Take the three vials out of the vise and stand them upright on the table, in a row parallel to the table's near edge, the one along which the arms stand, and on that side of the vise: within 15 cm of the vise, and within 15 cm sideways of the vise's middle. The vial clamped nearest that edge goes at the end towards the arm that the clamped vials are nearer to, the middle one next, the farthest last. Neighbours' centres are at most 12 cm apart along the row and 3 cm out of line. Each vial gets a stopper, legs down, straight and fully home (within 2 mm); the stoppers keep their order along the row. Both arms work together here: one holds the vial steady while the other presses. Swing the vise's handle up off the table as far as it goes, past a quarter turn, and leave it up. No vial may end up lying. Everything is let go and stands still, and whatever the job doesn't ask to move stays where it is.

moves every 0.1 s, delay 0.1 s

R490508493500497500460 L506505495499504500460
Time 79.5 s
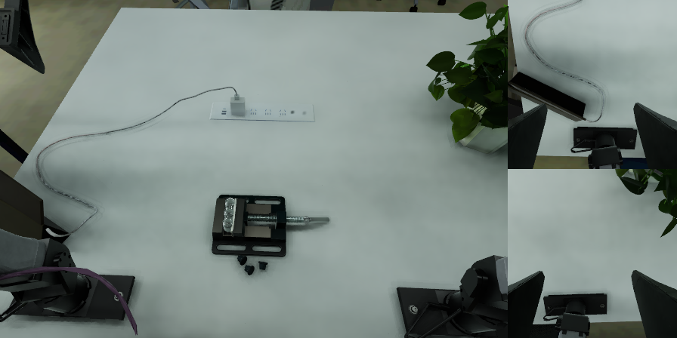C555 R609565337504588547600499492087 L408565346500587549600500500087

R480517485500494500460 L512510490497508500460
R473518481501492500461 L515511487497511501464
R468513483507491500482 L521508485500516502486
R466513489511491500490 L524507483501520502492
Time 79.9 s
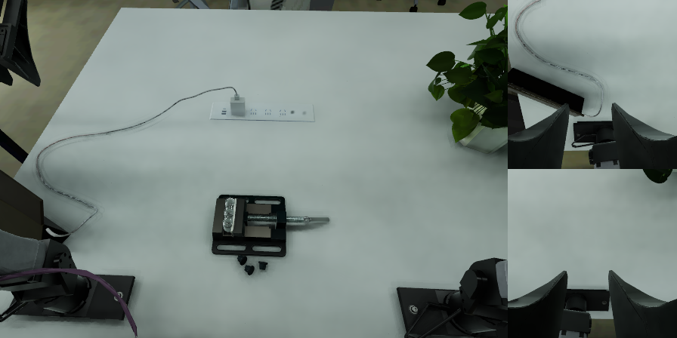C555 R603572333500590544600500499036 L411570344503591542600500493038

R473511492510493501500 L520504487502518501500
R472513492508494502500 L520505488502519501500
R470515493509493502500 L522507488502520501500
R469515492508493502500 L522507488502519501500
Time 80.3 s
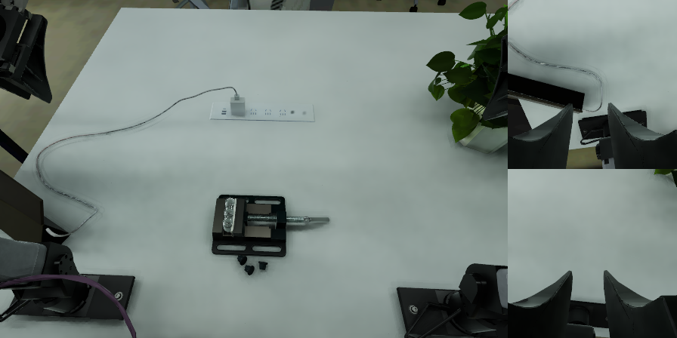C555 R593578331495585553599499511031 L417574339508592539597502476034

R469515490508494502500 L521506487502519501500
R468516491508494502500 L522507486502519501500
R468518491508494502500 L522508486501520501500
R468518491508495502500 L523509486502520501500
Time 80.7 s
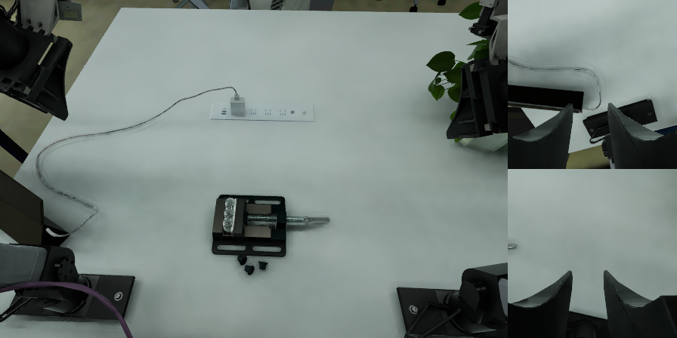C555 R582585328487580558597499523031 L424578334513593535591503458034

R468519491507496502500 L523509486502519501500
R468519490507496503500 L523510485502519501500
R469520491507497503500 L523510484502519502500
R469520491508498503500 L523511484501519502500
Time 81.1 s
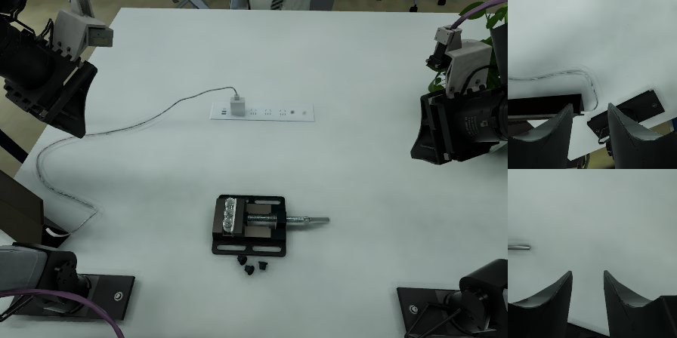C555 R570593325479576562594498533031 L431583329518594530580504440034

R470520492508498503500 L522511484502518502500
R471520492508499503500 L521512484502518503500
R472520493508499503500 L522513483502518503500
R475518494507500503500 L519512485502517503500
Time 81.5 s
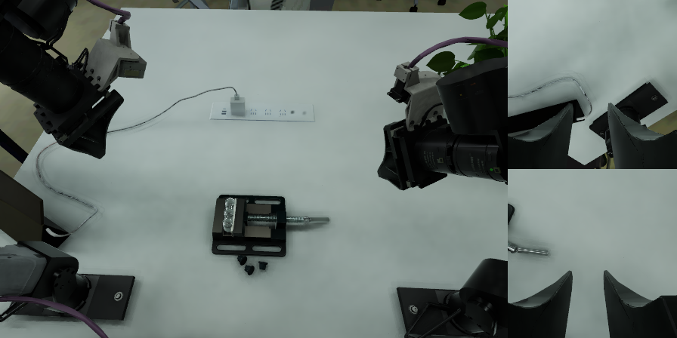C555 R558602321472571565591497542031 L439588323521595524566504425034

R475519495508500504500 L520513484502517503500
R472520496509500504500 L522514483503518504500
R478518496507500503500 L520512485503516503500
R478519496506499503500 L520513484503515503500
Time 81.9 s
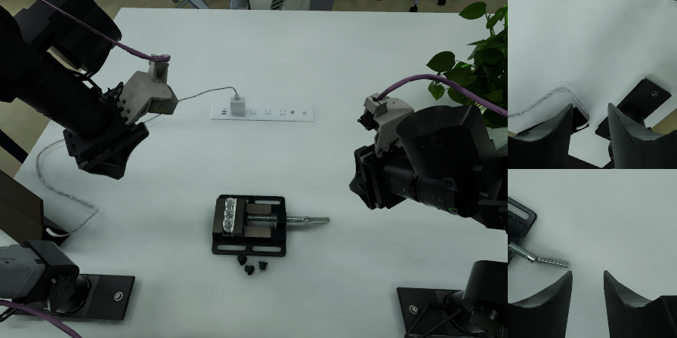C555 R547609319466564569588497547031 L447593317522596518547506412034

R474519497508498504500 L523515483503516503500
R479516496506498503500 L519512486503512502500
R481518495506498502500 L519514486502512503500
R475516497507497504500 L523517484502514503500
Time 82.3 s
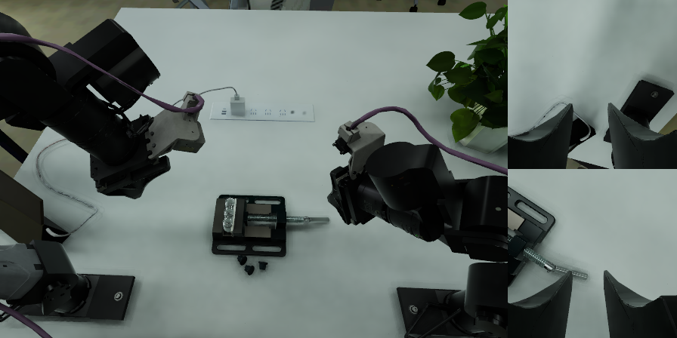C555 R539616317460559571586496552031 L454598311522596515530508405034

R480514497506497502500 L519515487502511503500
R488503500505500504500 L520516486502512504500
R489486506507502509500 L523518485503514504500
R490482507507502509500 L519515488502511503500
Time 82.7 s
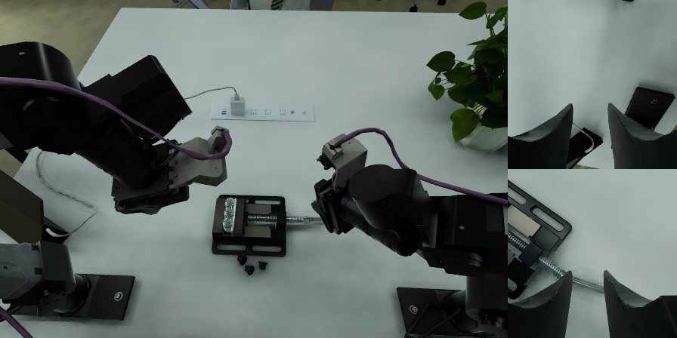C555 R532620317454551573584497554031 L462604305521597513512511401034

R496490503504501505500 L519517487502512503500
R499496501502501502500 L524517486503515503500
R499496500 L518514488502512503500
R498494500 L518516488503513503500
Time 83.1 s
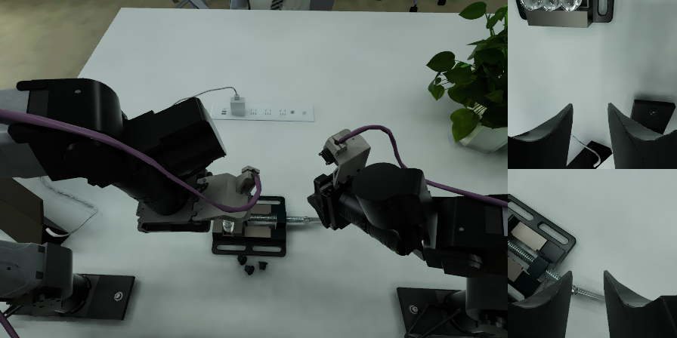C555 R530617318453547575585499553031 L469610300519598511495512401034

R498495500 L523517488504517502500
R499495500 L527521484504522503500
R499496501 L526523483504523505500
R500497500 L526522484505524504500
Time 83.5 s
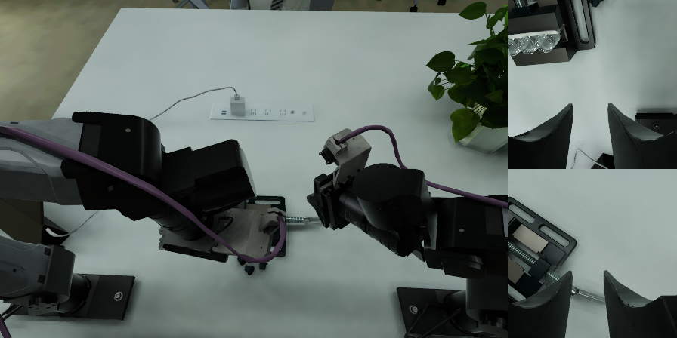C555 R530617318453545576585500553031 L477616295519598509477514404034

L526521486505524503500
L526520487506525502500
L524519489506524502500
L517513493505518502500
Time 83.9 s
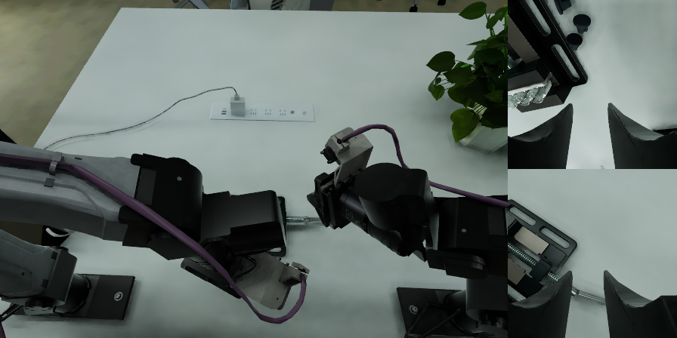C555 R530616318453545576585500553031 L486624289518598508453516413034

L513513497504516502500
L514512499504515500500
L513513498504515500500
L508512498503513501500
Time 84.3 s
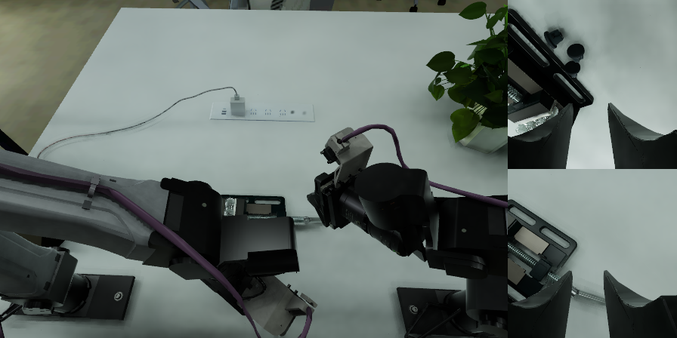C555 R530616318453545576585500553031 L490628287518598509440518422034

L506510501503510501500
L506508503503509500500
L506508504503508499500
L504506503502506500500
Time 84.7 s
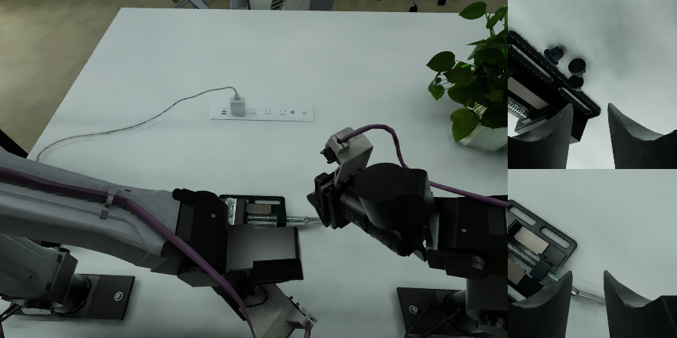C555 R530616318453545576585500553031 L492631287519598509433519428034

L503506504502504500500
L504506506501503499500
L504506506
L502504504
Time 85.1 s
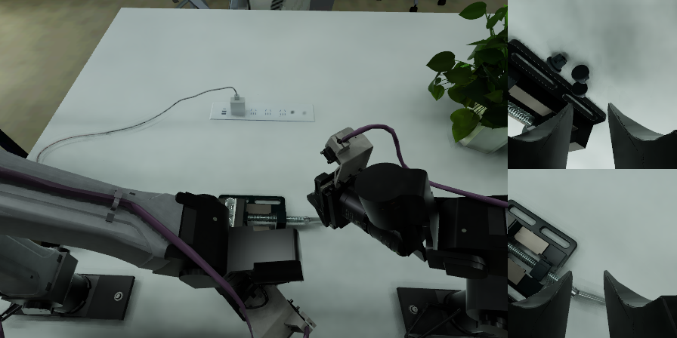C555 R530616318453545576585500553031 L494633288520598509430521431034

L501503504
L501502503
L501502503
L501502503
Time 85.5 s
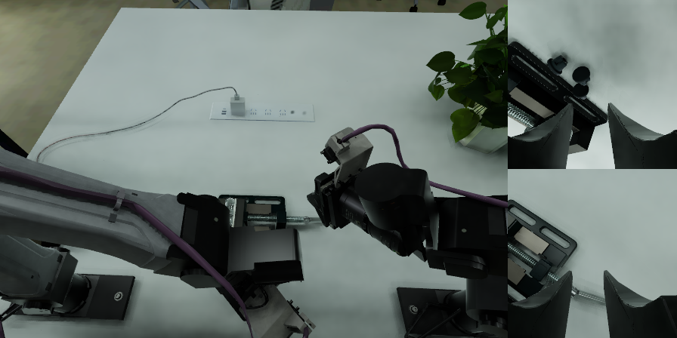C555 R530616318453545576585500553031 L494633288520598509429521432034

L501502503
L500501501
hold
hold
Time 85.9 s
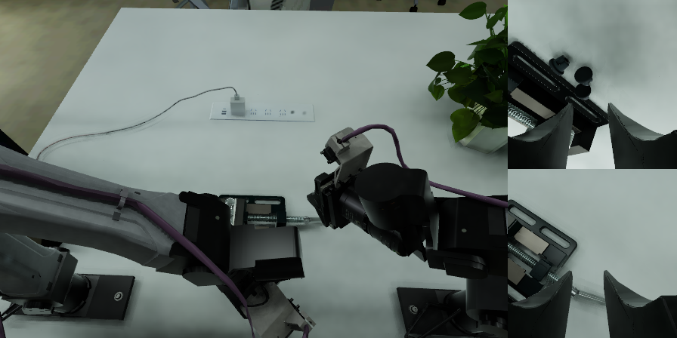C555 R530616318453545576585500553031 L494634289520598509429521432034

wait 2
L501503503
L501505505
L500504505
L500506503
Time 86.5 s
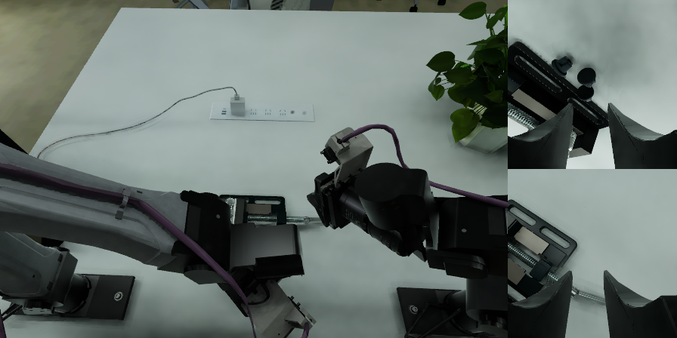C555 R530616318453545576585500553031 L495634289521597509430522432034

L502506502
L501506502500500502500
L501506501
L503505501
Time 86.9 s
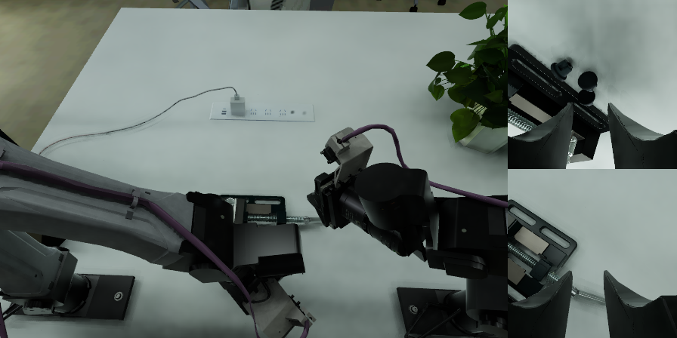C555 R530616318453545576585500553031 L495637290519598510429521432034

L504502501
L504499501
L504498501
L504498501
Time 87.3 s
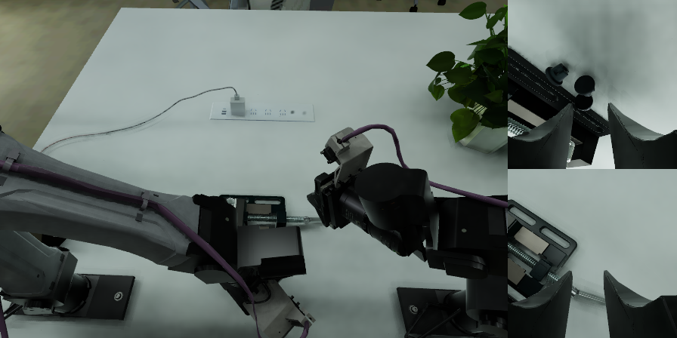C555 R530616318453545576585500553031 L494638291518598510429520432034

L504498501
L503498500
L504498500
L503498500
L504498500
L504498500
L504497500
L503498500
L502498500
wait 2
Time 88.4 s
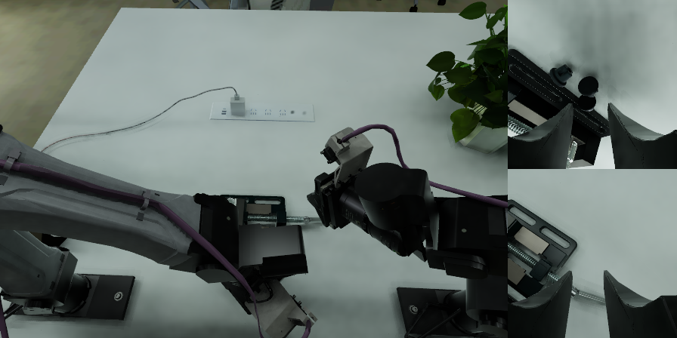C555 R530616318453545576585500553031 L495638291519598510429520432034

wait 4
L500500500
L500502500
L500503500
L500505501
L500507501
L499508500
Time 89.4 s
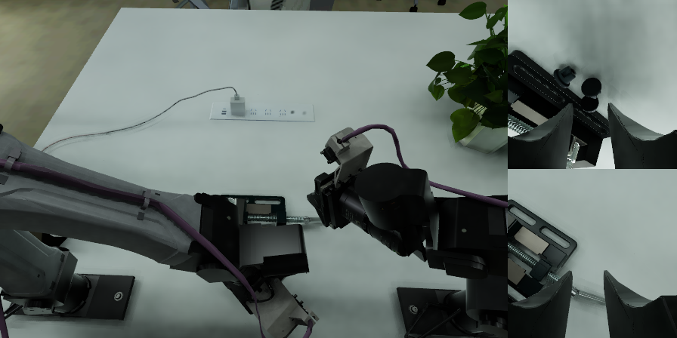C555 R530616318453545576585500553031 L496638291520598510429521432034

L498508500
L497507500
L497506500
L496505499
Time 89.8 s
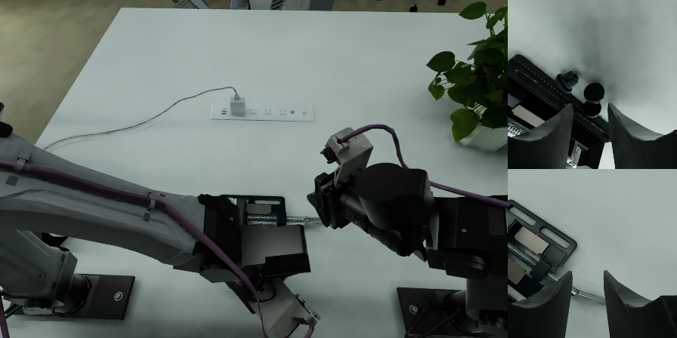C555 R530616318453545576585500553031 L497639291520597510430521432034

L496505499
L496504499
L496504499
L496504499
L496504499
L496504499
L496503499
L497503500
L498501500
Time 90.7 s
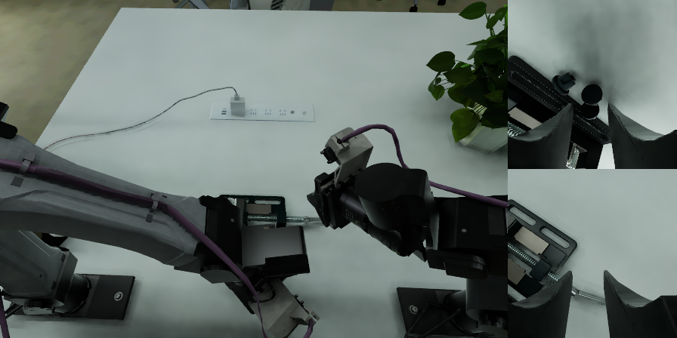C555 R530616318453545576585500553031 L496640291519598510430521432034

L498501500
L498501500
L498501500
L498501500
L498501499
L498501500
L498501500
L498501500
L498501500
L497501499500500502500
L496502499
L496502499
L496501499
L496501499
L496501499
L496502499
L496502499
L496502500
L497501500
L498501500
L498501500
L498501500
L498501500
L498501500
L498501500
L498501500
hold
L498501500
hold
L499501500500500501492
L499501499500500501492
L499501499499500501484
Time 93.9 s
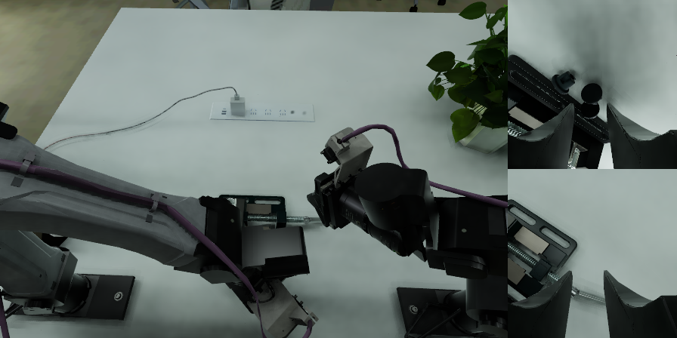C555 R530616318453545576585500553031 L496640291519598510429521433032

L500501498498500500484
L500502497498500500485
L500502496497499500489
L499503495497499500491
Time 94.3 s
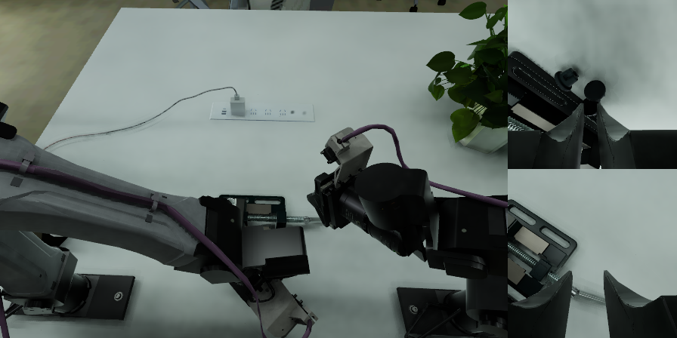C555 R530616318453545576585500553031 L496639292519597513429522434012

L500503495497499500492
L499503495497499500495
L499503495497499500495
L499499495497499499490
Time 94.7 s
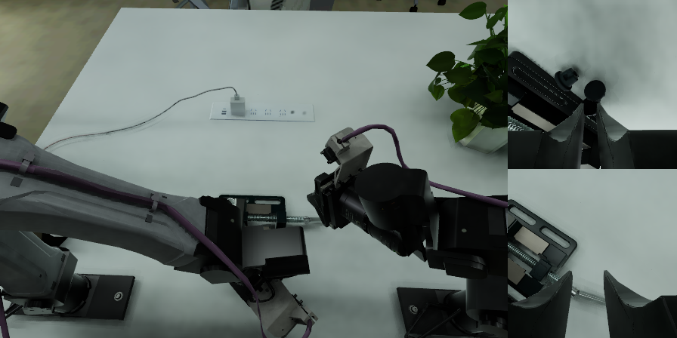C555 R530616318453545576585500553031 L496639292519597513429522434012

L498496495497500498490
L498492494497500497490
L498488494497500495490
L501481496498500493490
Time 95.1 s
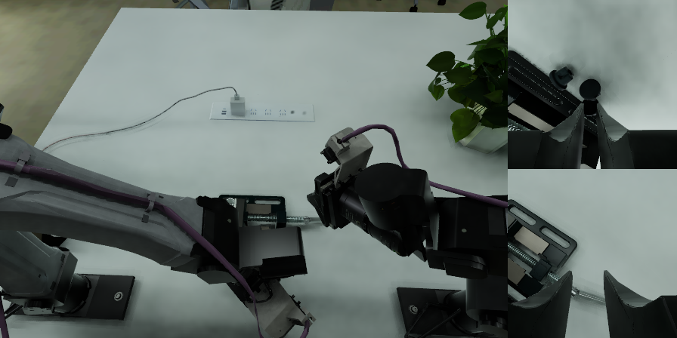C555 R530616318453545576585500553031 L495639292519598511428521434012

L503475497499500491490
L504469503496497486490
L506463509494494482490
L501463509489492480490
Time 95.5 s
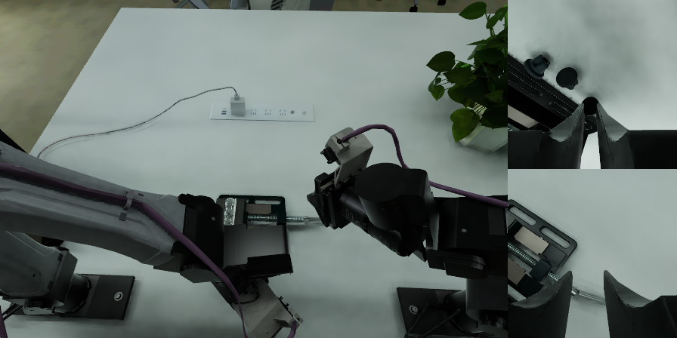C555 R530616318453545576585500553031 L490638290519598506429518431012

L497468504486493479490
R488506493501497498500 L494474498484494479490
R476511485501495497500 L496476496484494478490
R477513486501496496500 L503478497489496480490
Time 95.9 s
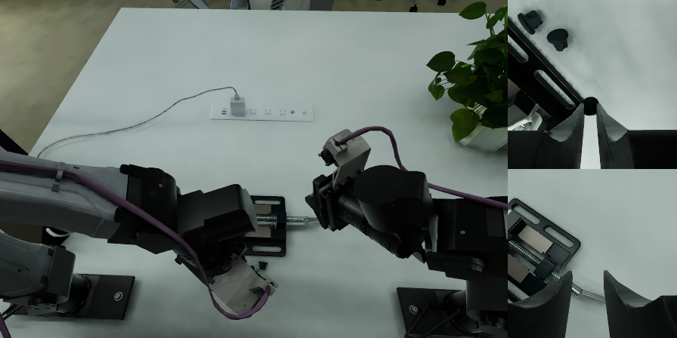C555 R527617316450545574583499556031 L482634291530595492439513422012

R473505490503500500500 L504479498490496480490
R465494493506503505500 L502480499490495479490
R465491495506504506500 L501479501491495481490
R465490496506506506500 L503478501492495480490
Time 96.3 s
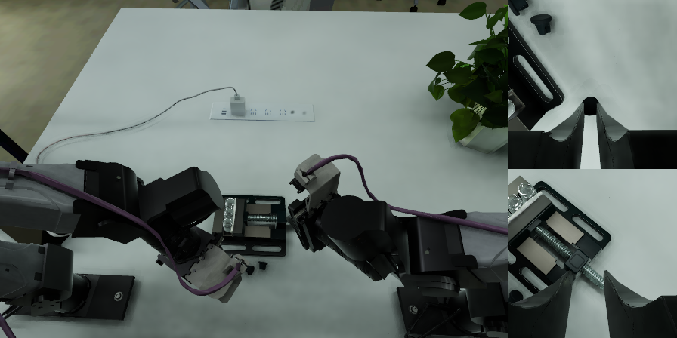C555 R518622310447545571579496562031 L476634288542589481447507416012

R463489496506507507500 L503479501492495479490
R462489495506507507500 L502480502493495479490
R461491495506507507500 L502479502493495478490
R463492497506507507500 L503478503494495478490
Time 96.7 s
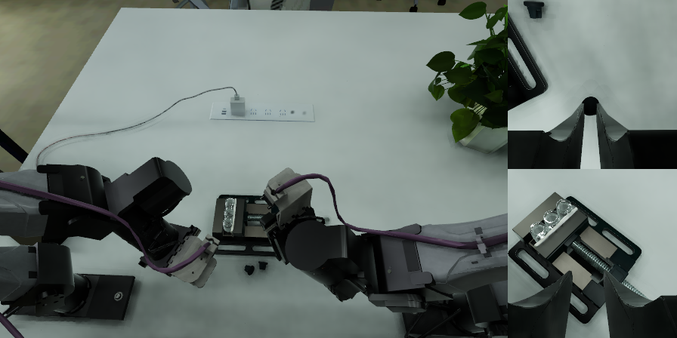C555 R508622306446541573579495561031 L472634287553581474454502411012

R466493498506507507500 L504478503495495479490
R472496503505507506500 L505478504497496480490
R477499507505507505500 L506479506498496481490
R481500509504507504500 L506479507499497482490
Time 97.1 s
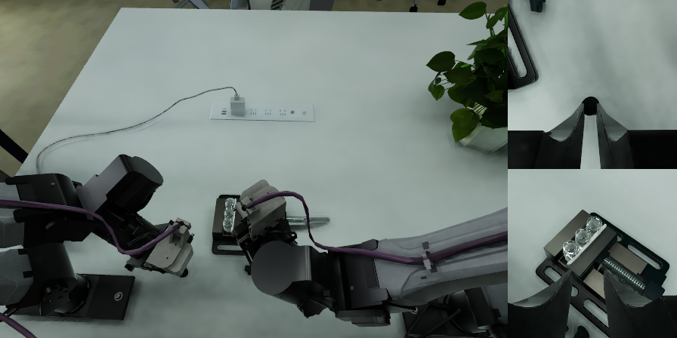C555 R496622304446533577581497559031 L468633285567568470463497407012

R484500508504506502500 L507480507501498484490
R486499507504505502500 L508480508503499485490
R489497505503504503500 L508482509505500488490
R489493508504503504500 L510479504504503488490
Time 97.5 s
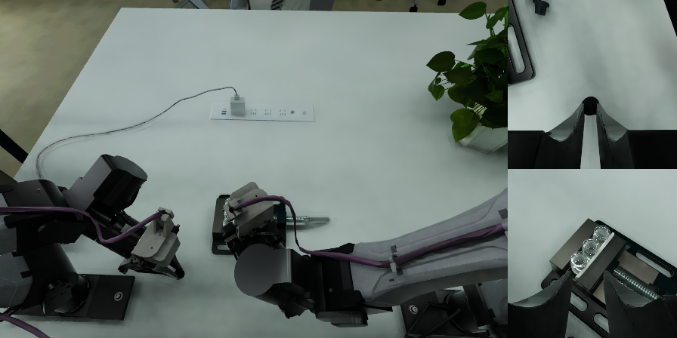C555 R492623306448530580583497556031 L467632285574559469467492406012

R486489510504503505500 L511477499503506487490
R489492510504503503500 L511479501505505489490
R493495509503503501500 L510482505507504490490
R496497507502503500500 L509485508508502492490
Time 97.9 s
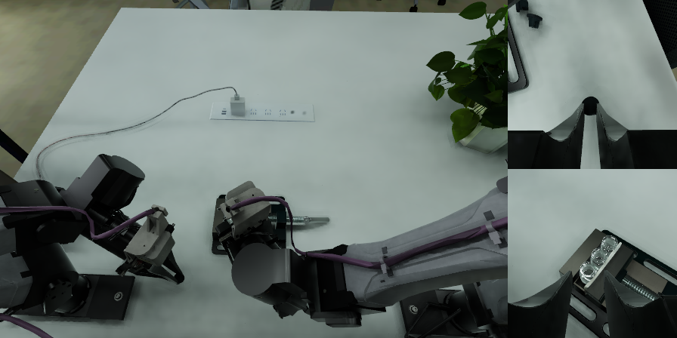C555 R489622306446527580583500556031 L467630282576554464464489407012

R496497507502503500500 L508486509508502493490
R496496507502503501500 L508486510509501493490
R496497507502503501500 L508487511509501493490
R498497506502503500500 L507488511508500494490
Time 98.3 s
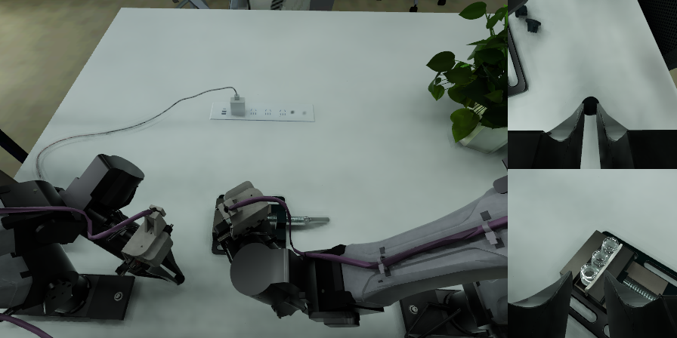C555 R489621306446526580583500556031 L468629282577552464463491408012

R499499505 L506490509506500496490
R500499504 L506491508505500497490
R501501502 L505492506504500498490
L503495504
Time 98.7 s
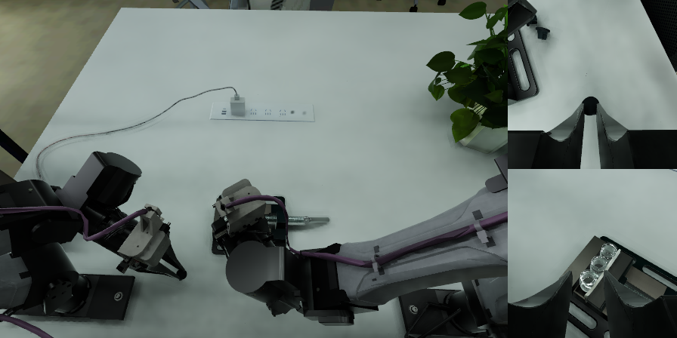C555 R488621308448525582584499554031 L469627283579551466462497408012

L501498502
hold
hold
hold
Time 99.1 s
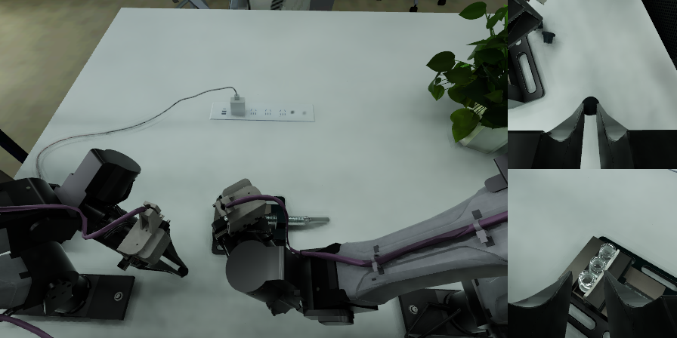C555 R488621308449525582585499553031 L469626284579551466462498408012

hold
hold
hold
hold
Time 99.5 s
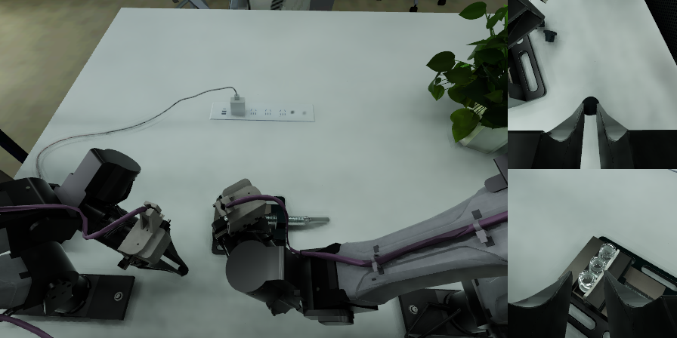C555 R488621308449525582585499553031 L469626285579551467462499407012

R499505501
R499509502499500499500
R500512503
R499510503
R498509502
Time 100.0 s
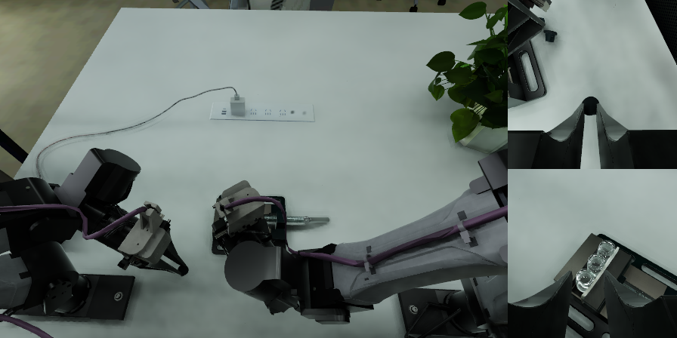C555 R488623309449525582585498553031 L469626285579551467462499407012

R497509500
R497508499
R497506499499498500500
R496504499499498502500
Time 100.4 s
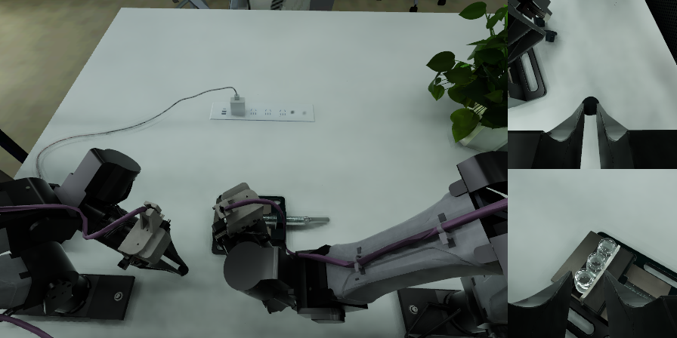C555 R488626309450525583585498552031 L469626285579551467462499407012

R496502499499498502500
R498504498
R499503498
R499502498
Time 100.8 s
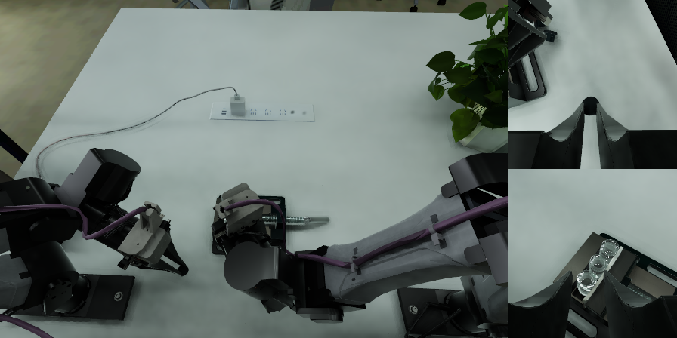C555 R487626310449524583585499552031 L469626285579551467462499407012

R499502498
R499502498
R499502499
R500502499
hold
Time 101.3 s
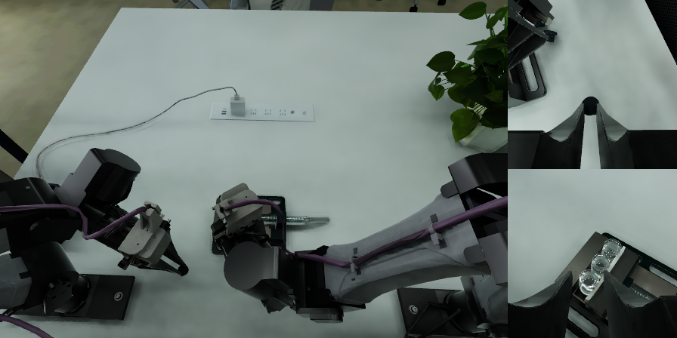C555 R487626309448525582585500553031 L469626285579551467462499407012

hold
hold
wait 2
R502501500500500499492
R501501500500500499492
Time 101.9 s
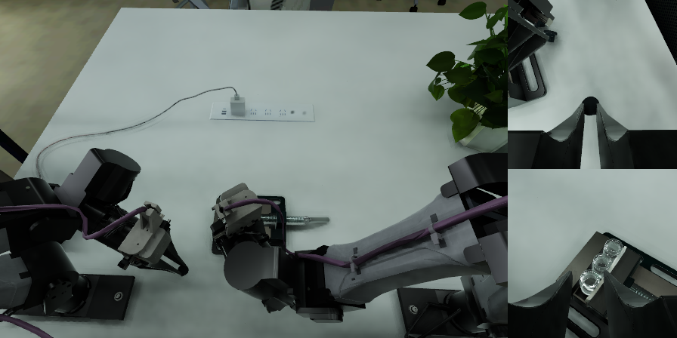C555 R487626309448525582584500554029 L469626285579551467462499407012

R501501500500500500484
R501501500500500500486
R500501499500499500488
R500501499500499500488
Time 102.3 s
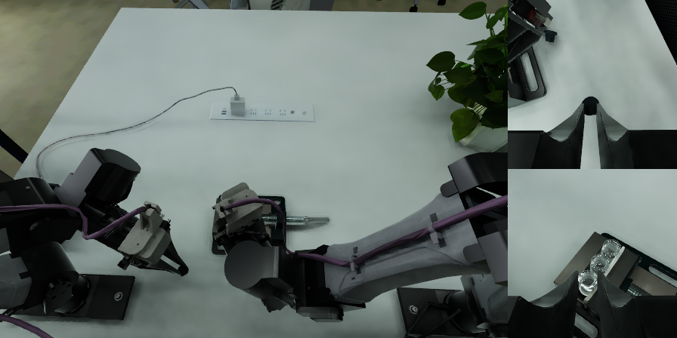C555 R487626310448525582585500553018 L469626285579551467462499407012

R500501499500499499493
R500501499500499499493
R498497500500500500492
R496493502
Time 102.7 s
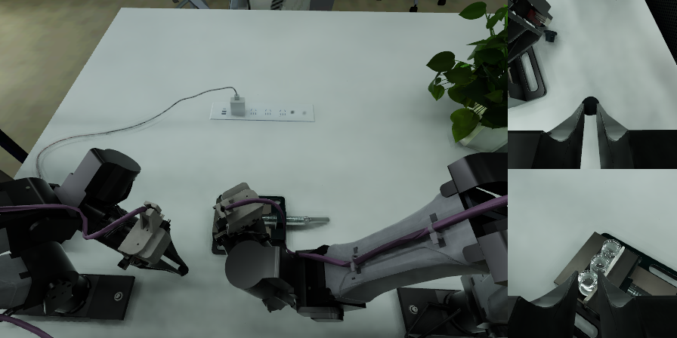C555 R487626310448525582585500553018 L469626285579551467462499407012

R495489503
R493486504
R493484506
R492481507501501503490
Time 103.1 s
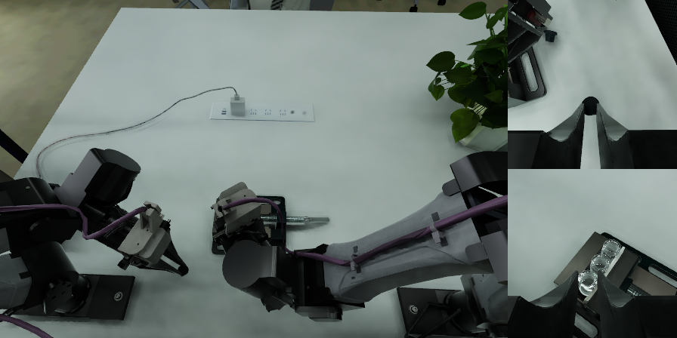C555 R487626310449526582585498553018 L469626285579551467462499407011

R491478507501501503490
R491475507501501504490
R491472507501501504490
R491470507501501505490
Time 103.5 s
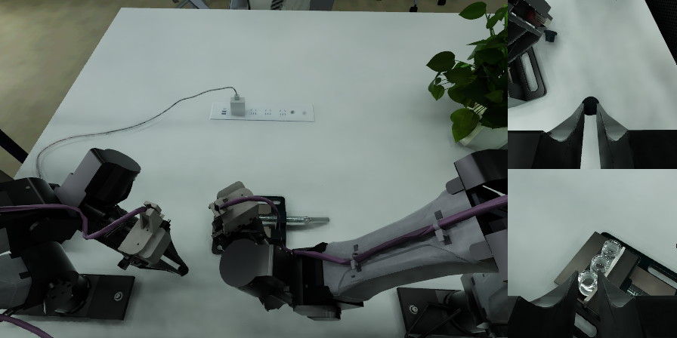C555 R487626310449527582584497554018 L469626285579551467462499407011

R491467507501501506490
R491463508501502507490
R490458508502502507490
R490454509502503509490
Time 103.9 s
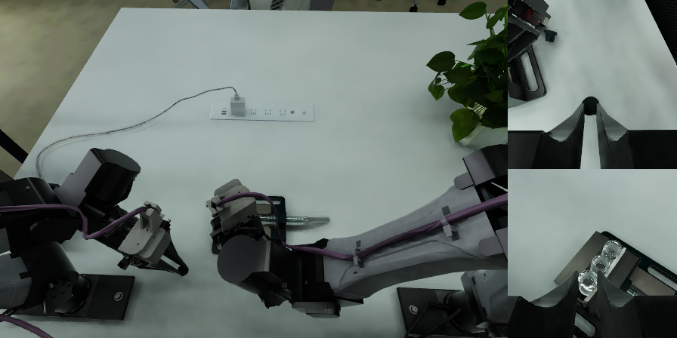C555 R487626310448530580583495555018 L469626285579551467462499407011

R489448509503504510490
R489443510503504511490
R491445497504500510490
R493447483504495510490
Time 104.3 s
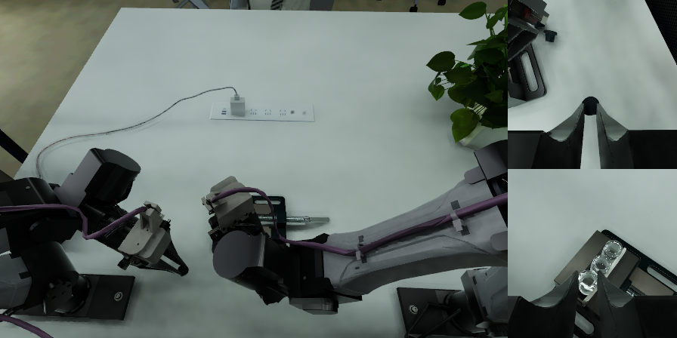C555 R487626310448534579582493557018 L469626285579551467462499407011

R495456474504492510490
R495465464504489509490
R494479459503486507490
R497495470501490502490
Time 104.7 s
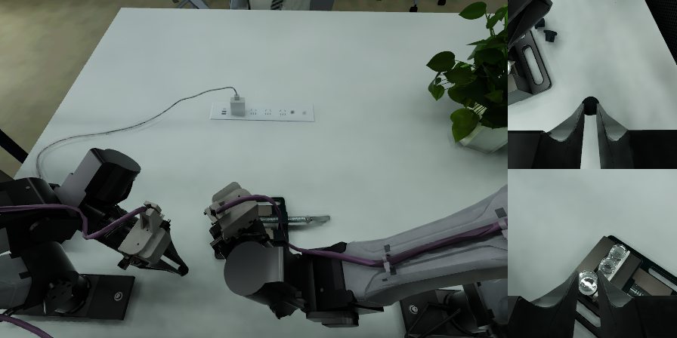C555 R486620302440529574577496564018 L469626285579551467462499407011

R503509473501490498490
R501511471500490500490
R502517467500488500490
R501514475500491499490
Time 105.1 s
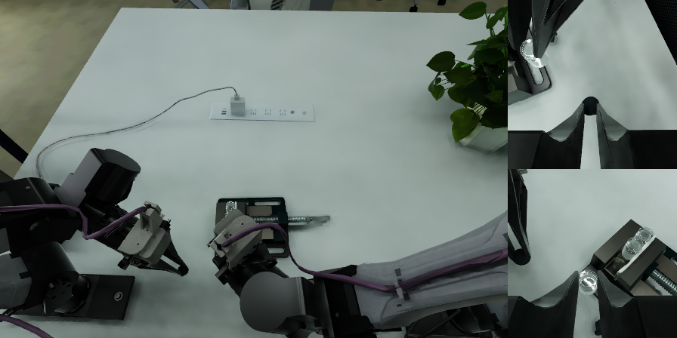C555 R486623292431528567569497573018 L469626285579551467462499407011

R503518483501492497490
R502517486501493498490
R502519486501493498490
R502518487500493498490
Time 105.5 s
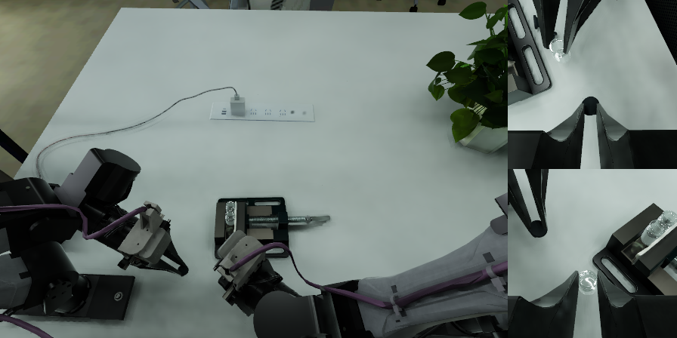C555 R487628287426529561562496578018 L469626285579551467462499407011

R501514489500494498490
R500510490500495499490
R497506490500495501490
R494503491500495503490
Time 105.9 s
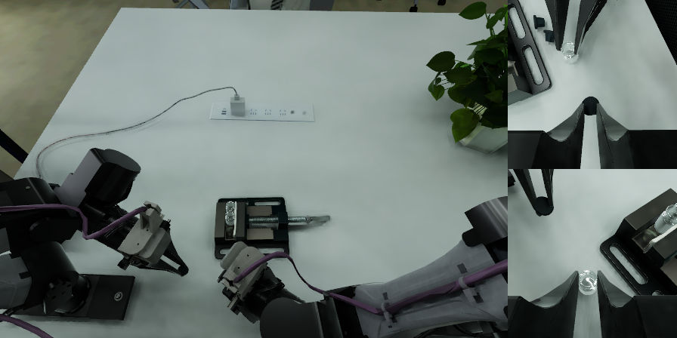C555 R487633285423530556558496581018 L469626285579551467462499407011

R493502491500495503490
R495502492501496502490
R496502494501497502490
R497502495500498502490
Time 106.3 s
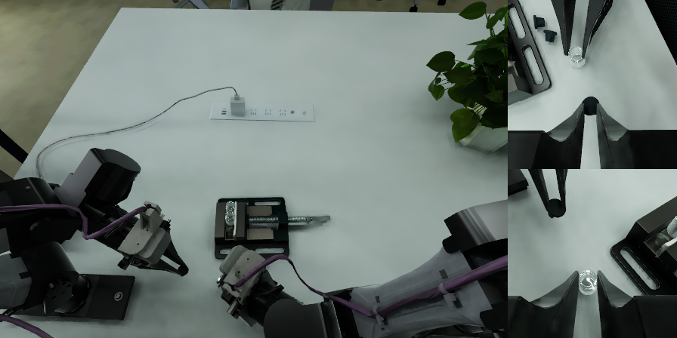C555 R485633283420527553555499583018 L469626285579551467462499407011

R498502495
R499503496
R500502497
R500502497
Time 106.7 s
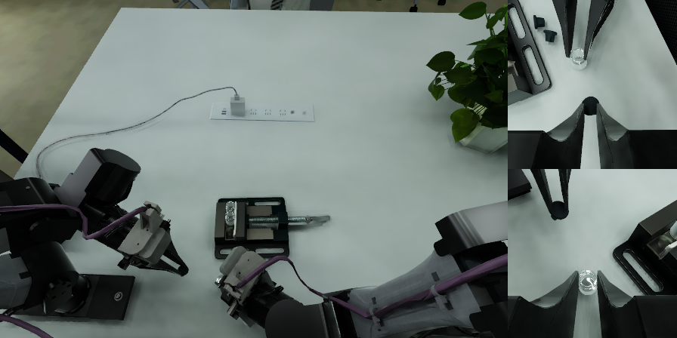C555 R485633283419525553555500584018 L469626285579551467462499407011

R500502496
R500502496
R500502497
R500502498
R500502499
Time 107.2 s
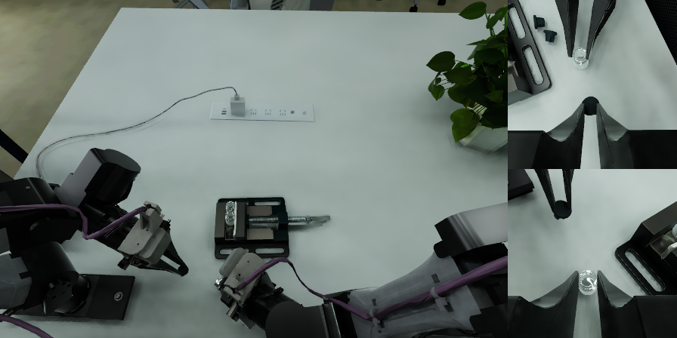C555 R484633282419525553554500584018 L469626285579551467462499407011

R500502499
R500502499
R500502500
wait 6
R500501500500500500515
R500501500500500500515
R500501500500500500512
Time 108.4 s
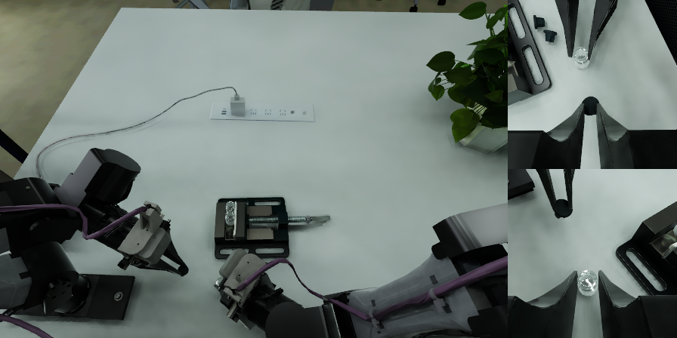C555 R485634282419526552554499584026 L469626285579551467462499407012

R498492500
R498490500500500503500
R498491500
R499496500 L503505495498501499490
R500502499500500501500 L506509491497502497490
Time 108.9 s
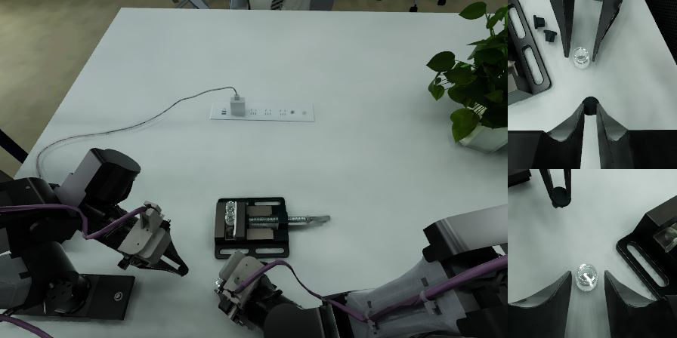C555 R485636282419527552554499584032 L470626285580551467462499407012

R502508499 L512511488495502496490
R503513499 L513515484491501496490
R504517500 L514516485489500498490
R505517500 L509519485487499501490
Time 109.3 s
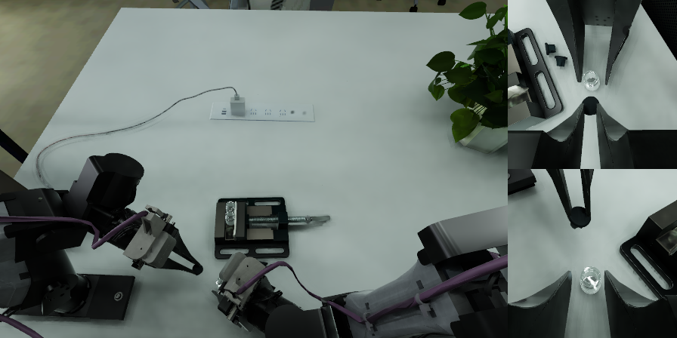C555 R484636281418525552553500585032 L477625284584542466460508409011

R505515501 L504519487487498503490
R504511501 L501514490491497502490
R504508502 L500509493494498501490
R503506502 L500506496497498500490
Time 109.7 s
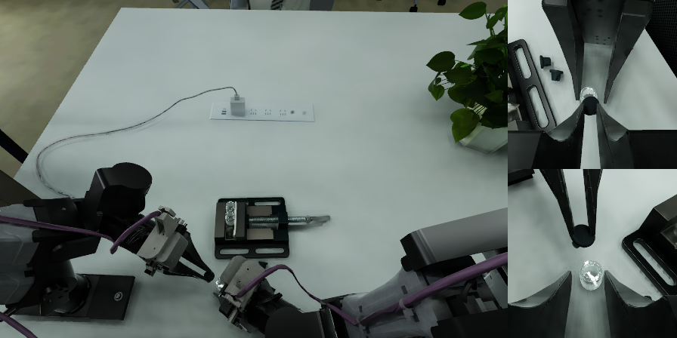C555 R484638281418525551553500585032 L481627282586536464460502408011

R503505501500501500500 L500507498498497500490
R503505501 L500506498499498499490
R503505502 L499507500499497499490
R504507502 L498509500499497501490
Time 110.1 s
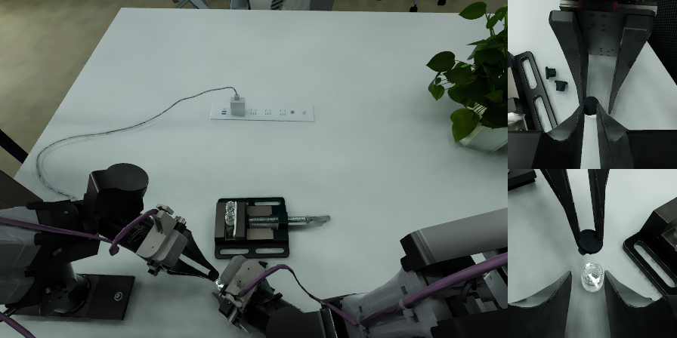C555 R484637281418524551553501585032 L483625282588532464461504408011

R504507502 L496512498498498503490
R504507502 L495512498498498503490
R504507502 L495512499499498503490
R504506502 L495511499499498503490
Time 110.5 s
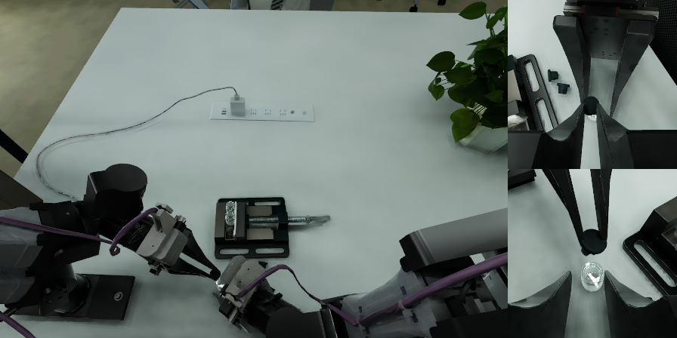C555 R484638281418525551553500585032 L484624282589530464461504408011

R502504502 L495511499499498503490
R502502502 L496509499500498502490
R502502502 L498506500
R502502502 L499503501
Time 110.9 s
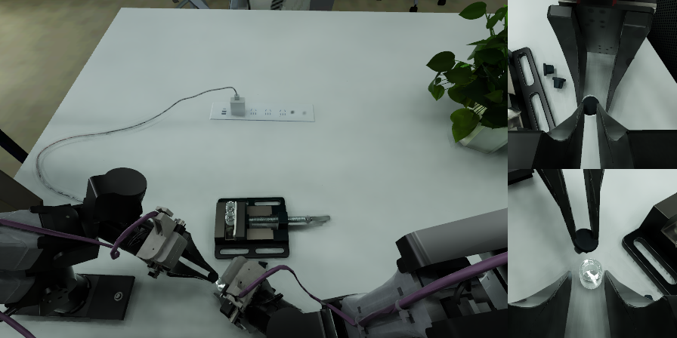C555 R484639281418525551553500585032 L483627282588531465462503407011

R502502501
R502502501
R502502501
R501502501
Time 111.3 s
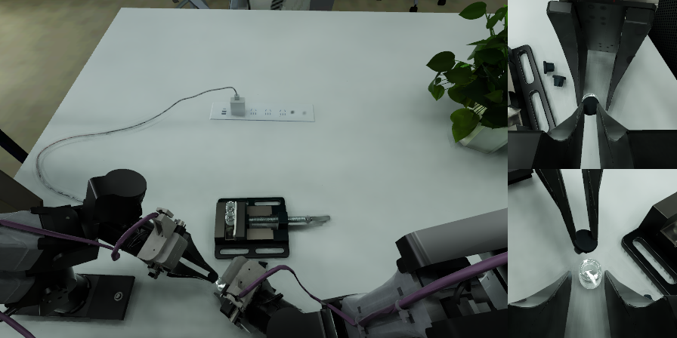C555 R485639281418525552553500585032 L482627282588532466463503407011

R501502501
R501502500
hold
R501502501
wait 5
R501501500501500499492 L501501498502503499490
R501501500501500499492 L503502498505505498490
R501501500500500499484 L504503497509508497490
R501501500500500499485 L505501496513510495490
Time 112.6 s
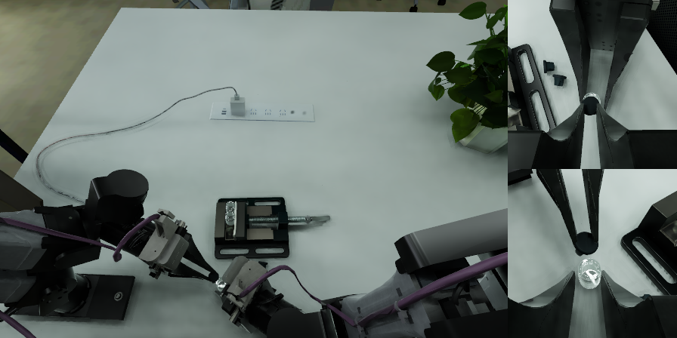C555 R485639281418525552554501584023 L483628282588533465462505408011

R500501500500500500487 L506500497514510494490
R500501500500500500488 L506498498514509494490
R500501500500500499492 L505498500511506495490
R500501500500500499492 L505498501508504496490
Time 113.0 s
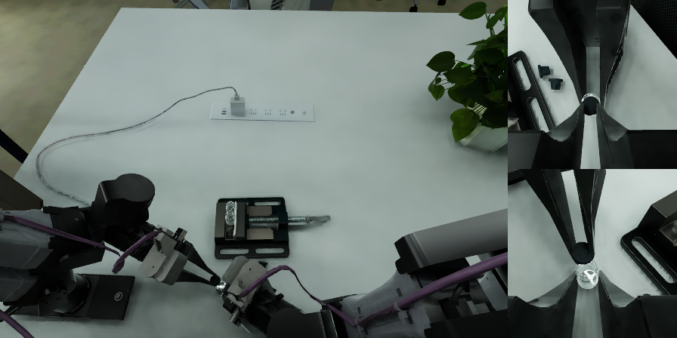C555 R485639281418525552554500584020 L483630281586534462455516412011

R500501500500500500492 L504498502505503497490
L503498501503502498490
L503497501503501498490
L503497501
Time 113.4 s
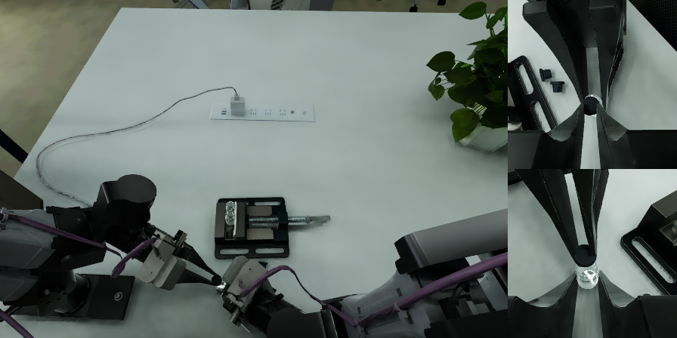C555 R485639281418525552554500584020 L484630281586534461453520414011

L502497501
L502497501
L502497501
L502498501
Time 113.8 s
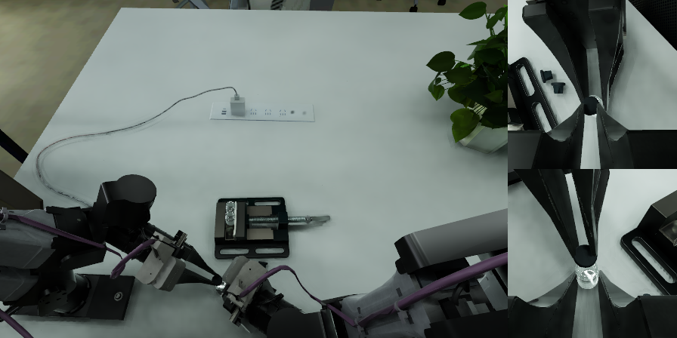C555 R485639281418525552554500584020 L484630281586534461453521415011

L502497502
L502497502
L502497501
L502497501
L502498501
L501498501
hold
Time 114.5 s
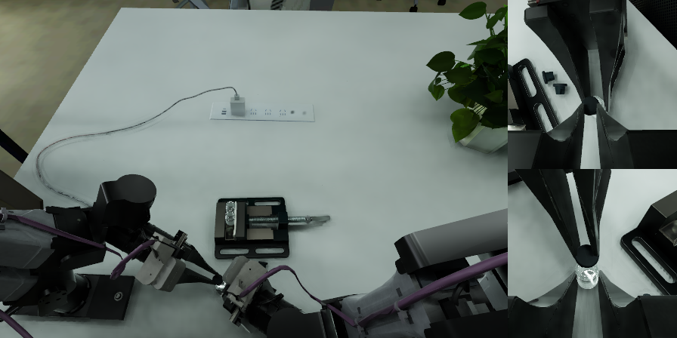C555 R485639281418525552554500584020 L484630281586534461453523415011

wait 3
L500502500
L500504500499500501490
L500505500
L500506500498500502490
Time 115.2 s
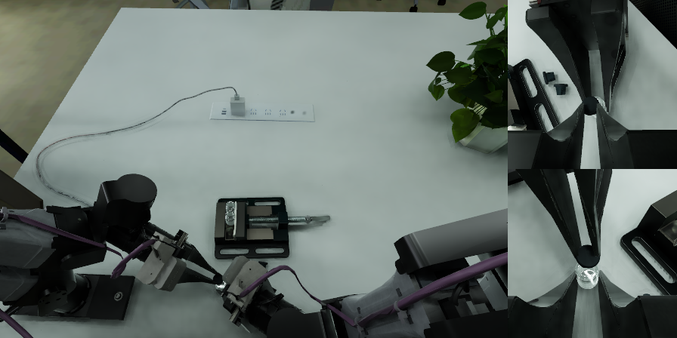C555 R485639281418524552554501584020 L484630281586534461453522415011

L500505499
L500505498
L500505498498501502490
L499506497498500503490
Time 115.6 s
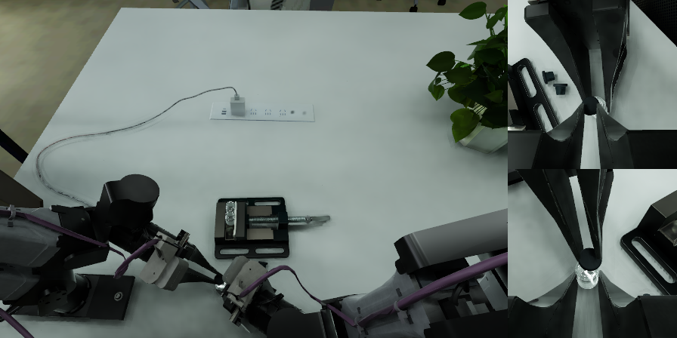C555 R485639281418524552554501584020 L485631282586534461453522415011

L500505497498500502490
L500506497
L499505498498500502490
L498505498498499503490
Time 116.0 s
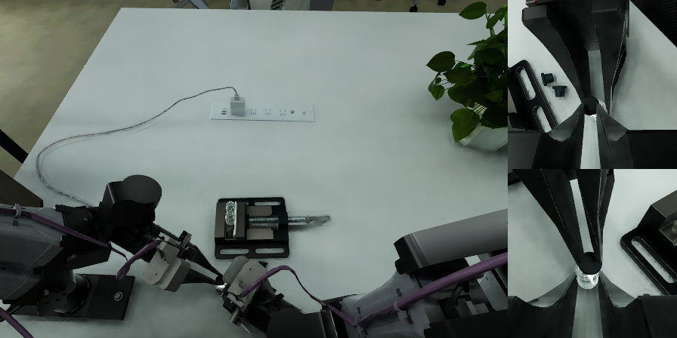C555 R485639281418524552554501584020 L486631281585534460452522415011

L498505498498499503490
L498505498498499502490
L498505498
L498505498
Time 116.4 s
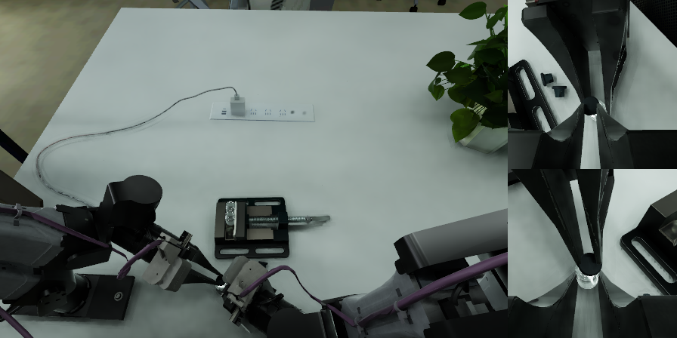C555 R485639281418524553554501584020 L486631281585534460452521415011

L497505498
L497504499
L497504499
L497504499
L497504499
L497504499
L497504499
L497504499500500502517
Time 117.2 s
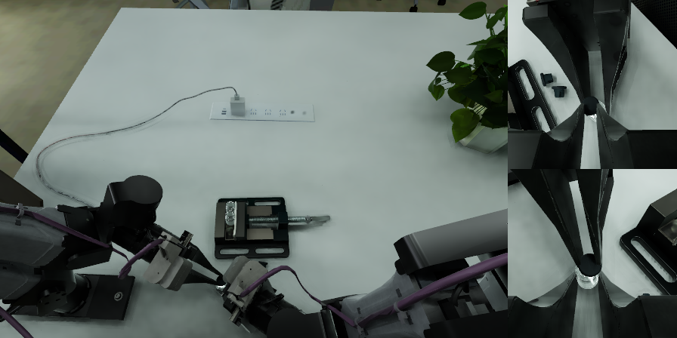C555 R485639281419524553555501584020 L486631281585534461452521415011

L497504499500500502517
L498503499500500501514
L496504495497501502500
L495505494497502502500
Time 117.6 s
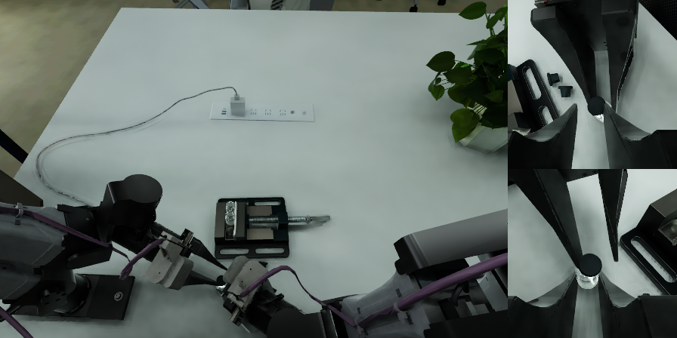C555 R485639281419524553555501584020 L487631282586534463454523414025

L495504494497502502500
L498496495494499503500
L500488497491497504500
L499489497486492506500
L500489498483488506500
L507483505490489500500
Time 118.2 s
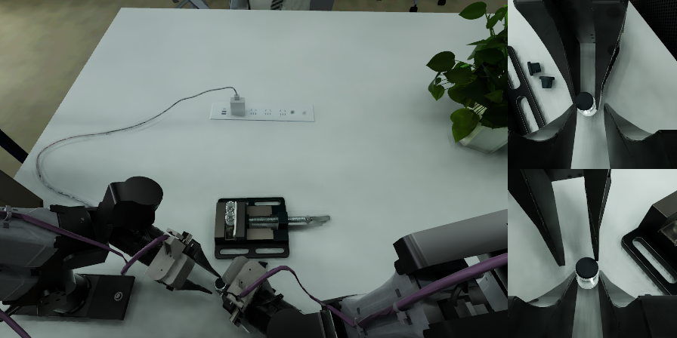C555 R485639281418524552554501584020 L483632280584538461455508411027

L508484505494493498500
L510485506498496496500
L510484506501498495500
L510484506502499495500
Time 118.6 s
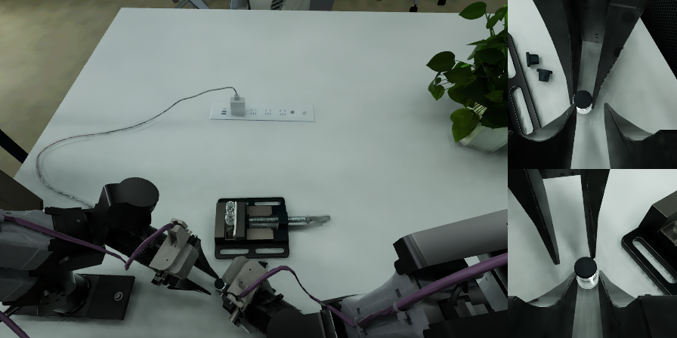C555 R485639281418524552554501584020 L483632279585539464462499408027

L510484506503499494500
L510484506503499494500
L509486506503499495500
L508489506503500496500
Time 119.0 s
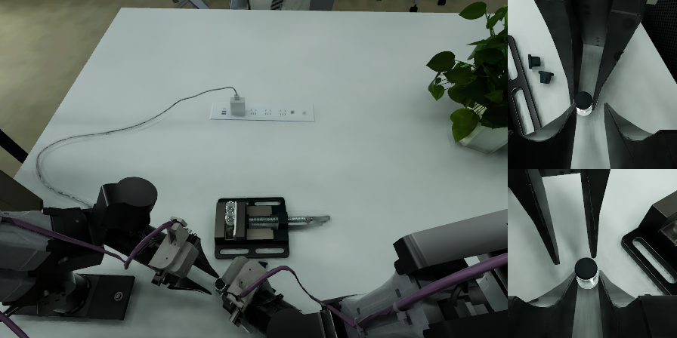C555 R485639281418524552554501584020 L483631279586537465463498407027

L507490505503500497500
L505493504502500498500
L502497502
hold
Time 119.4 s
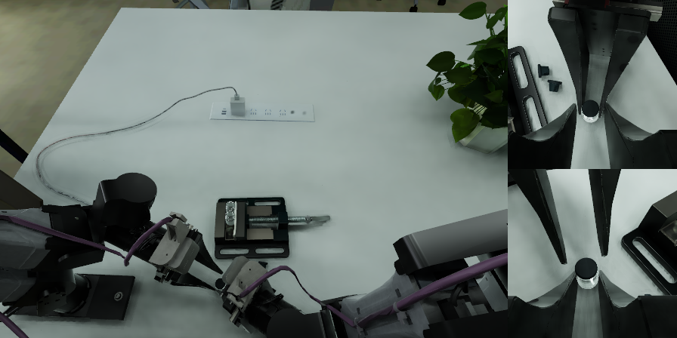C555 R485639281418524552554501584020 L485628280587535465463501407027

hold
hold
L501502501501500500473
L502502500500500501473
L502504500500500501488
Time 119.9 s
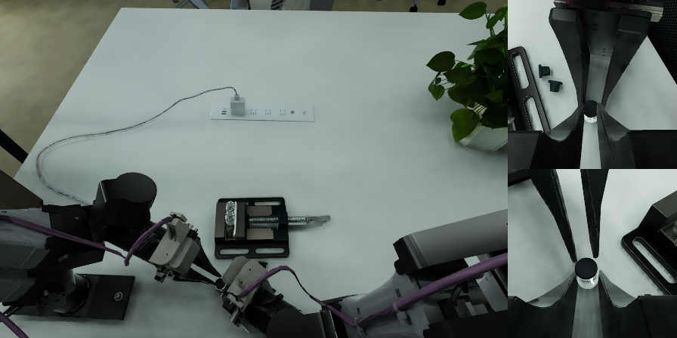C555 R485639281418524552554501584020 L485628281587536466463501407006

L502505500
L500509499
L497514498499500503500
L495517497498500504500
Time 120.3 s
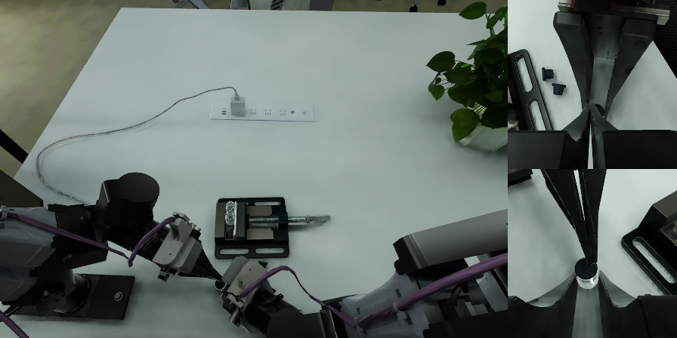C555 R485639281418524552554501584020 L486628281587535466463503407000

L494518496498500504500
L494516496
L493515495498500502500
L493512495499500501500
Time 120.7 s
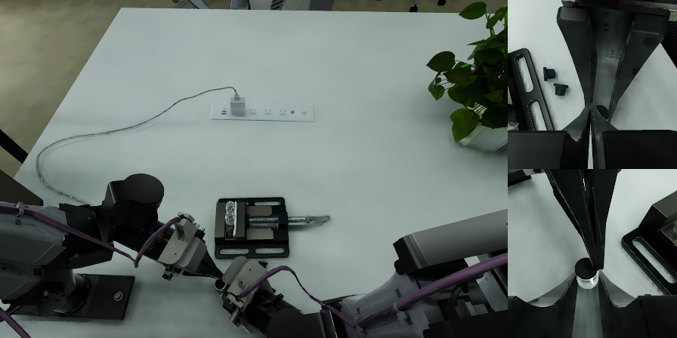C555 R485639281418524552554501584020 L488630282588535466463503407000

L492510495
L494501496499500501500
L497492498501500498500
L496490497500500500500
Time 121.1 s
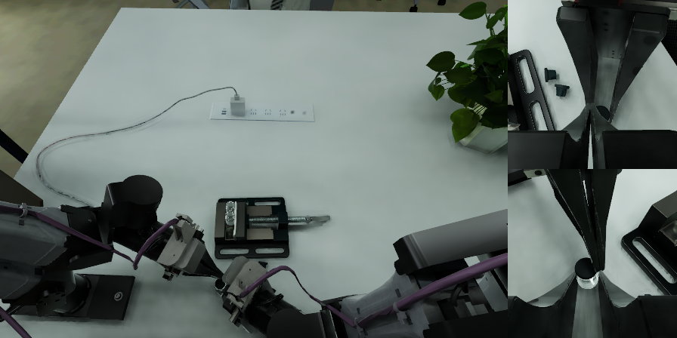C555 R485639281418524552554501584020 L488630282588534467463504407000

L493493495497500504500
L495495497498500504500
L500495499
L501498500
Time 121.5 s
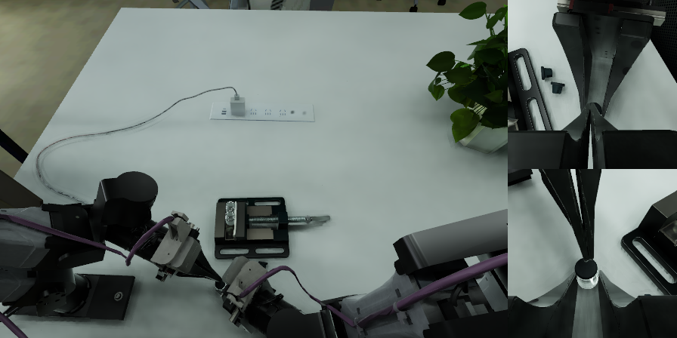C555 R485639281418524552554501584020 L486627281587536466463502407000

hold
hold
R500500500500499500522 L499501499499500500526
R500500500500499500522 L500501499499500500526
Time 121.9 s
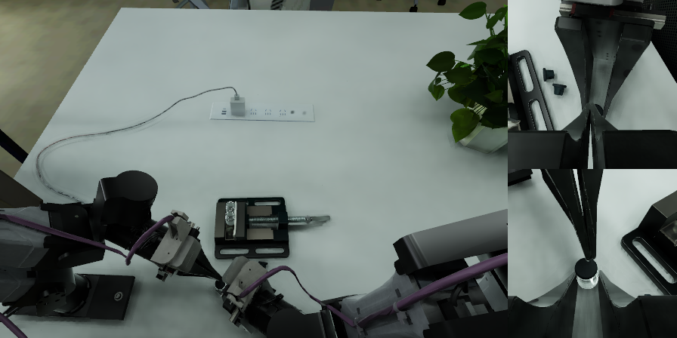C555 R485639281418524552554501584020 L486627281587536466463503407000

R500500499500499500516 L499501499499500500520
R495499494499497500500
R495500494499497500500
R495499494499497500500
R496496493499496501500
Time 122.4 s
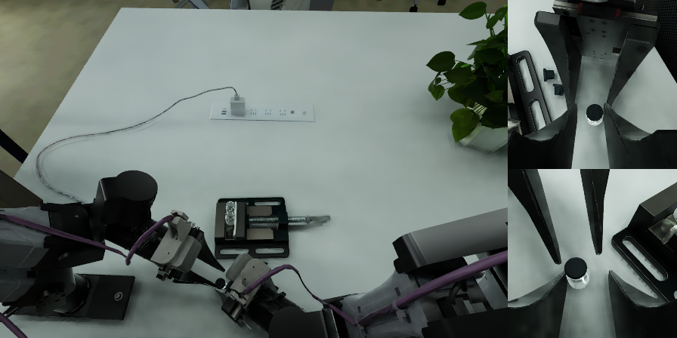C555 R486639283420524555557499582040 L486627281587535466463503407026

R498494491499496501500 L499502499
R502487488499495501500 L499502498
R506480485499494502500 L498503498
R506467483498494504500 L496494504501499498500
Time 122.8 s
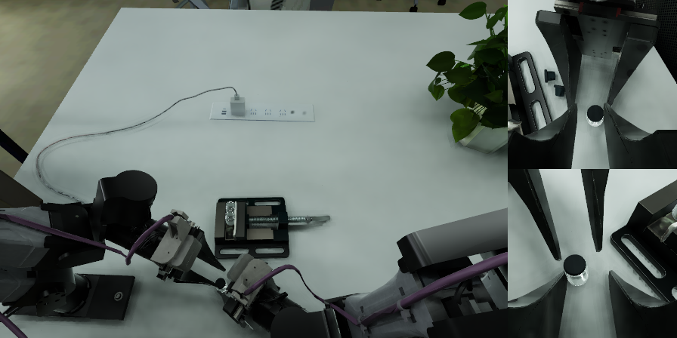C555 R488639283420525555556498583041 L486627281588535467463503407026

R502454482497495508500 L494485509503497495500
R502450498497498510500 L496480506506499501500
R500446513497501513500 L498481501507501508500
R498449519497502513500 L505479503510502507500
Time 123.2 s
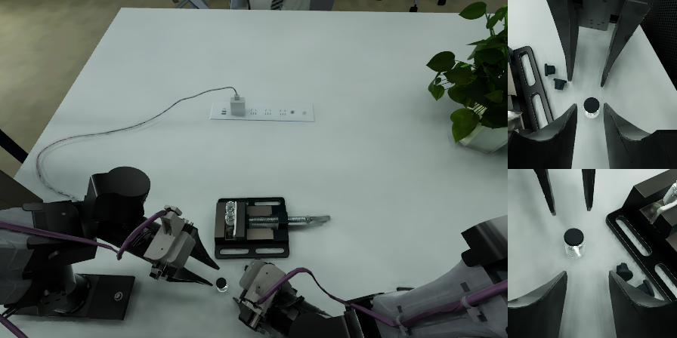C555 R495636280420531551552494585041 L483625281586539467465499406026

R496456528498503512500 L513478506514501505500
R495461533498502511500 L514484504514501507500
R495464538498502510500 L514488502514500510500
R491464525498500511500 L512491506512498507500
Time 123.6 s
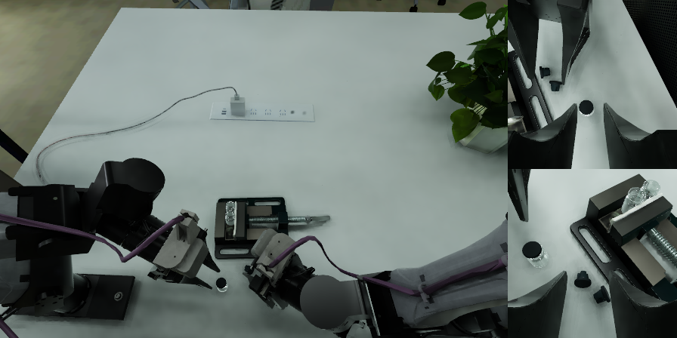C555 R499632291423532555556494583041 L485620279579551467460501408026

R488462524499499513500 L512495508512498506500
R488461529499498513500 L511499508512499507500
R490460538500498513500 L513500506512500509500
R487459528501497514500 L511497508510500505500
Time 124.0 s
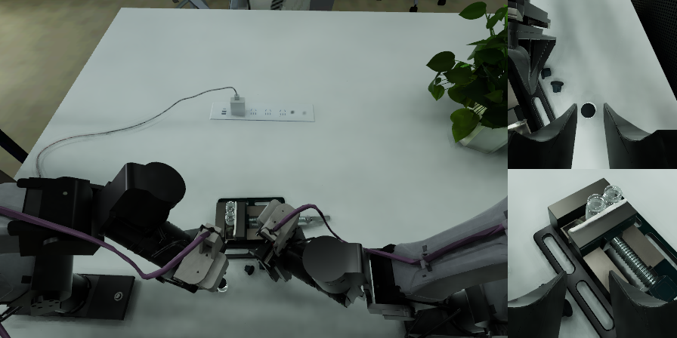C555 R502632302425534557559494581041 L488621278573561470459505409026

R486459526501495513500 L514497509511500506500
R487458536502497513500 L515499507512500509500
R490455544504499513500 L517500506513500510500
R491452552506501513500 L519501509515498511500
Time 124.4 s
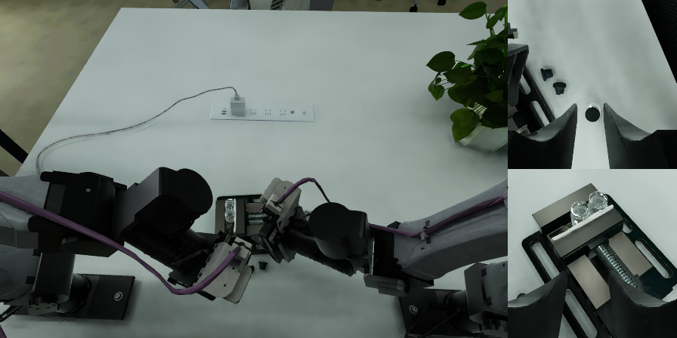C555 R502632308421536549553500585041 L491622278565571474457507410026

R490449556507501513500 L520503510517497513500
R487449547508501513500 L517501510515497509500
R484452530508498512500 L516503512516496510500
R480457513507495511500 L516505512517495513500
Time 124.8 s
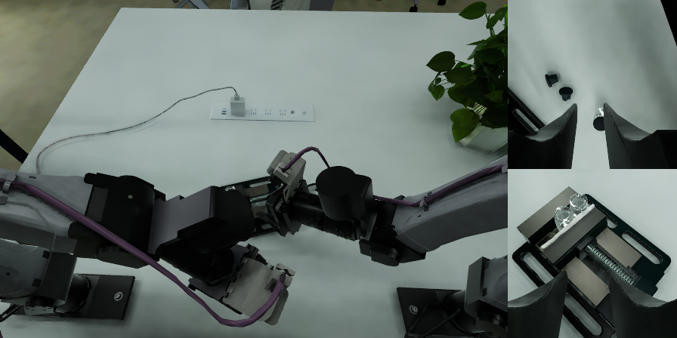C555 R505631319420536548552502585041 L495624278555581482455511411026

R479458510507496511500 L518508512519494516500
R480457511507498512500 L517510513520493516500
R480456512506499512500 L513510515520493516500
R481457512506499512500 L510510516521493516500
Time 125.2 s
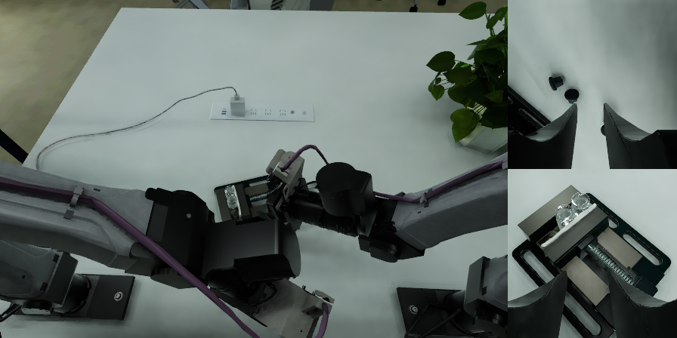C555 R505631320419537546549500587041 L500629279536593498454516413026

R480456512506500513500 L503507517517493511500
R480455512506500513500 L499503516513494506500
R483458512506501512500 L496499515510495503500
R489467509505501510500 L496498513508496502500
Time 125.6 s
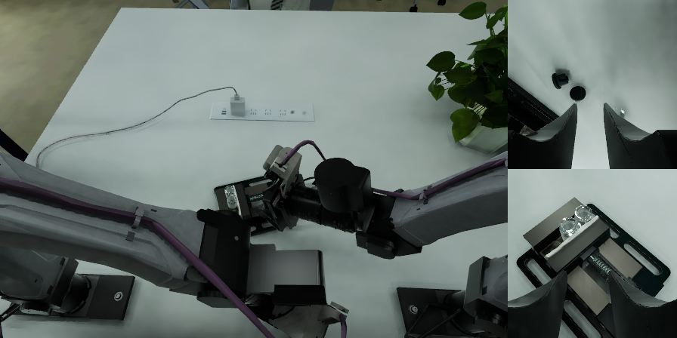C555 R502626321417533546548500588041 L499633282523596513455522413026

R496485504502501505500 L496500511506497502500
L498502511505498502500
L499504511504499501500
L500505510504499501500
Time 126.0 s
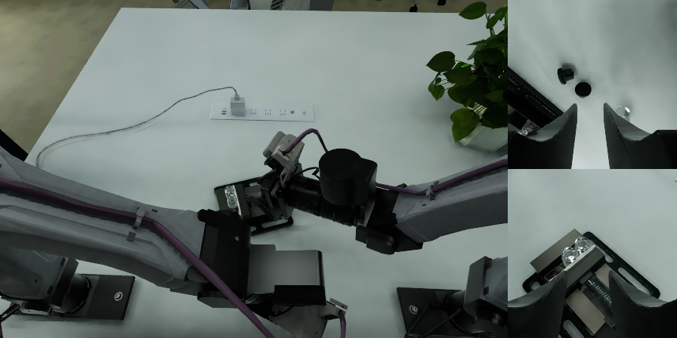C555 R500620323415525547549500587041 L499633283523596516457525413026

L500504509503500501500
L497504509503500502500
L497503508503500502500
L497503508503500502500
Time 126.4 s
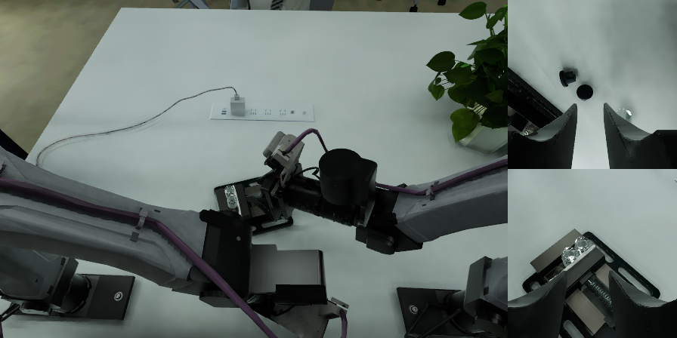C555 R500620323415525547549500587041 L500633284523596516457525413026

L497503508503500502500
L497503508503500502500
L497503506503500502500
L497502504
L498501503
L498501502
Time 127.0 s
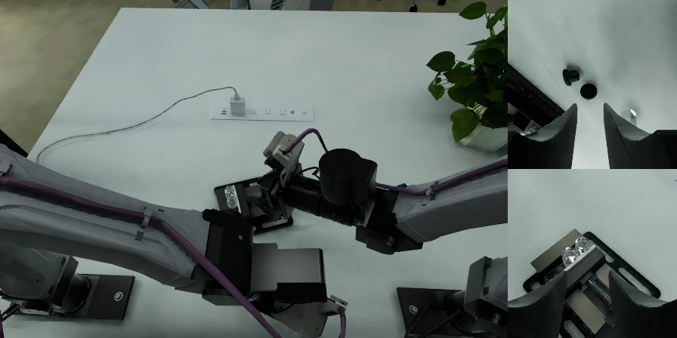C555 R500620323415525547549501587041 L500633285522596519457527414026

hold
hold
hold
hold
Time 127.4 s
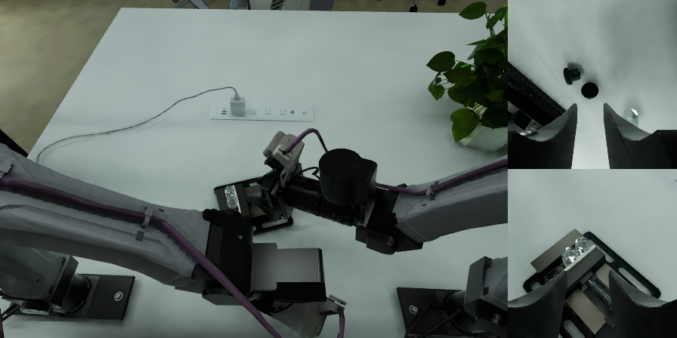C555 R500620323415525547549501587041 L499634286522596519457527414026

L500503500
L500505500
L500508500500500501500
L502508501
L502506501500500501500
L503504501
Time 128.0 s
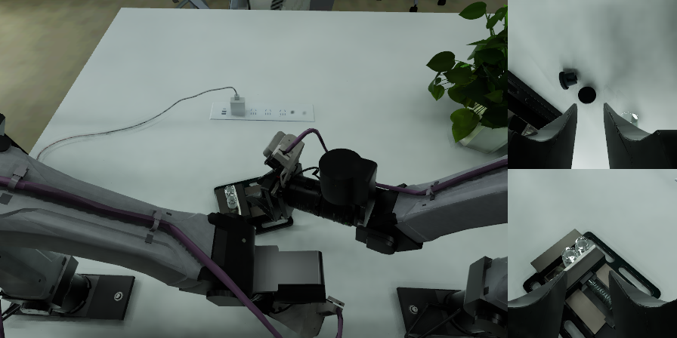C555 R500620323415525547549501587041 L499636286520596519457526414026

L505504501
L505502501
L506500500
L505498500
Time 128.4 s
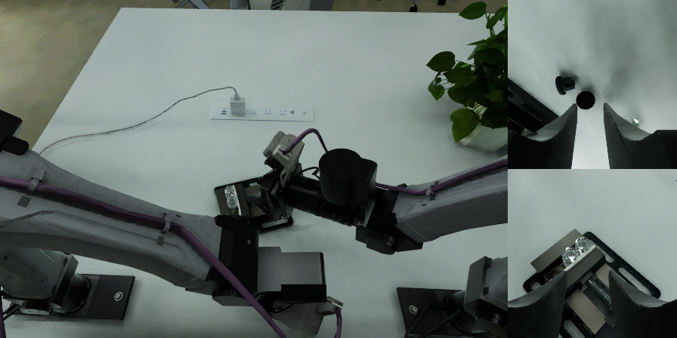C555 R500620323415525547549501587041 L499638286518596519456526414026

L505498499
L505497499
L505497499
L505498499
L505498500
L504498499
L503498500
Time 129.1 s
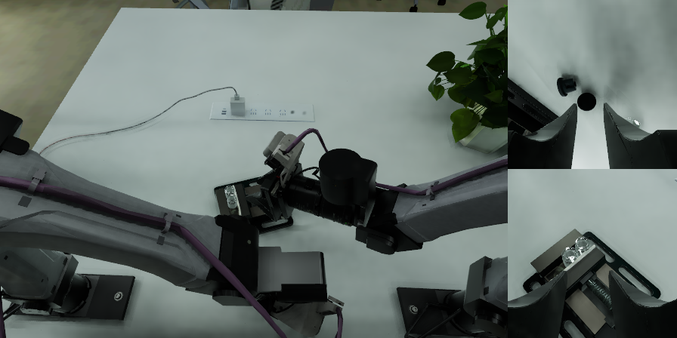C555 R500620323415525547549501587041 L499638286519596519456526414026

L503498500
L503498500
L503498499
L502498500
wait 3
L501500500
hold
L501502501
L501504501
L501505501
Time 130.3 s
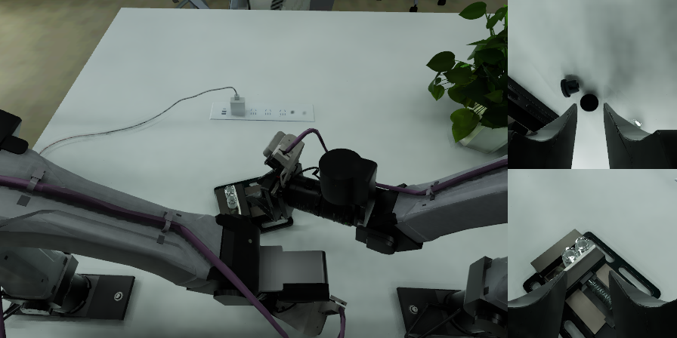C555 R500620323415525547549501587041 L500638286520596519457527414026

L500506501
L500506501
L500506501
L498505501
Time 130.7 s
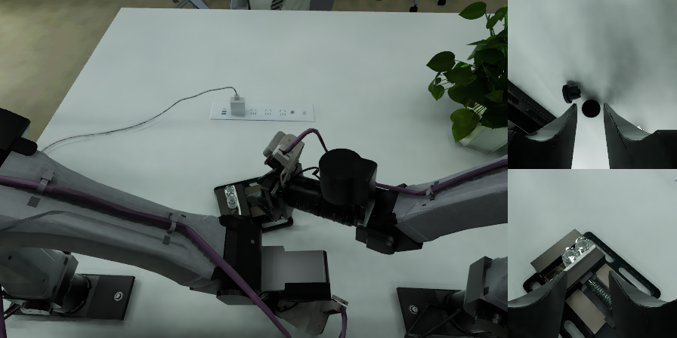C555 R500620323415525547549501587041 L501639287521596519457527414026

L498504500
L498503500
L498503500
L498503500
L497502500
L497502500
L498502500
L498502500
L498502500
L498501499
L498502499
L498502499
R500500500500500500492 L498501499500500501492
R500500500500500500492 L497501500500500501492
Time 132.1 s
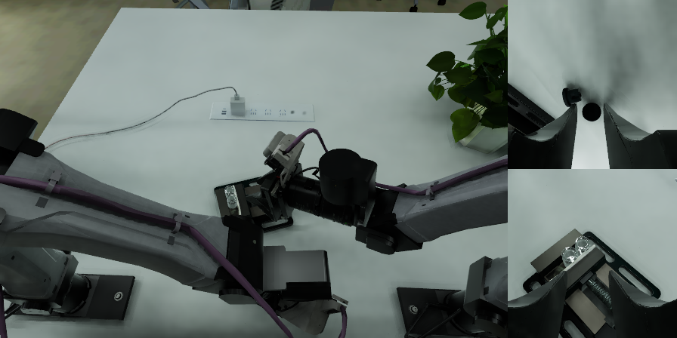C555 R500620323415525547549501587040 L501640287520596520457527414025

R500500500500500500492 L498501500500500501485
L498501500500500501488
L499500500500500501490
L499500500500500500494
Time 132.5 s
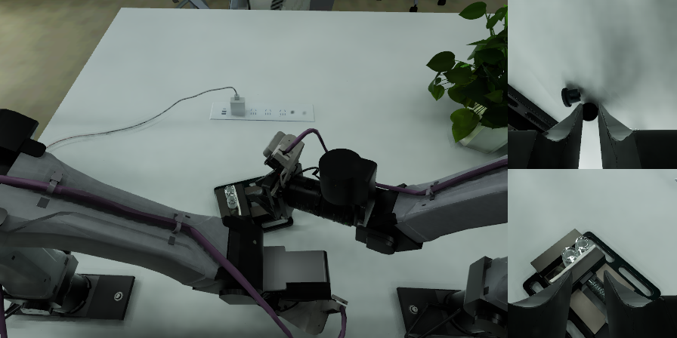C555 R500620323415525547549501587031 L501640287520596520457527414014

L499500500500500500494
L499500500500500500494
L498497499
L498493498500501498490
L497490498500501497490
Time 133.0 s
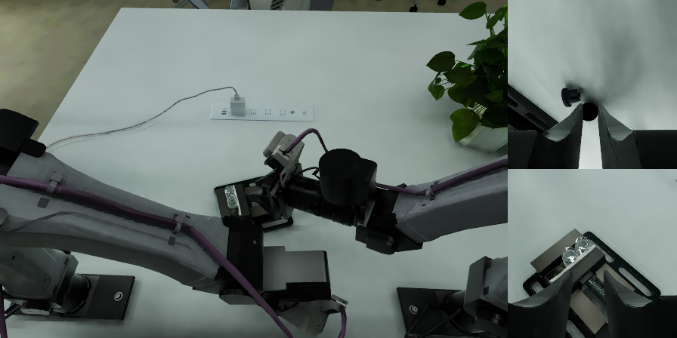C555 R500620323415526547549501587031 L501640287520596520457527414014

L496486497500501496490
L499480497500501494490
L503473497499501491490
L499470500496500488490
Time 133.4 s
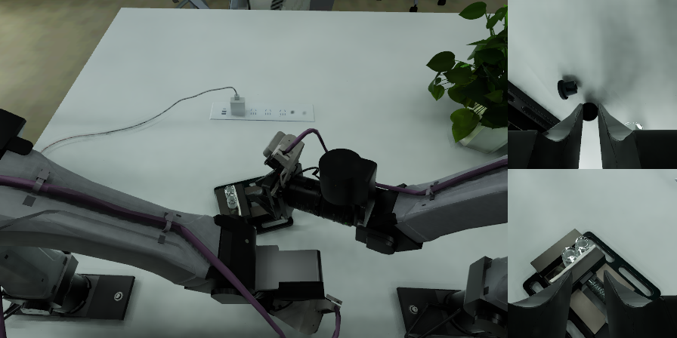C555 R500620323415526547549501587031 L499639287521596520457527414014

L494470503494500486490
L494471502489502482490
L499471500486504479490
L498472496483507479490
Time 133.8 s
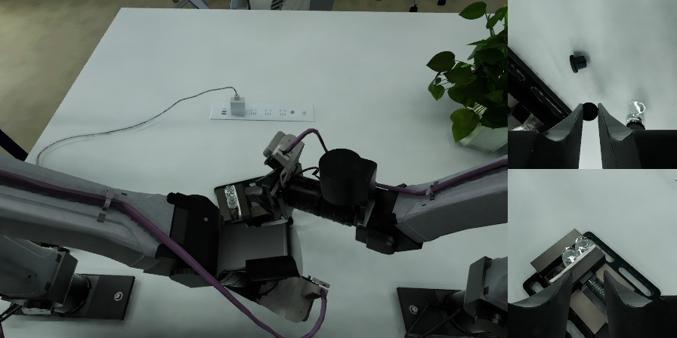C555 R500620323415526547549501587031 L496632289533593514462527412014

L495474494482508479490
R489500490 L491479492482508479490
R478501480 L488482491483508479490
R476499479 L491486490486508484490
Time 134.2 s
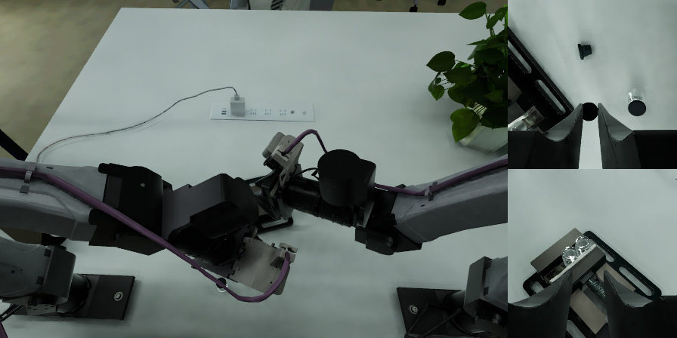C555 R499620323416526547549500587031 L493627290550587500464521409014

R476499488500508501500 L489489490486508483490
R477500499500516501500 L487491491485508480490
R487503511499519500500 L482494492484507478490
R500504519499519500500 L485494490485507478490
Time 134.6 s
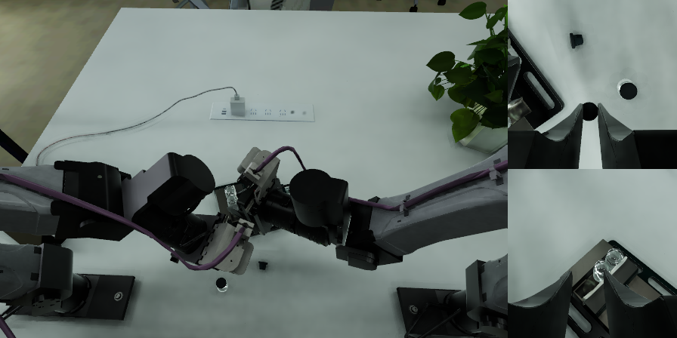C555 R489621316417526550552500585031 L486627291565575486466512407014

R507502520500516500500 L492494488488508483490
R504501512500510500500 L495494487489508484490
R501499507500505501500 L497493489490507484490
R500498503 L495494490491506485490
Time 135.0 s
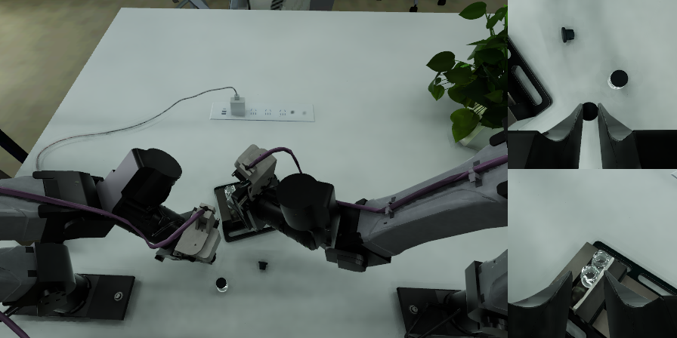C555 R490623320425526561563499578031 L482629290575561476466505406014

R499498501 L496493491492506486490
R499497501 L499489489492506485490
R499497501 L500485488492505483490
R499498501 L500483486491505483490
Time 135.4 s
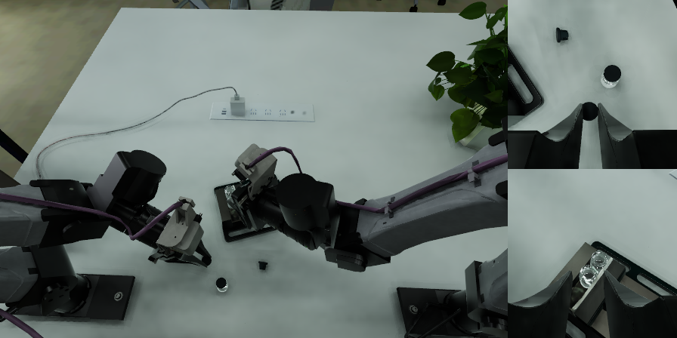C555 R490623321425526561563499577031 L480630289582550471466501406014

R499498500 L500484487491504487490
L500488489492504492490
L501489492495503495490
L502491495497502496490
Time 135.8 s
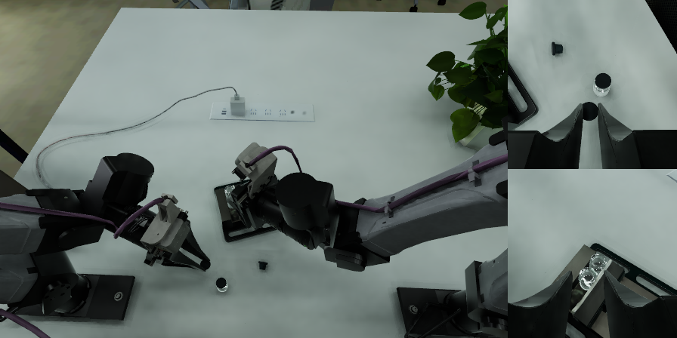C555 R490622321426526562564500577031 L479628287586539466464499407014

L502492496498502497490
L502492497499502497490
L501493498
L501495499
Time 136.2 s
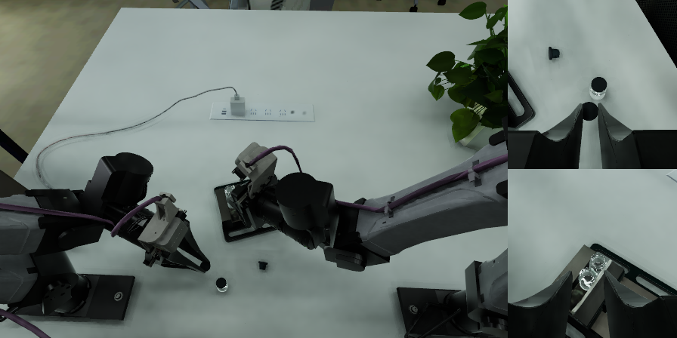C555 R490622321426526562564500577031 L480627286586536464462498407014

L501497500
hold
hold
hold
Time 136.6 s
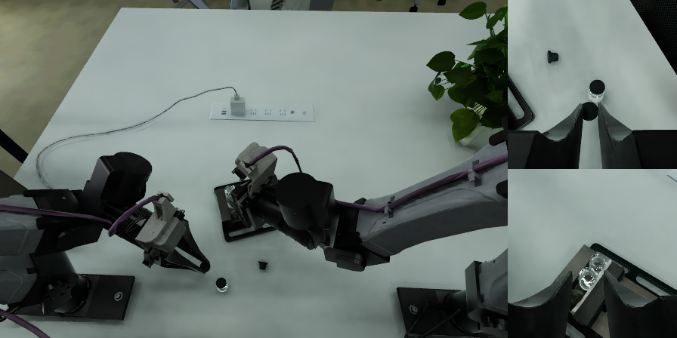C555 R490622321426526562564500577031 L480626286586535464462498408014

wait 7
R498503501
R496506502
R496509502500500499500
R497512502
R498512502
R499512502
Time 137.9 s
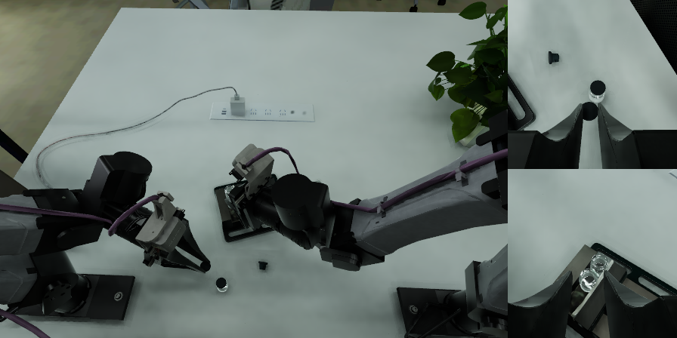C555 R489624322426526562564500577031 L480626286586535464462498408014

R500510502
R500508501
R499506501
R499505501
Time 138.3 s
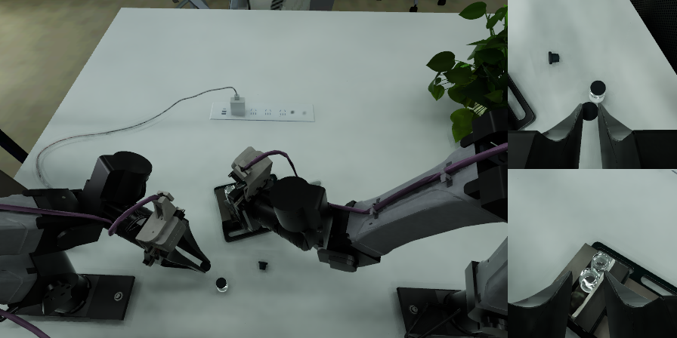C555 R488626322426526562564500577031 L480625286586535464462498408014

R499504501
R499504501
R500504501
R500504501
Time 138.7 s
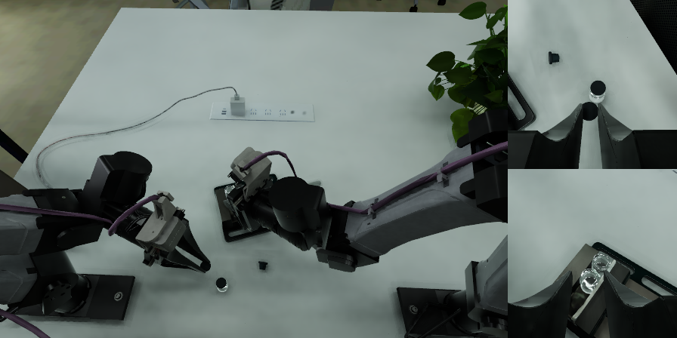C555 R488626322426526562564500577031 L480625286586535464462498408014

R500502501
hold
hold
hold
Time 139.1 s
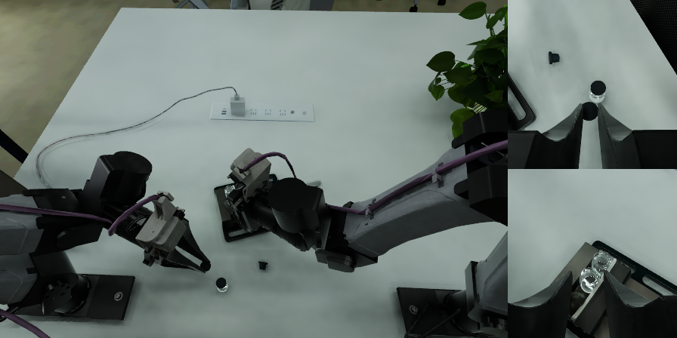C555 R488627322426526562564500577031 L480625286586535464462498408014

hold
R500500500500500501492
R500500500500500501492
R501501500500500500484
R501502500500500500486
R501502498500499500488
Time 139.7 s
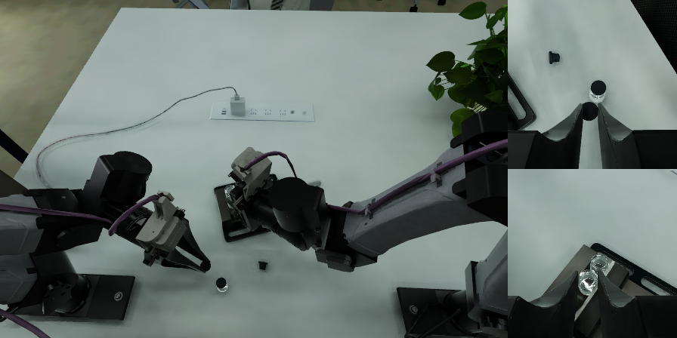C555 R488626322426525563565500576018 L480626286586535464462498408014

R500502498500499500488
R501502498500499499493
R501502498499499499493
R498497500500500500492
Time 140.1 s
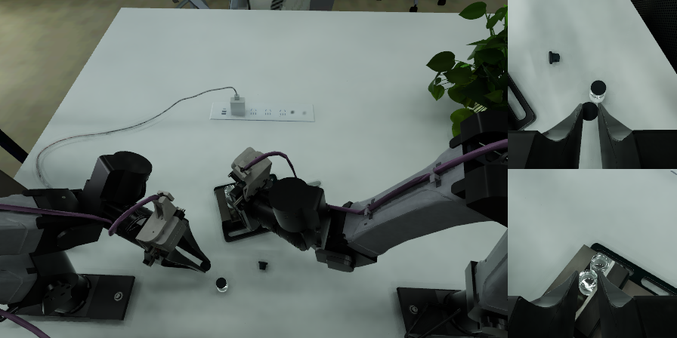C555 R488626323426525563565500576018 L480626286586535464462498408014

R495492502500500501490
R493489504
R491486506
R490483506
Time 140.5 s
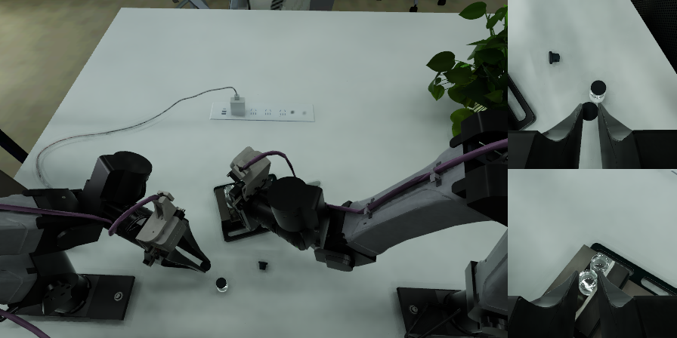C555 R487626323427526563565500576018 L480626286586535464462498408014

R490480507
R490478506501500503490
R491475506501500504490
R492473505501500504490
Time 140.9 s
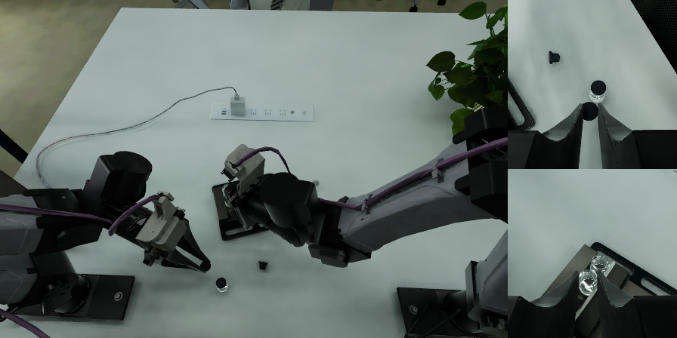C555 R486626323427528562565499576018 L480626286586535464462498408014

R493470505501500505490
R492466506502500506490
R491463507502500507490
R489458508503501508490
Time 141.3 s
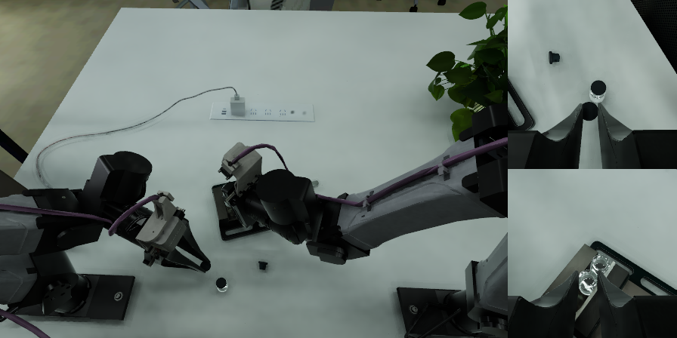C555 R486626323428531562564498576018 L480626286586535464462498408014

R488453509503501509490
R486447510504501509490
R485442512504502511490
R484434512505502512490
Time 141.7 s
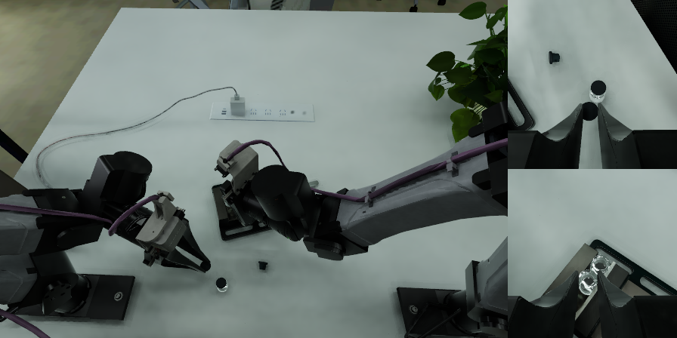C555 R486626324429535561564497577018 L480626286586535464462498408014

R484427512506502514490
R484428512506502515490
R484428512507501517490
R484428512507502517490
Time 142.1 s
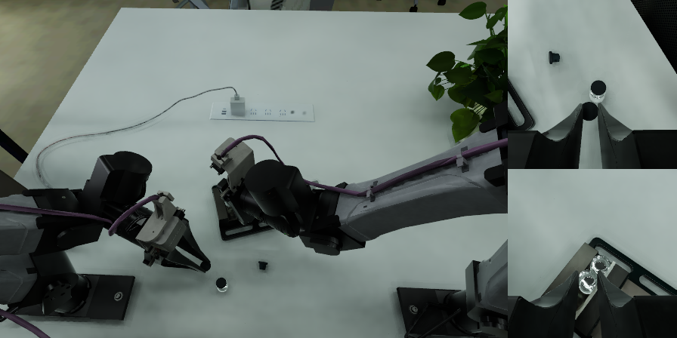C555 R486626324430539560564496577018 L480626286586535464462498408014

R484429511508502517490
R484429511508502518490
R485429511508502518490
R490434497507499516490
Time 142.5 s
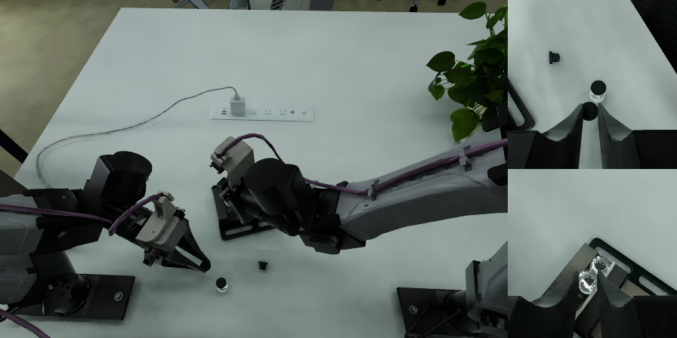C555 R484622324429536560564497577018 L480626286586535464462498408014

R503465479503496506490
R522528463497493490490
R526566454495492482490
R524571465495494481490
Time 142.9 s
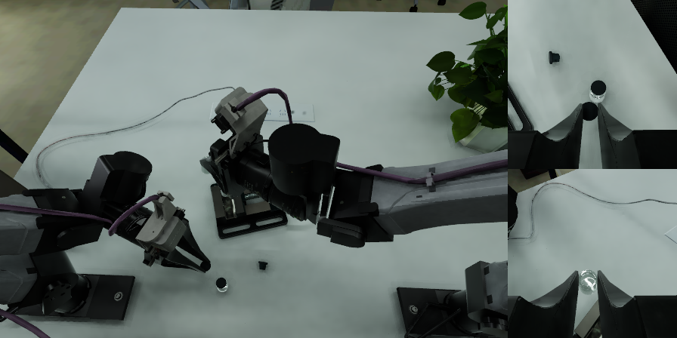C555 R481596321421513560561505579018 L480626286586535464462498408014

R523563469496495483490
R526557467497495486490
R529560458497493486490
R531563455497493485490
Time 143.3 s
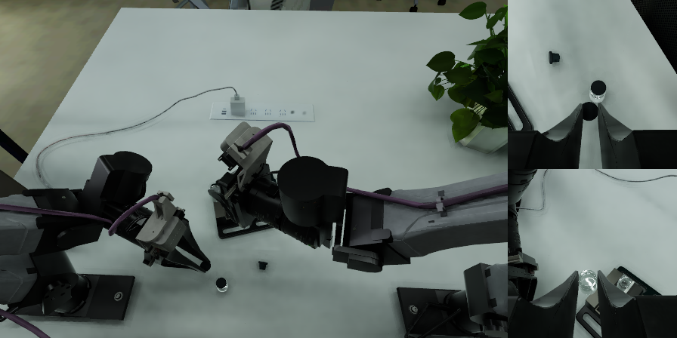C555 R484602311418517554555503583018 L480626286586535464462498408014

R533564457497493485490
R534564459498494486490
R535564460498495486490
R536566461498495485490
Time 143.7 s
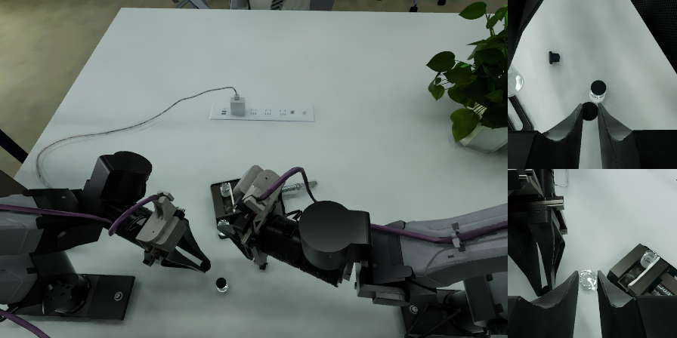C555 R487608299414518547548503588018 L480626286586535464462498408014

R532559475498497485490
R532558478499498485490
R533558479499498486490
R534565478499497484490
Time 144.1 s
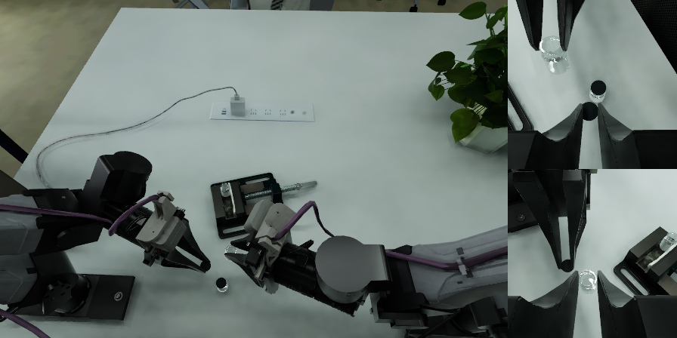C555 R490613290411518542543502590018 L480626286586535464462498408014

R532565488499499483490
R531565491499500482490
R531562491499500483490
R532562490499499482490
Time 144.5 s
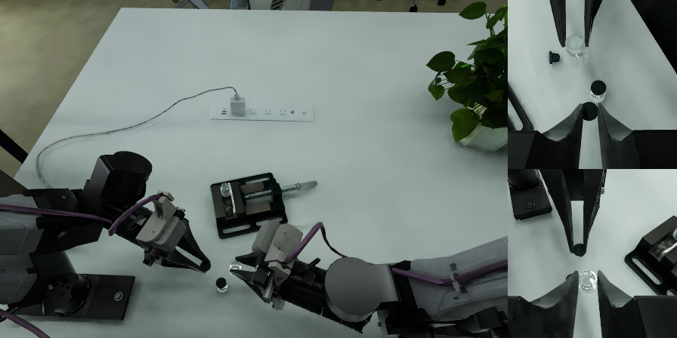C555 R492617284409517539539502592018 L480626286586535464462498408014

R532561493499499482490
R531557494499499483490
R531555494500500483490
R530553495500500483490
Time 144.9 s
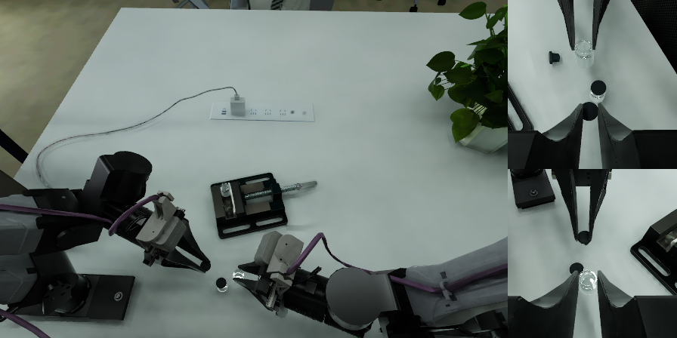C555 R493621282409519537538501592018 L480626286586535464462498408014

R527550497499500486490
R525548499499501489490
R525548499499501489490
R526549499499501488490
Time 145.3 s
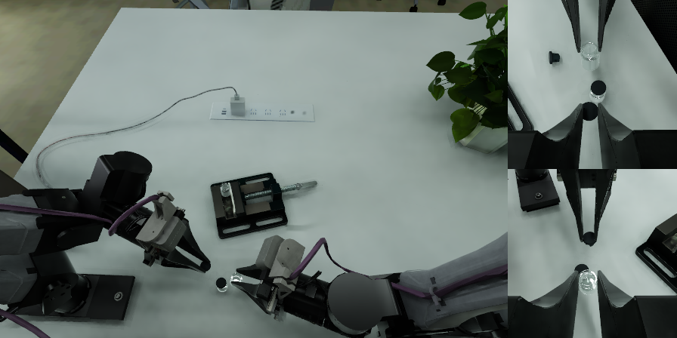C555 R492622281408515537538503593018 L480626286586535464462498408014

R527547499500500487490
R527548499500500485490
R528549499500500483490
R528547499500500483490
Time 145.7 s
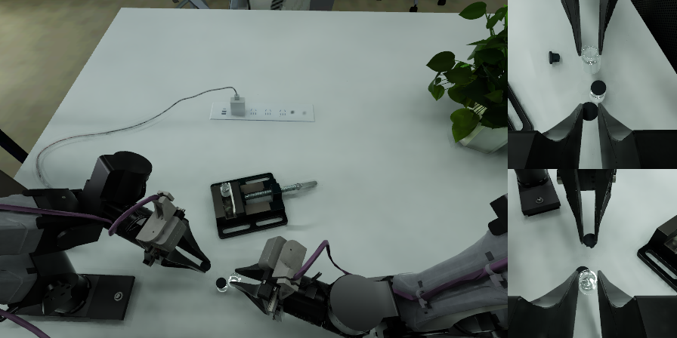C555 R492622281408512537538505592018 L480626286586535464462498408014

R528546499500500484490
R528546499500500484490
R523539499500500486490
R515523500500500491490
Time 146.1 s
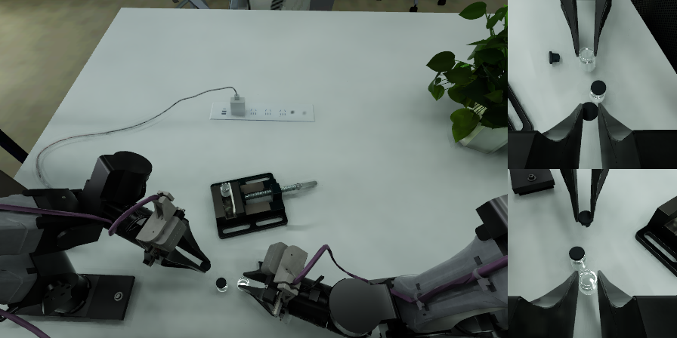C555 R496629281409520537538502593018 L480626286586535464462498408014

R508510500499500496490
R504505500
R503504500
R503503500
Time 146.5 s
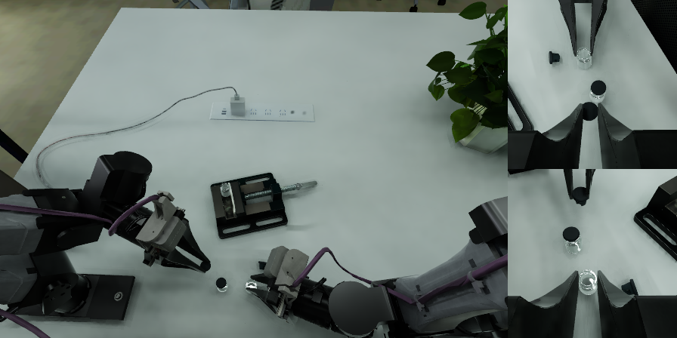C555 R498633281410524537538501592018 L480626286586535464462498408014

R503503500
R503503500
R502503500
R502503500
R502503500
R502503500
R502503500
R501502500
R501503500
R501502500
R501502500
R501502500
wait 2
R501501500501500500515
R501501500501500500515
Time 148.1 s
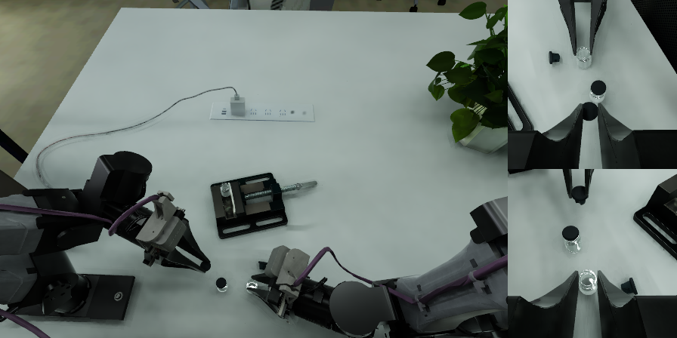C555 R499633281410524537538501592019 L480626286586535464462498408014

R500501500501500500511
R490488499500500505500
R489486499500500506500
R489486498500500506500
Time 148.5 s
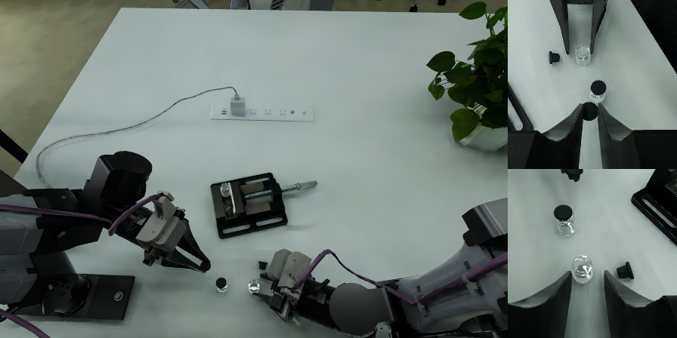C555 R502637281412529537538498592032 L480626286586535464462498408014

R491493498500500504500 L509495494500502500490
R496503498500500501500 L517490487501505499490
R500510499 L529489485500504501490
R501513500 L533493487498501503490
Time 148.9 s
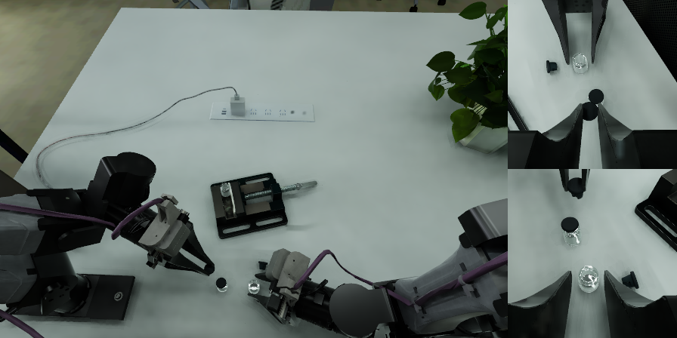C555 R500635280411526537538500592032 L482624284585535462459500409014

R501509500 L525498494497498505490
R501508500 L517509497496495506490
R501506500 L515514498497495505490
R501507501 L513517496497496505490
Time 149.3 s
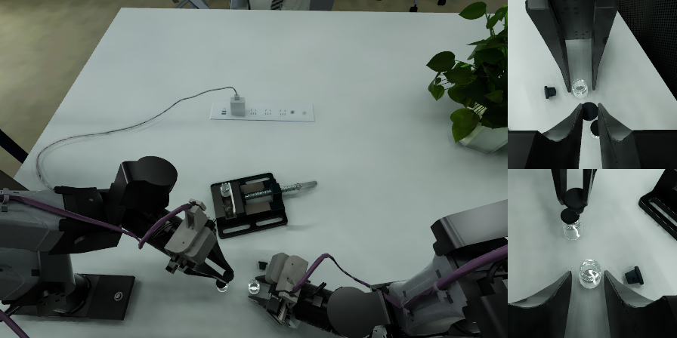C555 R500638280411527536537500593032 L491623281584536459456498410014

R501506501 L509517496497496505490
R501505501 L508508499499496502490
R501504501 L507502501500496500490
R501503501500501499500 L507498502501496498490
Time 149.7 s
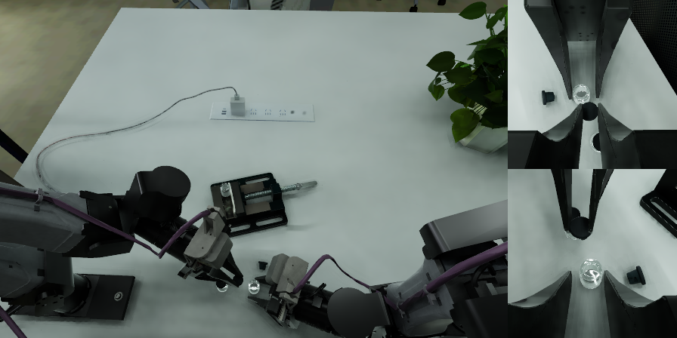C555 R500639280410526536537500593032 L495627280584538460459496409014

R501502501 L507498502501497498490
R500501502500501500500 L506499501501497498490
L506498501501497498490
L504499500
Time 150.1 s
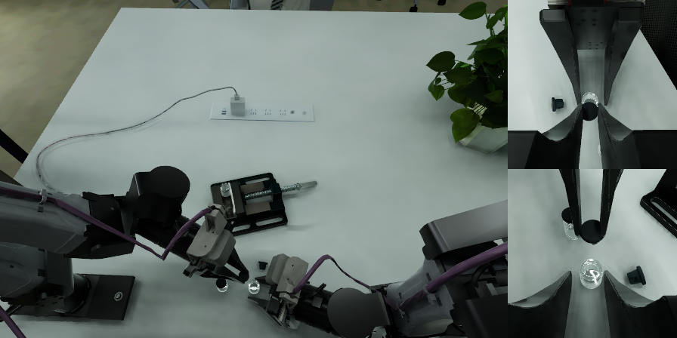C555 R499639280410526536537500593032 L497625281586535464462500408014

L501502499
L500502499
L500502498
L500502498
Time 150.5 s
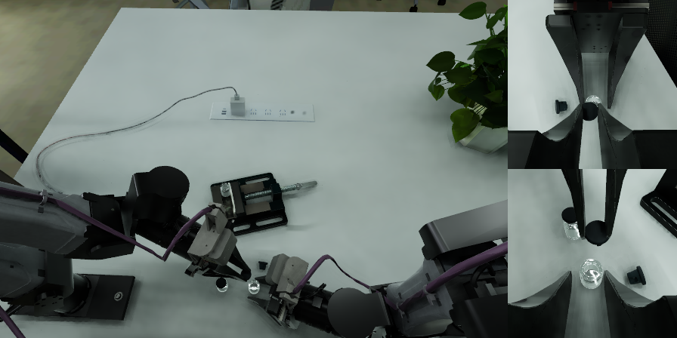C555 R499639280410526536537500593032 L498625282587535465463500407014

L500502498
L499502498
L499502499
L499502499
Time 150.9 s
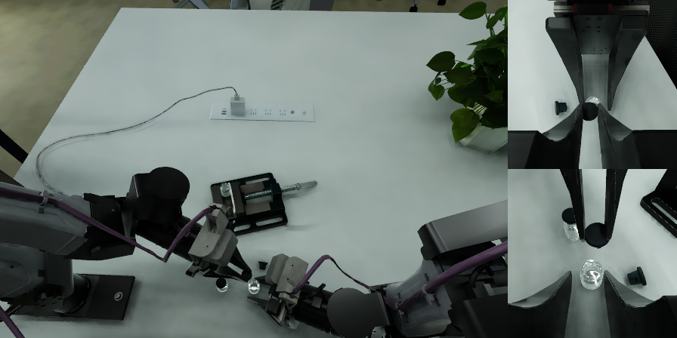C555 R499639280410525536537500593032 L498625282587535466463500407014

L499502499
L498502499
L498502499
L498502499
L498502499
hold
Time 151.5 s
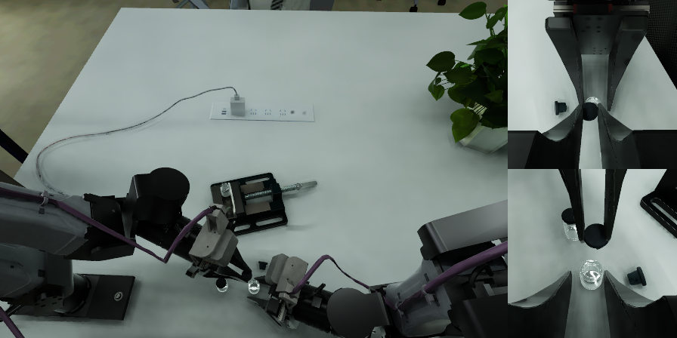C555 R499639280410525536538500593032 L498625281587535466463500407014

hold
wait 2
R501500500500500500492 L502501497
R501500500500500500492 L503502494500501500490
R501500500500500500484 L503503495
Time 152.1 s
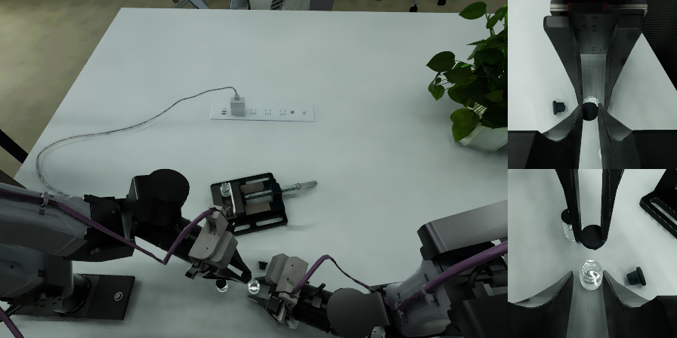C555 R499639280410525537538500593027 L499625281587535465463500407014

R501500500500500500485 L503505497
R501500500500500500487 L504505497
R500500499500500500492 L503505498
R500500499500500500492 L502506499
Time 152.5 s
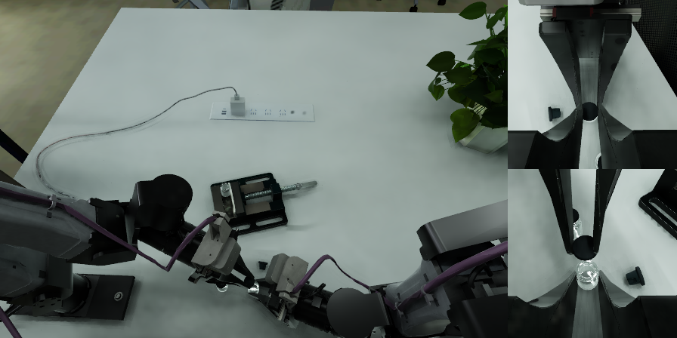C555 R499639280411525537538500592020 L500626279587535464462501408014

R500500500500500500492 L502506499499499502490
L502506499
L502505500
L503502502
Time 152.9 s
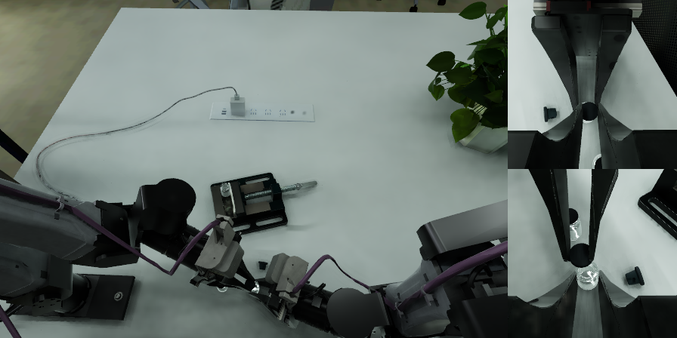C555 R499639280411525537538500592020 L500628278586536464462499407014

L502501501
L502499501
L502499501
L502499501
L502499501
L502499501
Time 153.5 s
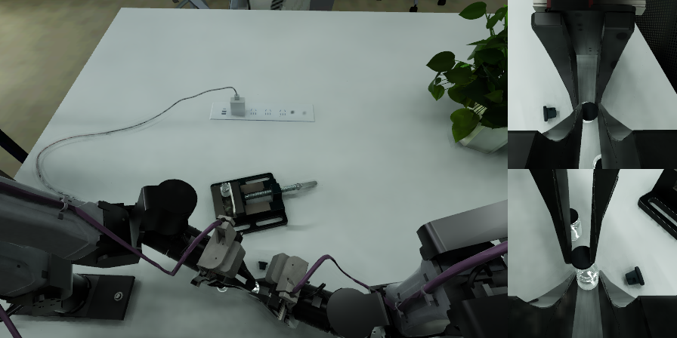C555 R499639280411525537538500592020 L500629278586536465462499407014

L502498501
L502498501
L502498501
L502498501
L502498501
L502498501
L502498501
L502497502500499498490
L502498502
hold
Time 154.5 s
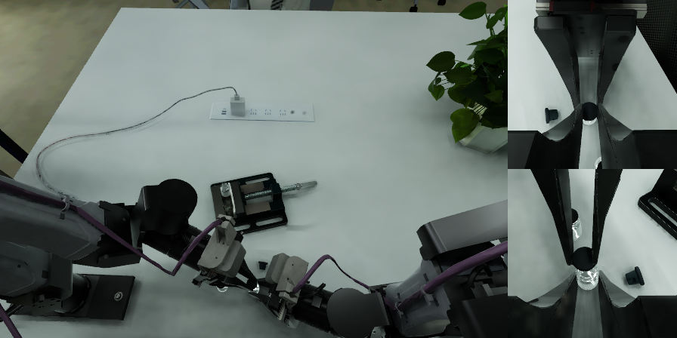C555 R499639280411525537538500592020 L501628279587535465463500407014

L499503500
L499501500
hold
L499502501
L499504500500500501490
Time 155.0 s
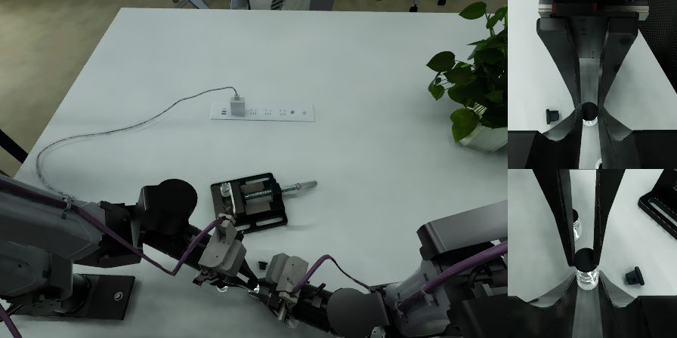C555 R499639280411525537538500592020 L501628279587535465463499407014

L498505500
L498506499500501502490
L499505499
L499505499
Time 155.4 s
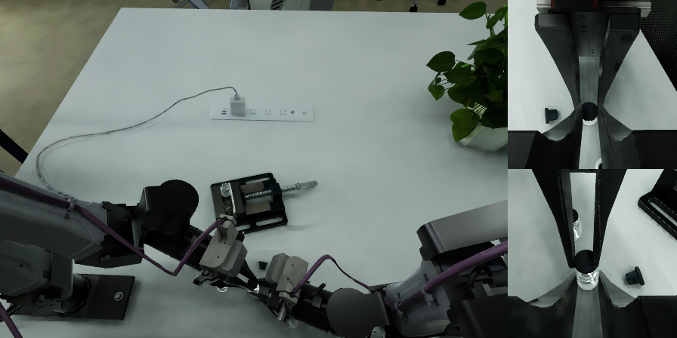C555 R499639280411525537538500592020 L501629279587536465463498407014

L500504499
L500505498
L501504498
L501504498
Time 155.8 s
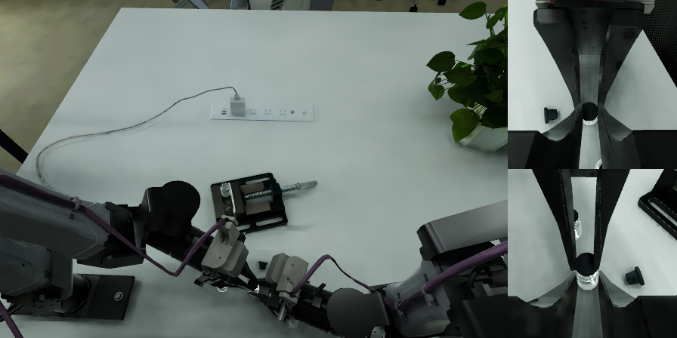C555 R499639280411525537538500592020 L501630279587536465463498407014

L501502499
hold
hold
hold
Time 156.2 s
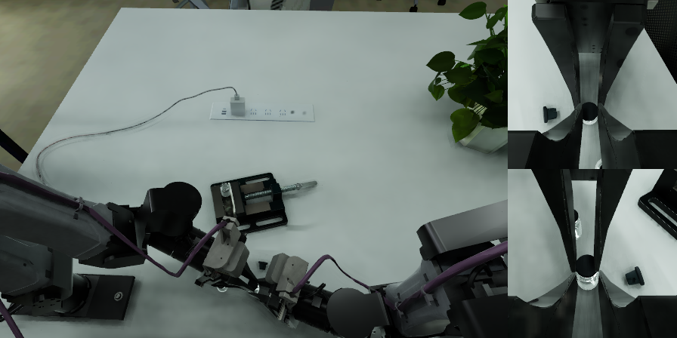C555 R499639280411525537538500592020 L501631279586536465463498407014

L500500499500500500514
L500500499500500500514
L500500499500500500511
hold
hold
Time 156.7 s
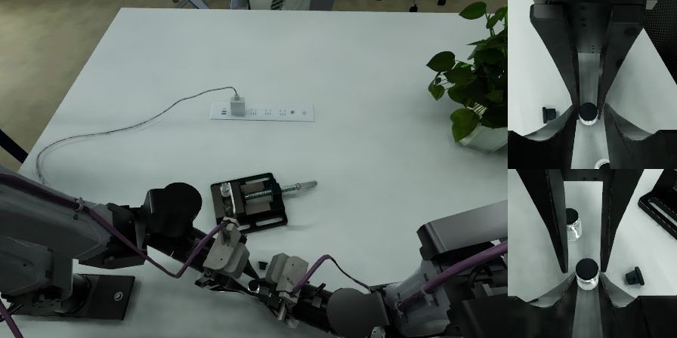C555 R499639280411525537538500592020 L501631279586537465463498407027

hold
L500494500500500499500
L500488500
L500488500
L503487501
L503491501
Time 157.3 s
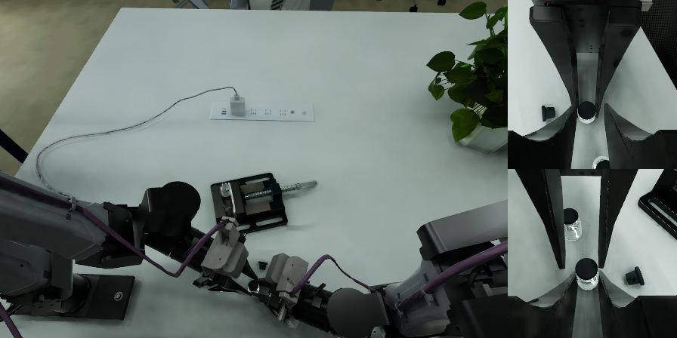C555 R499639280411525537538500592020 L501630279586537465463498407027

L502494501
L501494501
L501494500
L502494501
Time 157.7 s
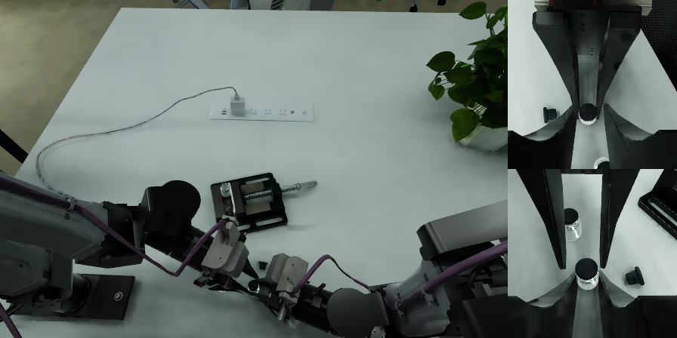C555 R499639280411525537538500592020 L501629279586537465463498407027

L502496501
hold
hold
hold
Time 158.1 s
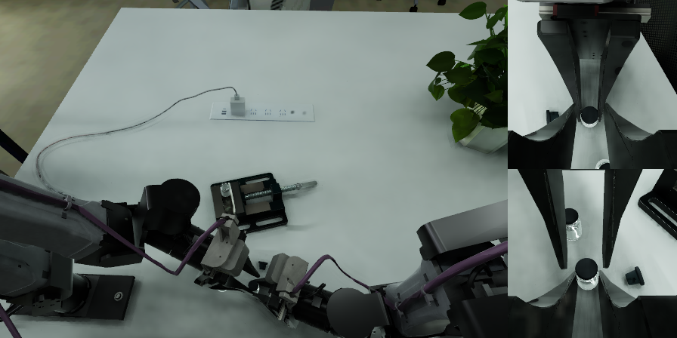C555 R499639280411525537538500592020 L502628279587536465463499407027

L499499502500500500473
L498499503500500500473
L498501501500501500488
L498503500
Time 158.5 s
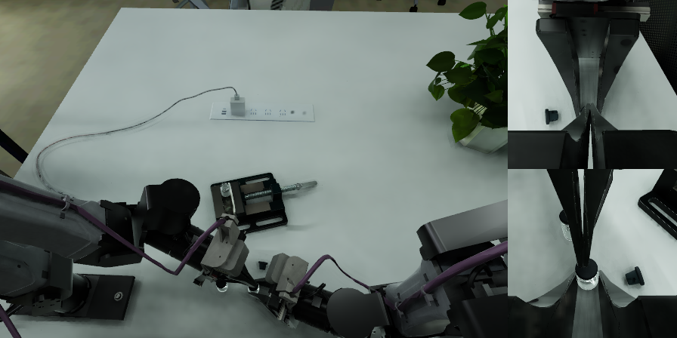C555 R499639280411525537538500592020 L501628279586536465463498407000

L497508500
L496513500499501502500
L495518499499501503500
L494520499499501503500
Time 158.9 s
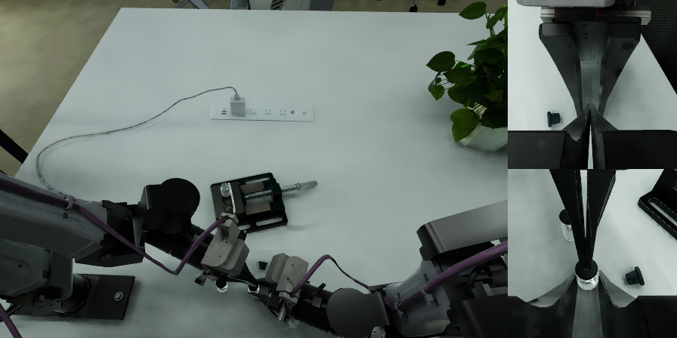C555 R499639280411525537538500592020 L502628279587535465463499407000

L494517499
L492516498
L492512498499501502500
L493509498500501501500
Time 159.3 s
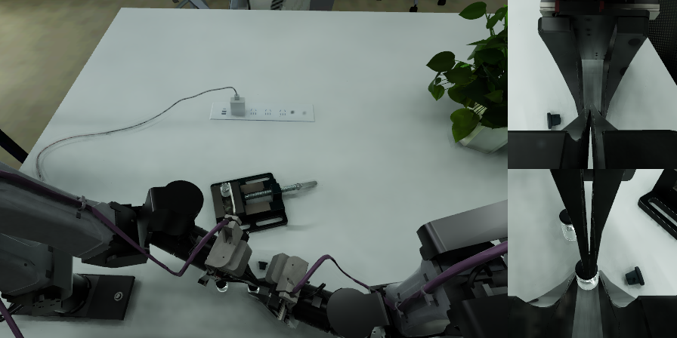C555 R499639280411525537538500592020 L503630279587535465463499407000

L494503499500501500500
L495496499501501499500
L493494499500501501500
L491492498499501503500
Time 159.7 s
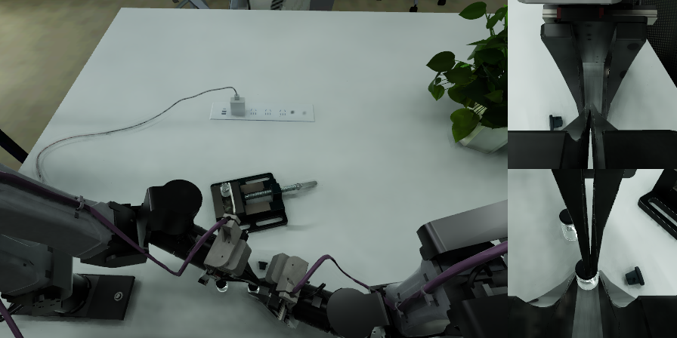C555 R499639280411525537538500592020 L503628279587534465463500407000

L494495499
L500495501
L501498502
hold
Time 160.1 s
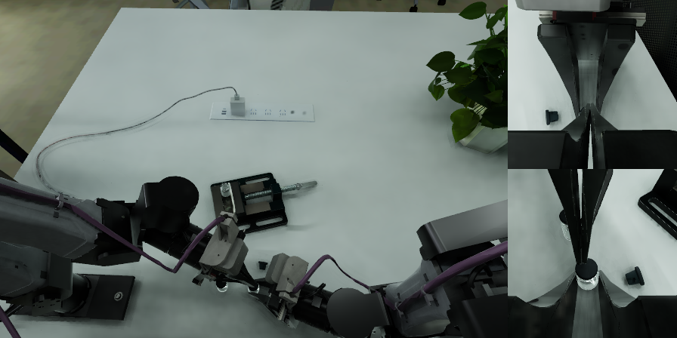C555 R499639280411525537538500592020 L501627279586536465463498407000

hold
R500500500500500500522 L500500501501501499535
R500500500500500500522 L500500500501501499535
R500500500500500500515 L500501500501501500524
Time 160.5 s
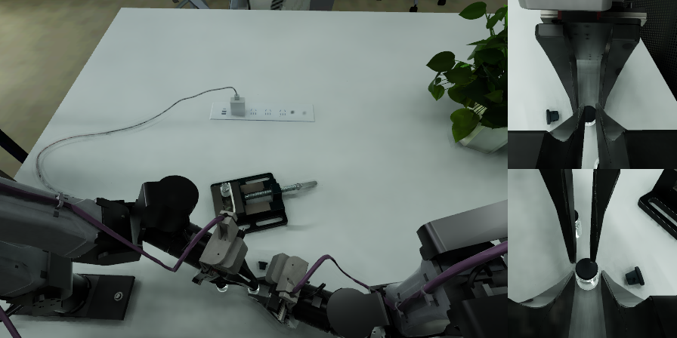C555 R499639280411525537538500592033 L501627279586536464463498407022

hold
hold
hold
R502497499
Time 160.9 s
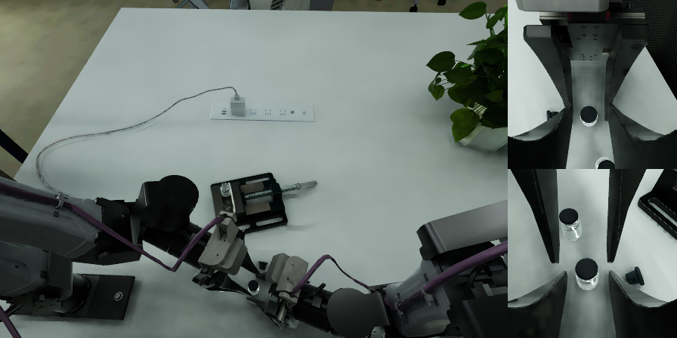C555 R499639280411525537539500592041 L501626279586535464462499408034

R503494498500499501500
R507486495500499503500
R511478493500498504500
R509464492499498507500 L497495504500498499500
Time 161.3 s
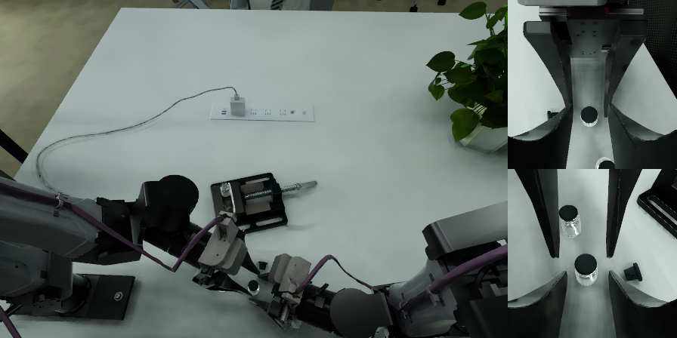C555 R501638280411526536538500593041 L501626279586535464462499408034

R506453493499499510500 L494488507501497497500
R502458494499499510500 L494486506501497496500
R506467510499501507500 L496484499502494501500
R511477526500503502500 L495489492501491508500
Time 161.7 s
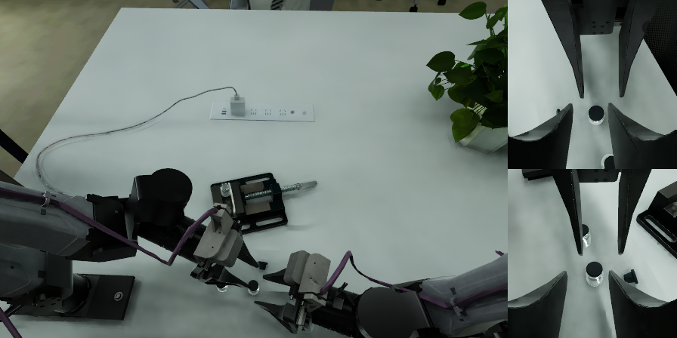C555 R503627277408521534535502594041 L500624281588535467465500406034

R511479527501502502500 L500486495502489507500
R506482529501497501500 L506485505503483505500
R505491532502492498500 L505493512503478509500
R502493522502491498500 L503497512502481508500
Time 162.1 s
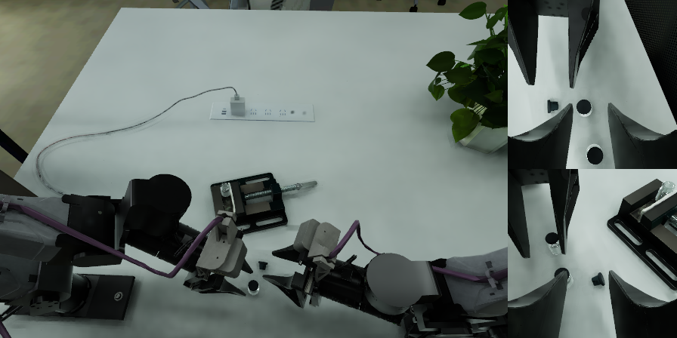C555 R507623289411523539540502592041 L498622278585545474472498404034

R497491517502486500500 L504496516502481505500
R494489522502483500500 L504496516502480505500
R492485532502481502500 L503498516501479508500
R486480531502477504500 L504497517500478509500
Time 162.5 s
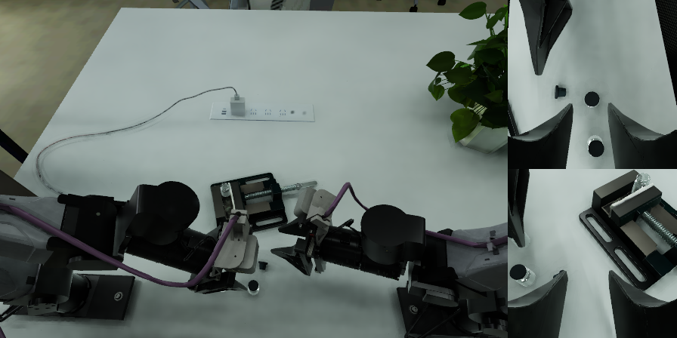C555 R510625300410529534536502593041 L498623281583555488487498401034

R485482515503479504500 L505497515500482506500
R486485514503478503500 L504500514500482506500
R488485521503478504500 L503502514499481508500
R489485522504483504500 L503501511499483507500
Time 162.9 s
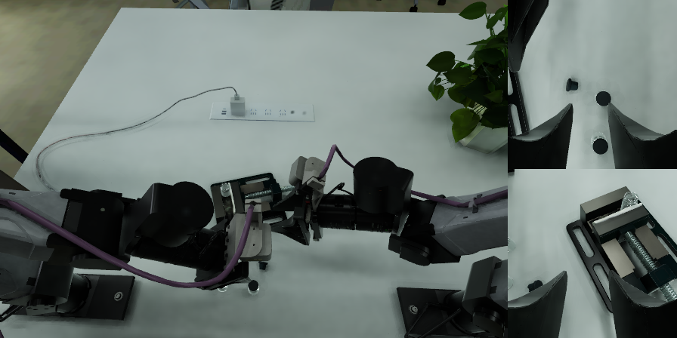C555 R509623308407529521523503597041 L499622284579561499500498400034

R489483522505481505500 L504500513499481507500
R490484526505480504500 L504500513498480508500
R491484526505483504500 L504500512499482506500
R491483527506482505500 L505500512498481506500
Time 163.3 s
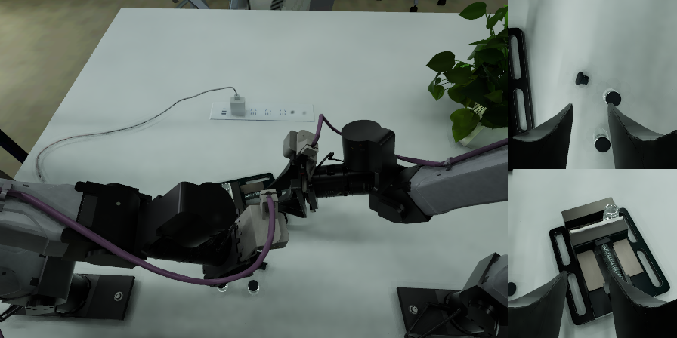C555 R507622321405529507509505600041 L500624287570571511518497402034

R491484529506481506500 L504501513498479508500
R492485528506484506500 L504501511498481506500
R493485529507483506500 L505500511498480506500
R492485532507482505500 L504501511497479507500
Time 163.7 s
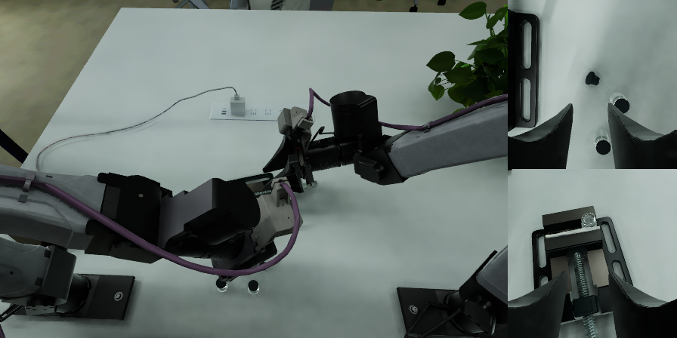C555 R505622330404528494495505600041 L501624290560578519533497406034

R493485530508485506500 L505501510498482505500
R493485533510484508500 L505501511497480505500
R493487534509483507500 L504502513495478507500
R494488529510486507500 L505502510497482505500
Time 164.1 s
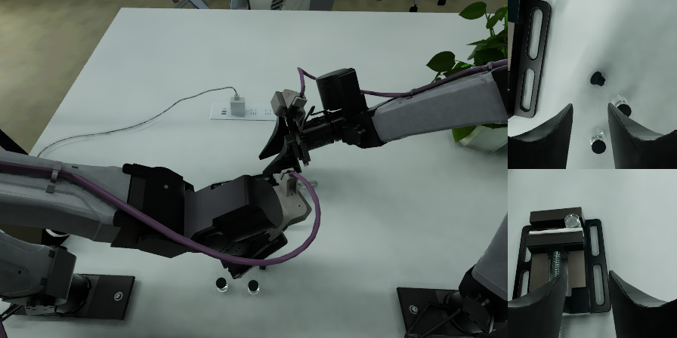C555 R504621340406529480482508598041 L501625292548584523547497412034

R496488528511485509500 L505503512496481505500
R497490527509482508500 L503503513495479506500
R496492537511481510500 L505505515494475507500
R495493543516482514500 L505505514493475507500
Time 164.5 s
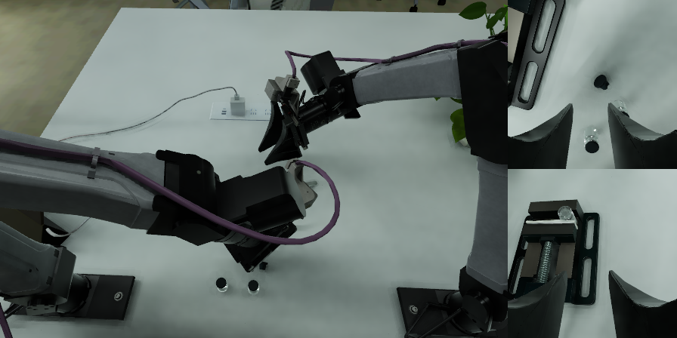C555 R505622346412530465469518593041 L503626294536590524562497421034

R493492537521486517500 L504504510496480504500
R493491523520490517500 L504504509495480504500
R497488507513493513500 L503505508493479505500
R497488504508496510500 L504507509491476506500
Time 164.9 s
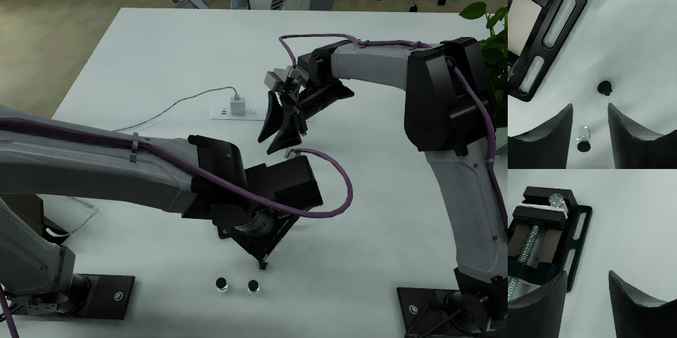C555 R505623352416528454455511589041 L504627297523594523576497435034

R496492507507498509500 L504509506489475506500
R496494507504500507500 L504509503488475505500
R497494506502500505500 L504509500487475504500
R497494506501501505500 L503509498487475503500
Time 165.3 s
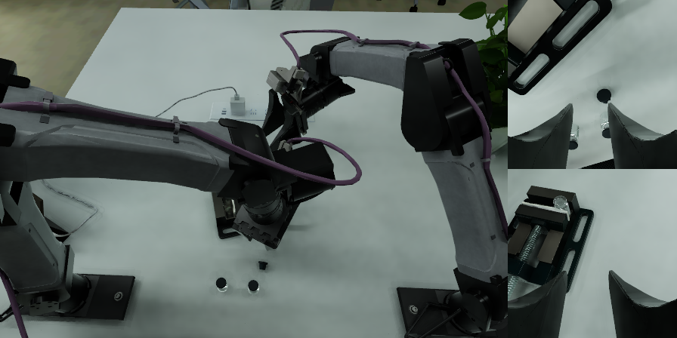C555 R505621352416527453452505588041 L504629299511598516588498453034

R497494506502501505500 L502510495486475503500
R498496505501501504500 L502508492489480503500
R500497503 L502507490493486502500
R500498503 L503506489495490501500
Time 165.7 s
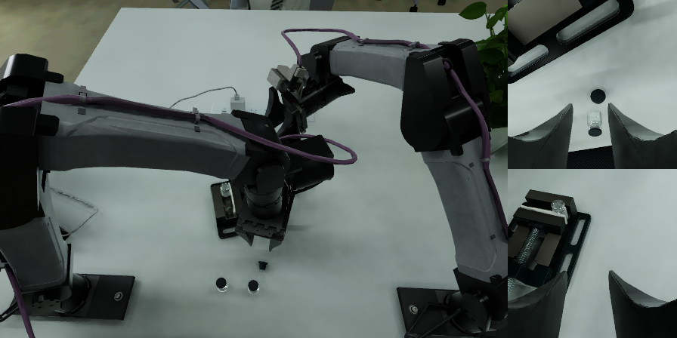C555 R505620353415525453452503588041 L505631298505600505596496473034

R500499502 L502505490497492501500
L500506492498494501500
L499506495499496502500
L497506496500497502500
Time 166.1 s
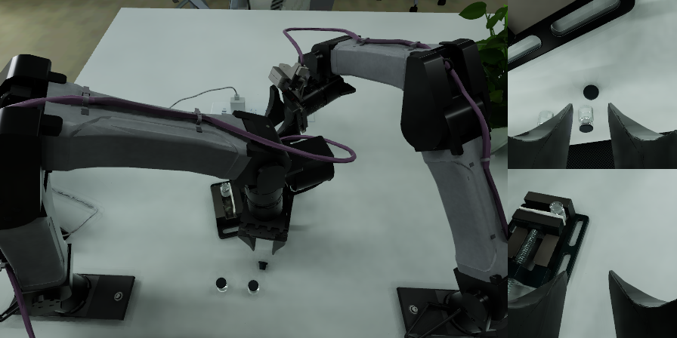C555 R505620354415524453453502588041 L506631297506600502598494479034

L497506497500498502500
L497506497500498503500
L496506497500498503500
L497506498
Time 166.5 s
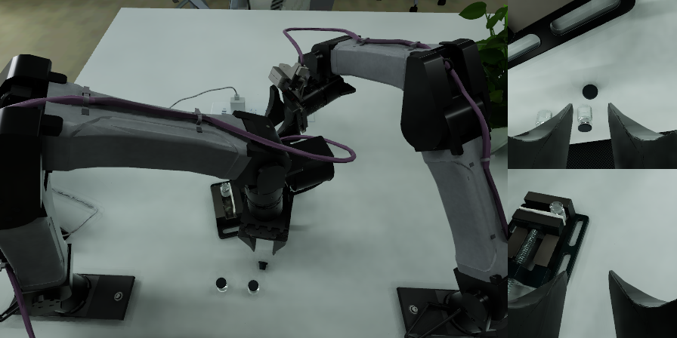C555 R505620354415524453453502588041 L506631297506600501598495481034

L498504498
L497504498
L497504499
L497503500
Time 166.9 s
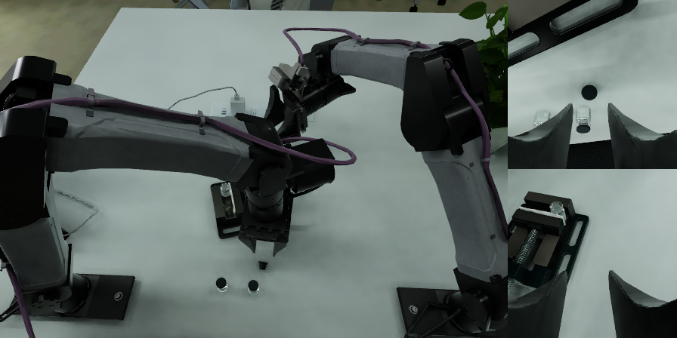C555 R505620354415524453453502588041 L506632296505600501598495482034

L497502501
L498501501
L499501501
hold
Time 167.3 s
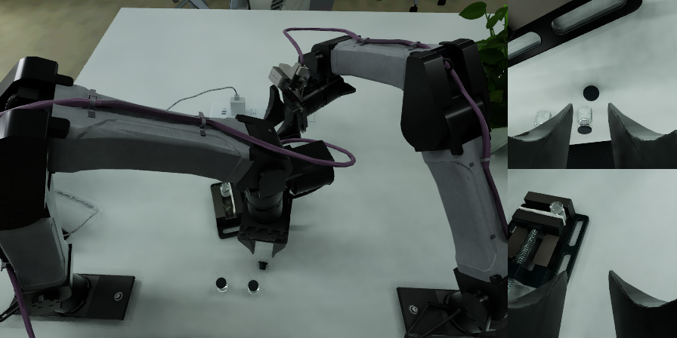C555 R505620354415524453453502588041 L505632296504600501598496482034

hold
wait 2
L500505496500501501500
L500509492499501503500
L499509492499501503500
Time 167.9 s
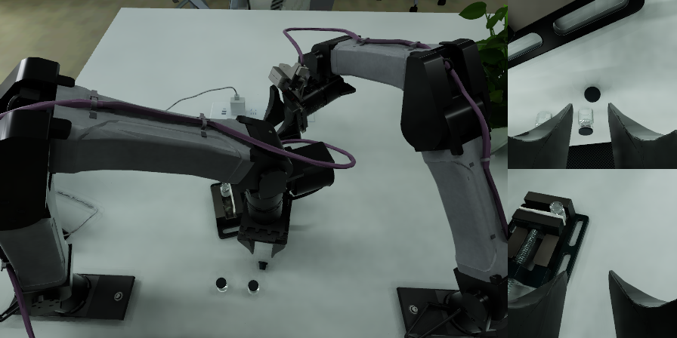C555 R505620354415524453453502588041 L505633295503600501598497481034

L500509496
L501508499500498501500
L502506500
L503507500500499501500
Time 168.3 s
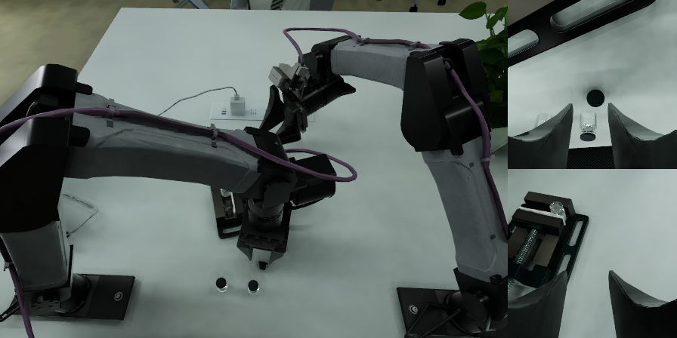C555 R505620354415524453453502588041 L504637294499600500598501481034

L504506501
L504504501
L505504501500499499500
L504505501
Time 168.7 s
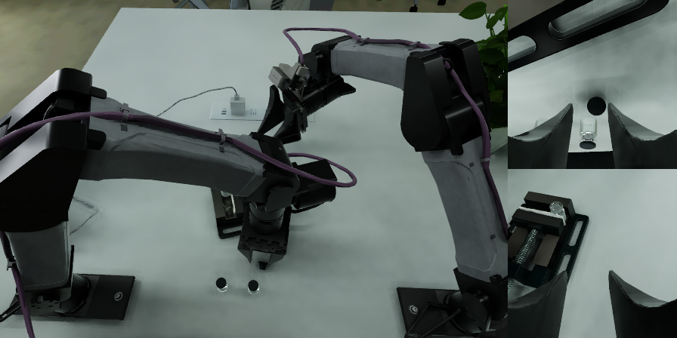C555 R505620354415524453453502588041 L504639293497600500598503481034

L504506501
L504504501
L503502501
L503501501
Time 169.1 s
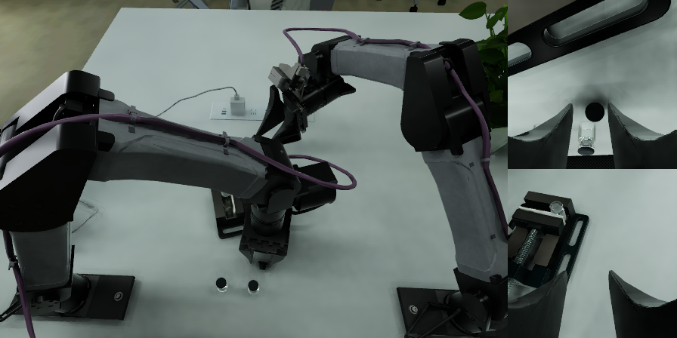C555 R505620354415524453453502588041 L504640294497600500598503481034

L503501501
L503500501
L503500501
hold
hold
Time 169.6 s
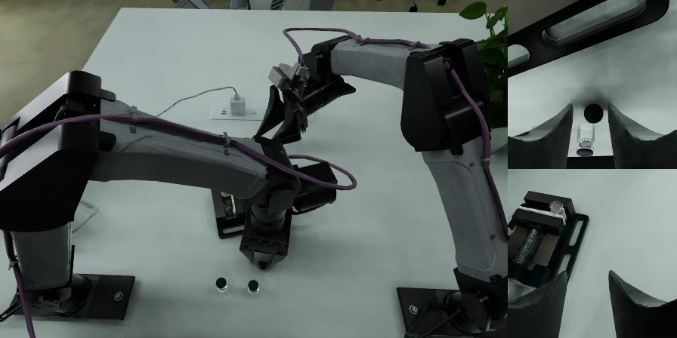C555 R505620354415524453453502588041 L505641294498600500598502481034

hold
hold
R500500500500500500492 L501500500499500500492
R500500500500500500492 L501500500499500500492
R500500500500500500492 L501499500499500500484
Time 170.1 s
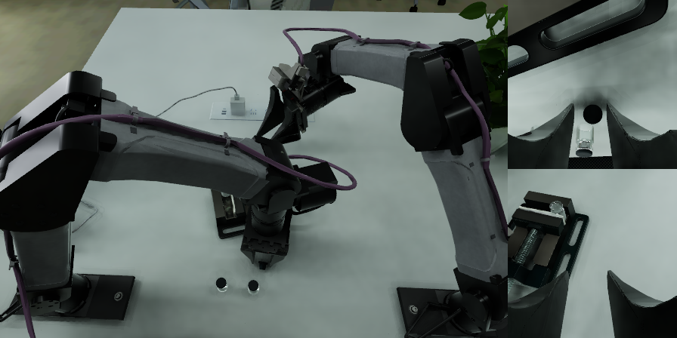C555 R505620354415524453453502588036 L505641294498600500598502482030

L501498499500500500484
L501498499500500500486
L502498500500500500489
L502498501500500499490
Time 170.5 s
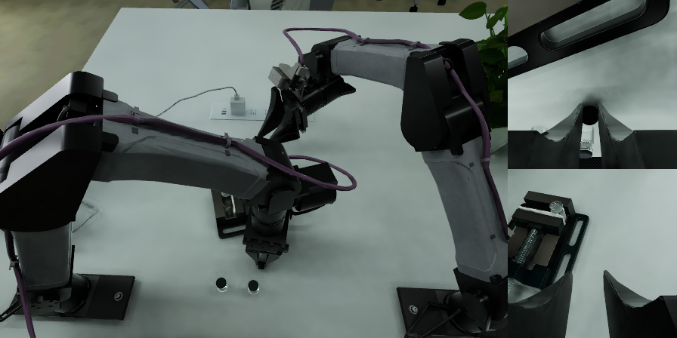C555 R505620354415524453453502588030 L505641294497600500598502482015

L503498501500500499494
L502498500500500499494
L502495500500500498494
L502492500
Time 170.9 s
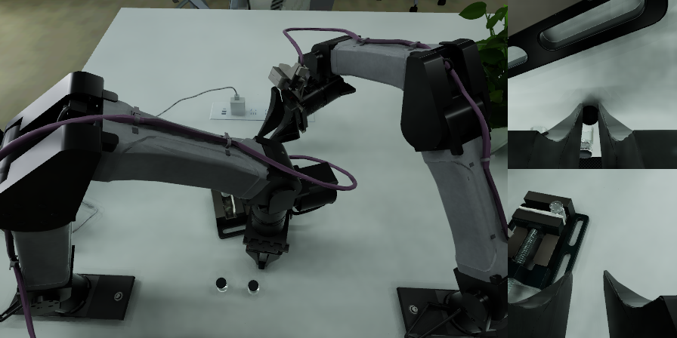C555 R505620354415524453453502588030 L505641294498600500598502482014

L501488500501500497490
L502484500501500495490
R497500485498499499500 L502479500501500494490
R494501470497498498500 L502474500502500492490
R496497464494498496500 L501475500502500493490
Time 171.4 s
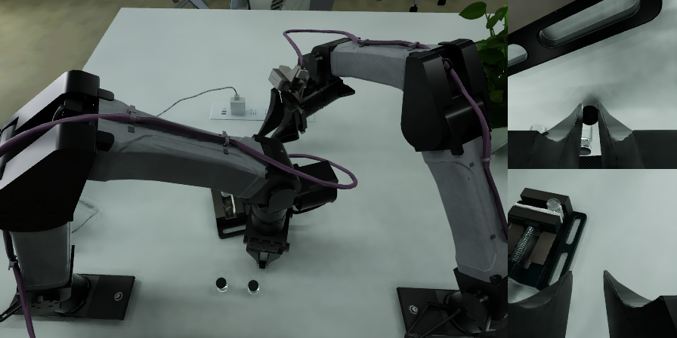C555 R505623353415524454453501588030 L506639294499600501598501482014

R488485458496497497500 L499477495506504494490
R482479458 L496481491510508495490
R486480463497499498500 L494485491510509497490
R485484460493500496500 L494485495514511496490
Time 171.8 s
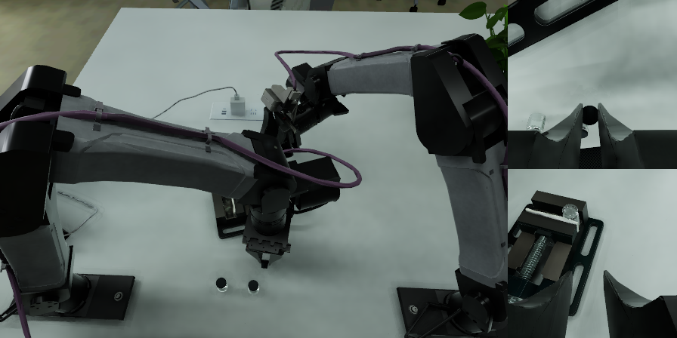C555 R500624343416525452450500587030 L506634292505600505597496478014

R481489461494501496500 L493486500518513495490
R487490465492501494500 L492488502516511496490
R484491466490501493500 L492487501517512496490
R479494473494502496500 L492488501519513495490
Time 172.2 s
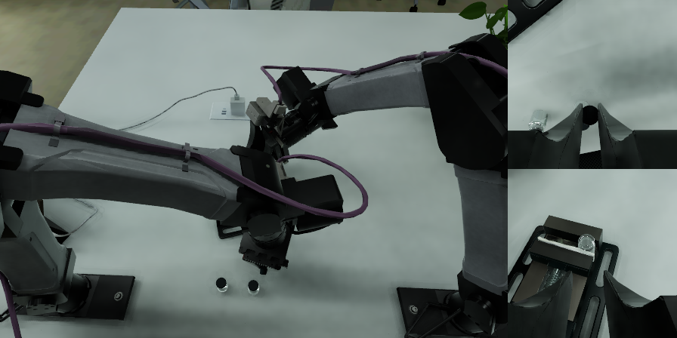C555 R493624334416525451449499586030 L506632289511598516594495467014

R480493480495503497500 L490487497521516494490
R484491485494504496500 L491486496522517493490
R492488493495504496500 L491486497523517492490
R497488496496504497500 L491488498523516491490
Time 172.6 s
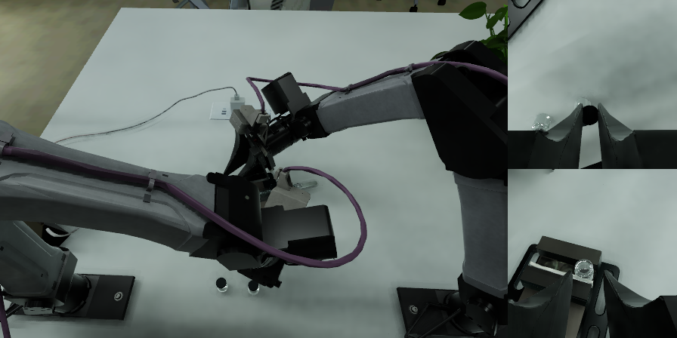C555 R486625331415524453451500587030 L506630285522593530587495452014

R499488495498502498500 L490489498523516491490
R500488494 L490489498522516491490
R500488493 L490489499522516490490
R500488493 L490490499522515490490
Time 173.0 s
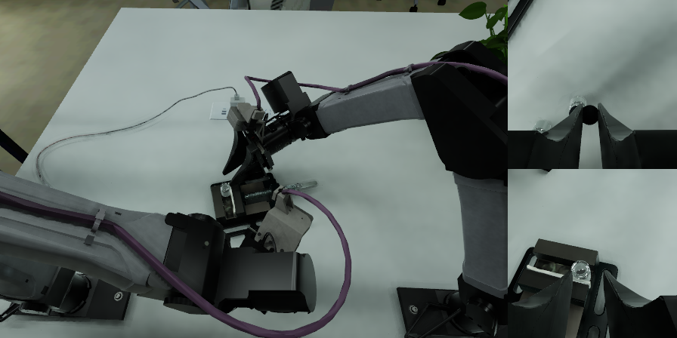C555 R486625332414525455454503589030 L506628281541582541577494436014

R500488493 L490491500522515490490
R500488493 L490492500521515489490
R500489494 L489492502521515489490
R500493496 L488493502521515489490
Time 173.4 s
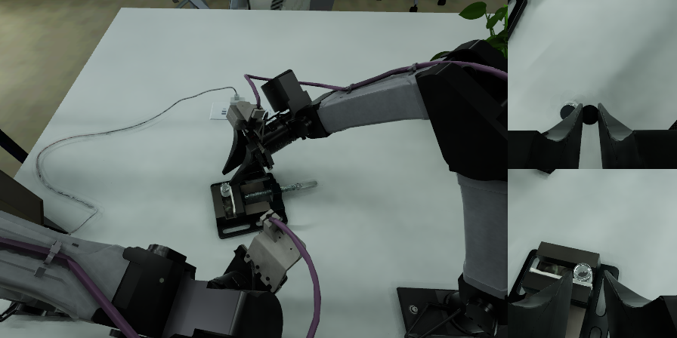C555 R485623331414525455454503589030 L507626277561566544564493423014

R501498497 L491492504518512492490
R501502498 L492492505515508496490
R501502499 L495490506512506497490
L497489504509505497490
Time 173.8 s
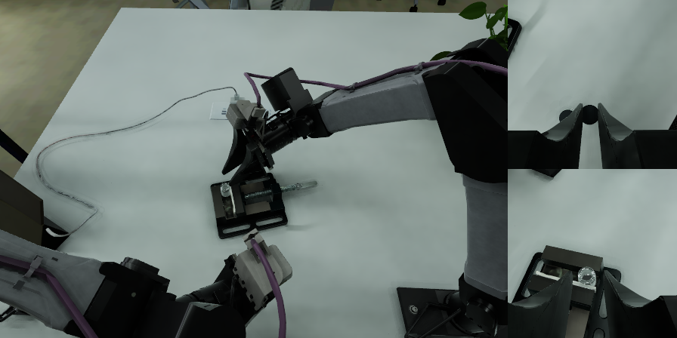C555 R486622330415525454454503589030 L507625276573552544553496415014

L497490504508504497490
L498490502508504496490
L497491502507504496490
L495493503506503498490
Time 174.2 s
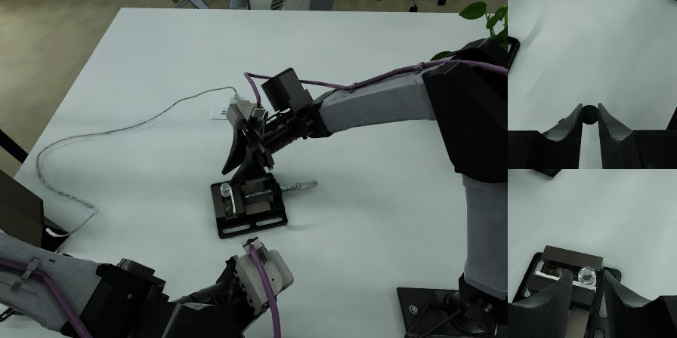C555 R486622330415525454454503589030 L509622275578546542549498413014

L493495504505502499490
L494496504504501499490
L494497504503501500490
L494497503503500500490
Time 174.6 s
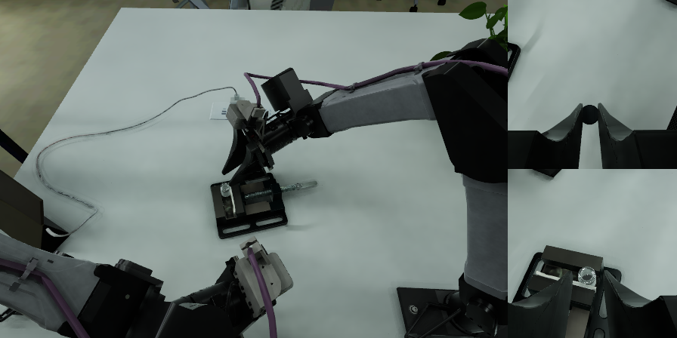C555 R486622330415525454454503589030 L509621276579545542547499412014

L494497503
L494498503
L496499503
L498500502
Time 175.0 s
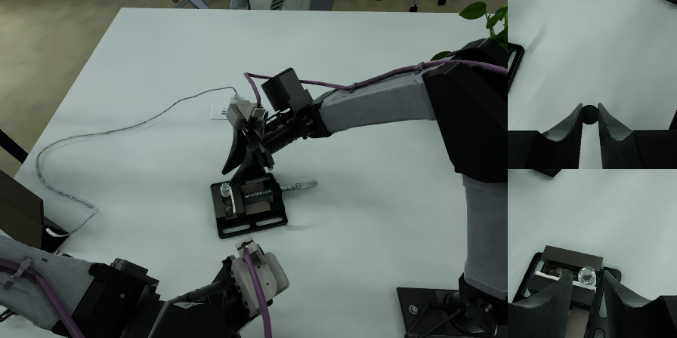C555 R486622330415525454454503589030 L508621276579544542547501412014

hold
hold
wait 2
R499504497
R498507494499499500500
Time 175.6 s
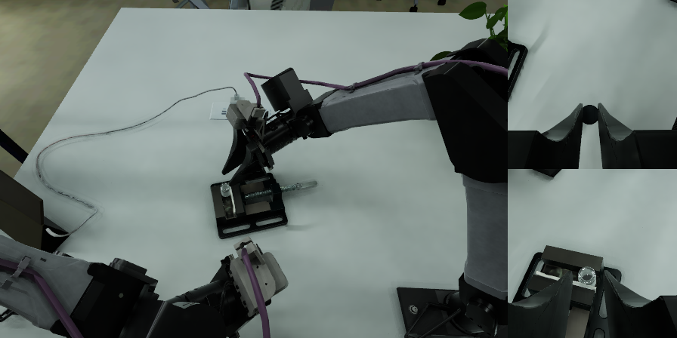C555 R486622330415525454454503589030 L508621276579544543547502412014

R497508492
R497508493
R497509497
R497511500
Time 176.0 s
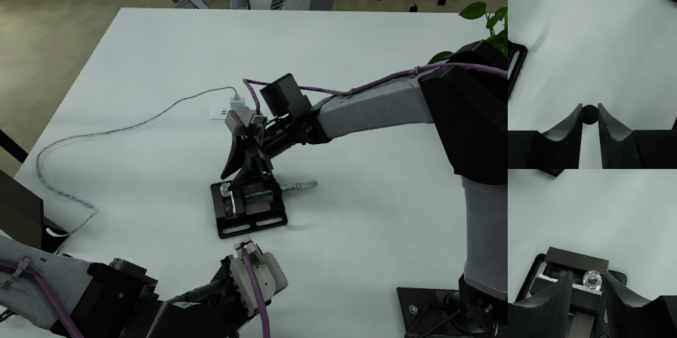C555 R485623327415525453452502588030 L508621276579544543547502412014

R496511502
R496512502499502499500
R496515502
R499517501497501497500
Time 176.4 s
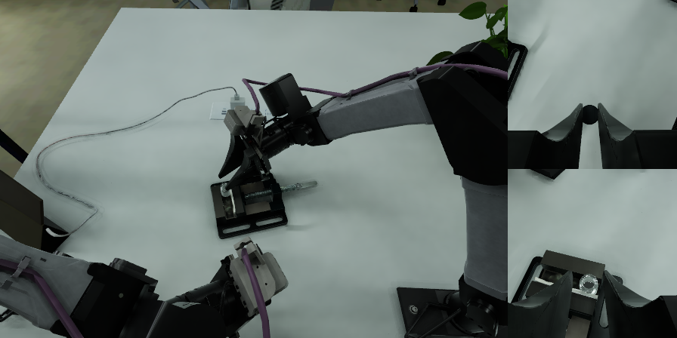C555 R484622328414524454453499588030 L508621276579544543547502412014

R500516500497501497500
R500516500497501497500
R500516500497501497500
R500516500497501497500
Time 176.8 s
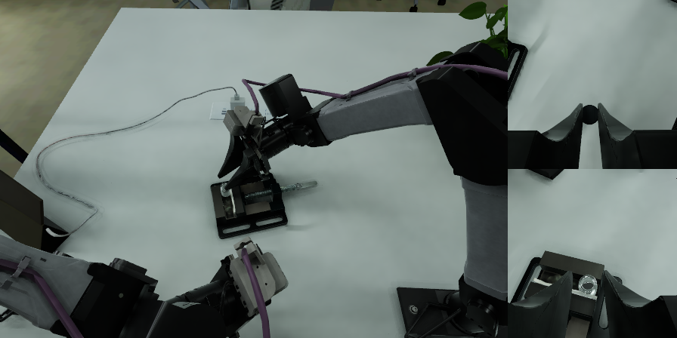C555 R484623328414524455453499588030 L508621276579544543547502412014

R500516500497501497500
R501515500497500497500
R501511500
R500505500
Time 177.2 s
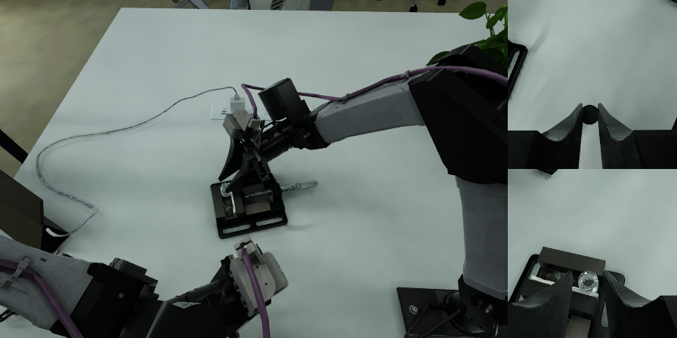C555 R484625328414524455454501589030 L508621276579544543547502412014

hold
R499498501
R499498501
R499498501
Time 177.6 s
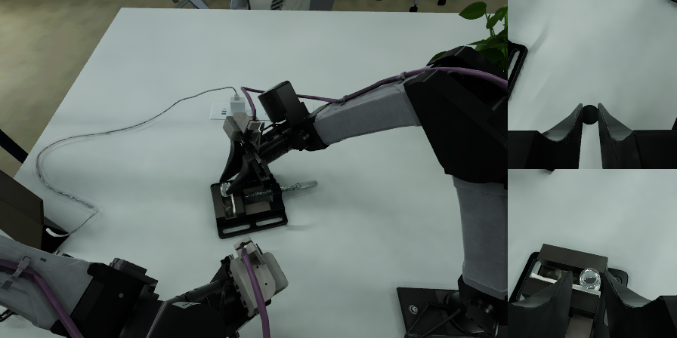C555 R484627328415525454454504589030 L508621276579544543547502412014

R499498502
R498497502
R498497502
R498497502
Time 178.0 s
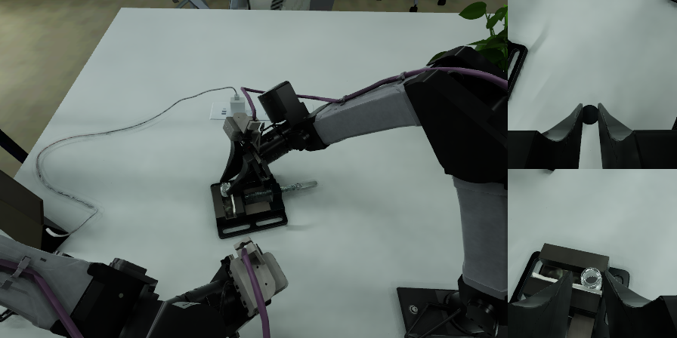C555 R484627328415525454454504588030 L508621276579544543547502412014

R499498501
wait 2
R499499500501500501492
R500499500500500501492
R500500500500500500484
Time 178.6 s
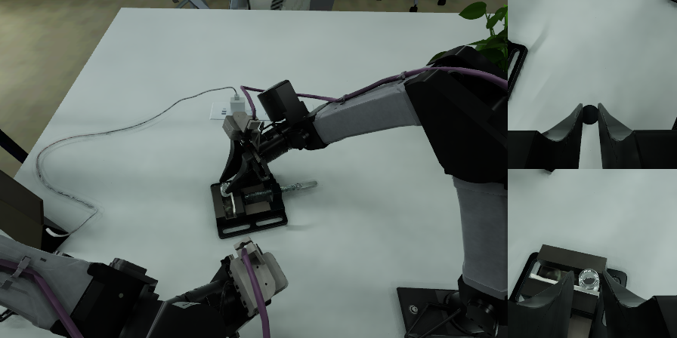C555 R484627328415525454453503588025 L508621276579544543547502412014

R500500500500500500486
R500500500500500500488
R500500500500500500488
R500500500500500500492
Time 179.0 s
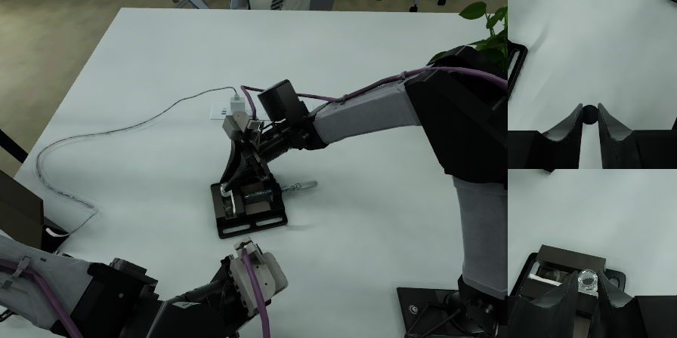C555 R484627328415525454453502588018 L508621276579544543547502412014

R500500500500500500492
R499497499500500500492
R498493499
R497490499
R496487499501499501490
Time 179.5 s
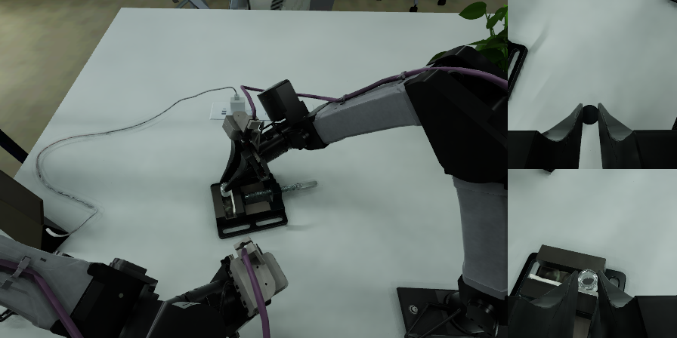C555 R484627328415525454453503588018 L508621276579544543547502412014

R495485498
R495482498
R495479498
R494476497501499502490
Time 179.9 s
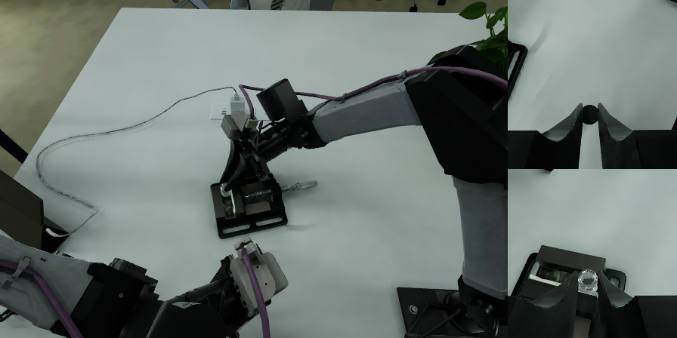C555 R483627328415526455454504589018 L508621276579544543547502412014

R494473497502498503490
R495469498502498504490
R495465497503498505490
R495462497503497506490
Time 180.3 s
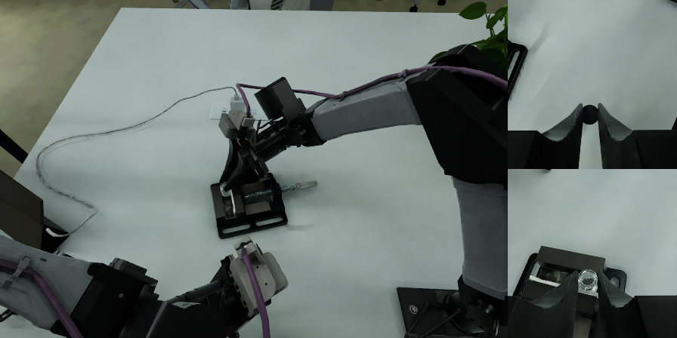C555 R483627328415528455455506589018 L508621276579544543547502412014

R494457497503497506490
R494452497503497507490
R494447497504497508490
R495445497504497509490
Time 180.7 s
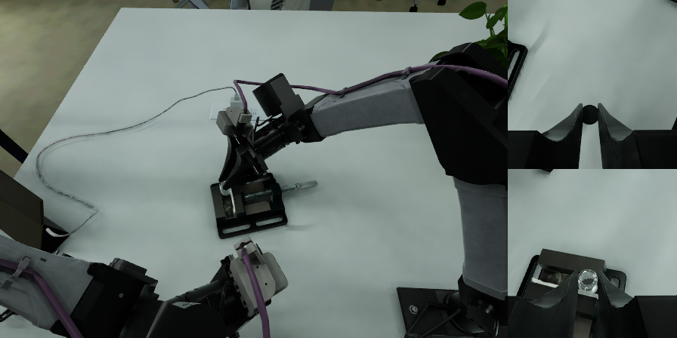C555 R483624328415529455455507589018 L508621276579544543547502412014

R504455484502497506490
R514467470499497503490
R517478469
R521489465497499499490
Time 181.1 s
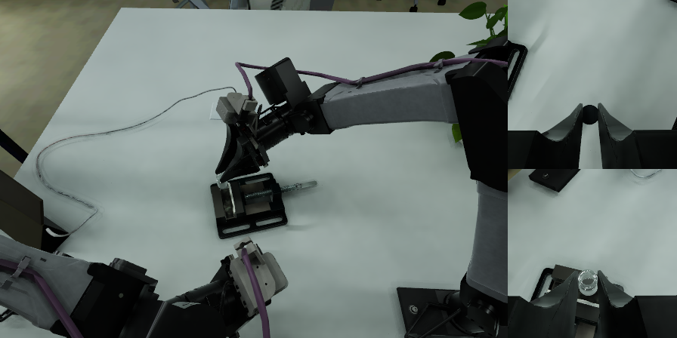C555 R483614326415526454453502588018 L508621276579544543547502412014

R524497464497500499490
R524499466497500498490
R524500466
R525502466
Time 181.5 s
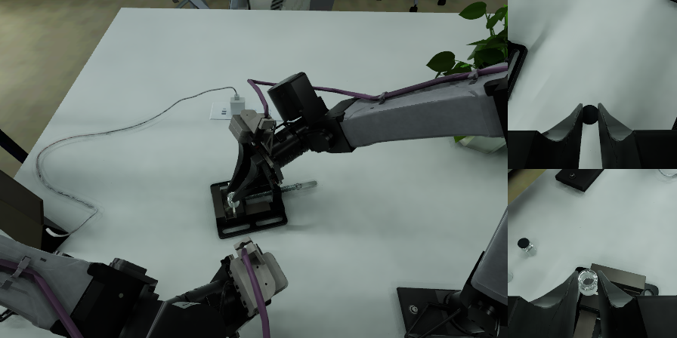C555 R490614314416525452451505587018 L508621276579544543547502412014

R525504465
R525506465
R526509465498502498490
R527511465498502497490
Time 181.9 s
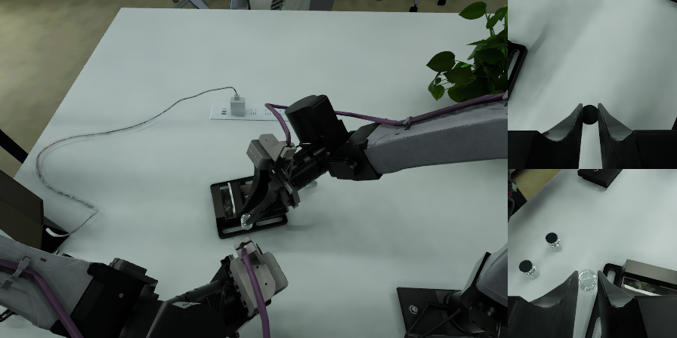C555 R496617305416525451450504587018 L508621276579544543547502412014

R527512465498503497490
R526513466499503498490
R525513468498503497490
R525516469498503496490
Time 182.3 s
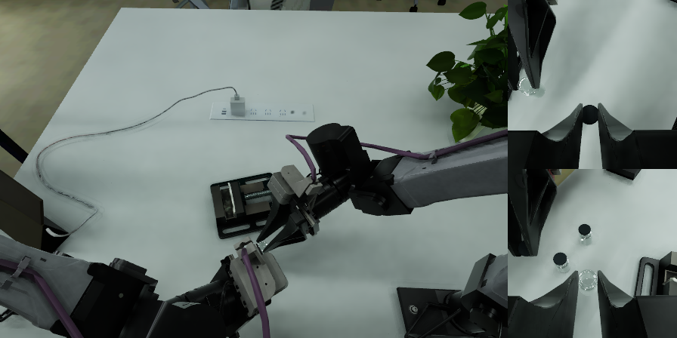C555 R503621293416525451450503587018 L508621276579544543547502412014

R524517470498503497490
R521515474498503497490
R519517479497503496490
R516516484498503496490
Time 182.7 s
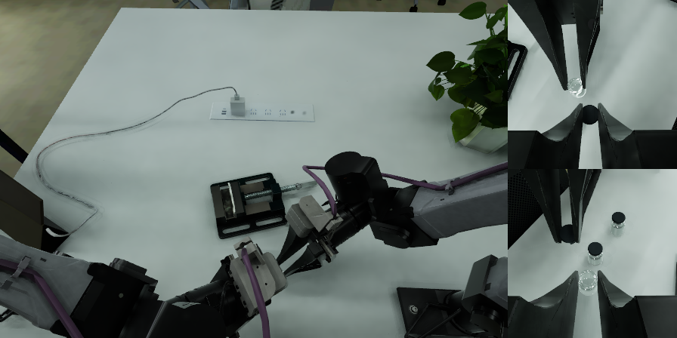C555 R510627282417526451450504587018 L508621276579544543547502412014

R514516487498503496490
R513516489498503496490
R512515490497503496490
R511515491497503495490
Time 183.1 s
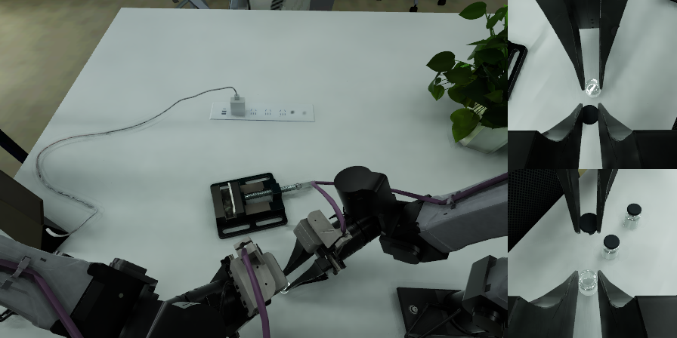C555 R513630279416526452451504587018 L508621276579544543547502412014

R509511493497503495490
R506510498498503497490
R502509501500504500490
R502510502500504500490
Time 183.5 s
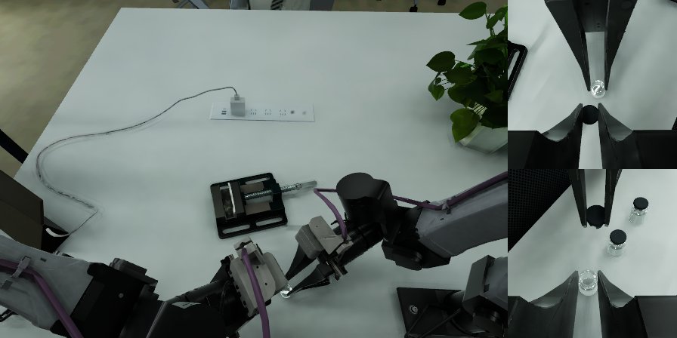C555 R513632278416526452451503587018 L508621276579544543547502412014

R503509501499504499490
R503507501500503500490
R504506500499503499490
R506506498498502497490
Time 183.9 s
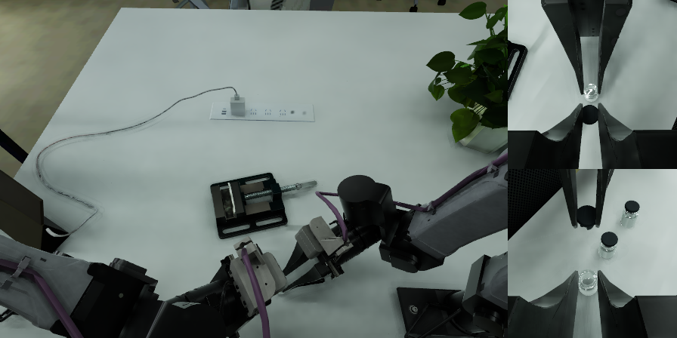C555 R512633279414523454453499588018 L508621276579544543547502412014

R507505498498502497490
R506505498498502497490
R506504498498502497490
R506504498498502497490
R505504498499502498490
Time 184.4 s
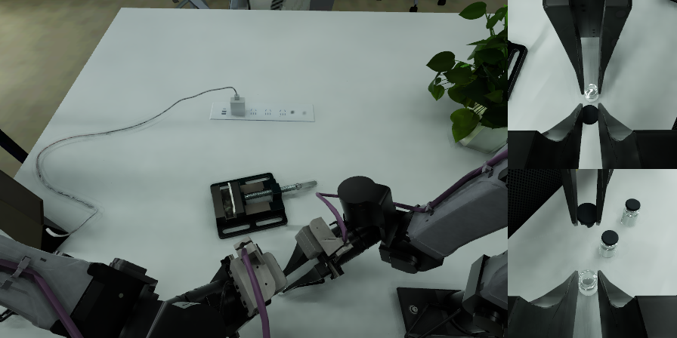C555 R512633279414523454453500588018 L508621276579544543547502412014

R505504499499502498490
R504503499499502498490
R503503500
R502503500
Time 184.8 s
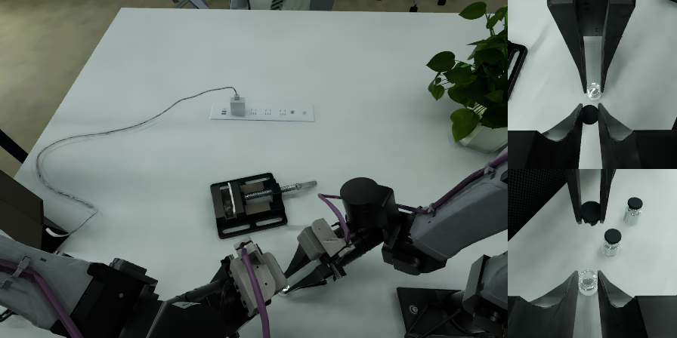C555 R513633278414523454453500588018 L508621276579544543547502412014

R501503500
R501503500
R501503500
R501503500
R501502500
R501503500
R501502500
R501502500
R501502500
R501502500
R501502500
R501502500500500499515
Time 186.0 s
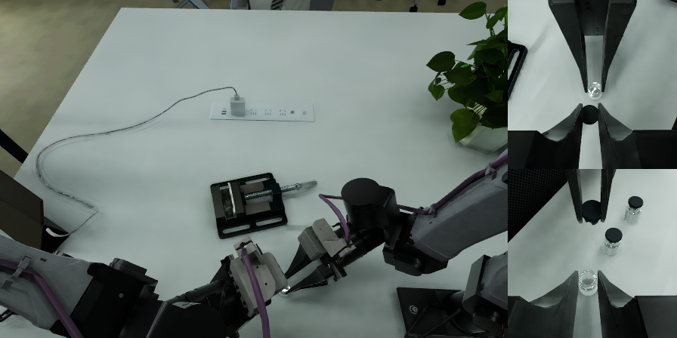C555 R513633278414523455454501589018 L508621276579544543547502412014

R501502500500500499515
R500500501500500500511
R494493502502498504500
R494492501502498504500
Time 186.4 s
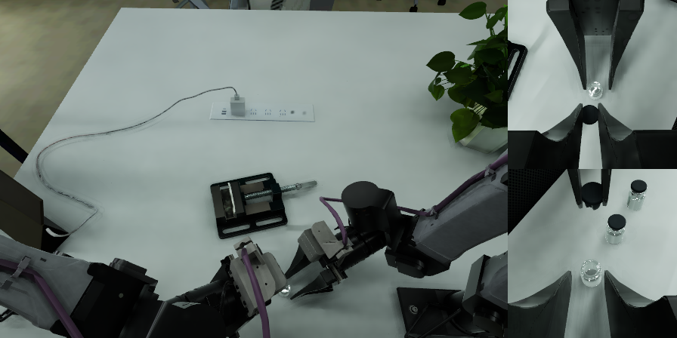C555 R515636278414527457456505590032 L508621276579544543547502412014

R494492501502498504500
R496497501500498503500 L504508503500500501490
R498501501 L507514506501499503490
R500505499498498499500 L508521507501499505490
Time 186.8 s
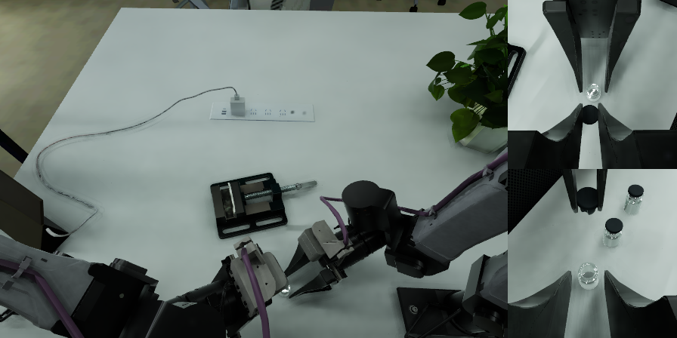C555 R514635279414526457456503590032 L509621276580543543547501412014

R502505499 L508519509502499505490
R501503500 L509512508501499503490
R501503500 L508507507
R500502501 L510501504
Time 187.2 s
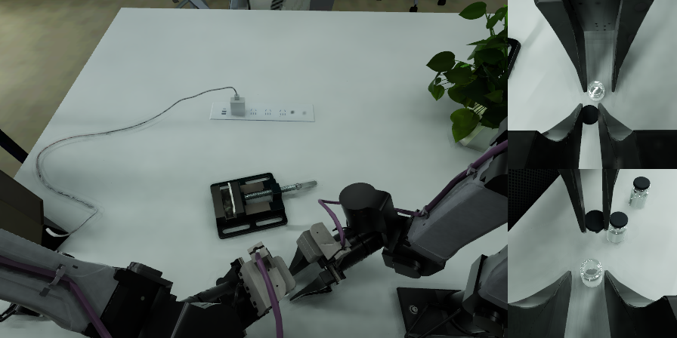C555 R515638278414527456455505589032 L509627278577547544547504412014

R499501502501499502500 L512496502500501498490
R499501502502499503500 L515492501500501496490
R499502503502499503500 L515491501500501495490
R500503502 L514493502500501497490
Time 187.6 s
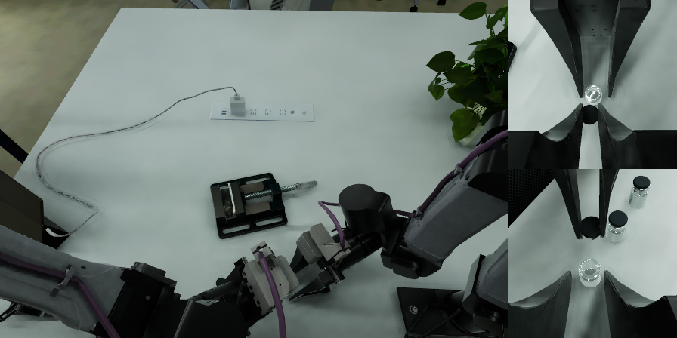C555 R514638278414526456455504589032 L511627278578545543547502412014

R501502501 L511495502
R501501502 L509496503
R501501502 L508495502
R501501502 L508494503
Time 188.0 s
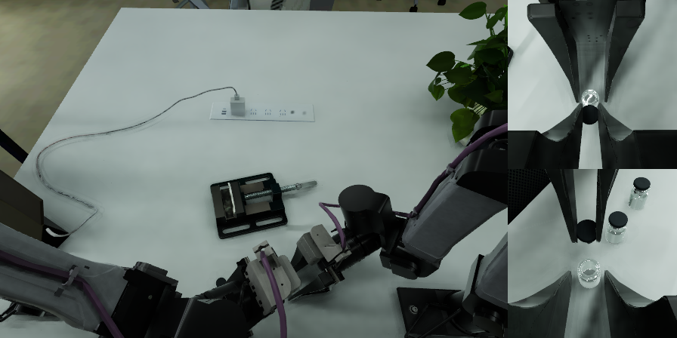C555 R514639278414525455454502589032 L512627277579545542546501411014

R501501502 L508494503
R501501501 L508494503
L506496502
L504498501
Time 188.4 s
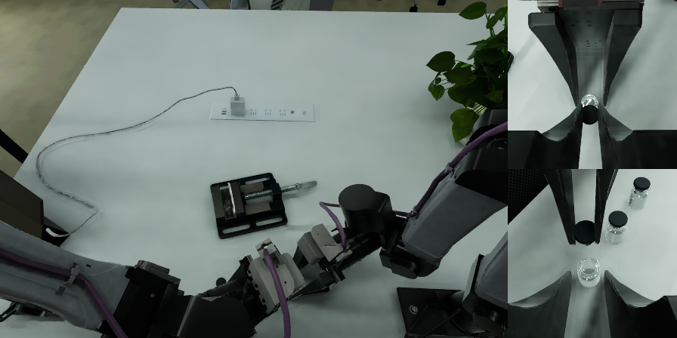C555 R514639278414525455454502589032 L514626278579544542546501411014

hold
hold
hold
hold
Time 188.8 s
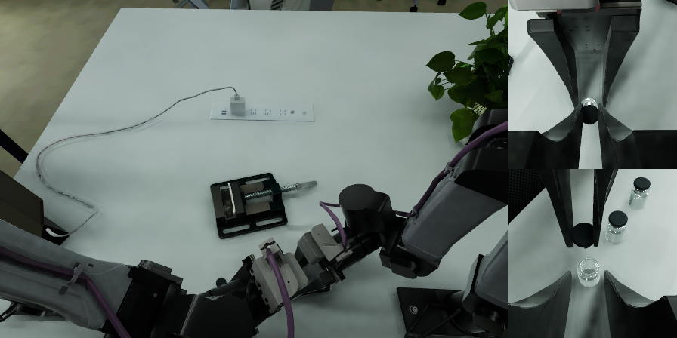C555 R514639278414525455454502589032 L514626278580544542546501411014

hold
R501501501
R502501502
R502501502
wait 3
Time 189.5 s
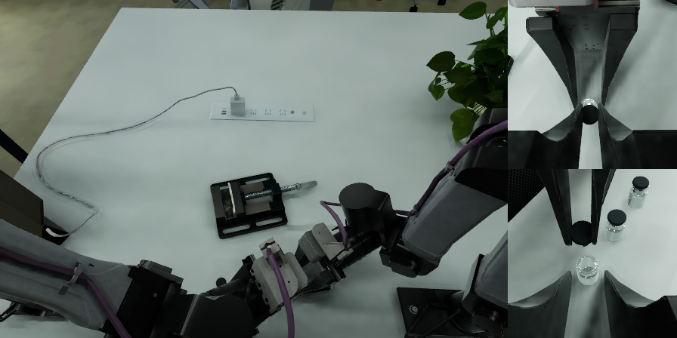C555 R515639279414525455454502589032 L515626278580544542546501411014

hold
R501500500500501500492 L501502502
R501500500500501500492 L502503504
R501501499500500500484 L504504504
R501501498500500500485 L504505503
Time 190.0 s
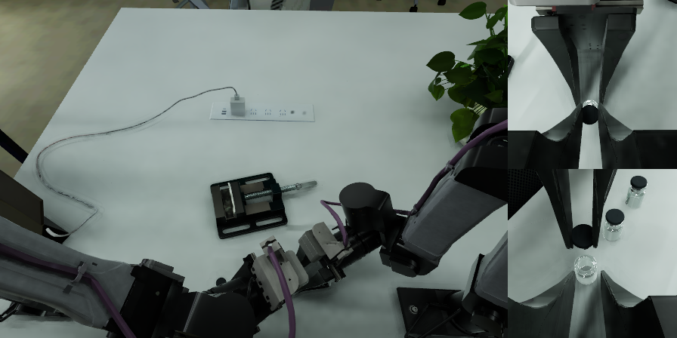C555 R515639279414525455454502589025 L515626279579544542547501412014

R501501498500500500487 L504506502
R501501498499500500488 L503506501
R501501498499500500492 L502505500
R502501498499500499492 L501504500
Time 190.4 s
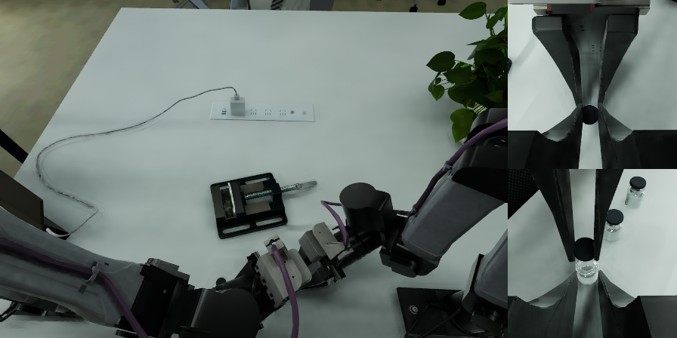C555 R514639279414524455454501589020 L516628280579544542547501412014

R502501498499500499492 L501502500
R501500498
R501500499
R502501499
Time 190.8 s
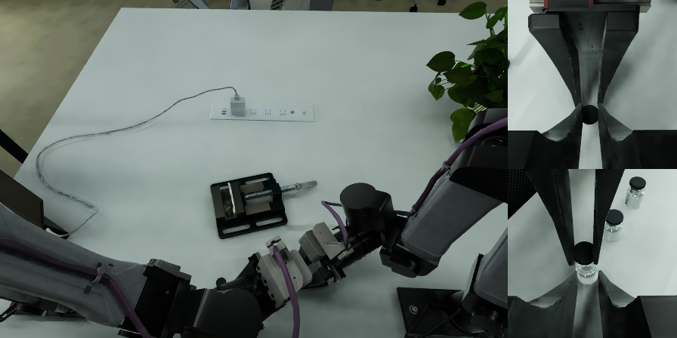C555 R514639279414524456454501589020 L516629280579544542547501412014

hold
hold
hold
hold
hold
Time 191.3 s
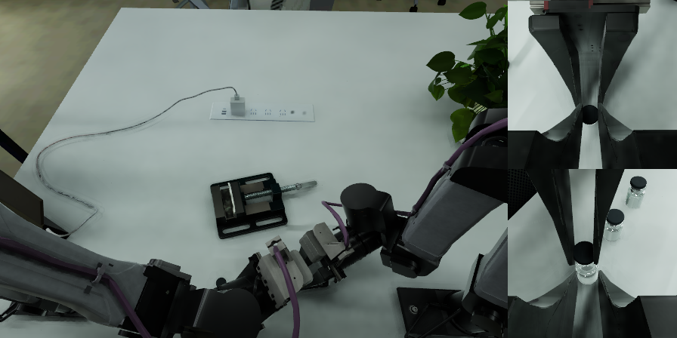C555 R515639279414524456454501589020 L517629280580544542546501411014

hold
L499500501
L499500502
L499500502
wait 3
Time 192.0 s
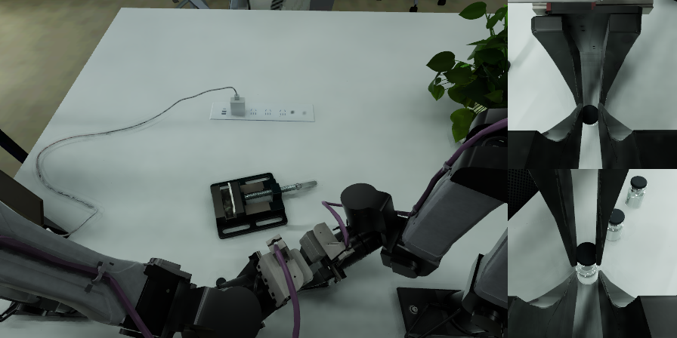C555 R515639279414524456454501589020 L517629280579544542546501411014

L499502500
L499504500
L499505500
L497508500501500502490
L497509501
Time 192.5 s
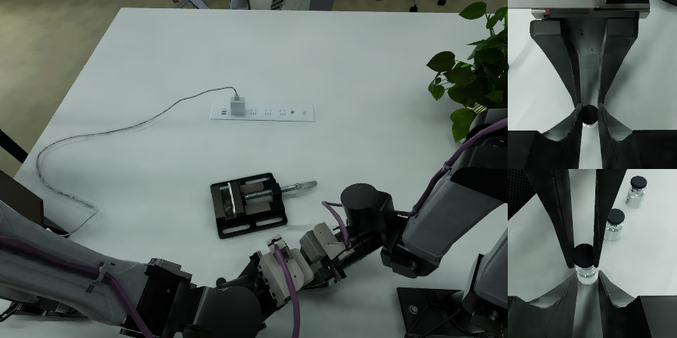C555 R515639279414524456454501589020 L517629280580543542546500411014

L497508501
L497508501
L497508502
L497508502
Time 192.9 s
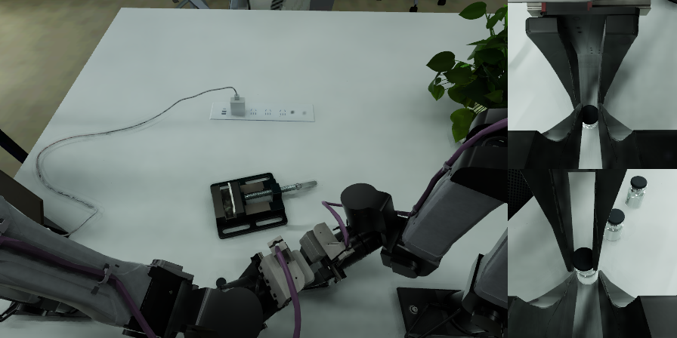C555 R515639279414524456454501589020 L518630280580543542546501411014

L497507502
L497507501
L497507501
L497507501
L497507501
L497507501
L497506501
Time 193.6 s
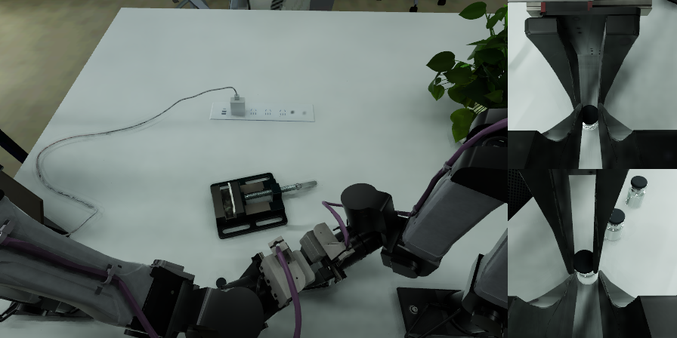C555 R515639279414524456454501589020 L518630280580542542546501411014

L496506501
L496506501
L497506501
L497506501
L497505501
L496506501
L497505501
L497505501
L497505501
L498501501500500500490
L499497500499500499490
L499494500
L500492500499500498490
L497490498
L494489496499500500490
L493488495
L496489496499500498490
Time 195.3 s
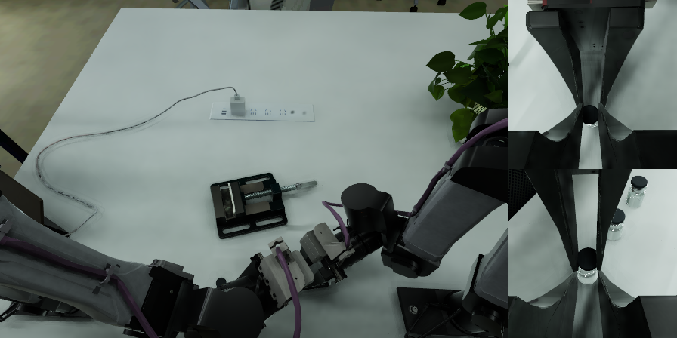C555 R515639279414524456454501589020 L517631280579544542546502411014

L498490499500499498490
L498491500
L499491500
L500492500
L500492500
L501492500
L501492500
L501492500
L501492500
L501492500
L501493500
L501493500
L501493500
L501493500
L501493500
L501493501
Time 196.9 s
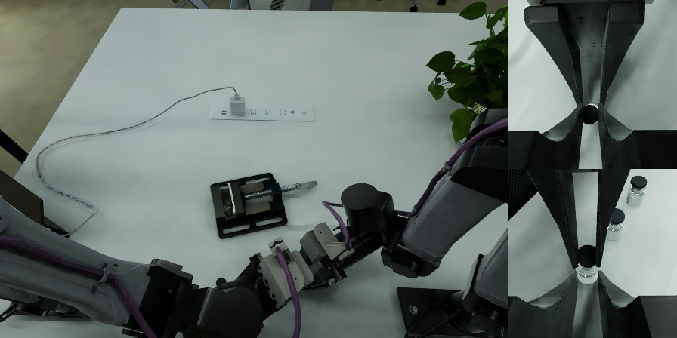C555 R515639279414524456455501589020 L516631280579545542546502411014

L501495501
hold
hold
hold
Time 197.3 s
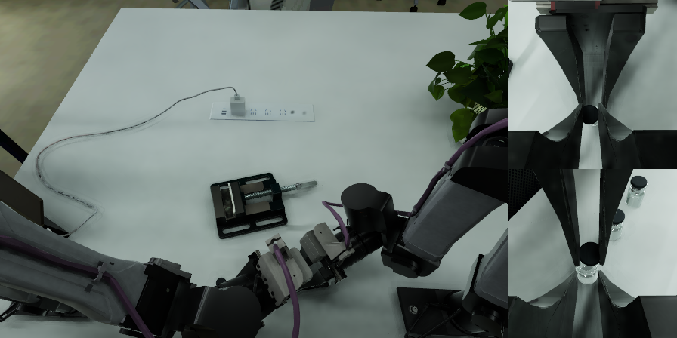C555 R515639279414524456455501589020 L516629281579544543547502412014

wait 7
L501500498
L501500497500501499490
L501500498
hold
hold
hold
hold
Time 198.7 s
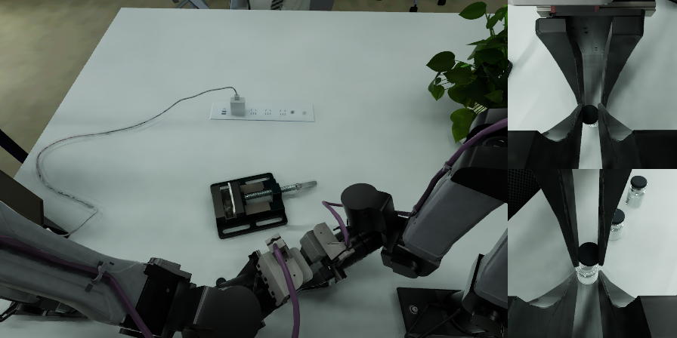C555 R515639279414524456455501589020 L517629281579543543547501412014

L499502500
L498503500
L498503500
L498503500
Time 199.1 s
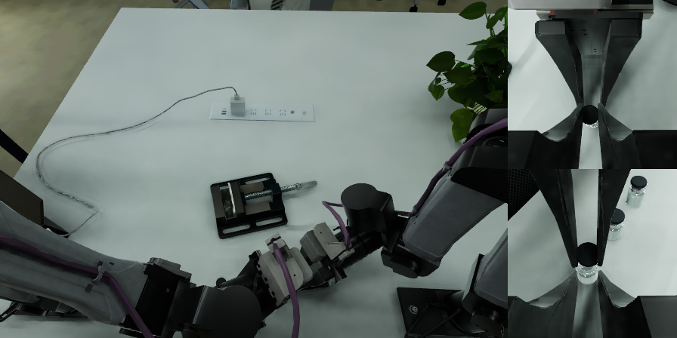C555 R515639279414524456455501589020 L517628281580542543547501412014

L499503500
L499502500
L499502500
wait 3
L500501499
L500500498
L500500498
hold
hold
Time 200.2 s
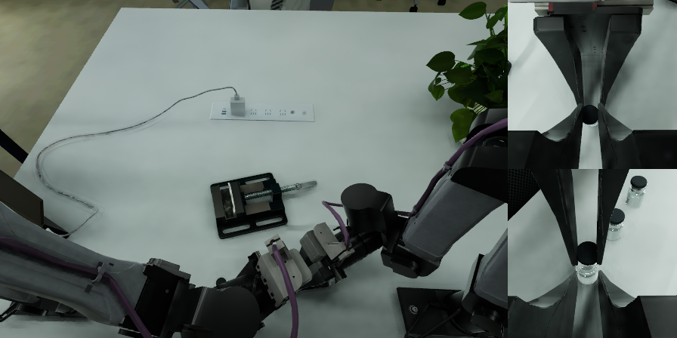C555 R515639279414524456455501589020 L517629280580543542546501411014

hold
L500502499
L500504500
L500505500
L500504501500499501490
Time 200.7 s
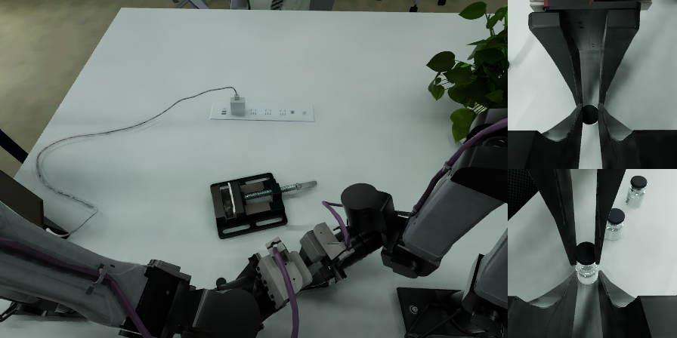C555 R515639279414524456455501589020 L517630280580543542546502411014

L500504501
L500503502
L501503502
L501503502
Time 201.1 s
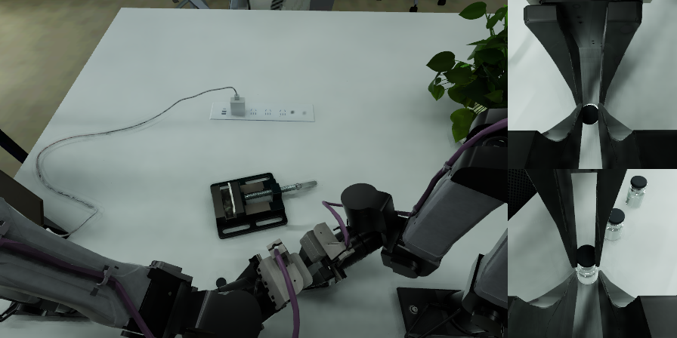C555 R515639279414524456455501589020 L516631280579544542546502411014

L502503502
L502502502
L502502502
L502502502
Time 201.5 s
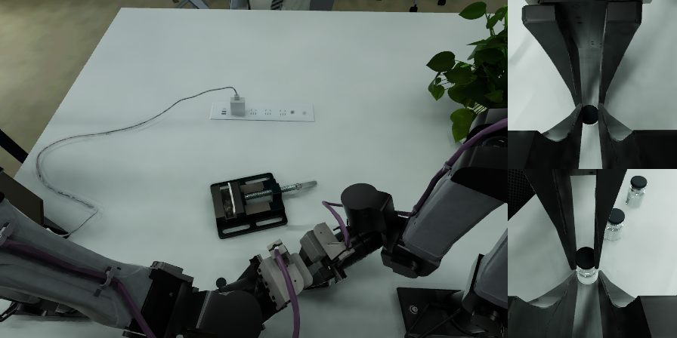C555 R515639279414524456455501589020 L517631280579544542546502411014

L502502502
L501502501
L501502501
L501502501
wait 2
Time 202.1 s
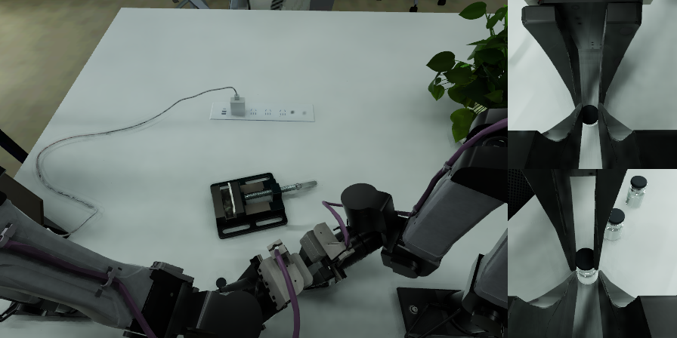C555 R515639279414524456455501589020 L517631280579543542546502411014

hold
L501501500499500500514
L501501499499500500513
L501501499499500500511
L501497499
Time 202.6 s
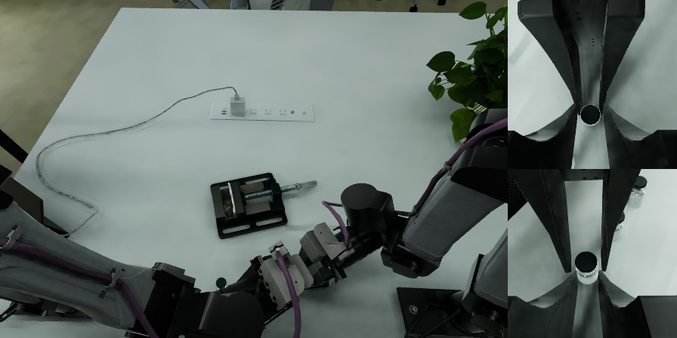C555 R515639279414524456455501589020 L517633280579545542546503411026

L502493500
L502493500
L502486500
L502478501
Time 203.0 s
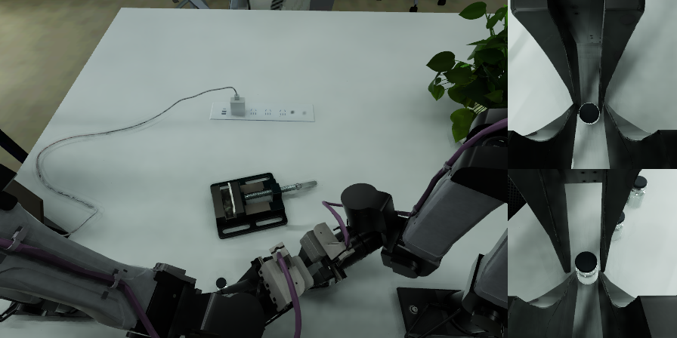C555 R515639279414524456455501589020 L516634280578546542546503411026

L504477500500500496500
L507479499499500494500
L505488500500500496500
L504490500500500497500
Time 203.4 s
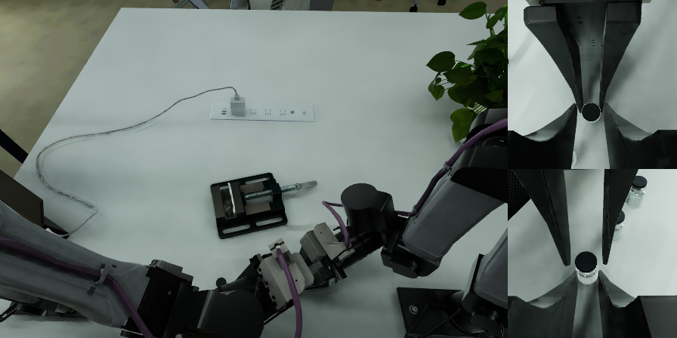C555 R515639279414524456455501589020 L516631280578546542546503411026

L504491500500500497500
L504490500500500497500
L504491500
L503492500
L502496500
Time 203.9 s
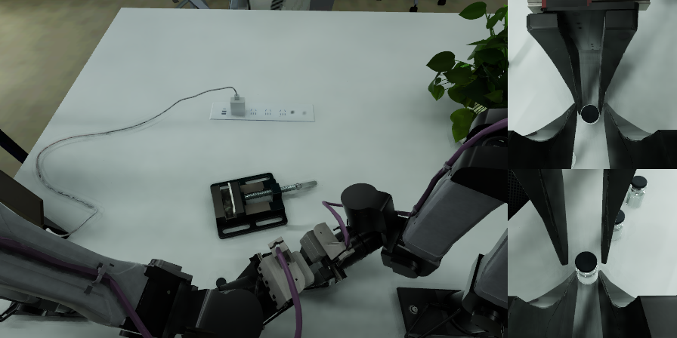C555 R515639279414524456455501589020 L517629280579544542546502411026

L501498501
hold
hold
L498499499500500500473
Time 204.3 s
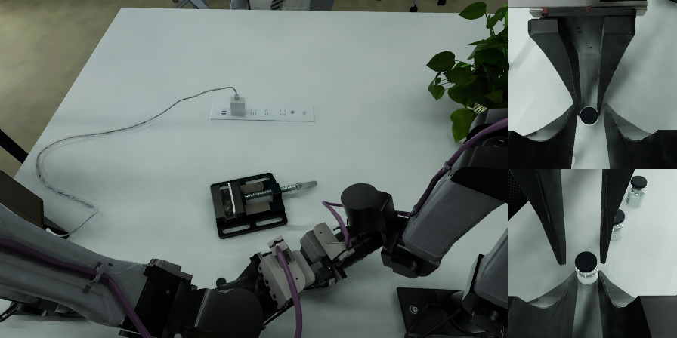C555 R515639279414524456455501589020 L517628279580544542546501411026

L496499498500500500474
L495502498500500500488
L494506499
L493513501501499503500
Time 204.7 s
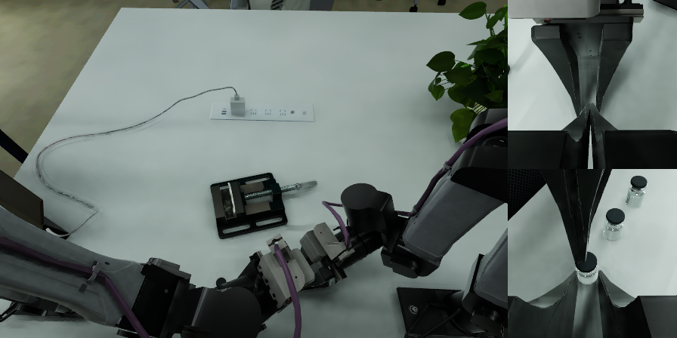C555 R515639279414524456455501589020 L518627279580542542546500411000

L491518501501499504500
L491522501501499505500
L490526501501499505500
L488528502501499506500
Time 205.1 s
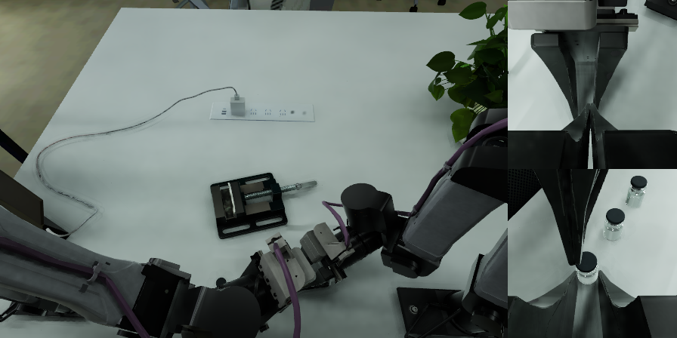C555 R515639279414524456455501589020 L519626279582540541546498411000

L488526502502499506500
L488523502502499506500
L489520502501499506500
L489513502501499505500
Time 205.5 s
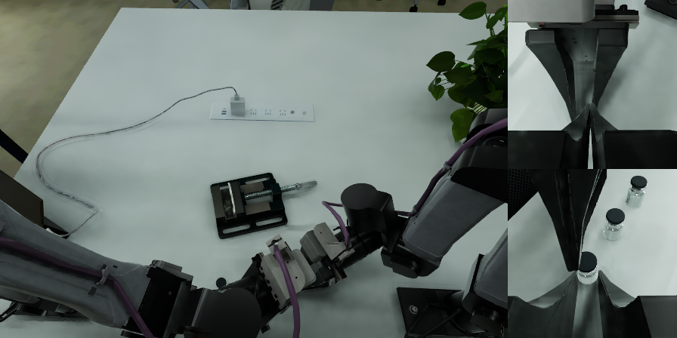C555 R515639279414524456455501589020 L519627279582540541546498411000

L491506501501499503500
L489502501501499505500
L488498502501499506500
L492497501501499503500
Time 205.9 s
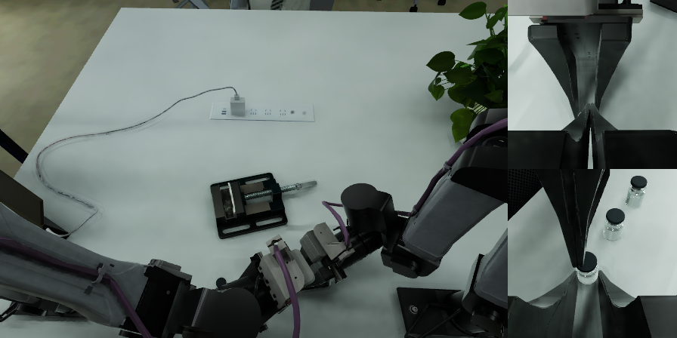C555 R515639279414524456455501589020 L517628279580542542546500411000

L497498500
L498502500
L497503500
L497503500
L497503500
L497503501
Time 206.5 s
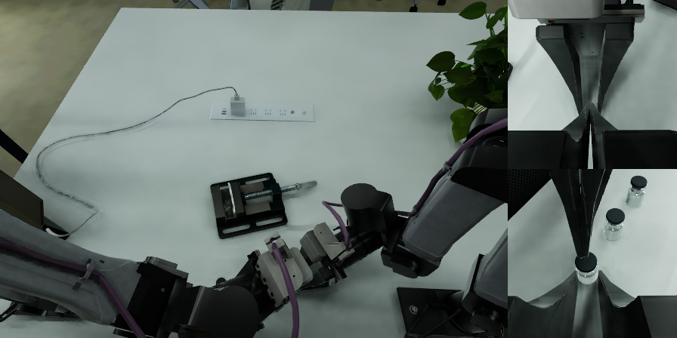C555 R515639279414524456455501589020 L517626280580543542546501411000

L498503501
L498503500
L498503499
L498503499
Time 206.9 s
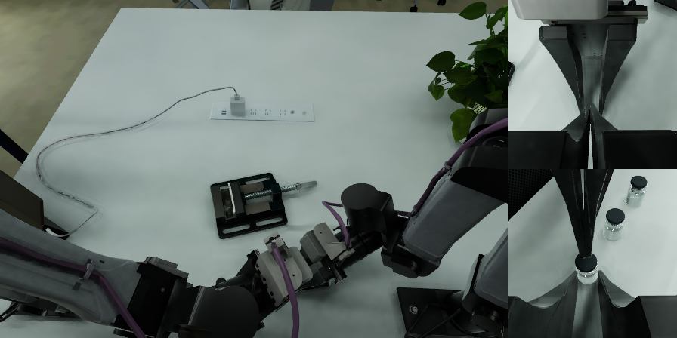C555 R515639279414524456455501589020 L517626280580542543547501412000

L498503500
L499503500
L499503500
L499502500
L499502500
L499502500
hold
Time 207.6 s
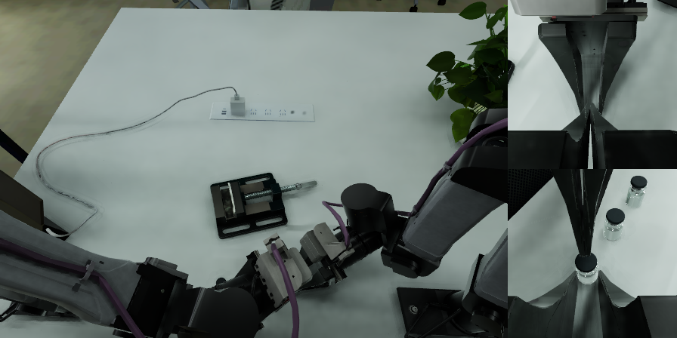C555 R515639279414524456455501589020 L516626280580543543547501412000

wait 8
R499499500500500500522 L499502500500500501530
R500500500500500500522 L499501500500500501530
R499499502501500500516 L499501500500500501521
R498500504
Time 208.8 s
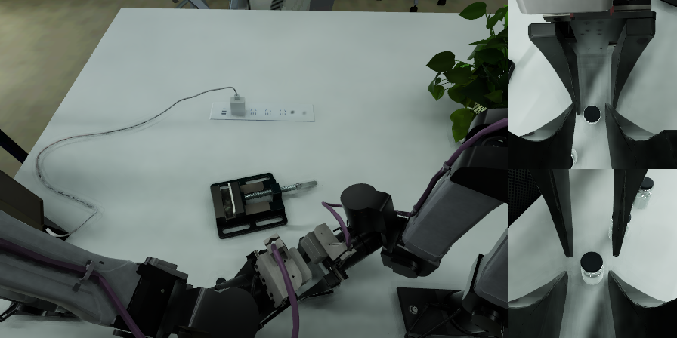C555 R515638278415523453452503588040 L516627280579543543547501412029

R497499504
R497499504
R498496507503503501500 L497494496500501499500
R499492508503503502500 L493488493499502497500
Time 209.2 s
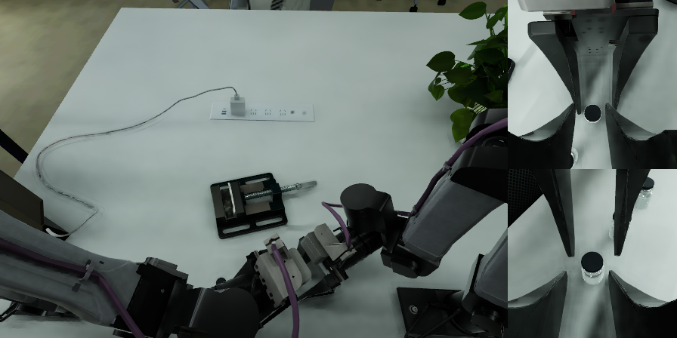C555 R515638278415523453452503588041 L516627280579544543547502412029

R502484512504505504500 L486474494497502496500
R505477516505506505500 L480462497495502495500
R505467517507506508500 L474462502494501498500
R501456517510503511500 L469471505493501502500
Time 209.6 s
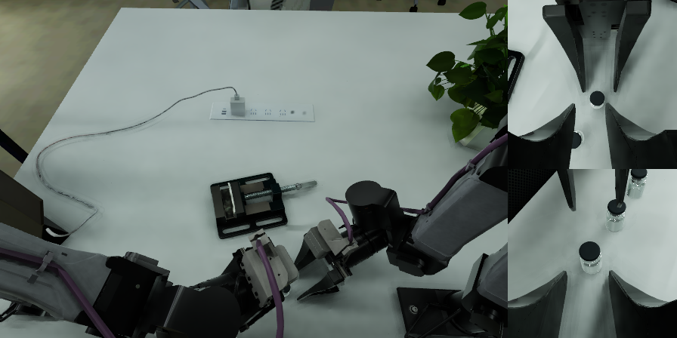C555 R518637280413526458458506591041 L510621279579545541546501411029

R498457514511501512500 L473482505494501503500
R498462517510500510500 L474483506493502503500
R499467519509499507500 L471484509493502504500
R497466522509497508500 L472482510493502504500
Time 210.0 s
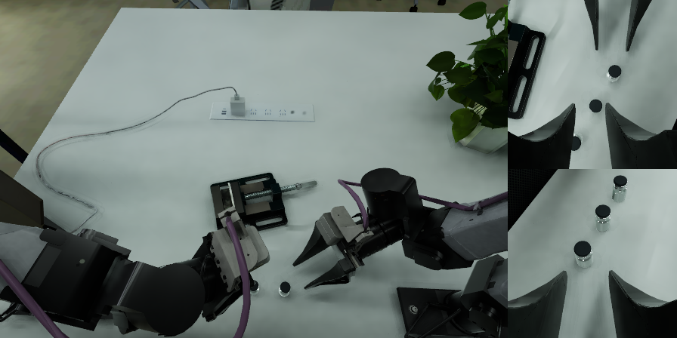C555 R521632283411528463464507593041 L498616282575554539545502411029

R492461531512496510500 L473479509493502504500
R491463536511495509500 L472479509493503505500
R490464534512494510500 L481475506494503502500
R489466539514492511500 L481473506494504503500
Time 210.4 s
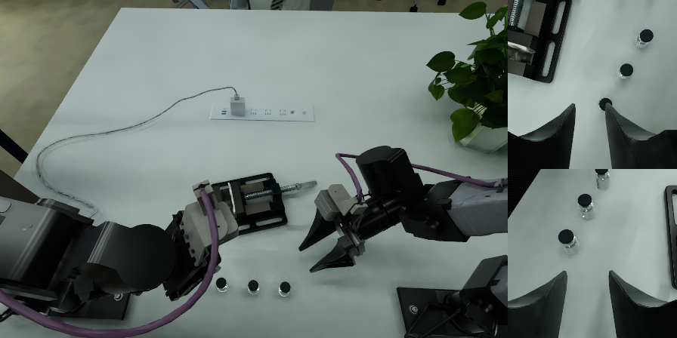C555 R523628291412533465467512594041 L484614286567565537547502412029

R492471543512492509500 L477474507494506507500
R491473536513492511500 L485478504495506504500
R490473540516492514500 L492485495496509503500
R492476543514492512500 L490497489496510506500
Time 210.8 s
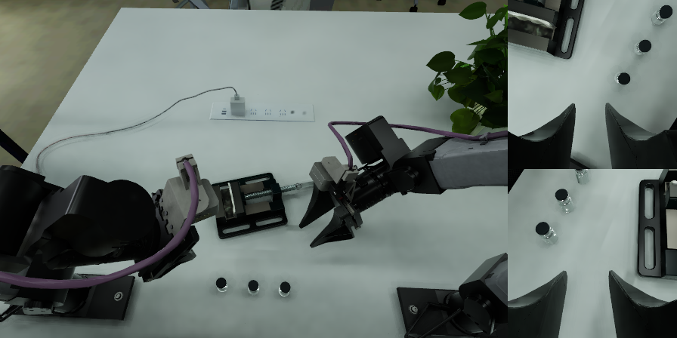C555 R525626301415537462465515592041 L475610289559574532546502411029

R491478540514493512500 L492498492497508505500
R490479544517493513500 L500493495498506500500
R493479546515493512500 L505490498499504497500
R492481541515494512500 L505489499499503497500
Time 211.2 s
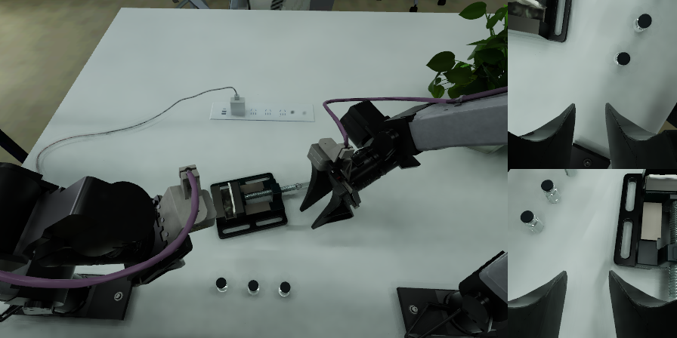C555 R526626310418539458461516591041 L472612287555579527541503409029

R491484544517494512500 L505489500500503497500
R493485545515494510500 L505489500500502496500
R495490550514495509500 L504491500500502497500
R497495548515496508500 L503494500
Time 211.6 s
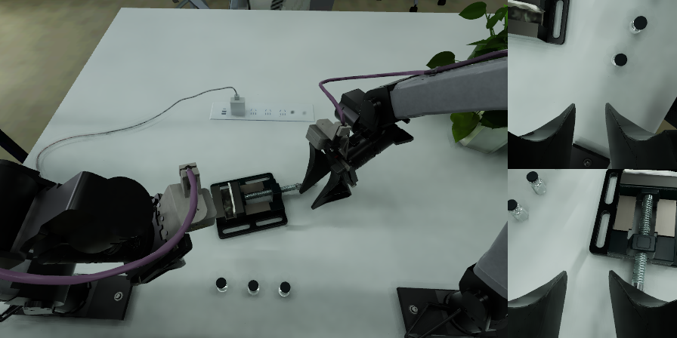C555 R526625319420539455458515589041 L472611287556579526539502408029

R496494538515496508500 L502496500
R497496530513496507500
R497497525511497506500
R498499523510498505500
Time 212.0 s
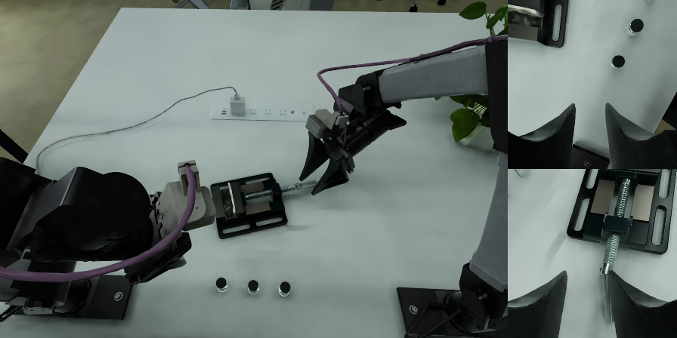C555 R528628329421541454454512588041 L473609287558578525538501408029

R498498521509498505500
R496493518509499506500
R496493517509499506500
R497493515509499506500
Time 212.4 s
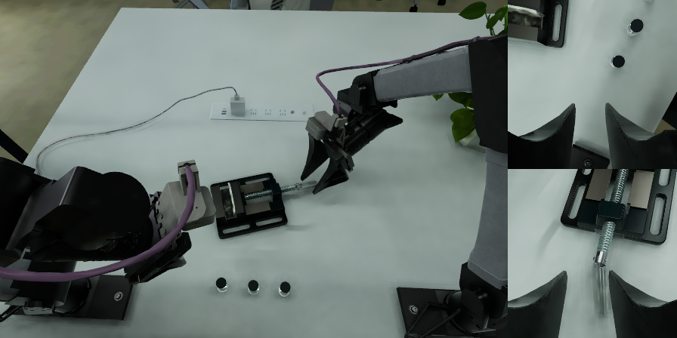C555 R529631331423542452452511587041 L473609287558578525538501408029

R497495515509499506500
R498496514508499506500
R497496513508499506500
R496493513508500506500
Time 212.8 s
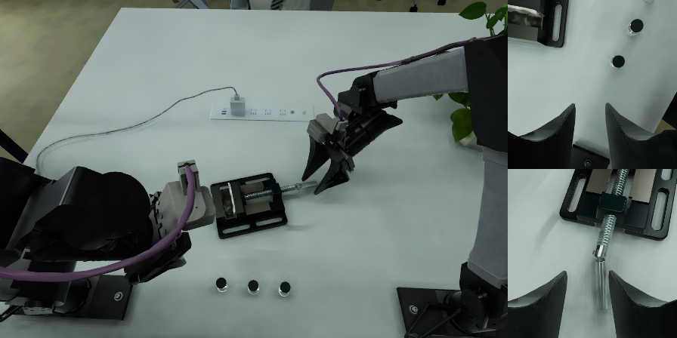C555 R530633331424543452451510587041 L473609287558578525538501408029

R495491513508500506500
R495490513507501506500
R494490513507501506500
R494489513507501506500
R494489512507501506500
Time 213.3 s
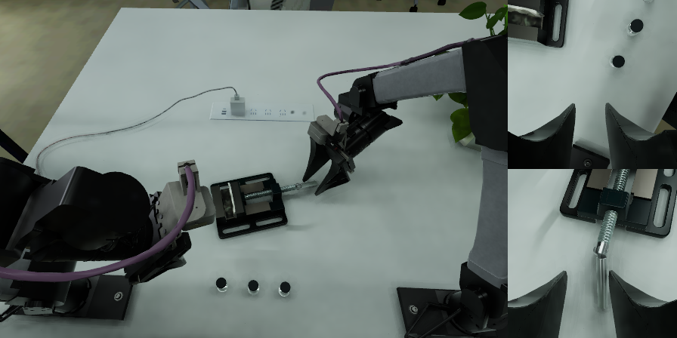C555 R531634332424544452451509586041 L473609287558578525538501408029

R495489511506500506500
R495489509505500505500
R495490507503500505500
R497492502501501503500
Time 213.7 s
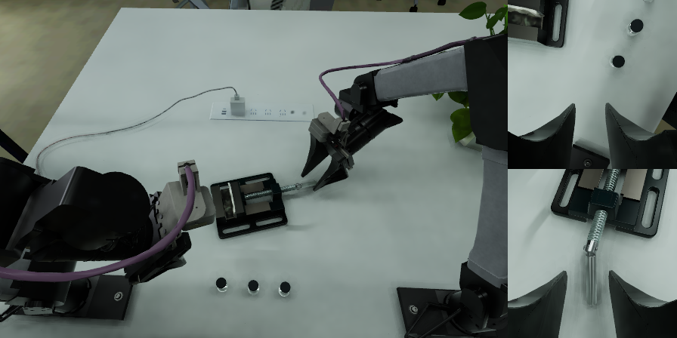C555 R530633334423543454450504587041 L473609287558578525538501408029

R498494501
R499496500
R500497500
R500497500
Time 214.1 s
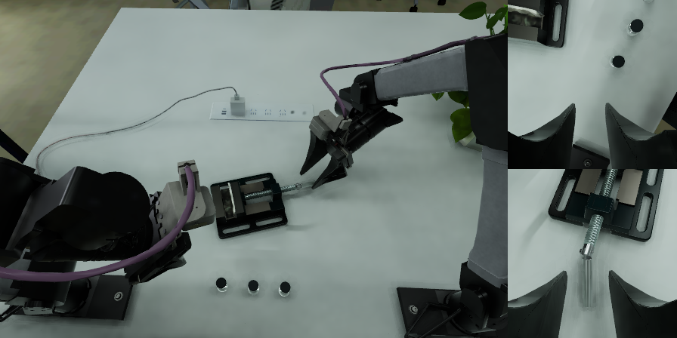C555 R529632335421542454451502587041 L473609287558578525538501408029

R500498500
hold
hold
hold
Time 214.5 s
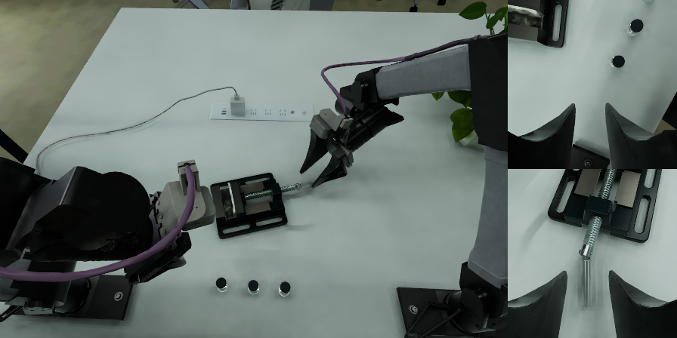C555 R529631335421542455451501587041 L473609287558578525538501408029

hold
hold
hold
hold
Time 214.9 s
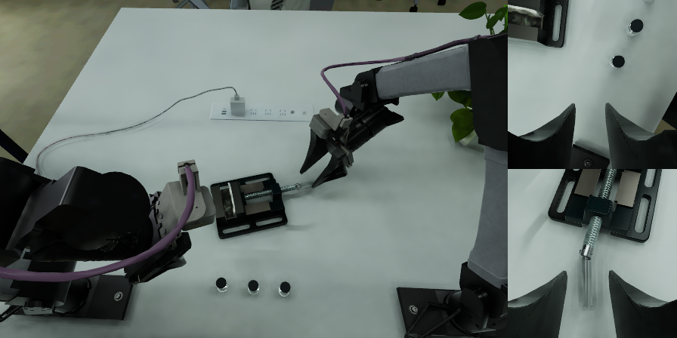C555 R529631335421542455451502587041 L473609287558578525538501408029

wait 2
R503505501
R506508504
R506508504
R505512502499499499500
R503515499
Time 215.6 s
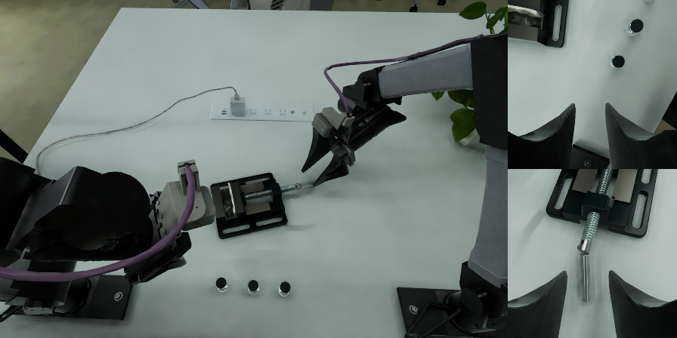C555 R530631336421542456452501588041 L473609287558578525538501408029

R503518497498498499500
R503518497497498498500
R503520498498498498500
R503521499
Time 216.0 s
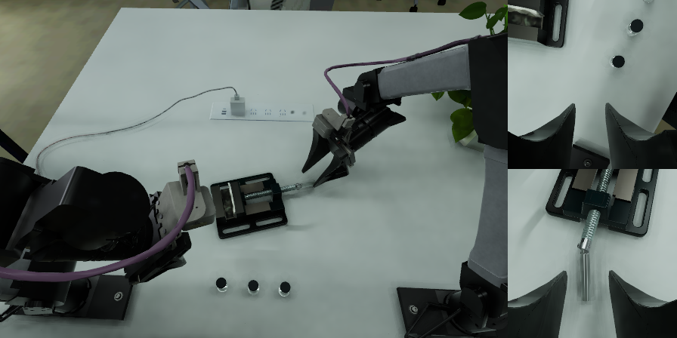C555 R530632336421542456452501588041 L473609287558578525538501408029

R503522500500499499500
R503520499
R504518496498499498500
R504517494496498498500
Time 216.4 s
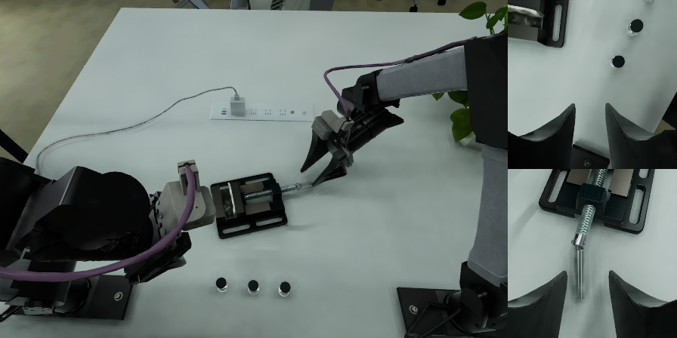C555 R530633337420542457452498588041 L473609287558578525538501408029

R504516494496498498500
R504516495497498498500
R503514496497499498500
R503511497498499498500
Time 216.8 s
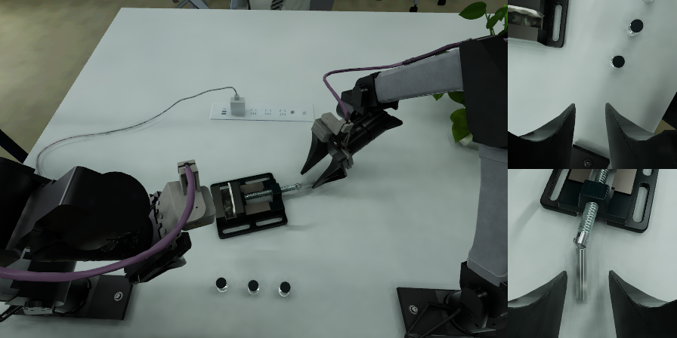C555 R530635337421542456451500587041 L473609287558578525538501408029

R503507497
R502504498
R501502499
R501502498
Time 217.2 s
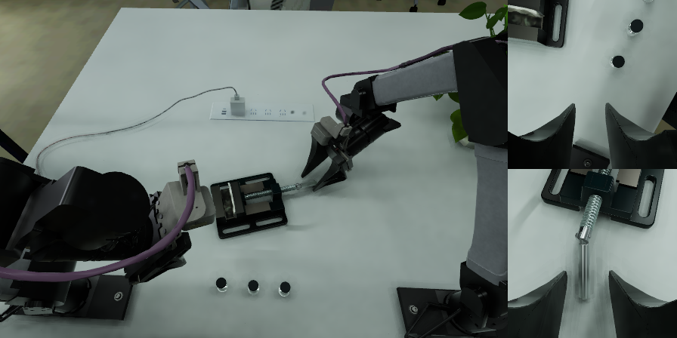C555 R531637336421542455451501587041 L473609287558578525538501408029

hold
hold
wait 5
R500499501500500500495
R500499501500500500495
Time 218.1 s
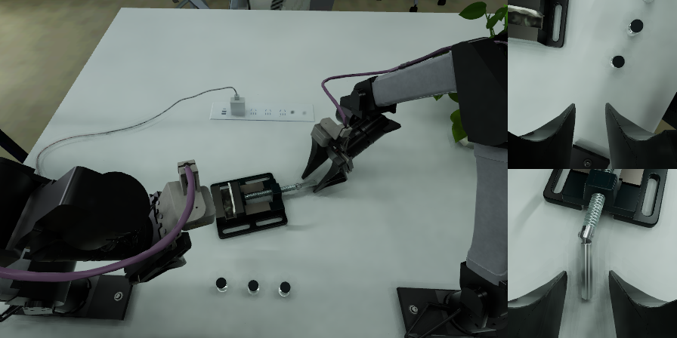C555 R531638336422542455450502587040 L473609287558578525538501408029

R500499501500500500495
R499499501500500500495
R499500501500500500495
R499500501500500500495
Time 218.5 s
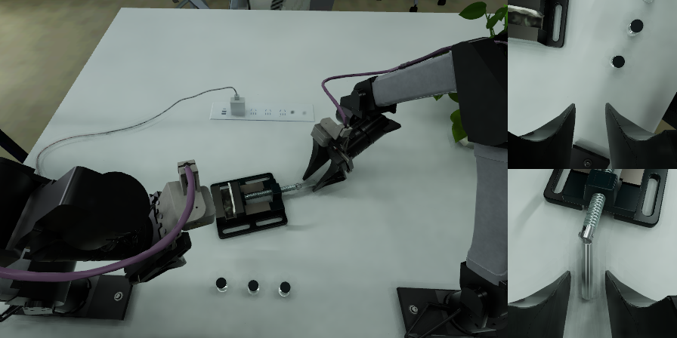C555 R531638336422542454451502587033 L473609287558578525538501408029

R499500501500500500495
R499499501500500500495
R499499501500500500495
R499499501500500500495
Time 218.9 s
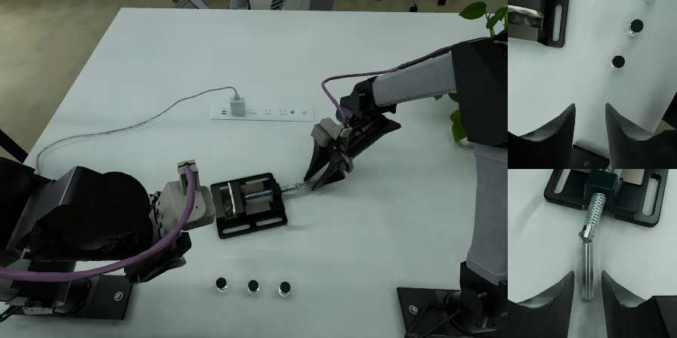C555 R531638335422542454451502587026 L473609287558578525538501408029

R499499502501500500495
R499499502501500500495
R499499501501500500495
R499499502501500501495
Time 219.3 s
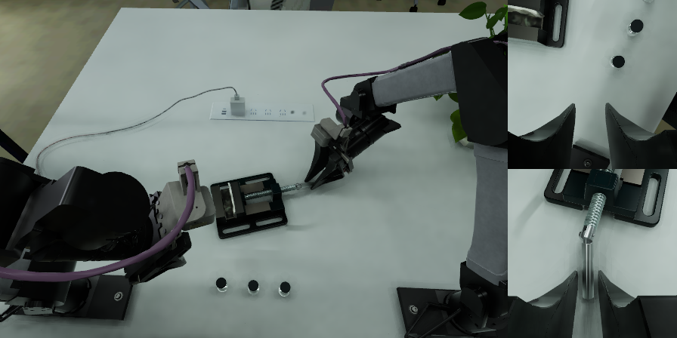C555 R531638335422542454451502587019 L473609287558578525538501408029

R499499501501500500495
R499499501501500500495
R500499501500500500495
R500499502500500500495
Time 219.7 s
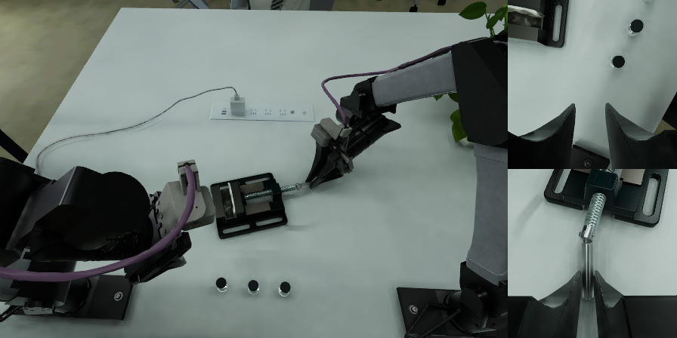C555 R531638335422542454451502587011 L473609287558578525538501408029

R500499501500500500495
R499499501501500501495
R499499501500500501495
R501494493502504494508
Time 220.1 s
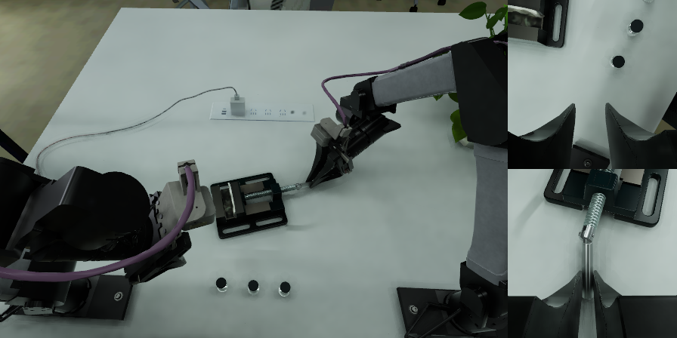C555 R531638335422542454451502587010 L473609287558578525538501408029

R502489485503507488500
R504487485503512481500
R504487486500515477500
R503488487498516477500
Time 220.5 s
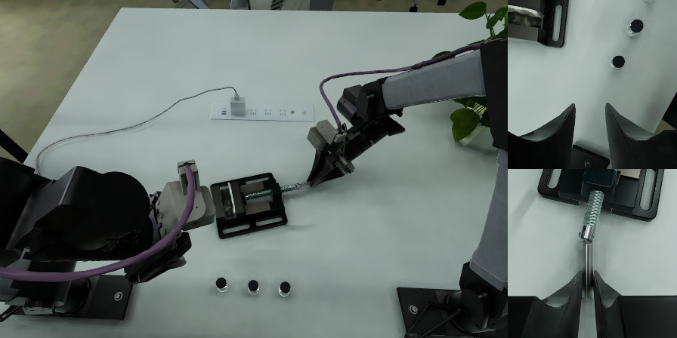C555 R532637335424552462455499589010 L473609287558578525538501408029

R501488488498516478500
R499488489499517479500
R498488490500517479500
R497488490502517480500
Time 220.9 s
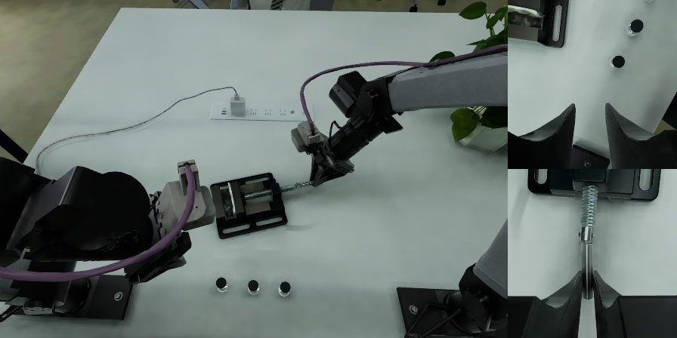C555 R533635335435572474469506595010 L473609287558578525538501408029

R495488491503517481500
R494488491503517481500
R493488492504517481500
R492489493505517481500
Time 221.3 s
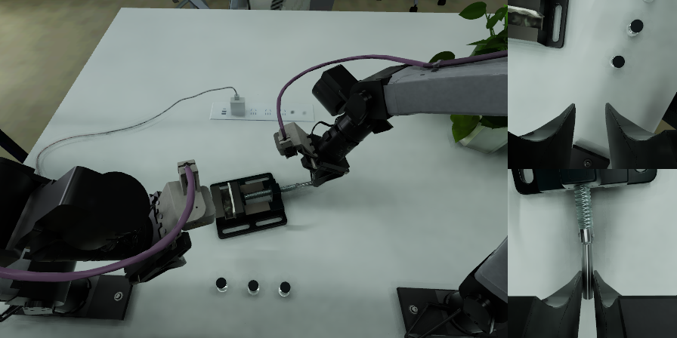C555 R533633333454588488488507599010 L473609287558578525538501408029

R491489494505517482500
R490490495506516482500
R489491496506516482500
R488492497507516482500
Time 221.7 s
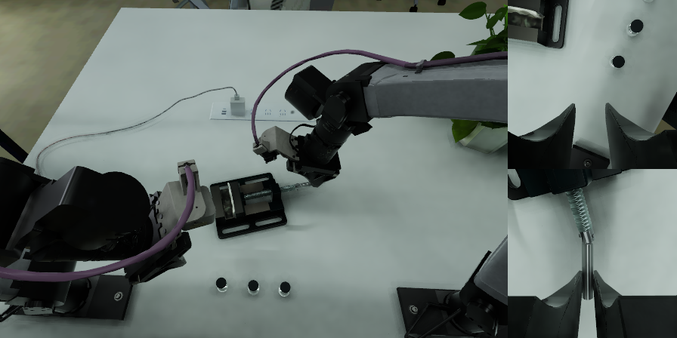C555 R532630332476597499504502600010 L473609287558578525538501408029

R487493498507516483500
R486494498508515483500
R485495499509515483500
R484496500510515483500
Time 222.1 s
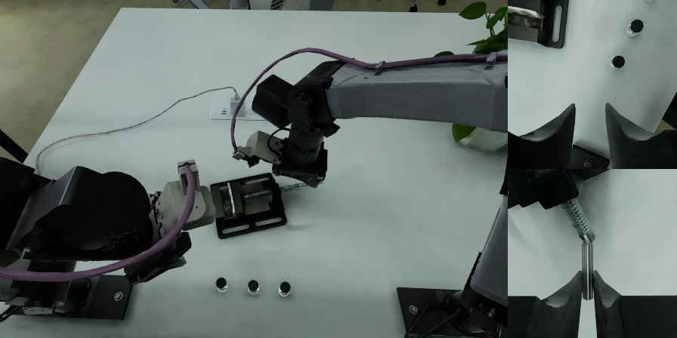C555 R531629330497600505516496599010 L473609287558578525538501408029

R483497500510514483500
R483499501511514484500
R482500502512514484500
R485501502510510490500
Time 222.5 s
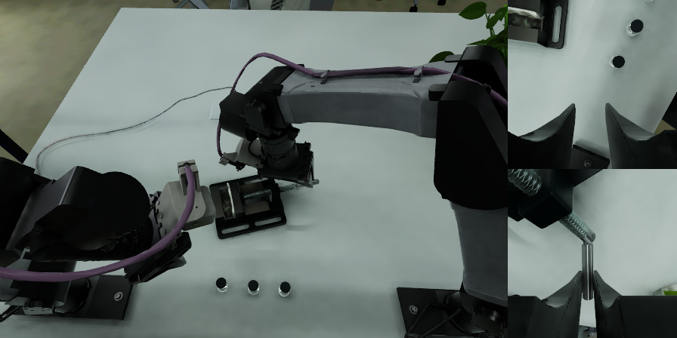C555 R529627330526596510527483595010 L473609287558578525538501408029

R491498500511510490500
R498495497510511487500
R499497497509509490500
R499498498508505495500
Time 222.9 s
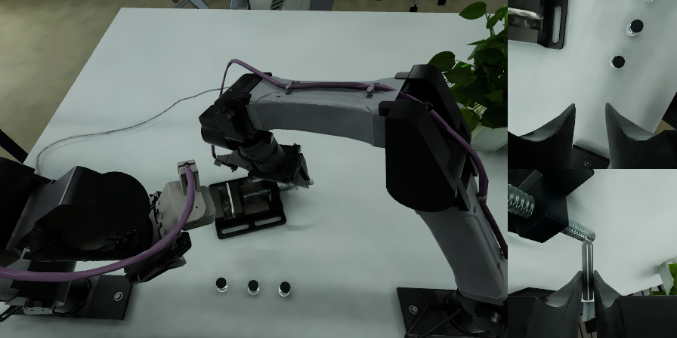C555 R527627329541591512534473590010 L473609287558578525538501408029

R500498499505503498500
R500498499503501498500
R500498499503500498500
R500498500503500498500
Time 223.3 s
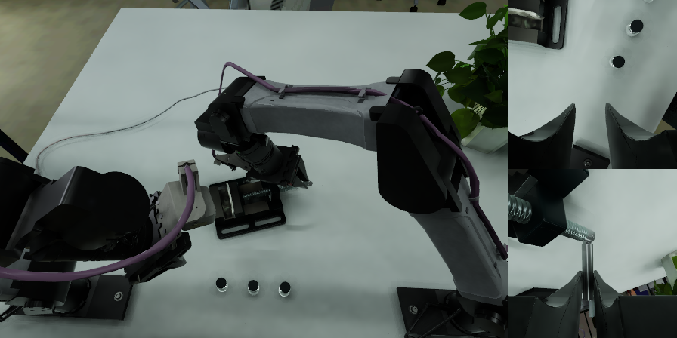C555 R527627329543589514536469588010 L473609287558578525538501408029

R501498500
hold
R501498500
hold
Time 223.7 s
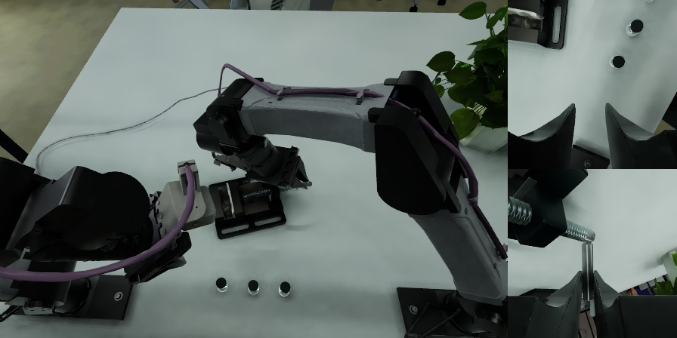C555 R527627329543589515537467587010 L473609287558578525538501408029

hold
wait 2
R501498500500499500530
R501498500500499500530
R499500501500500501518
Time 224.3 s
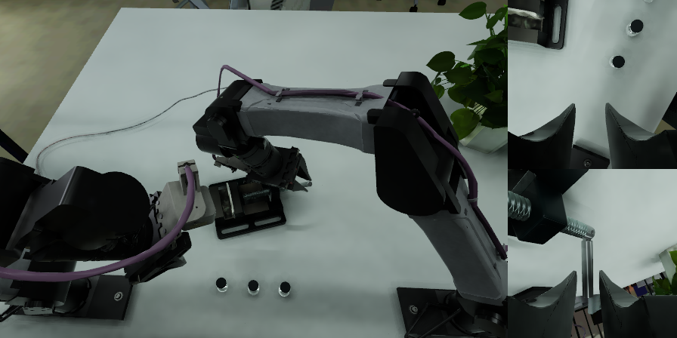C555 R527626328545588516535466587030 L473609287558578525538501408029

R499501502
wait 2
R501495499500500503500
R502490496501499505500
R503481492502497509500
R504472489503496512500
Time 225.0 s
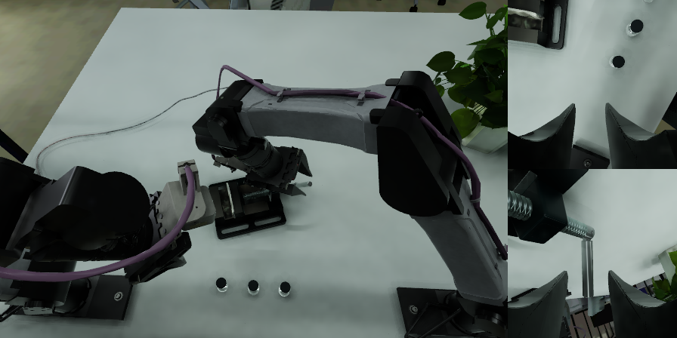C555 R527625328543588518535465587040 L473609287558578525538501408029

R499463493503495516500
R494459498501495518500
R505462491497495516500
R517465482492495514500
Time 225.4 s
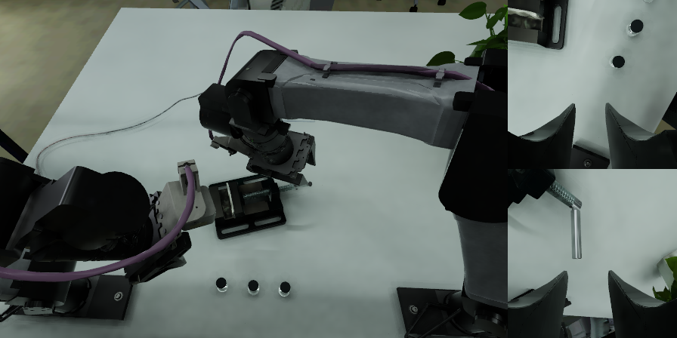C555 R526613328527593525538466586040 L473609287558578525538501408029

R521475479491496511500
R517485481492496509500
R513495483492497505500
R510500486492497504500
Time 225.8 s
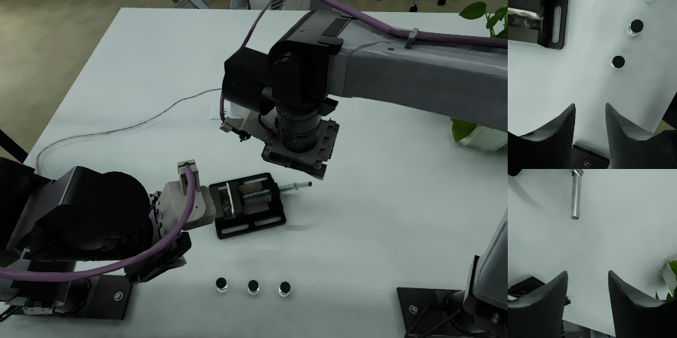C555 R531603323514596523538474588040 L473609287558578525538501408029

R508501488493498504500
R508499489495498504500
R507498489495498504500
R508497490495498504500
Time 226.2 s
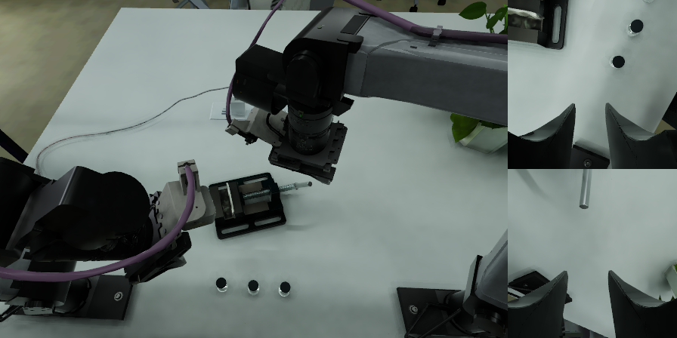C555 R533603321511598519537478590040 L473609287558578525538501408029

R507499491496499503500
R506501493496499502500
R504502494497499502500
R504503495497500501500
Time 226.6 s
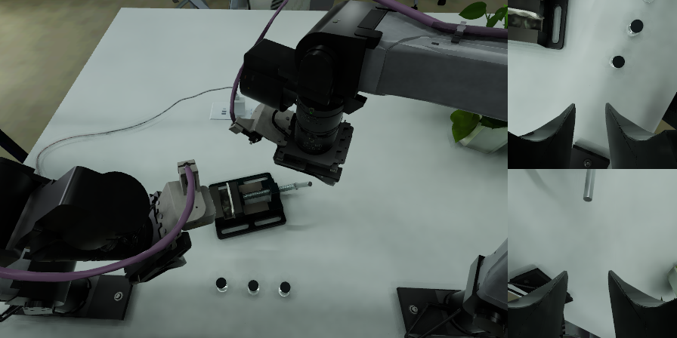C555 R534601319509598518537480591040 L473609287558578525538501408029

R504503495497500501500
R503502496497500501500
R502501497
R501501498
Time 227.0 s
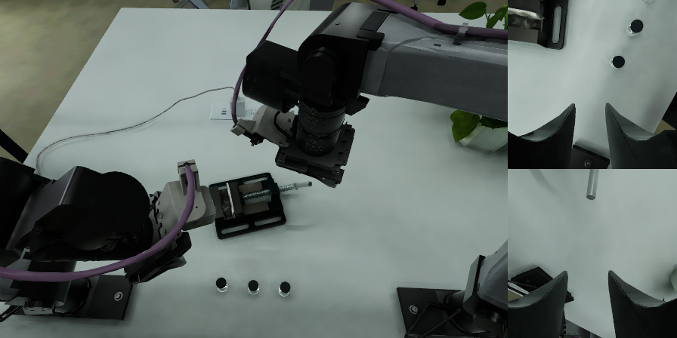C555 R535602319508598516537482591040 L473609287558578525538501408029

hold
hold
hold
hold
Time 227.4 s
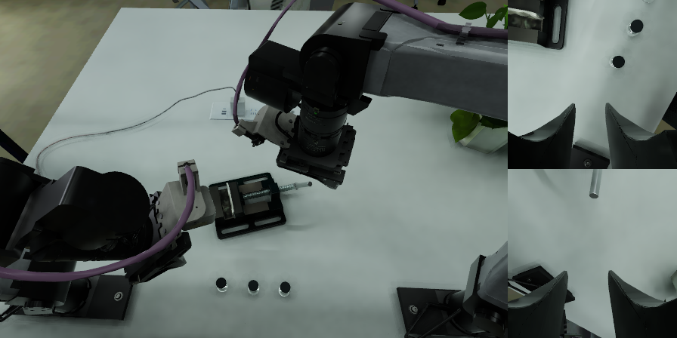C555 R535602318508599515537483591040 L473609287558578525538501408029

hold
hold
hold
hold
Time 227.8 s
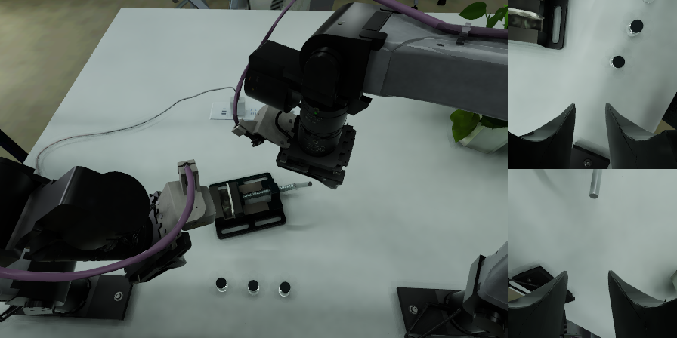C555 R535602318508599515537483591040 L473609287558578525538501408029

hold
hold
hold
hold
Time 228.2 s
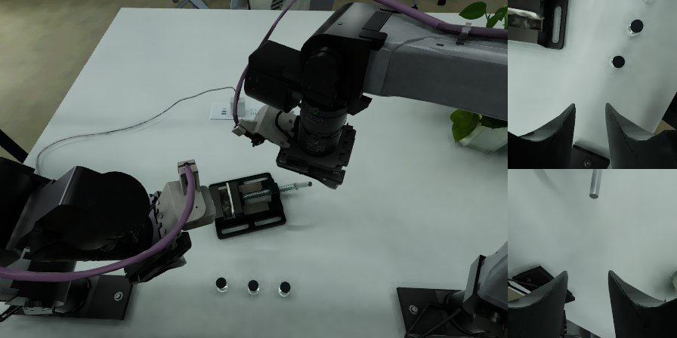C555 R535602318508599515537483591040 L473609287558578525538501408029

hold
hold
hold
hold
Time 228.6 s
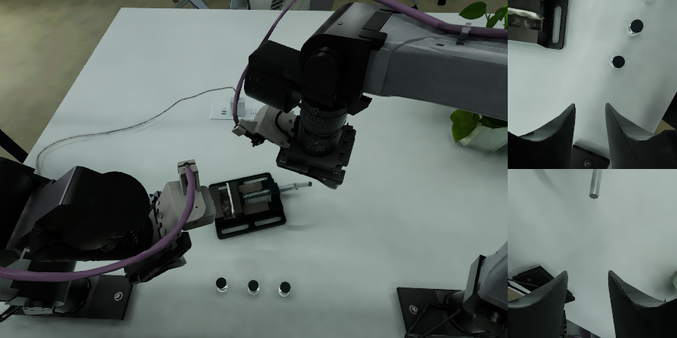C555 R535602318508599515537483591040 L473609287558578525538501408029

done
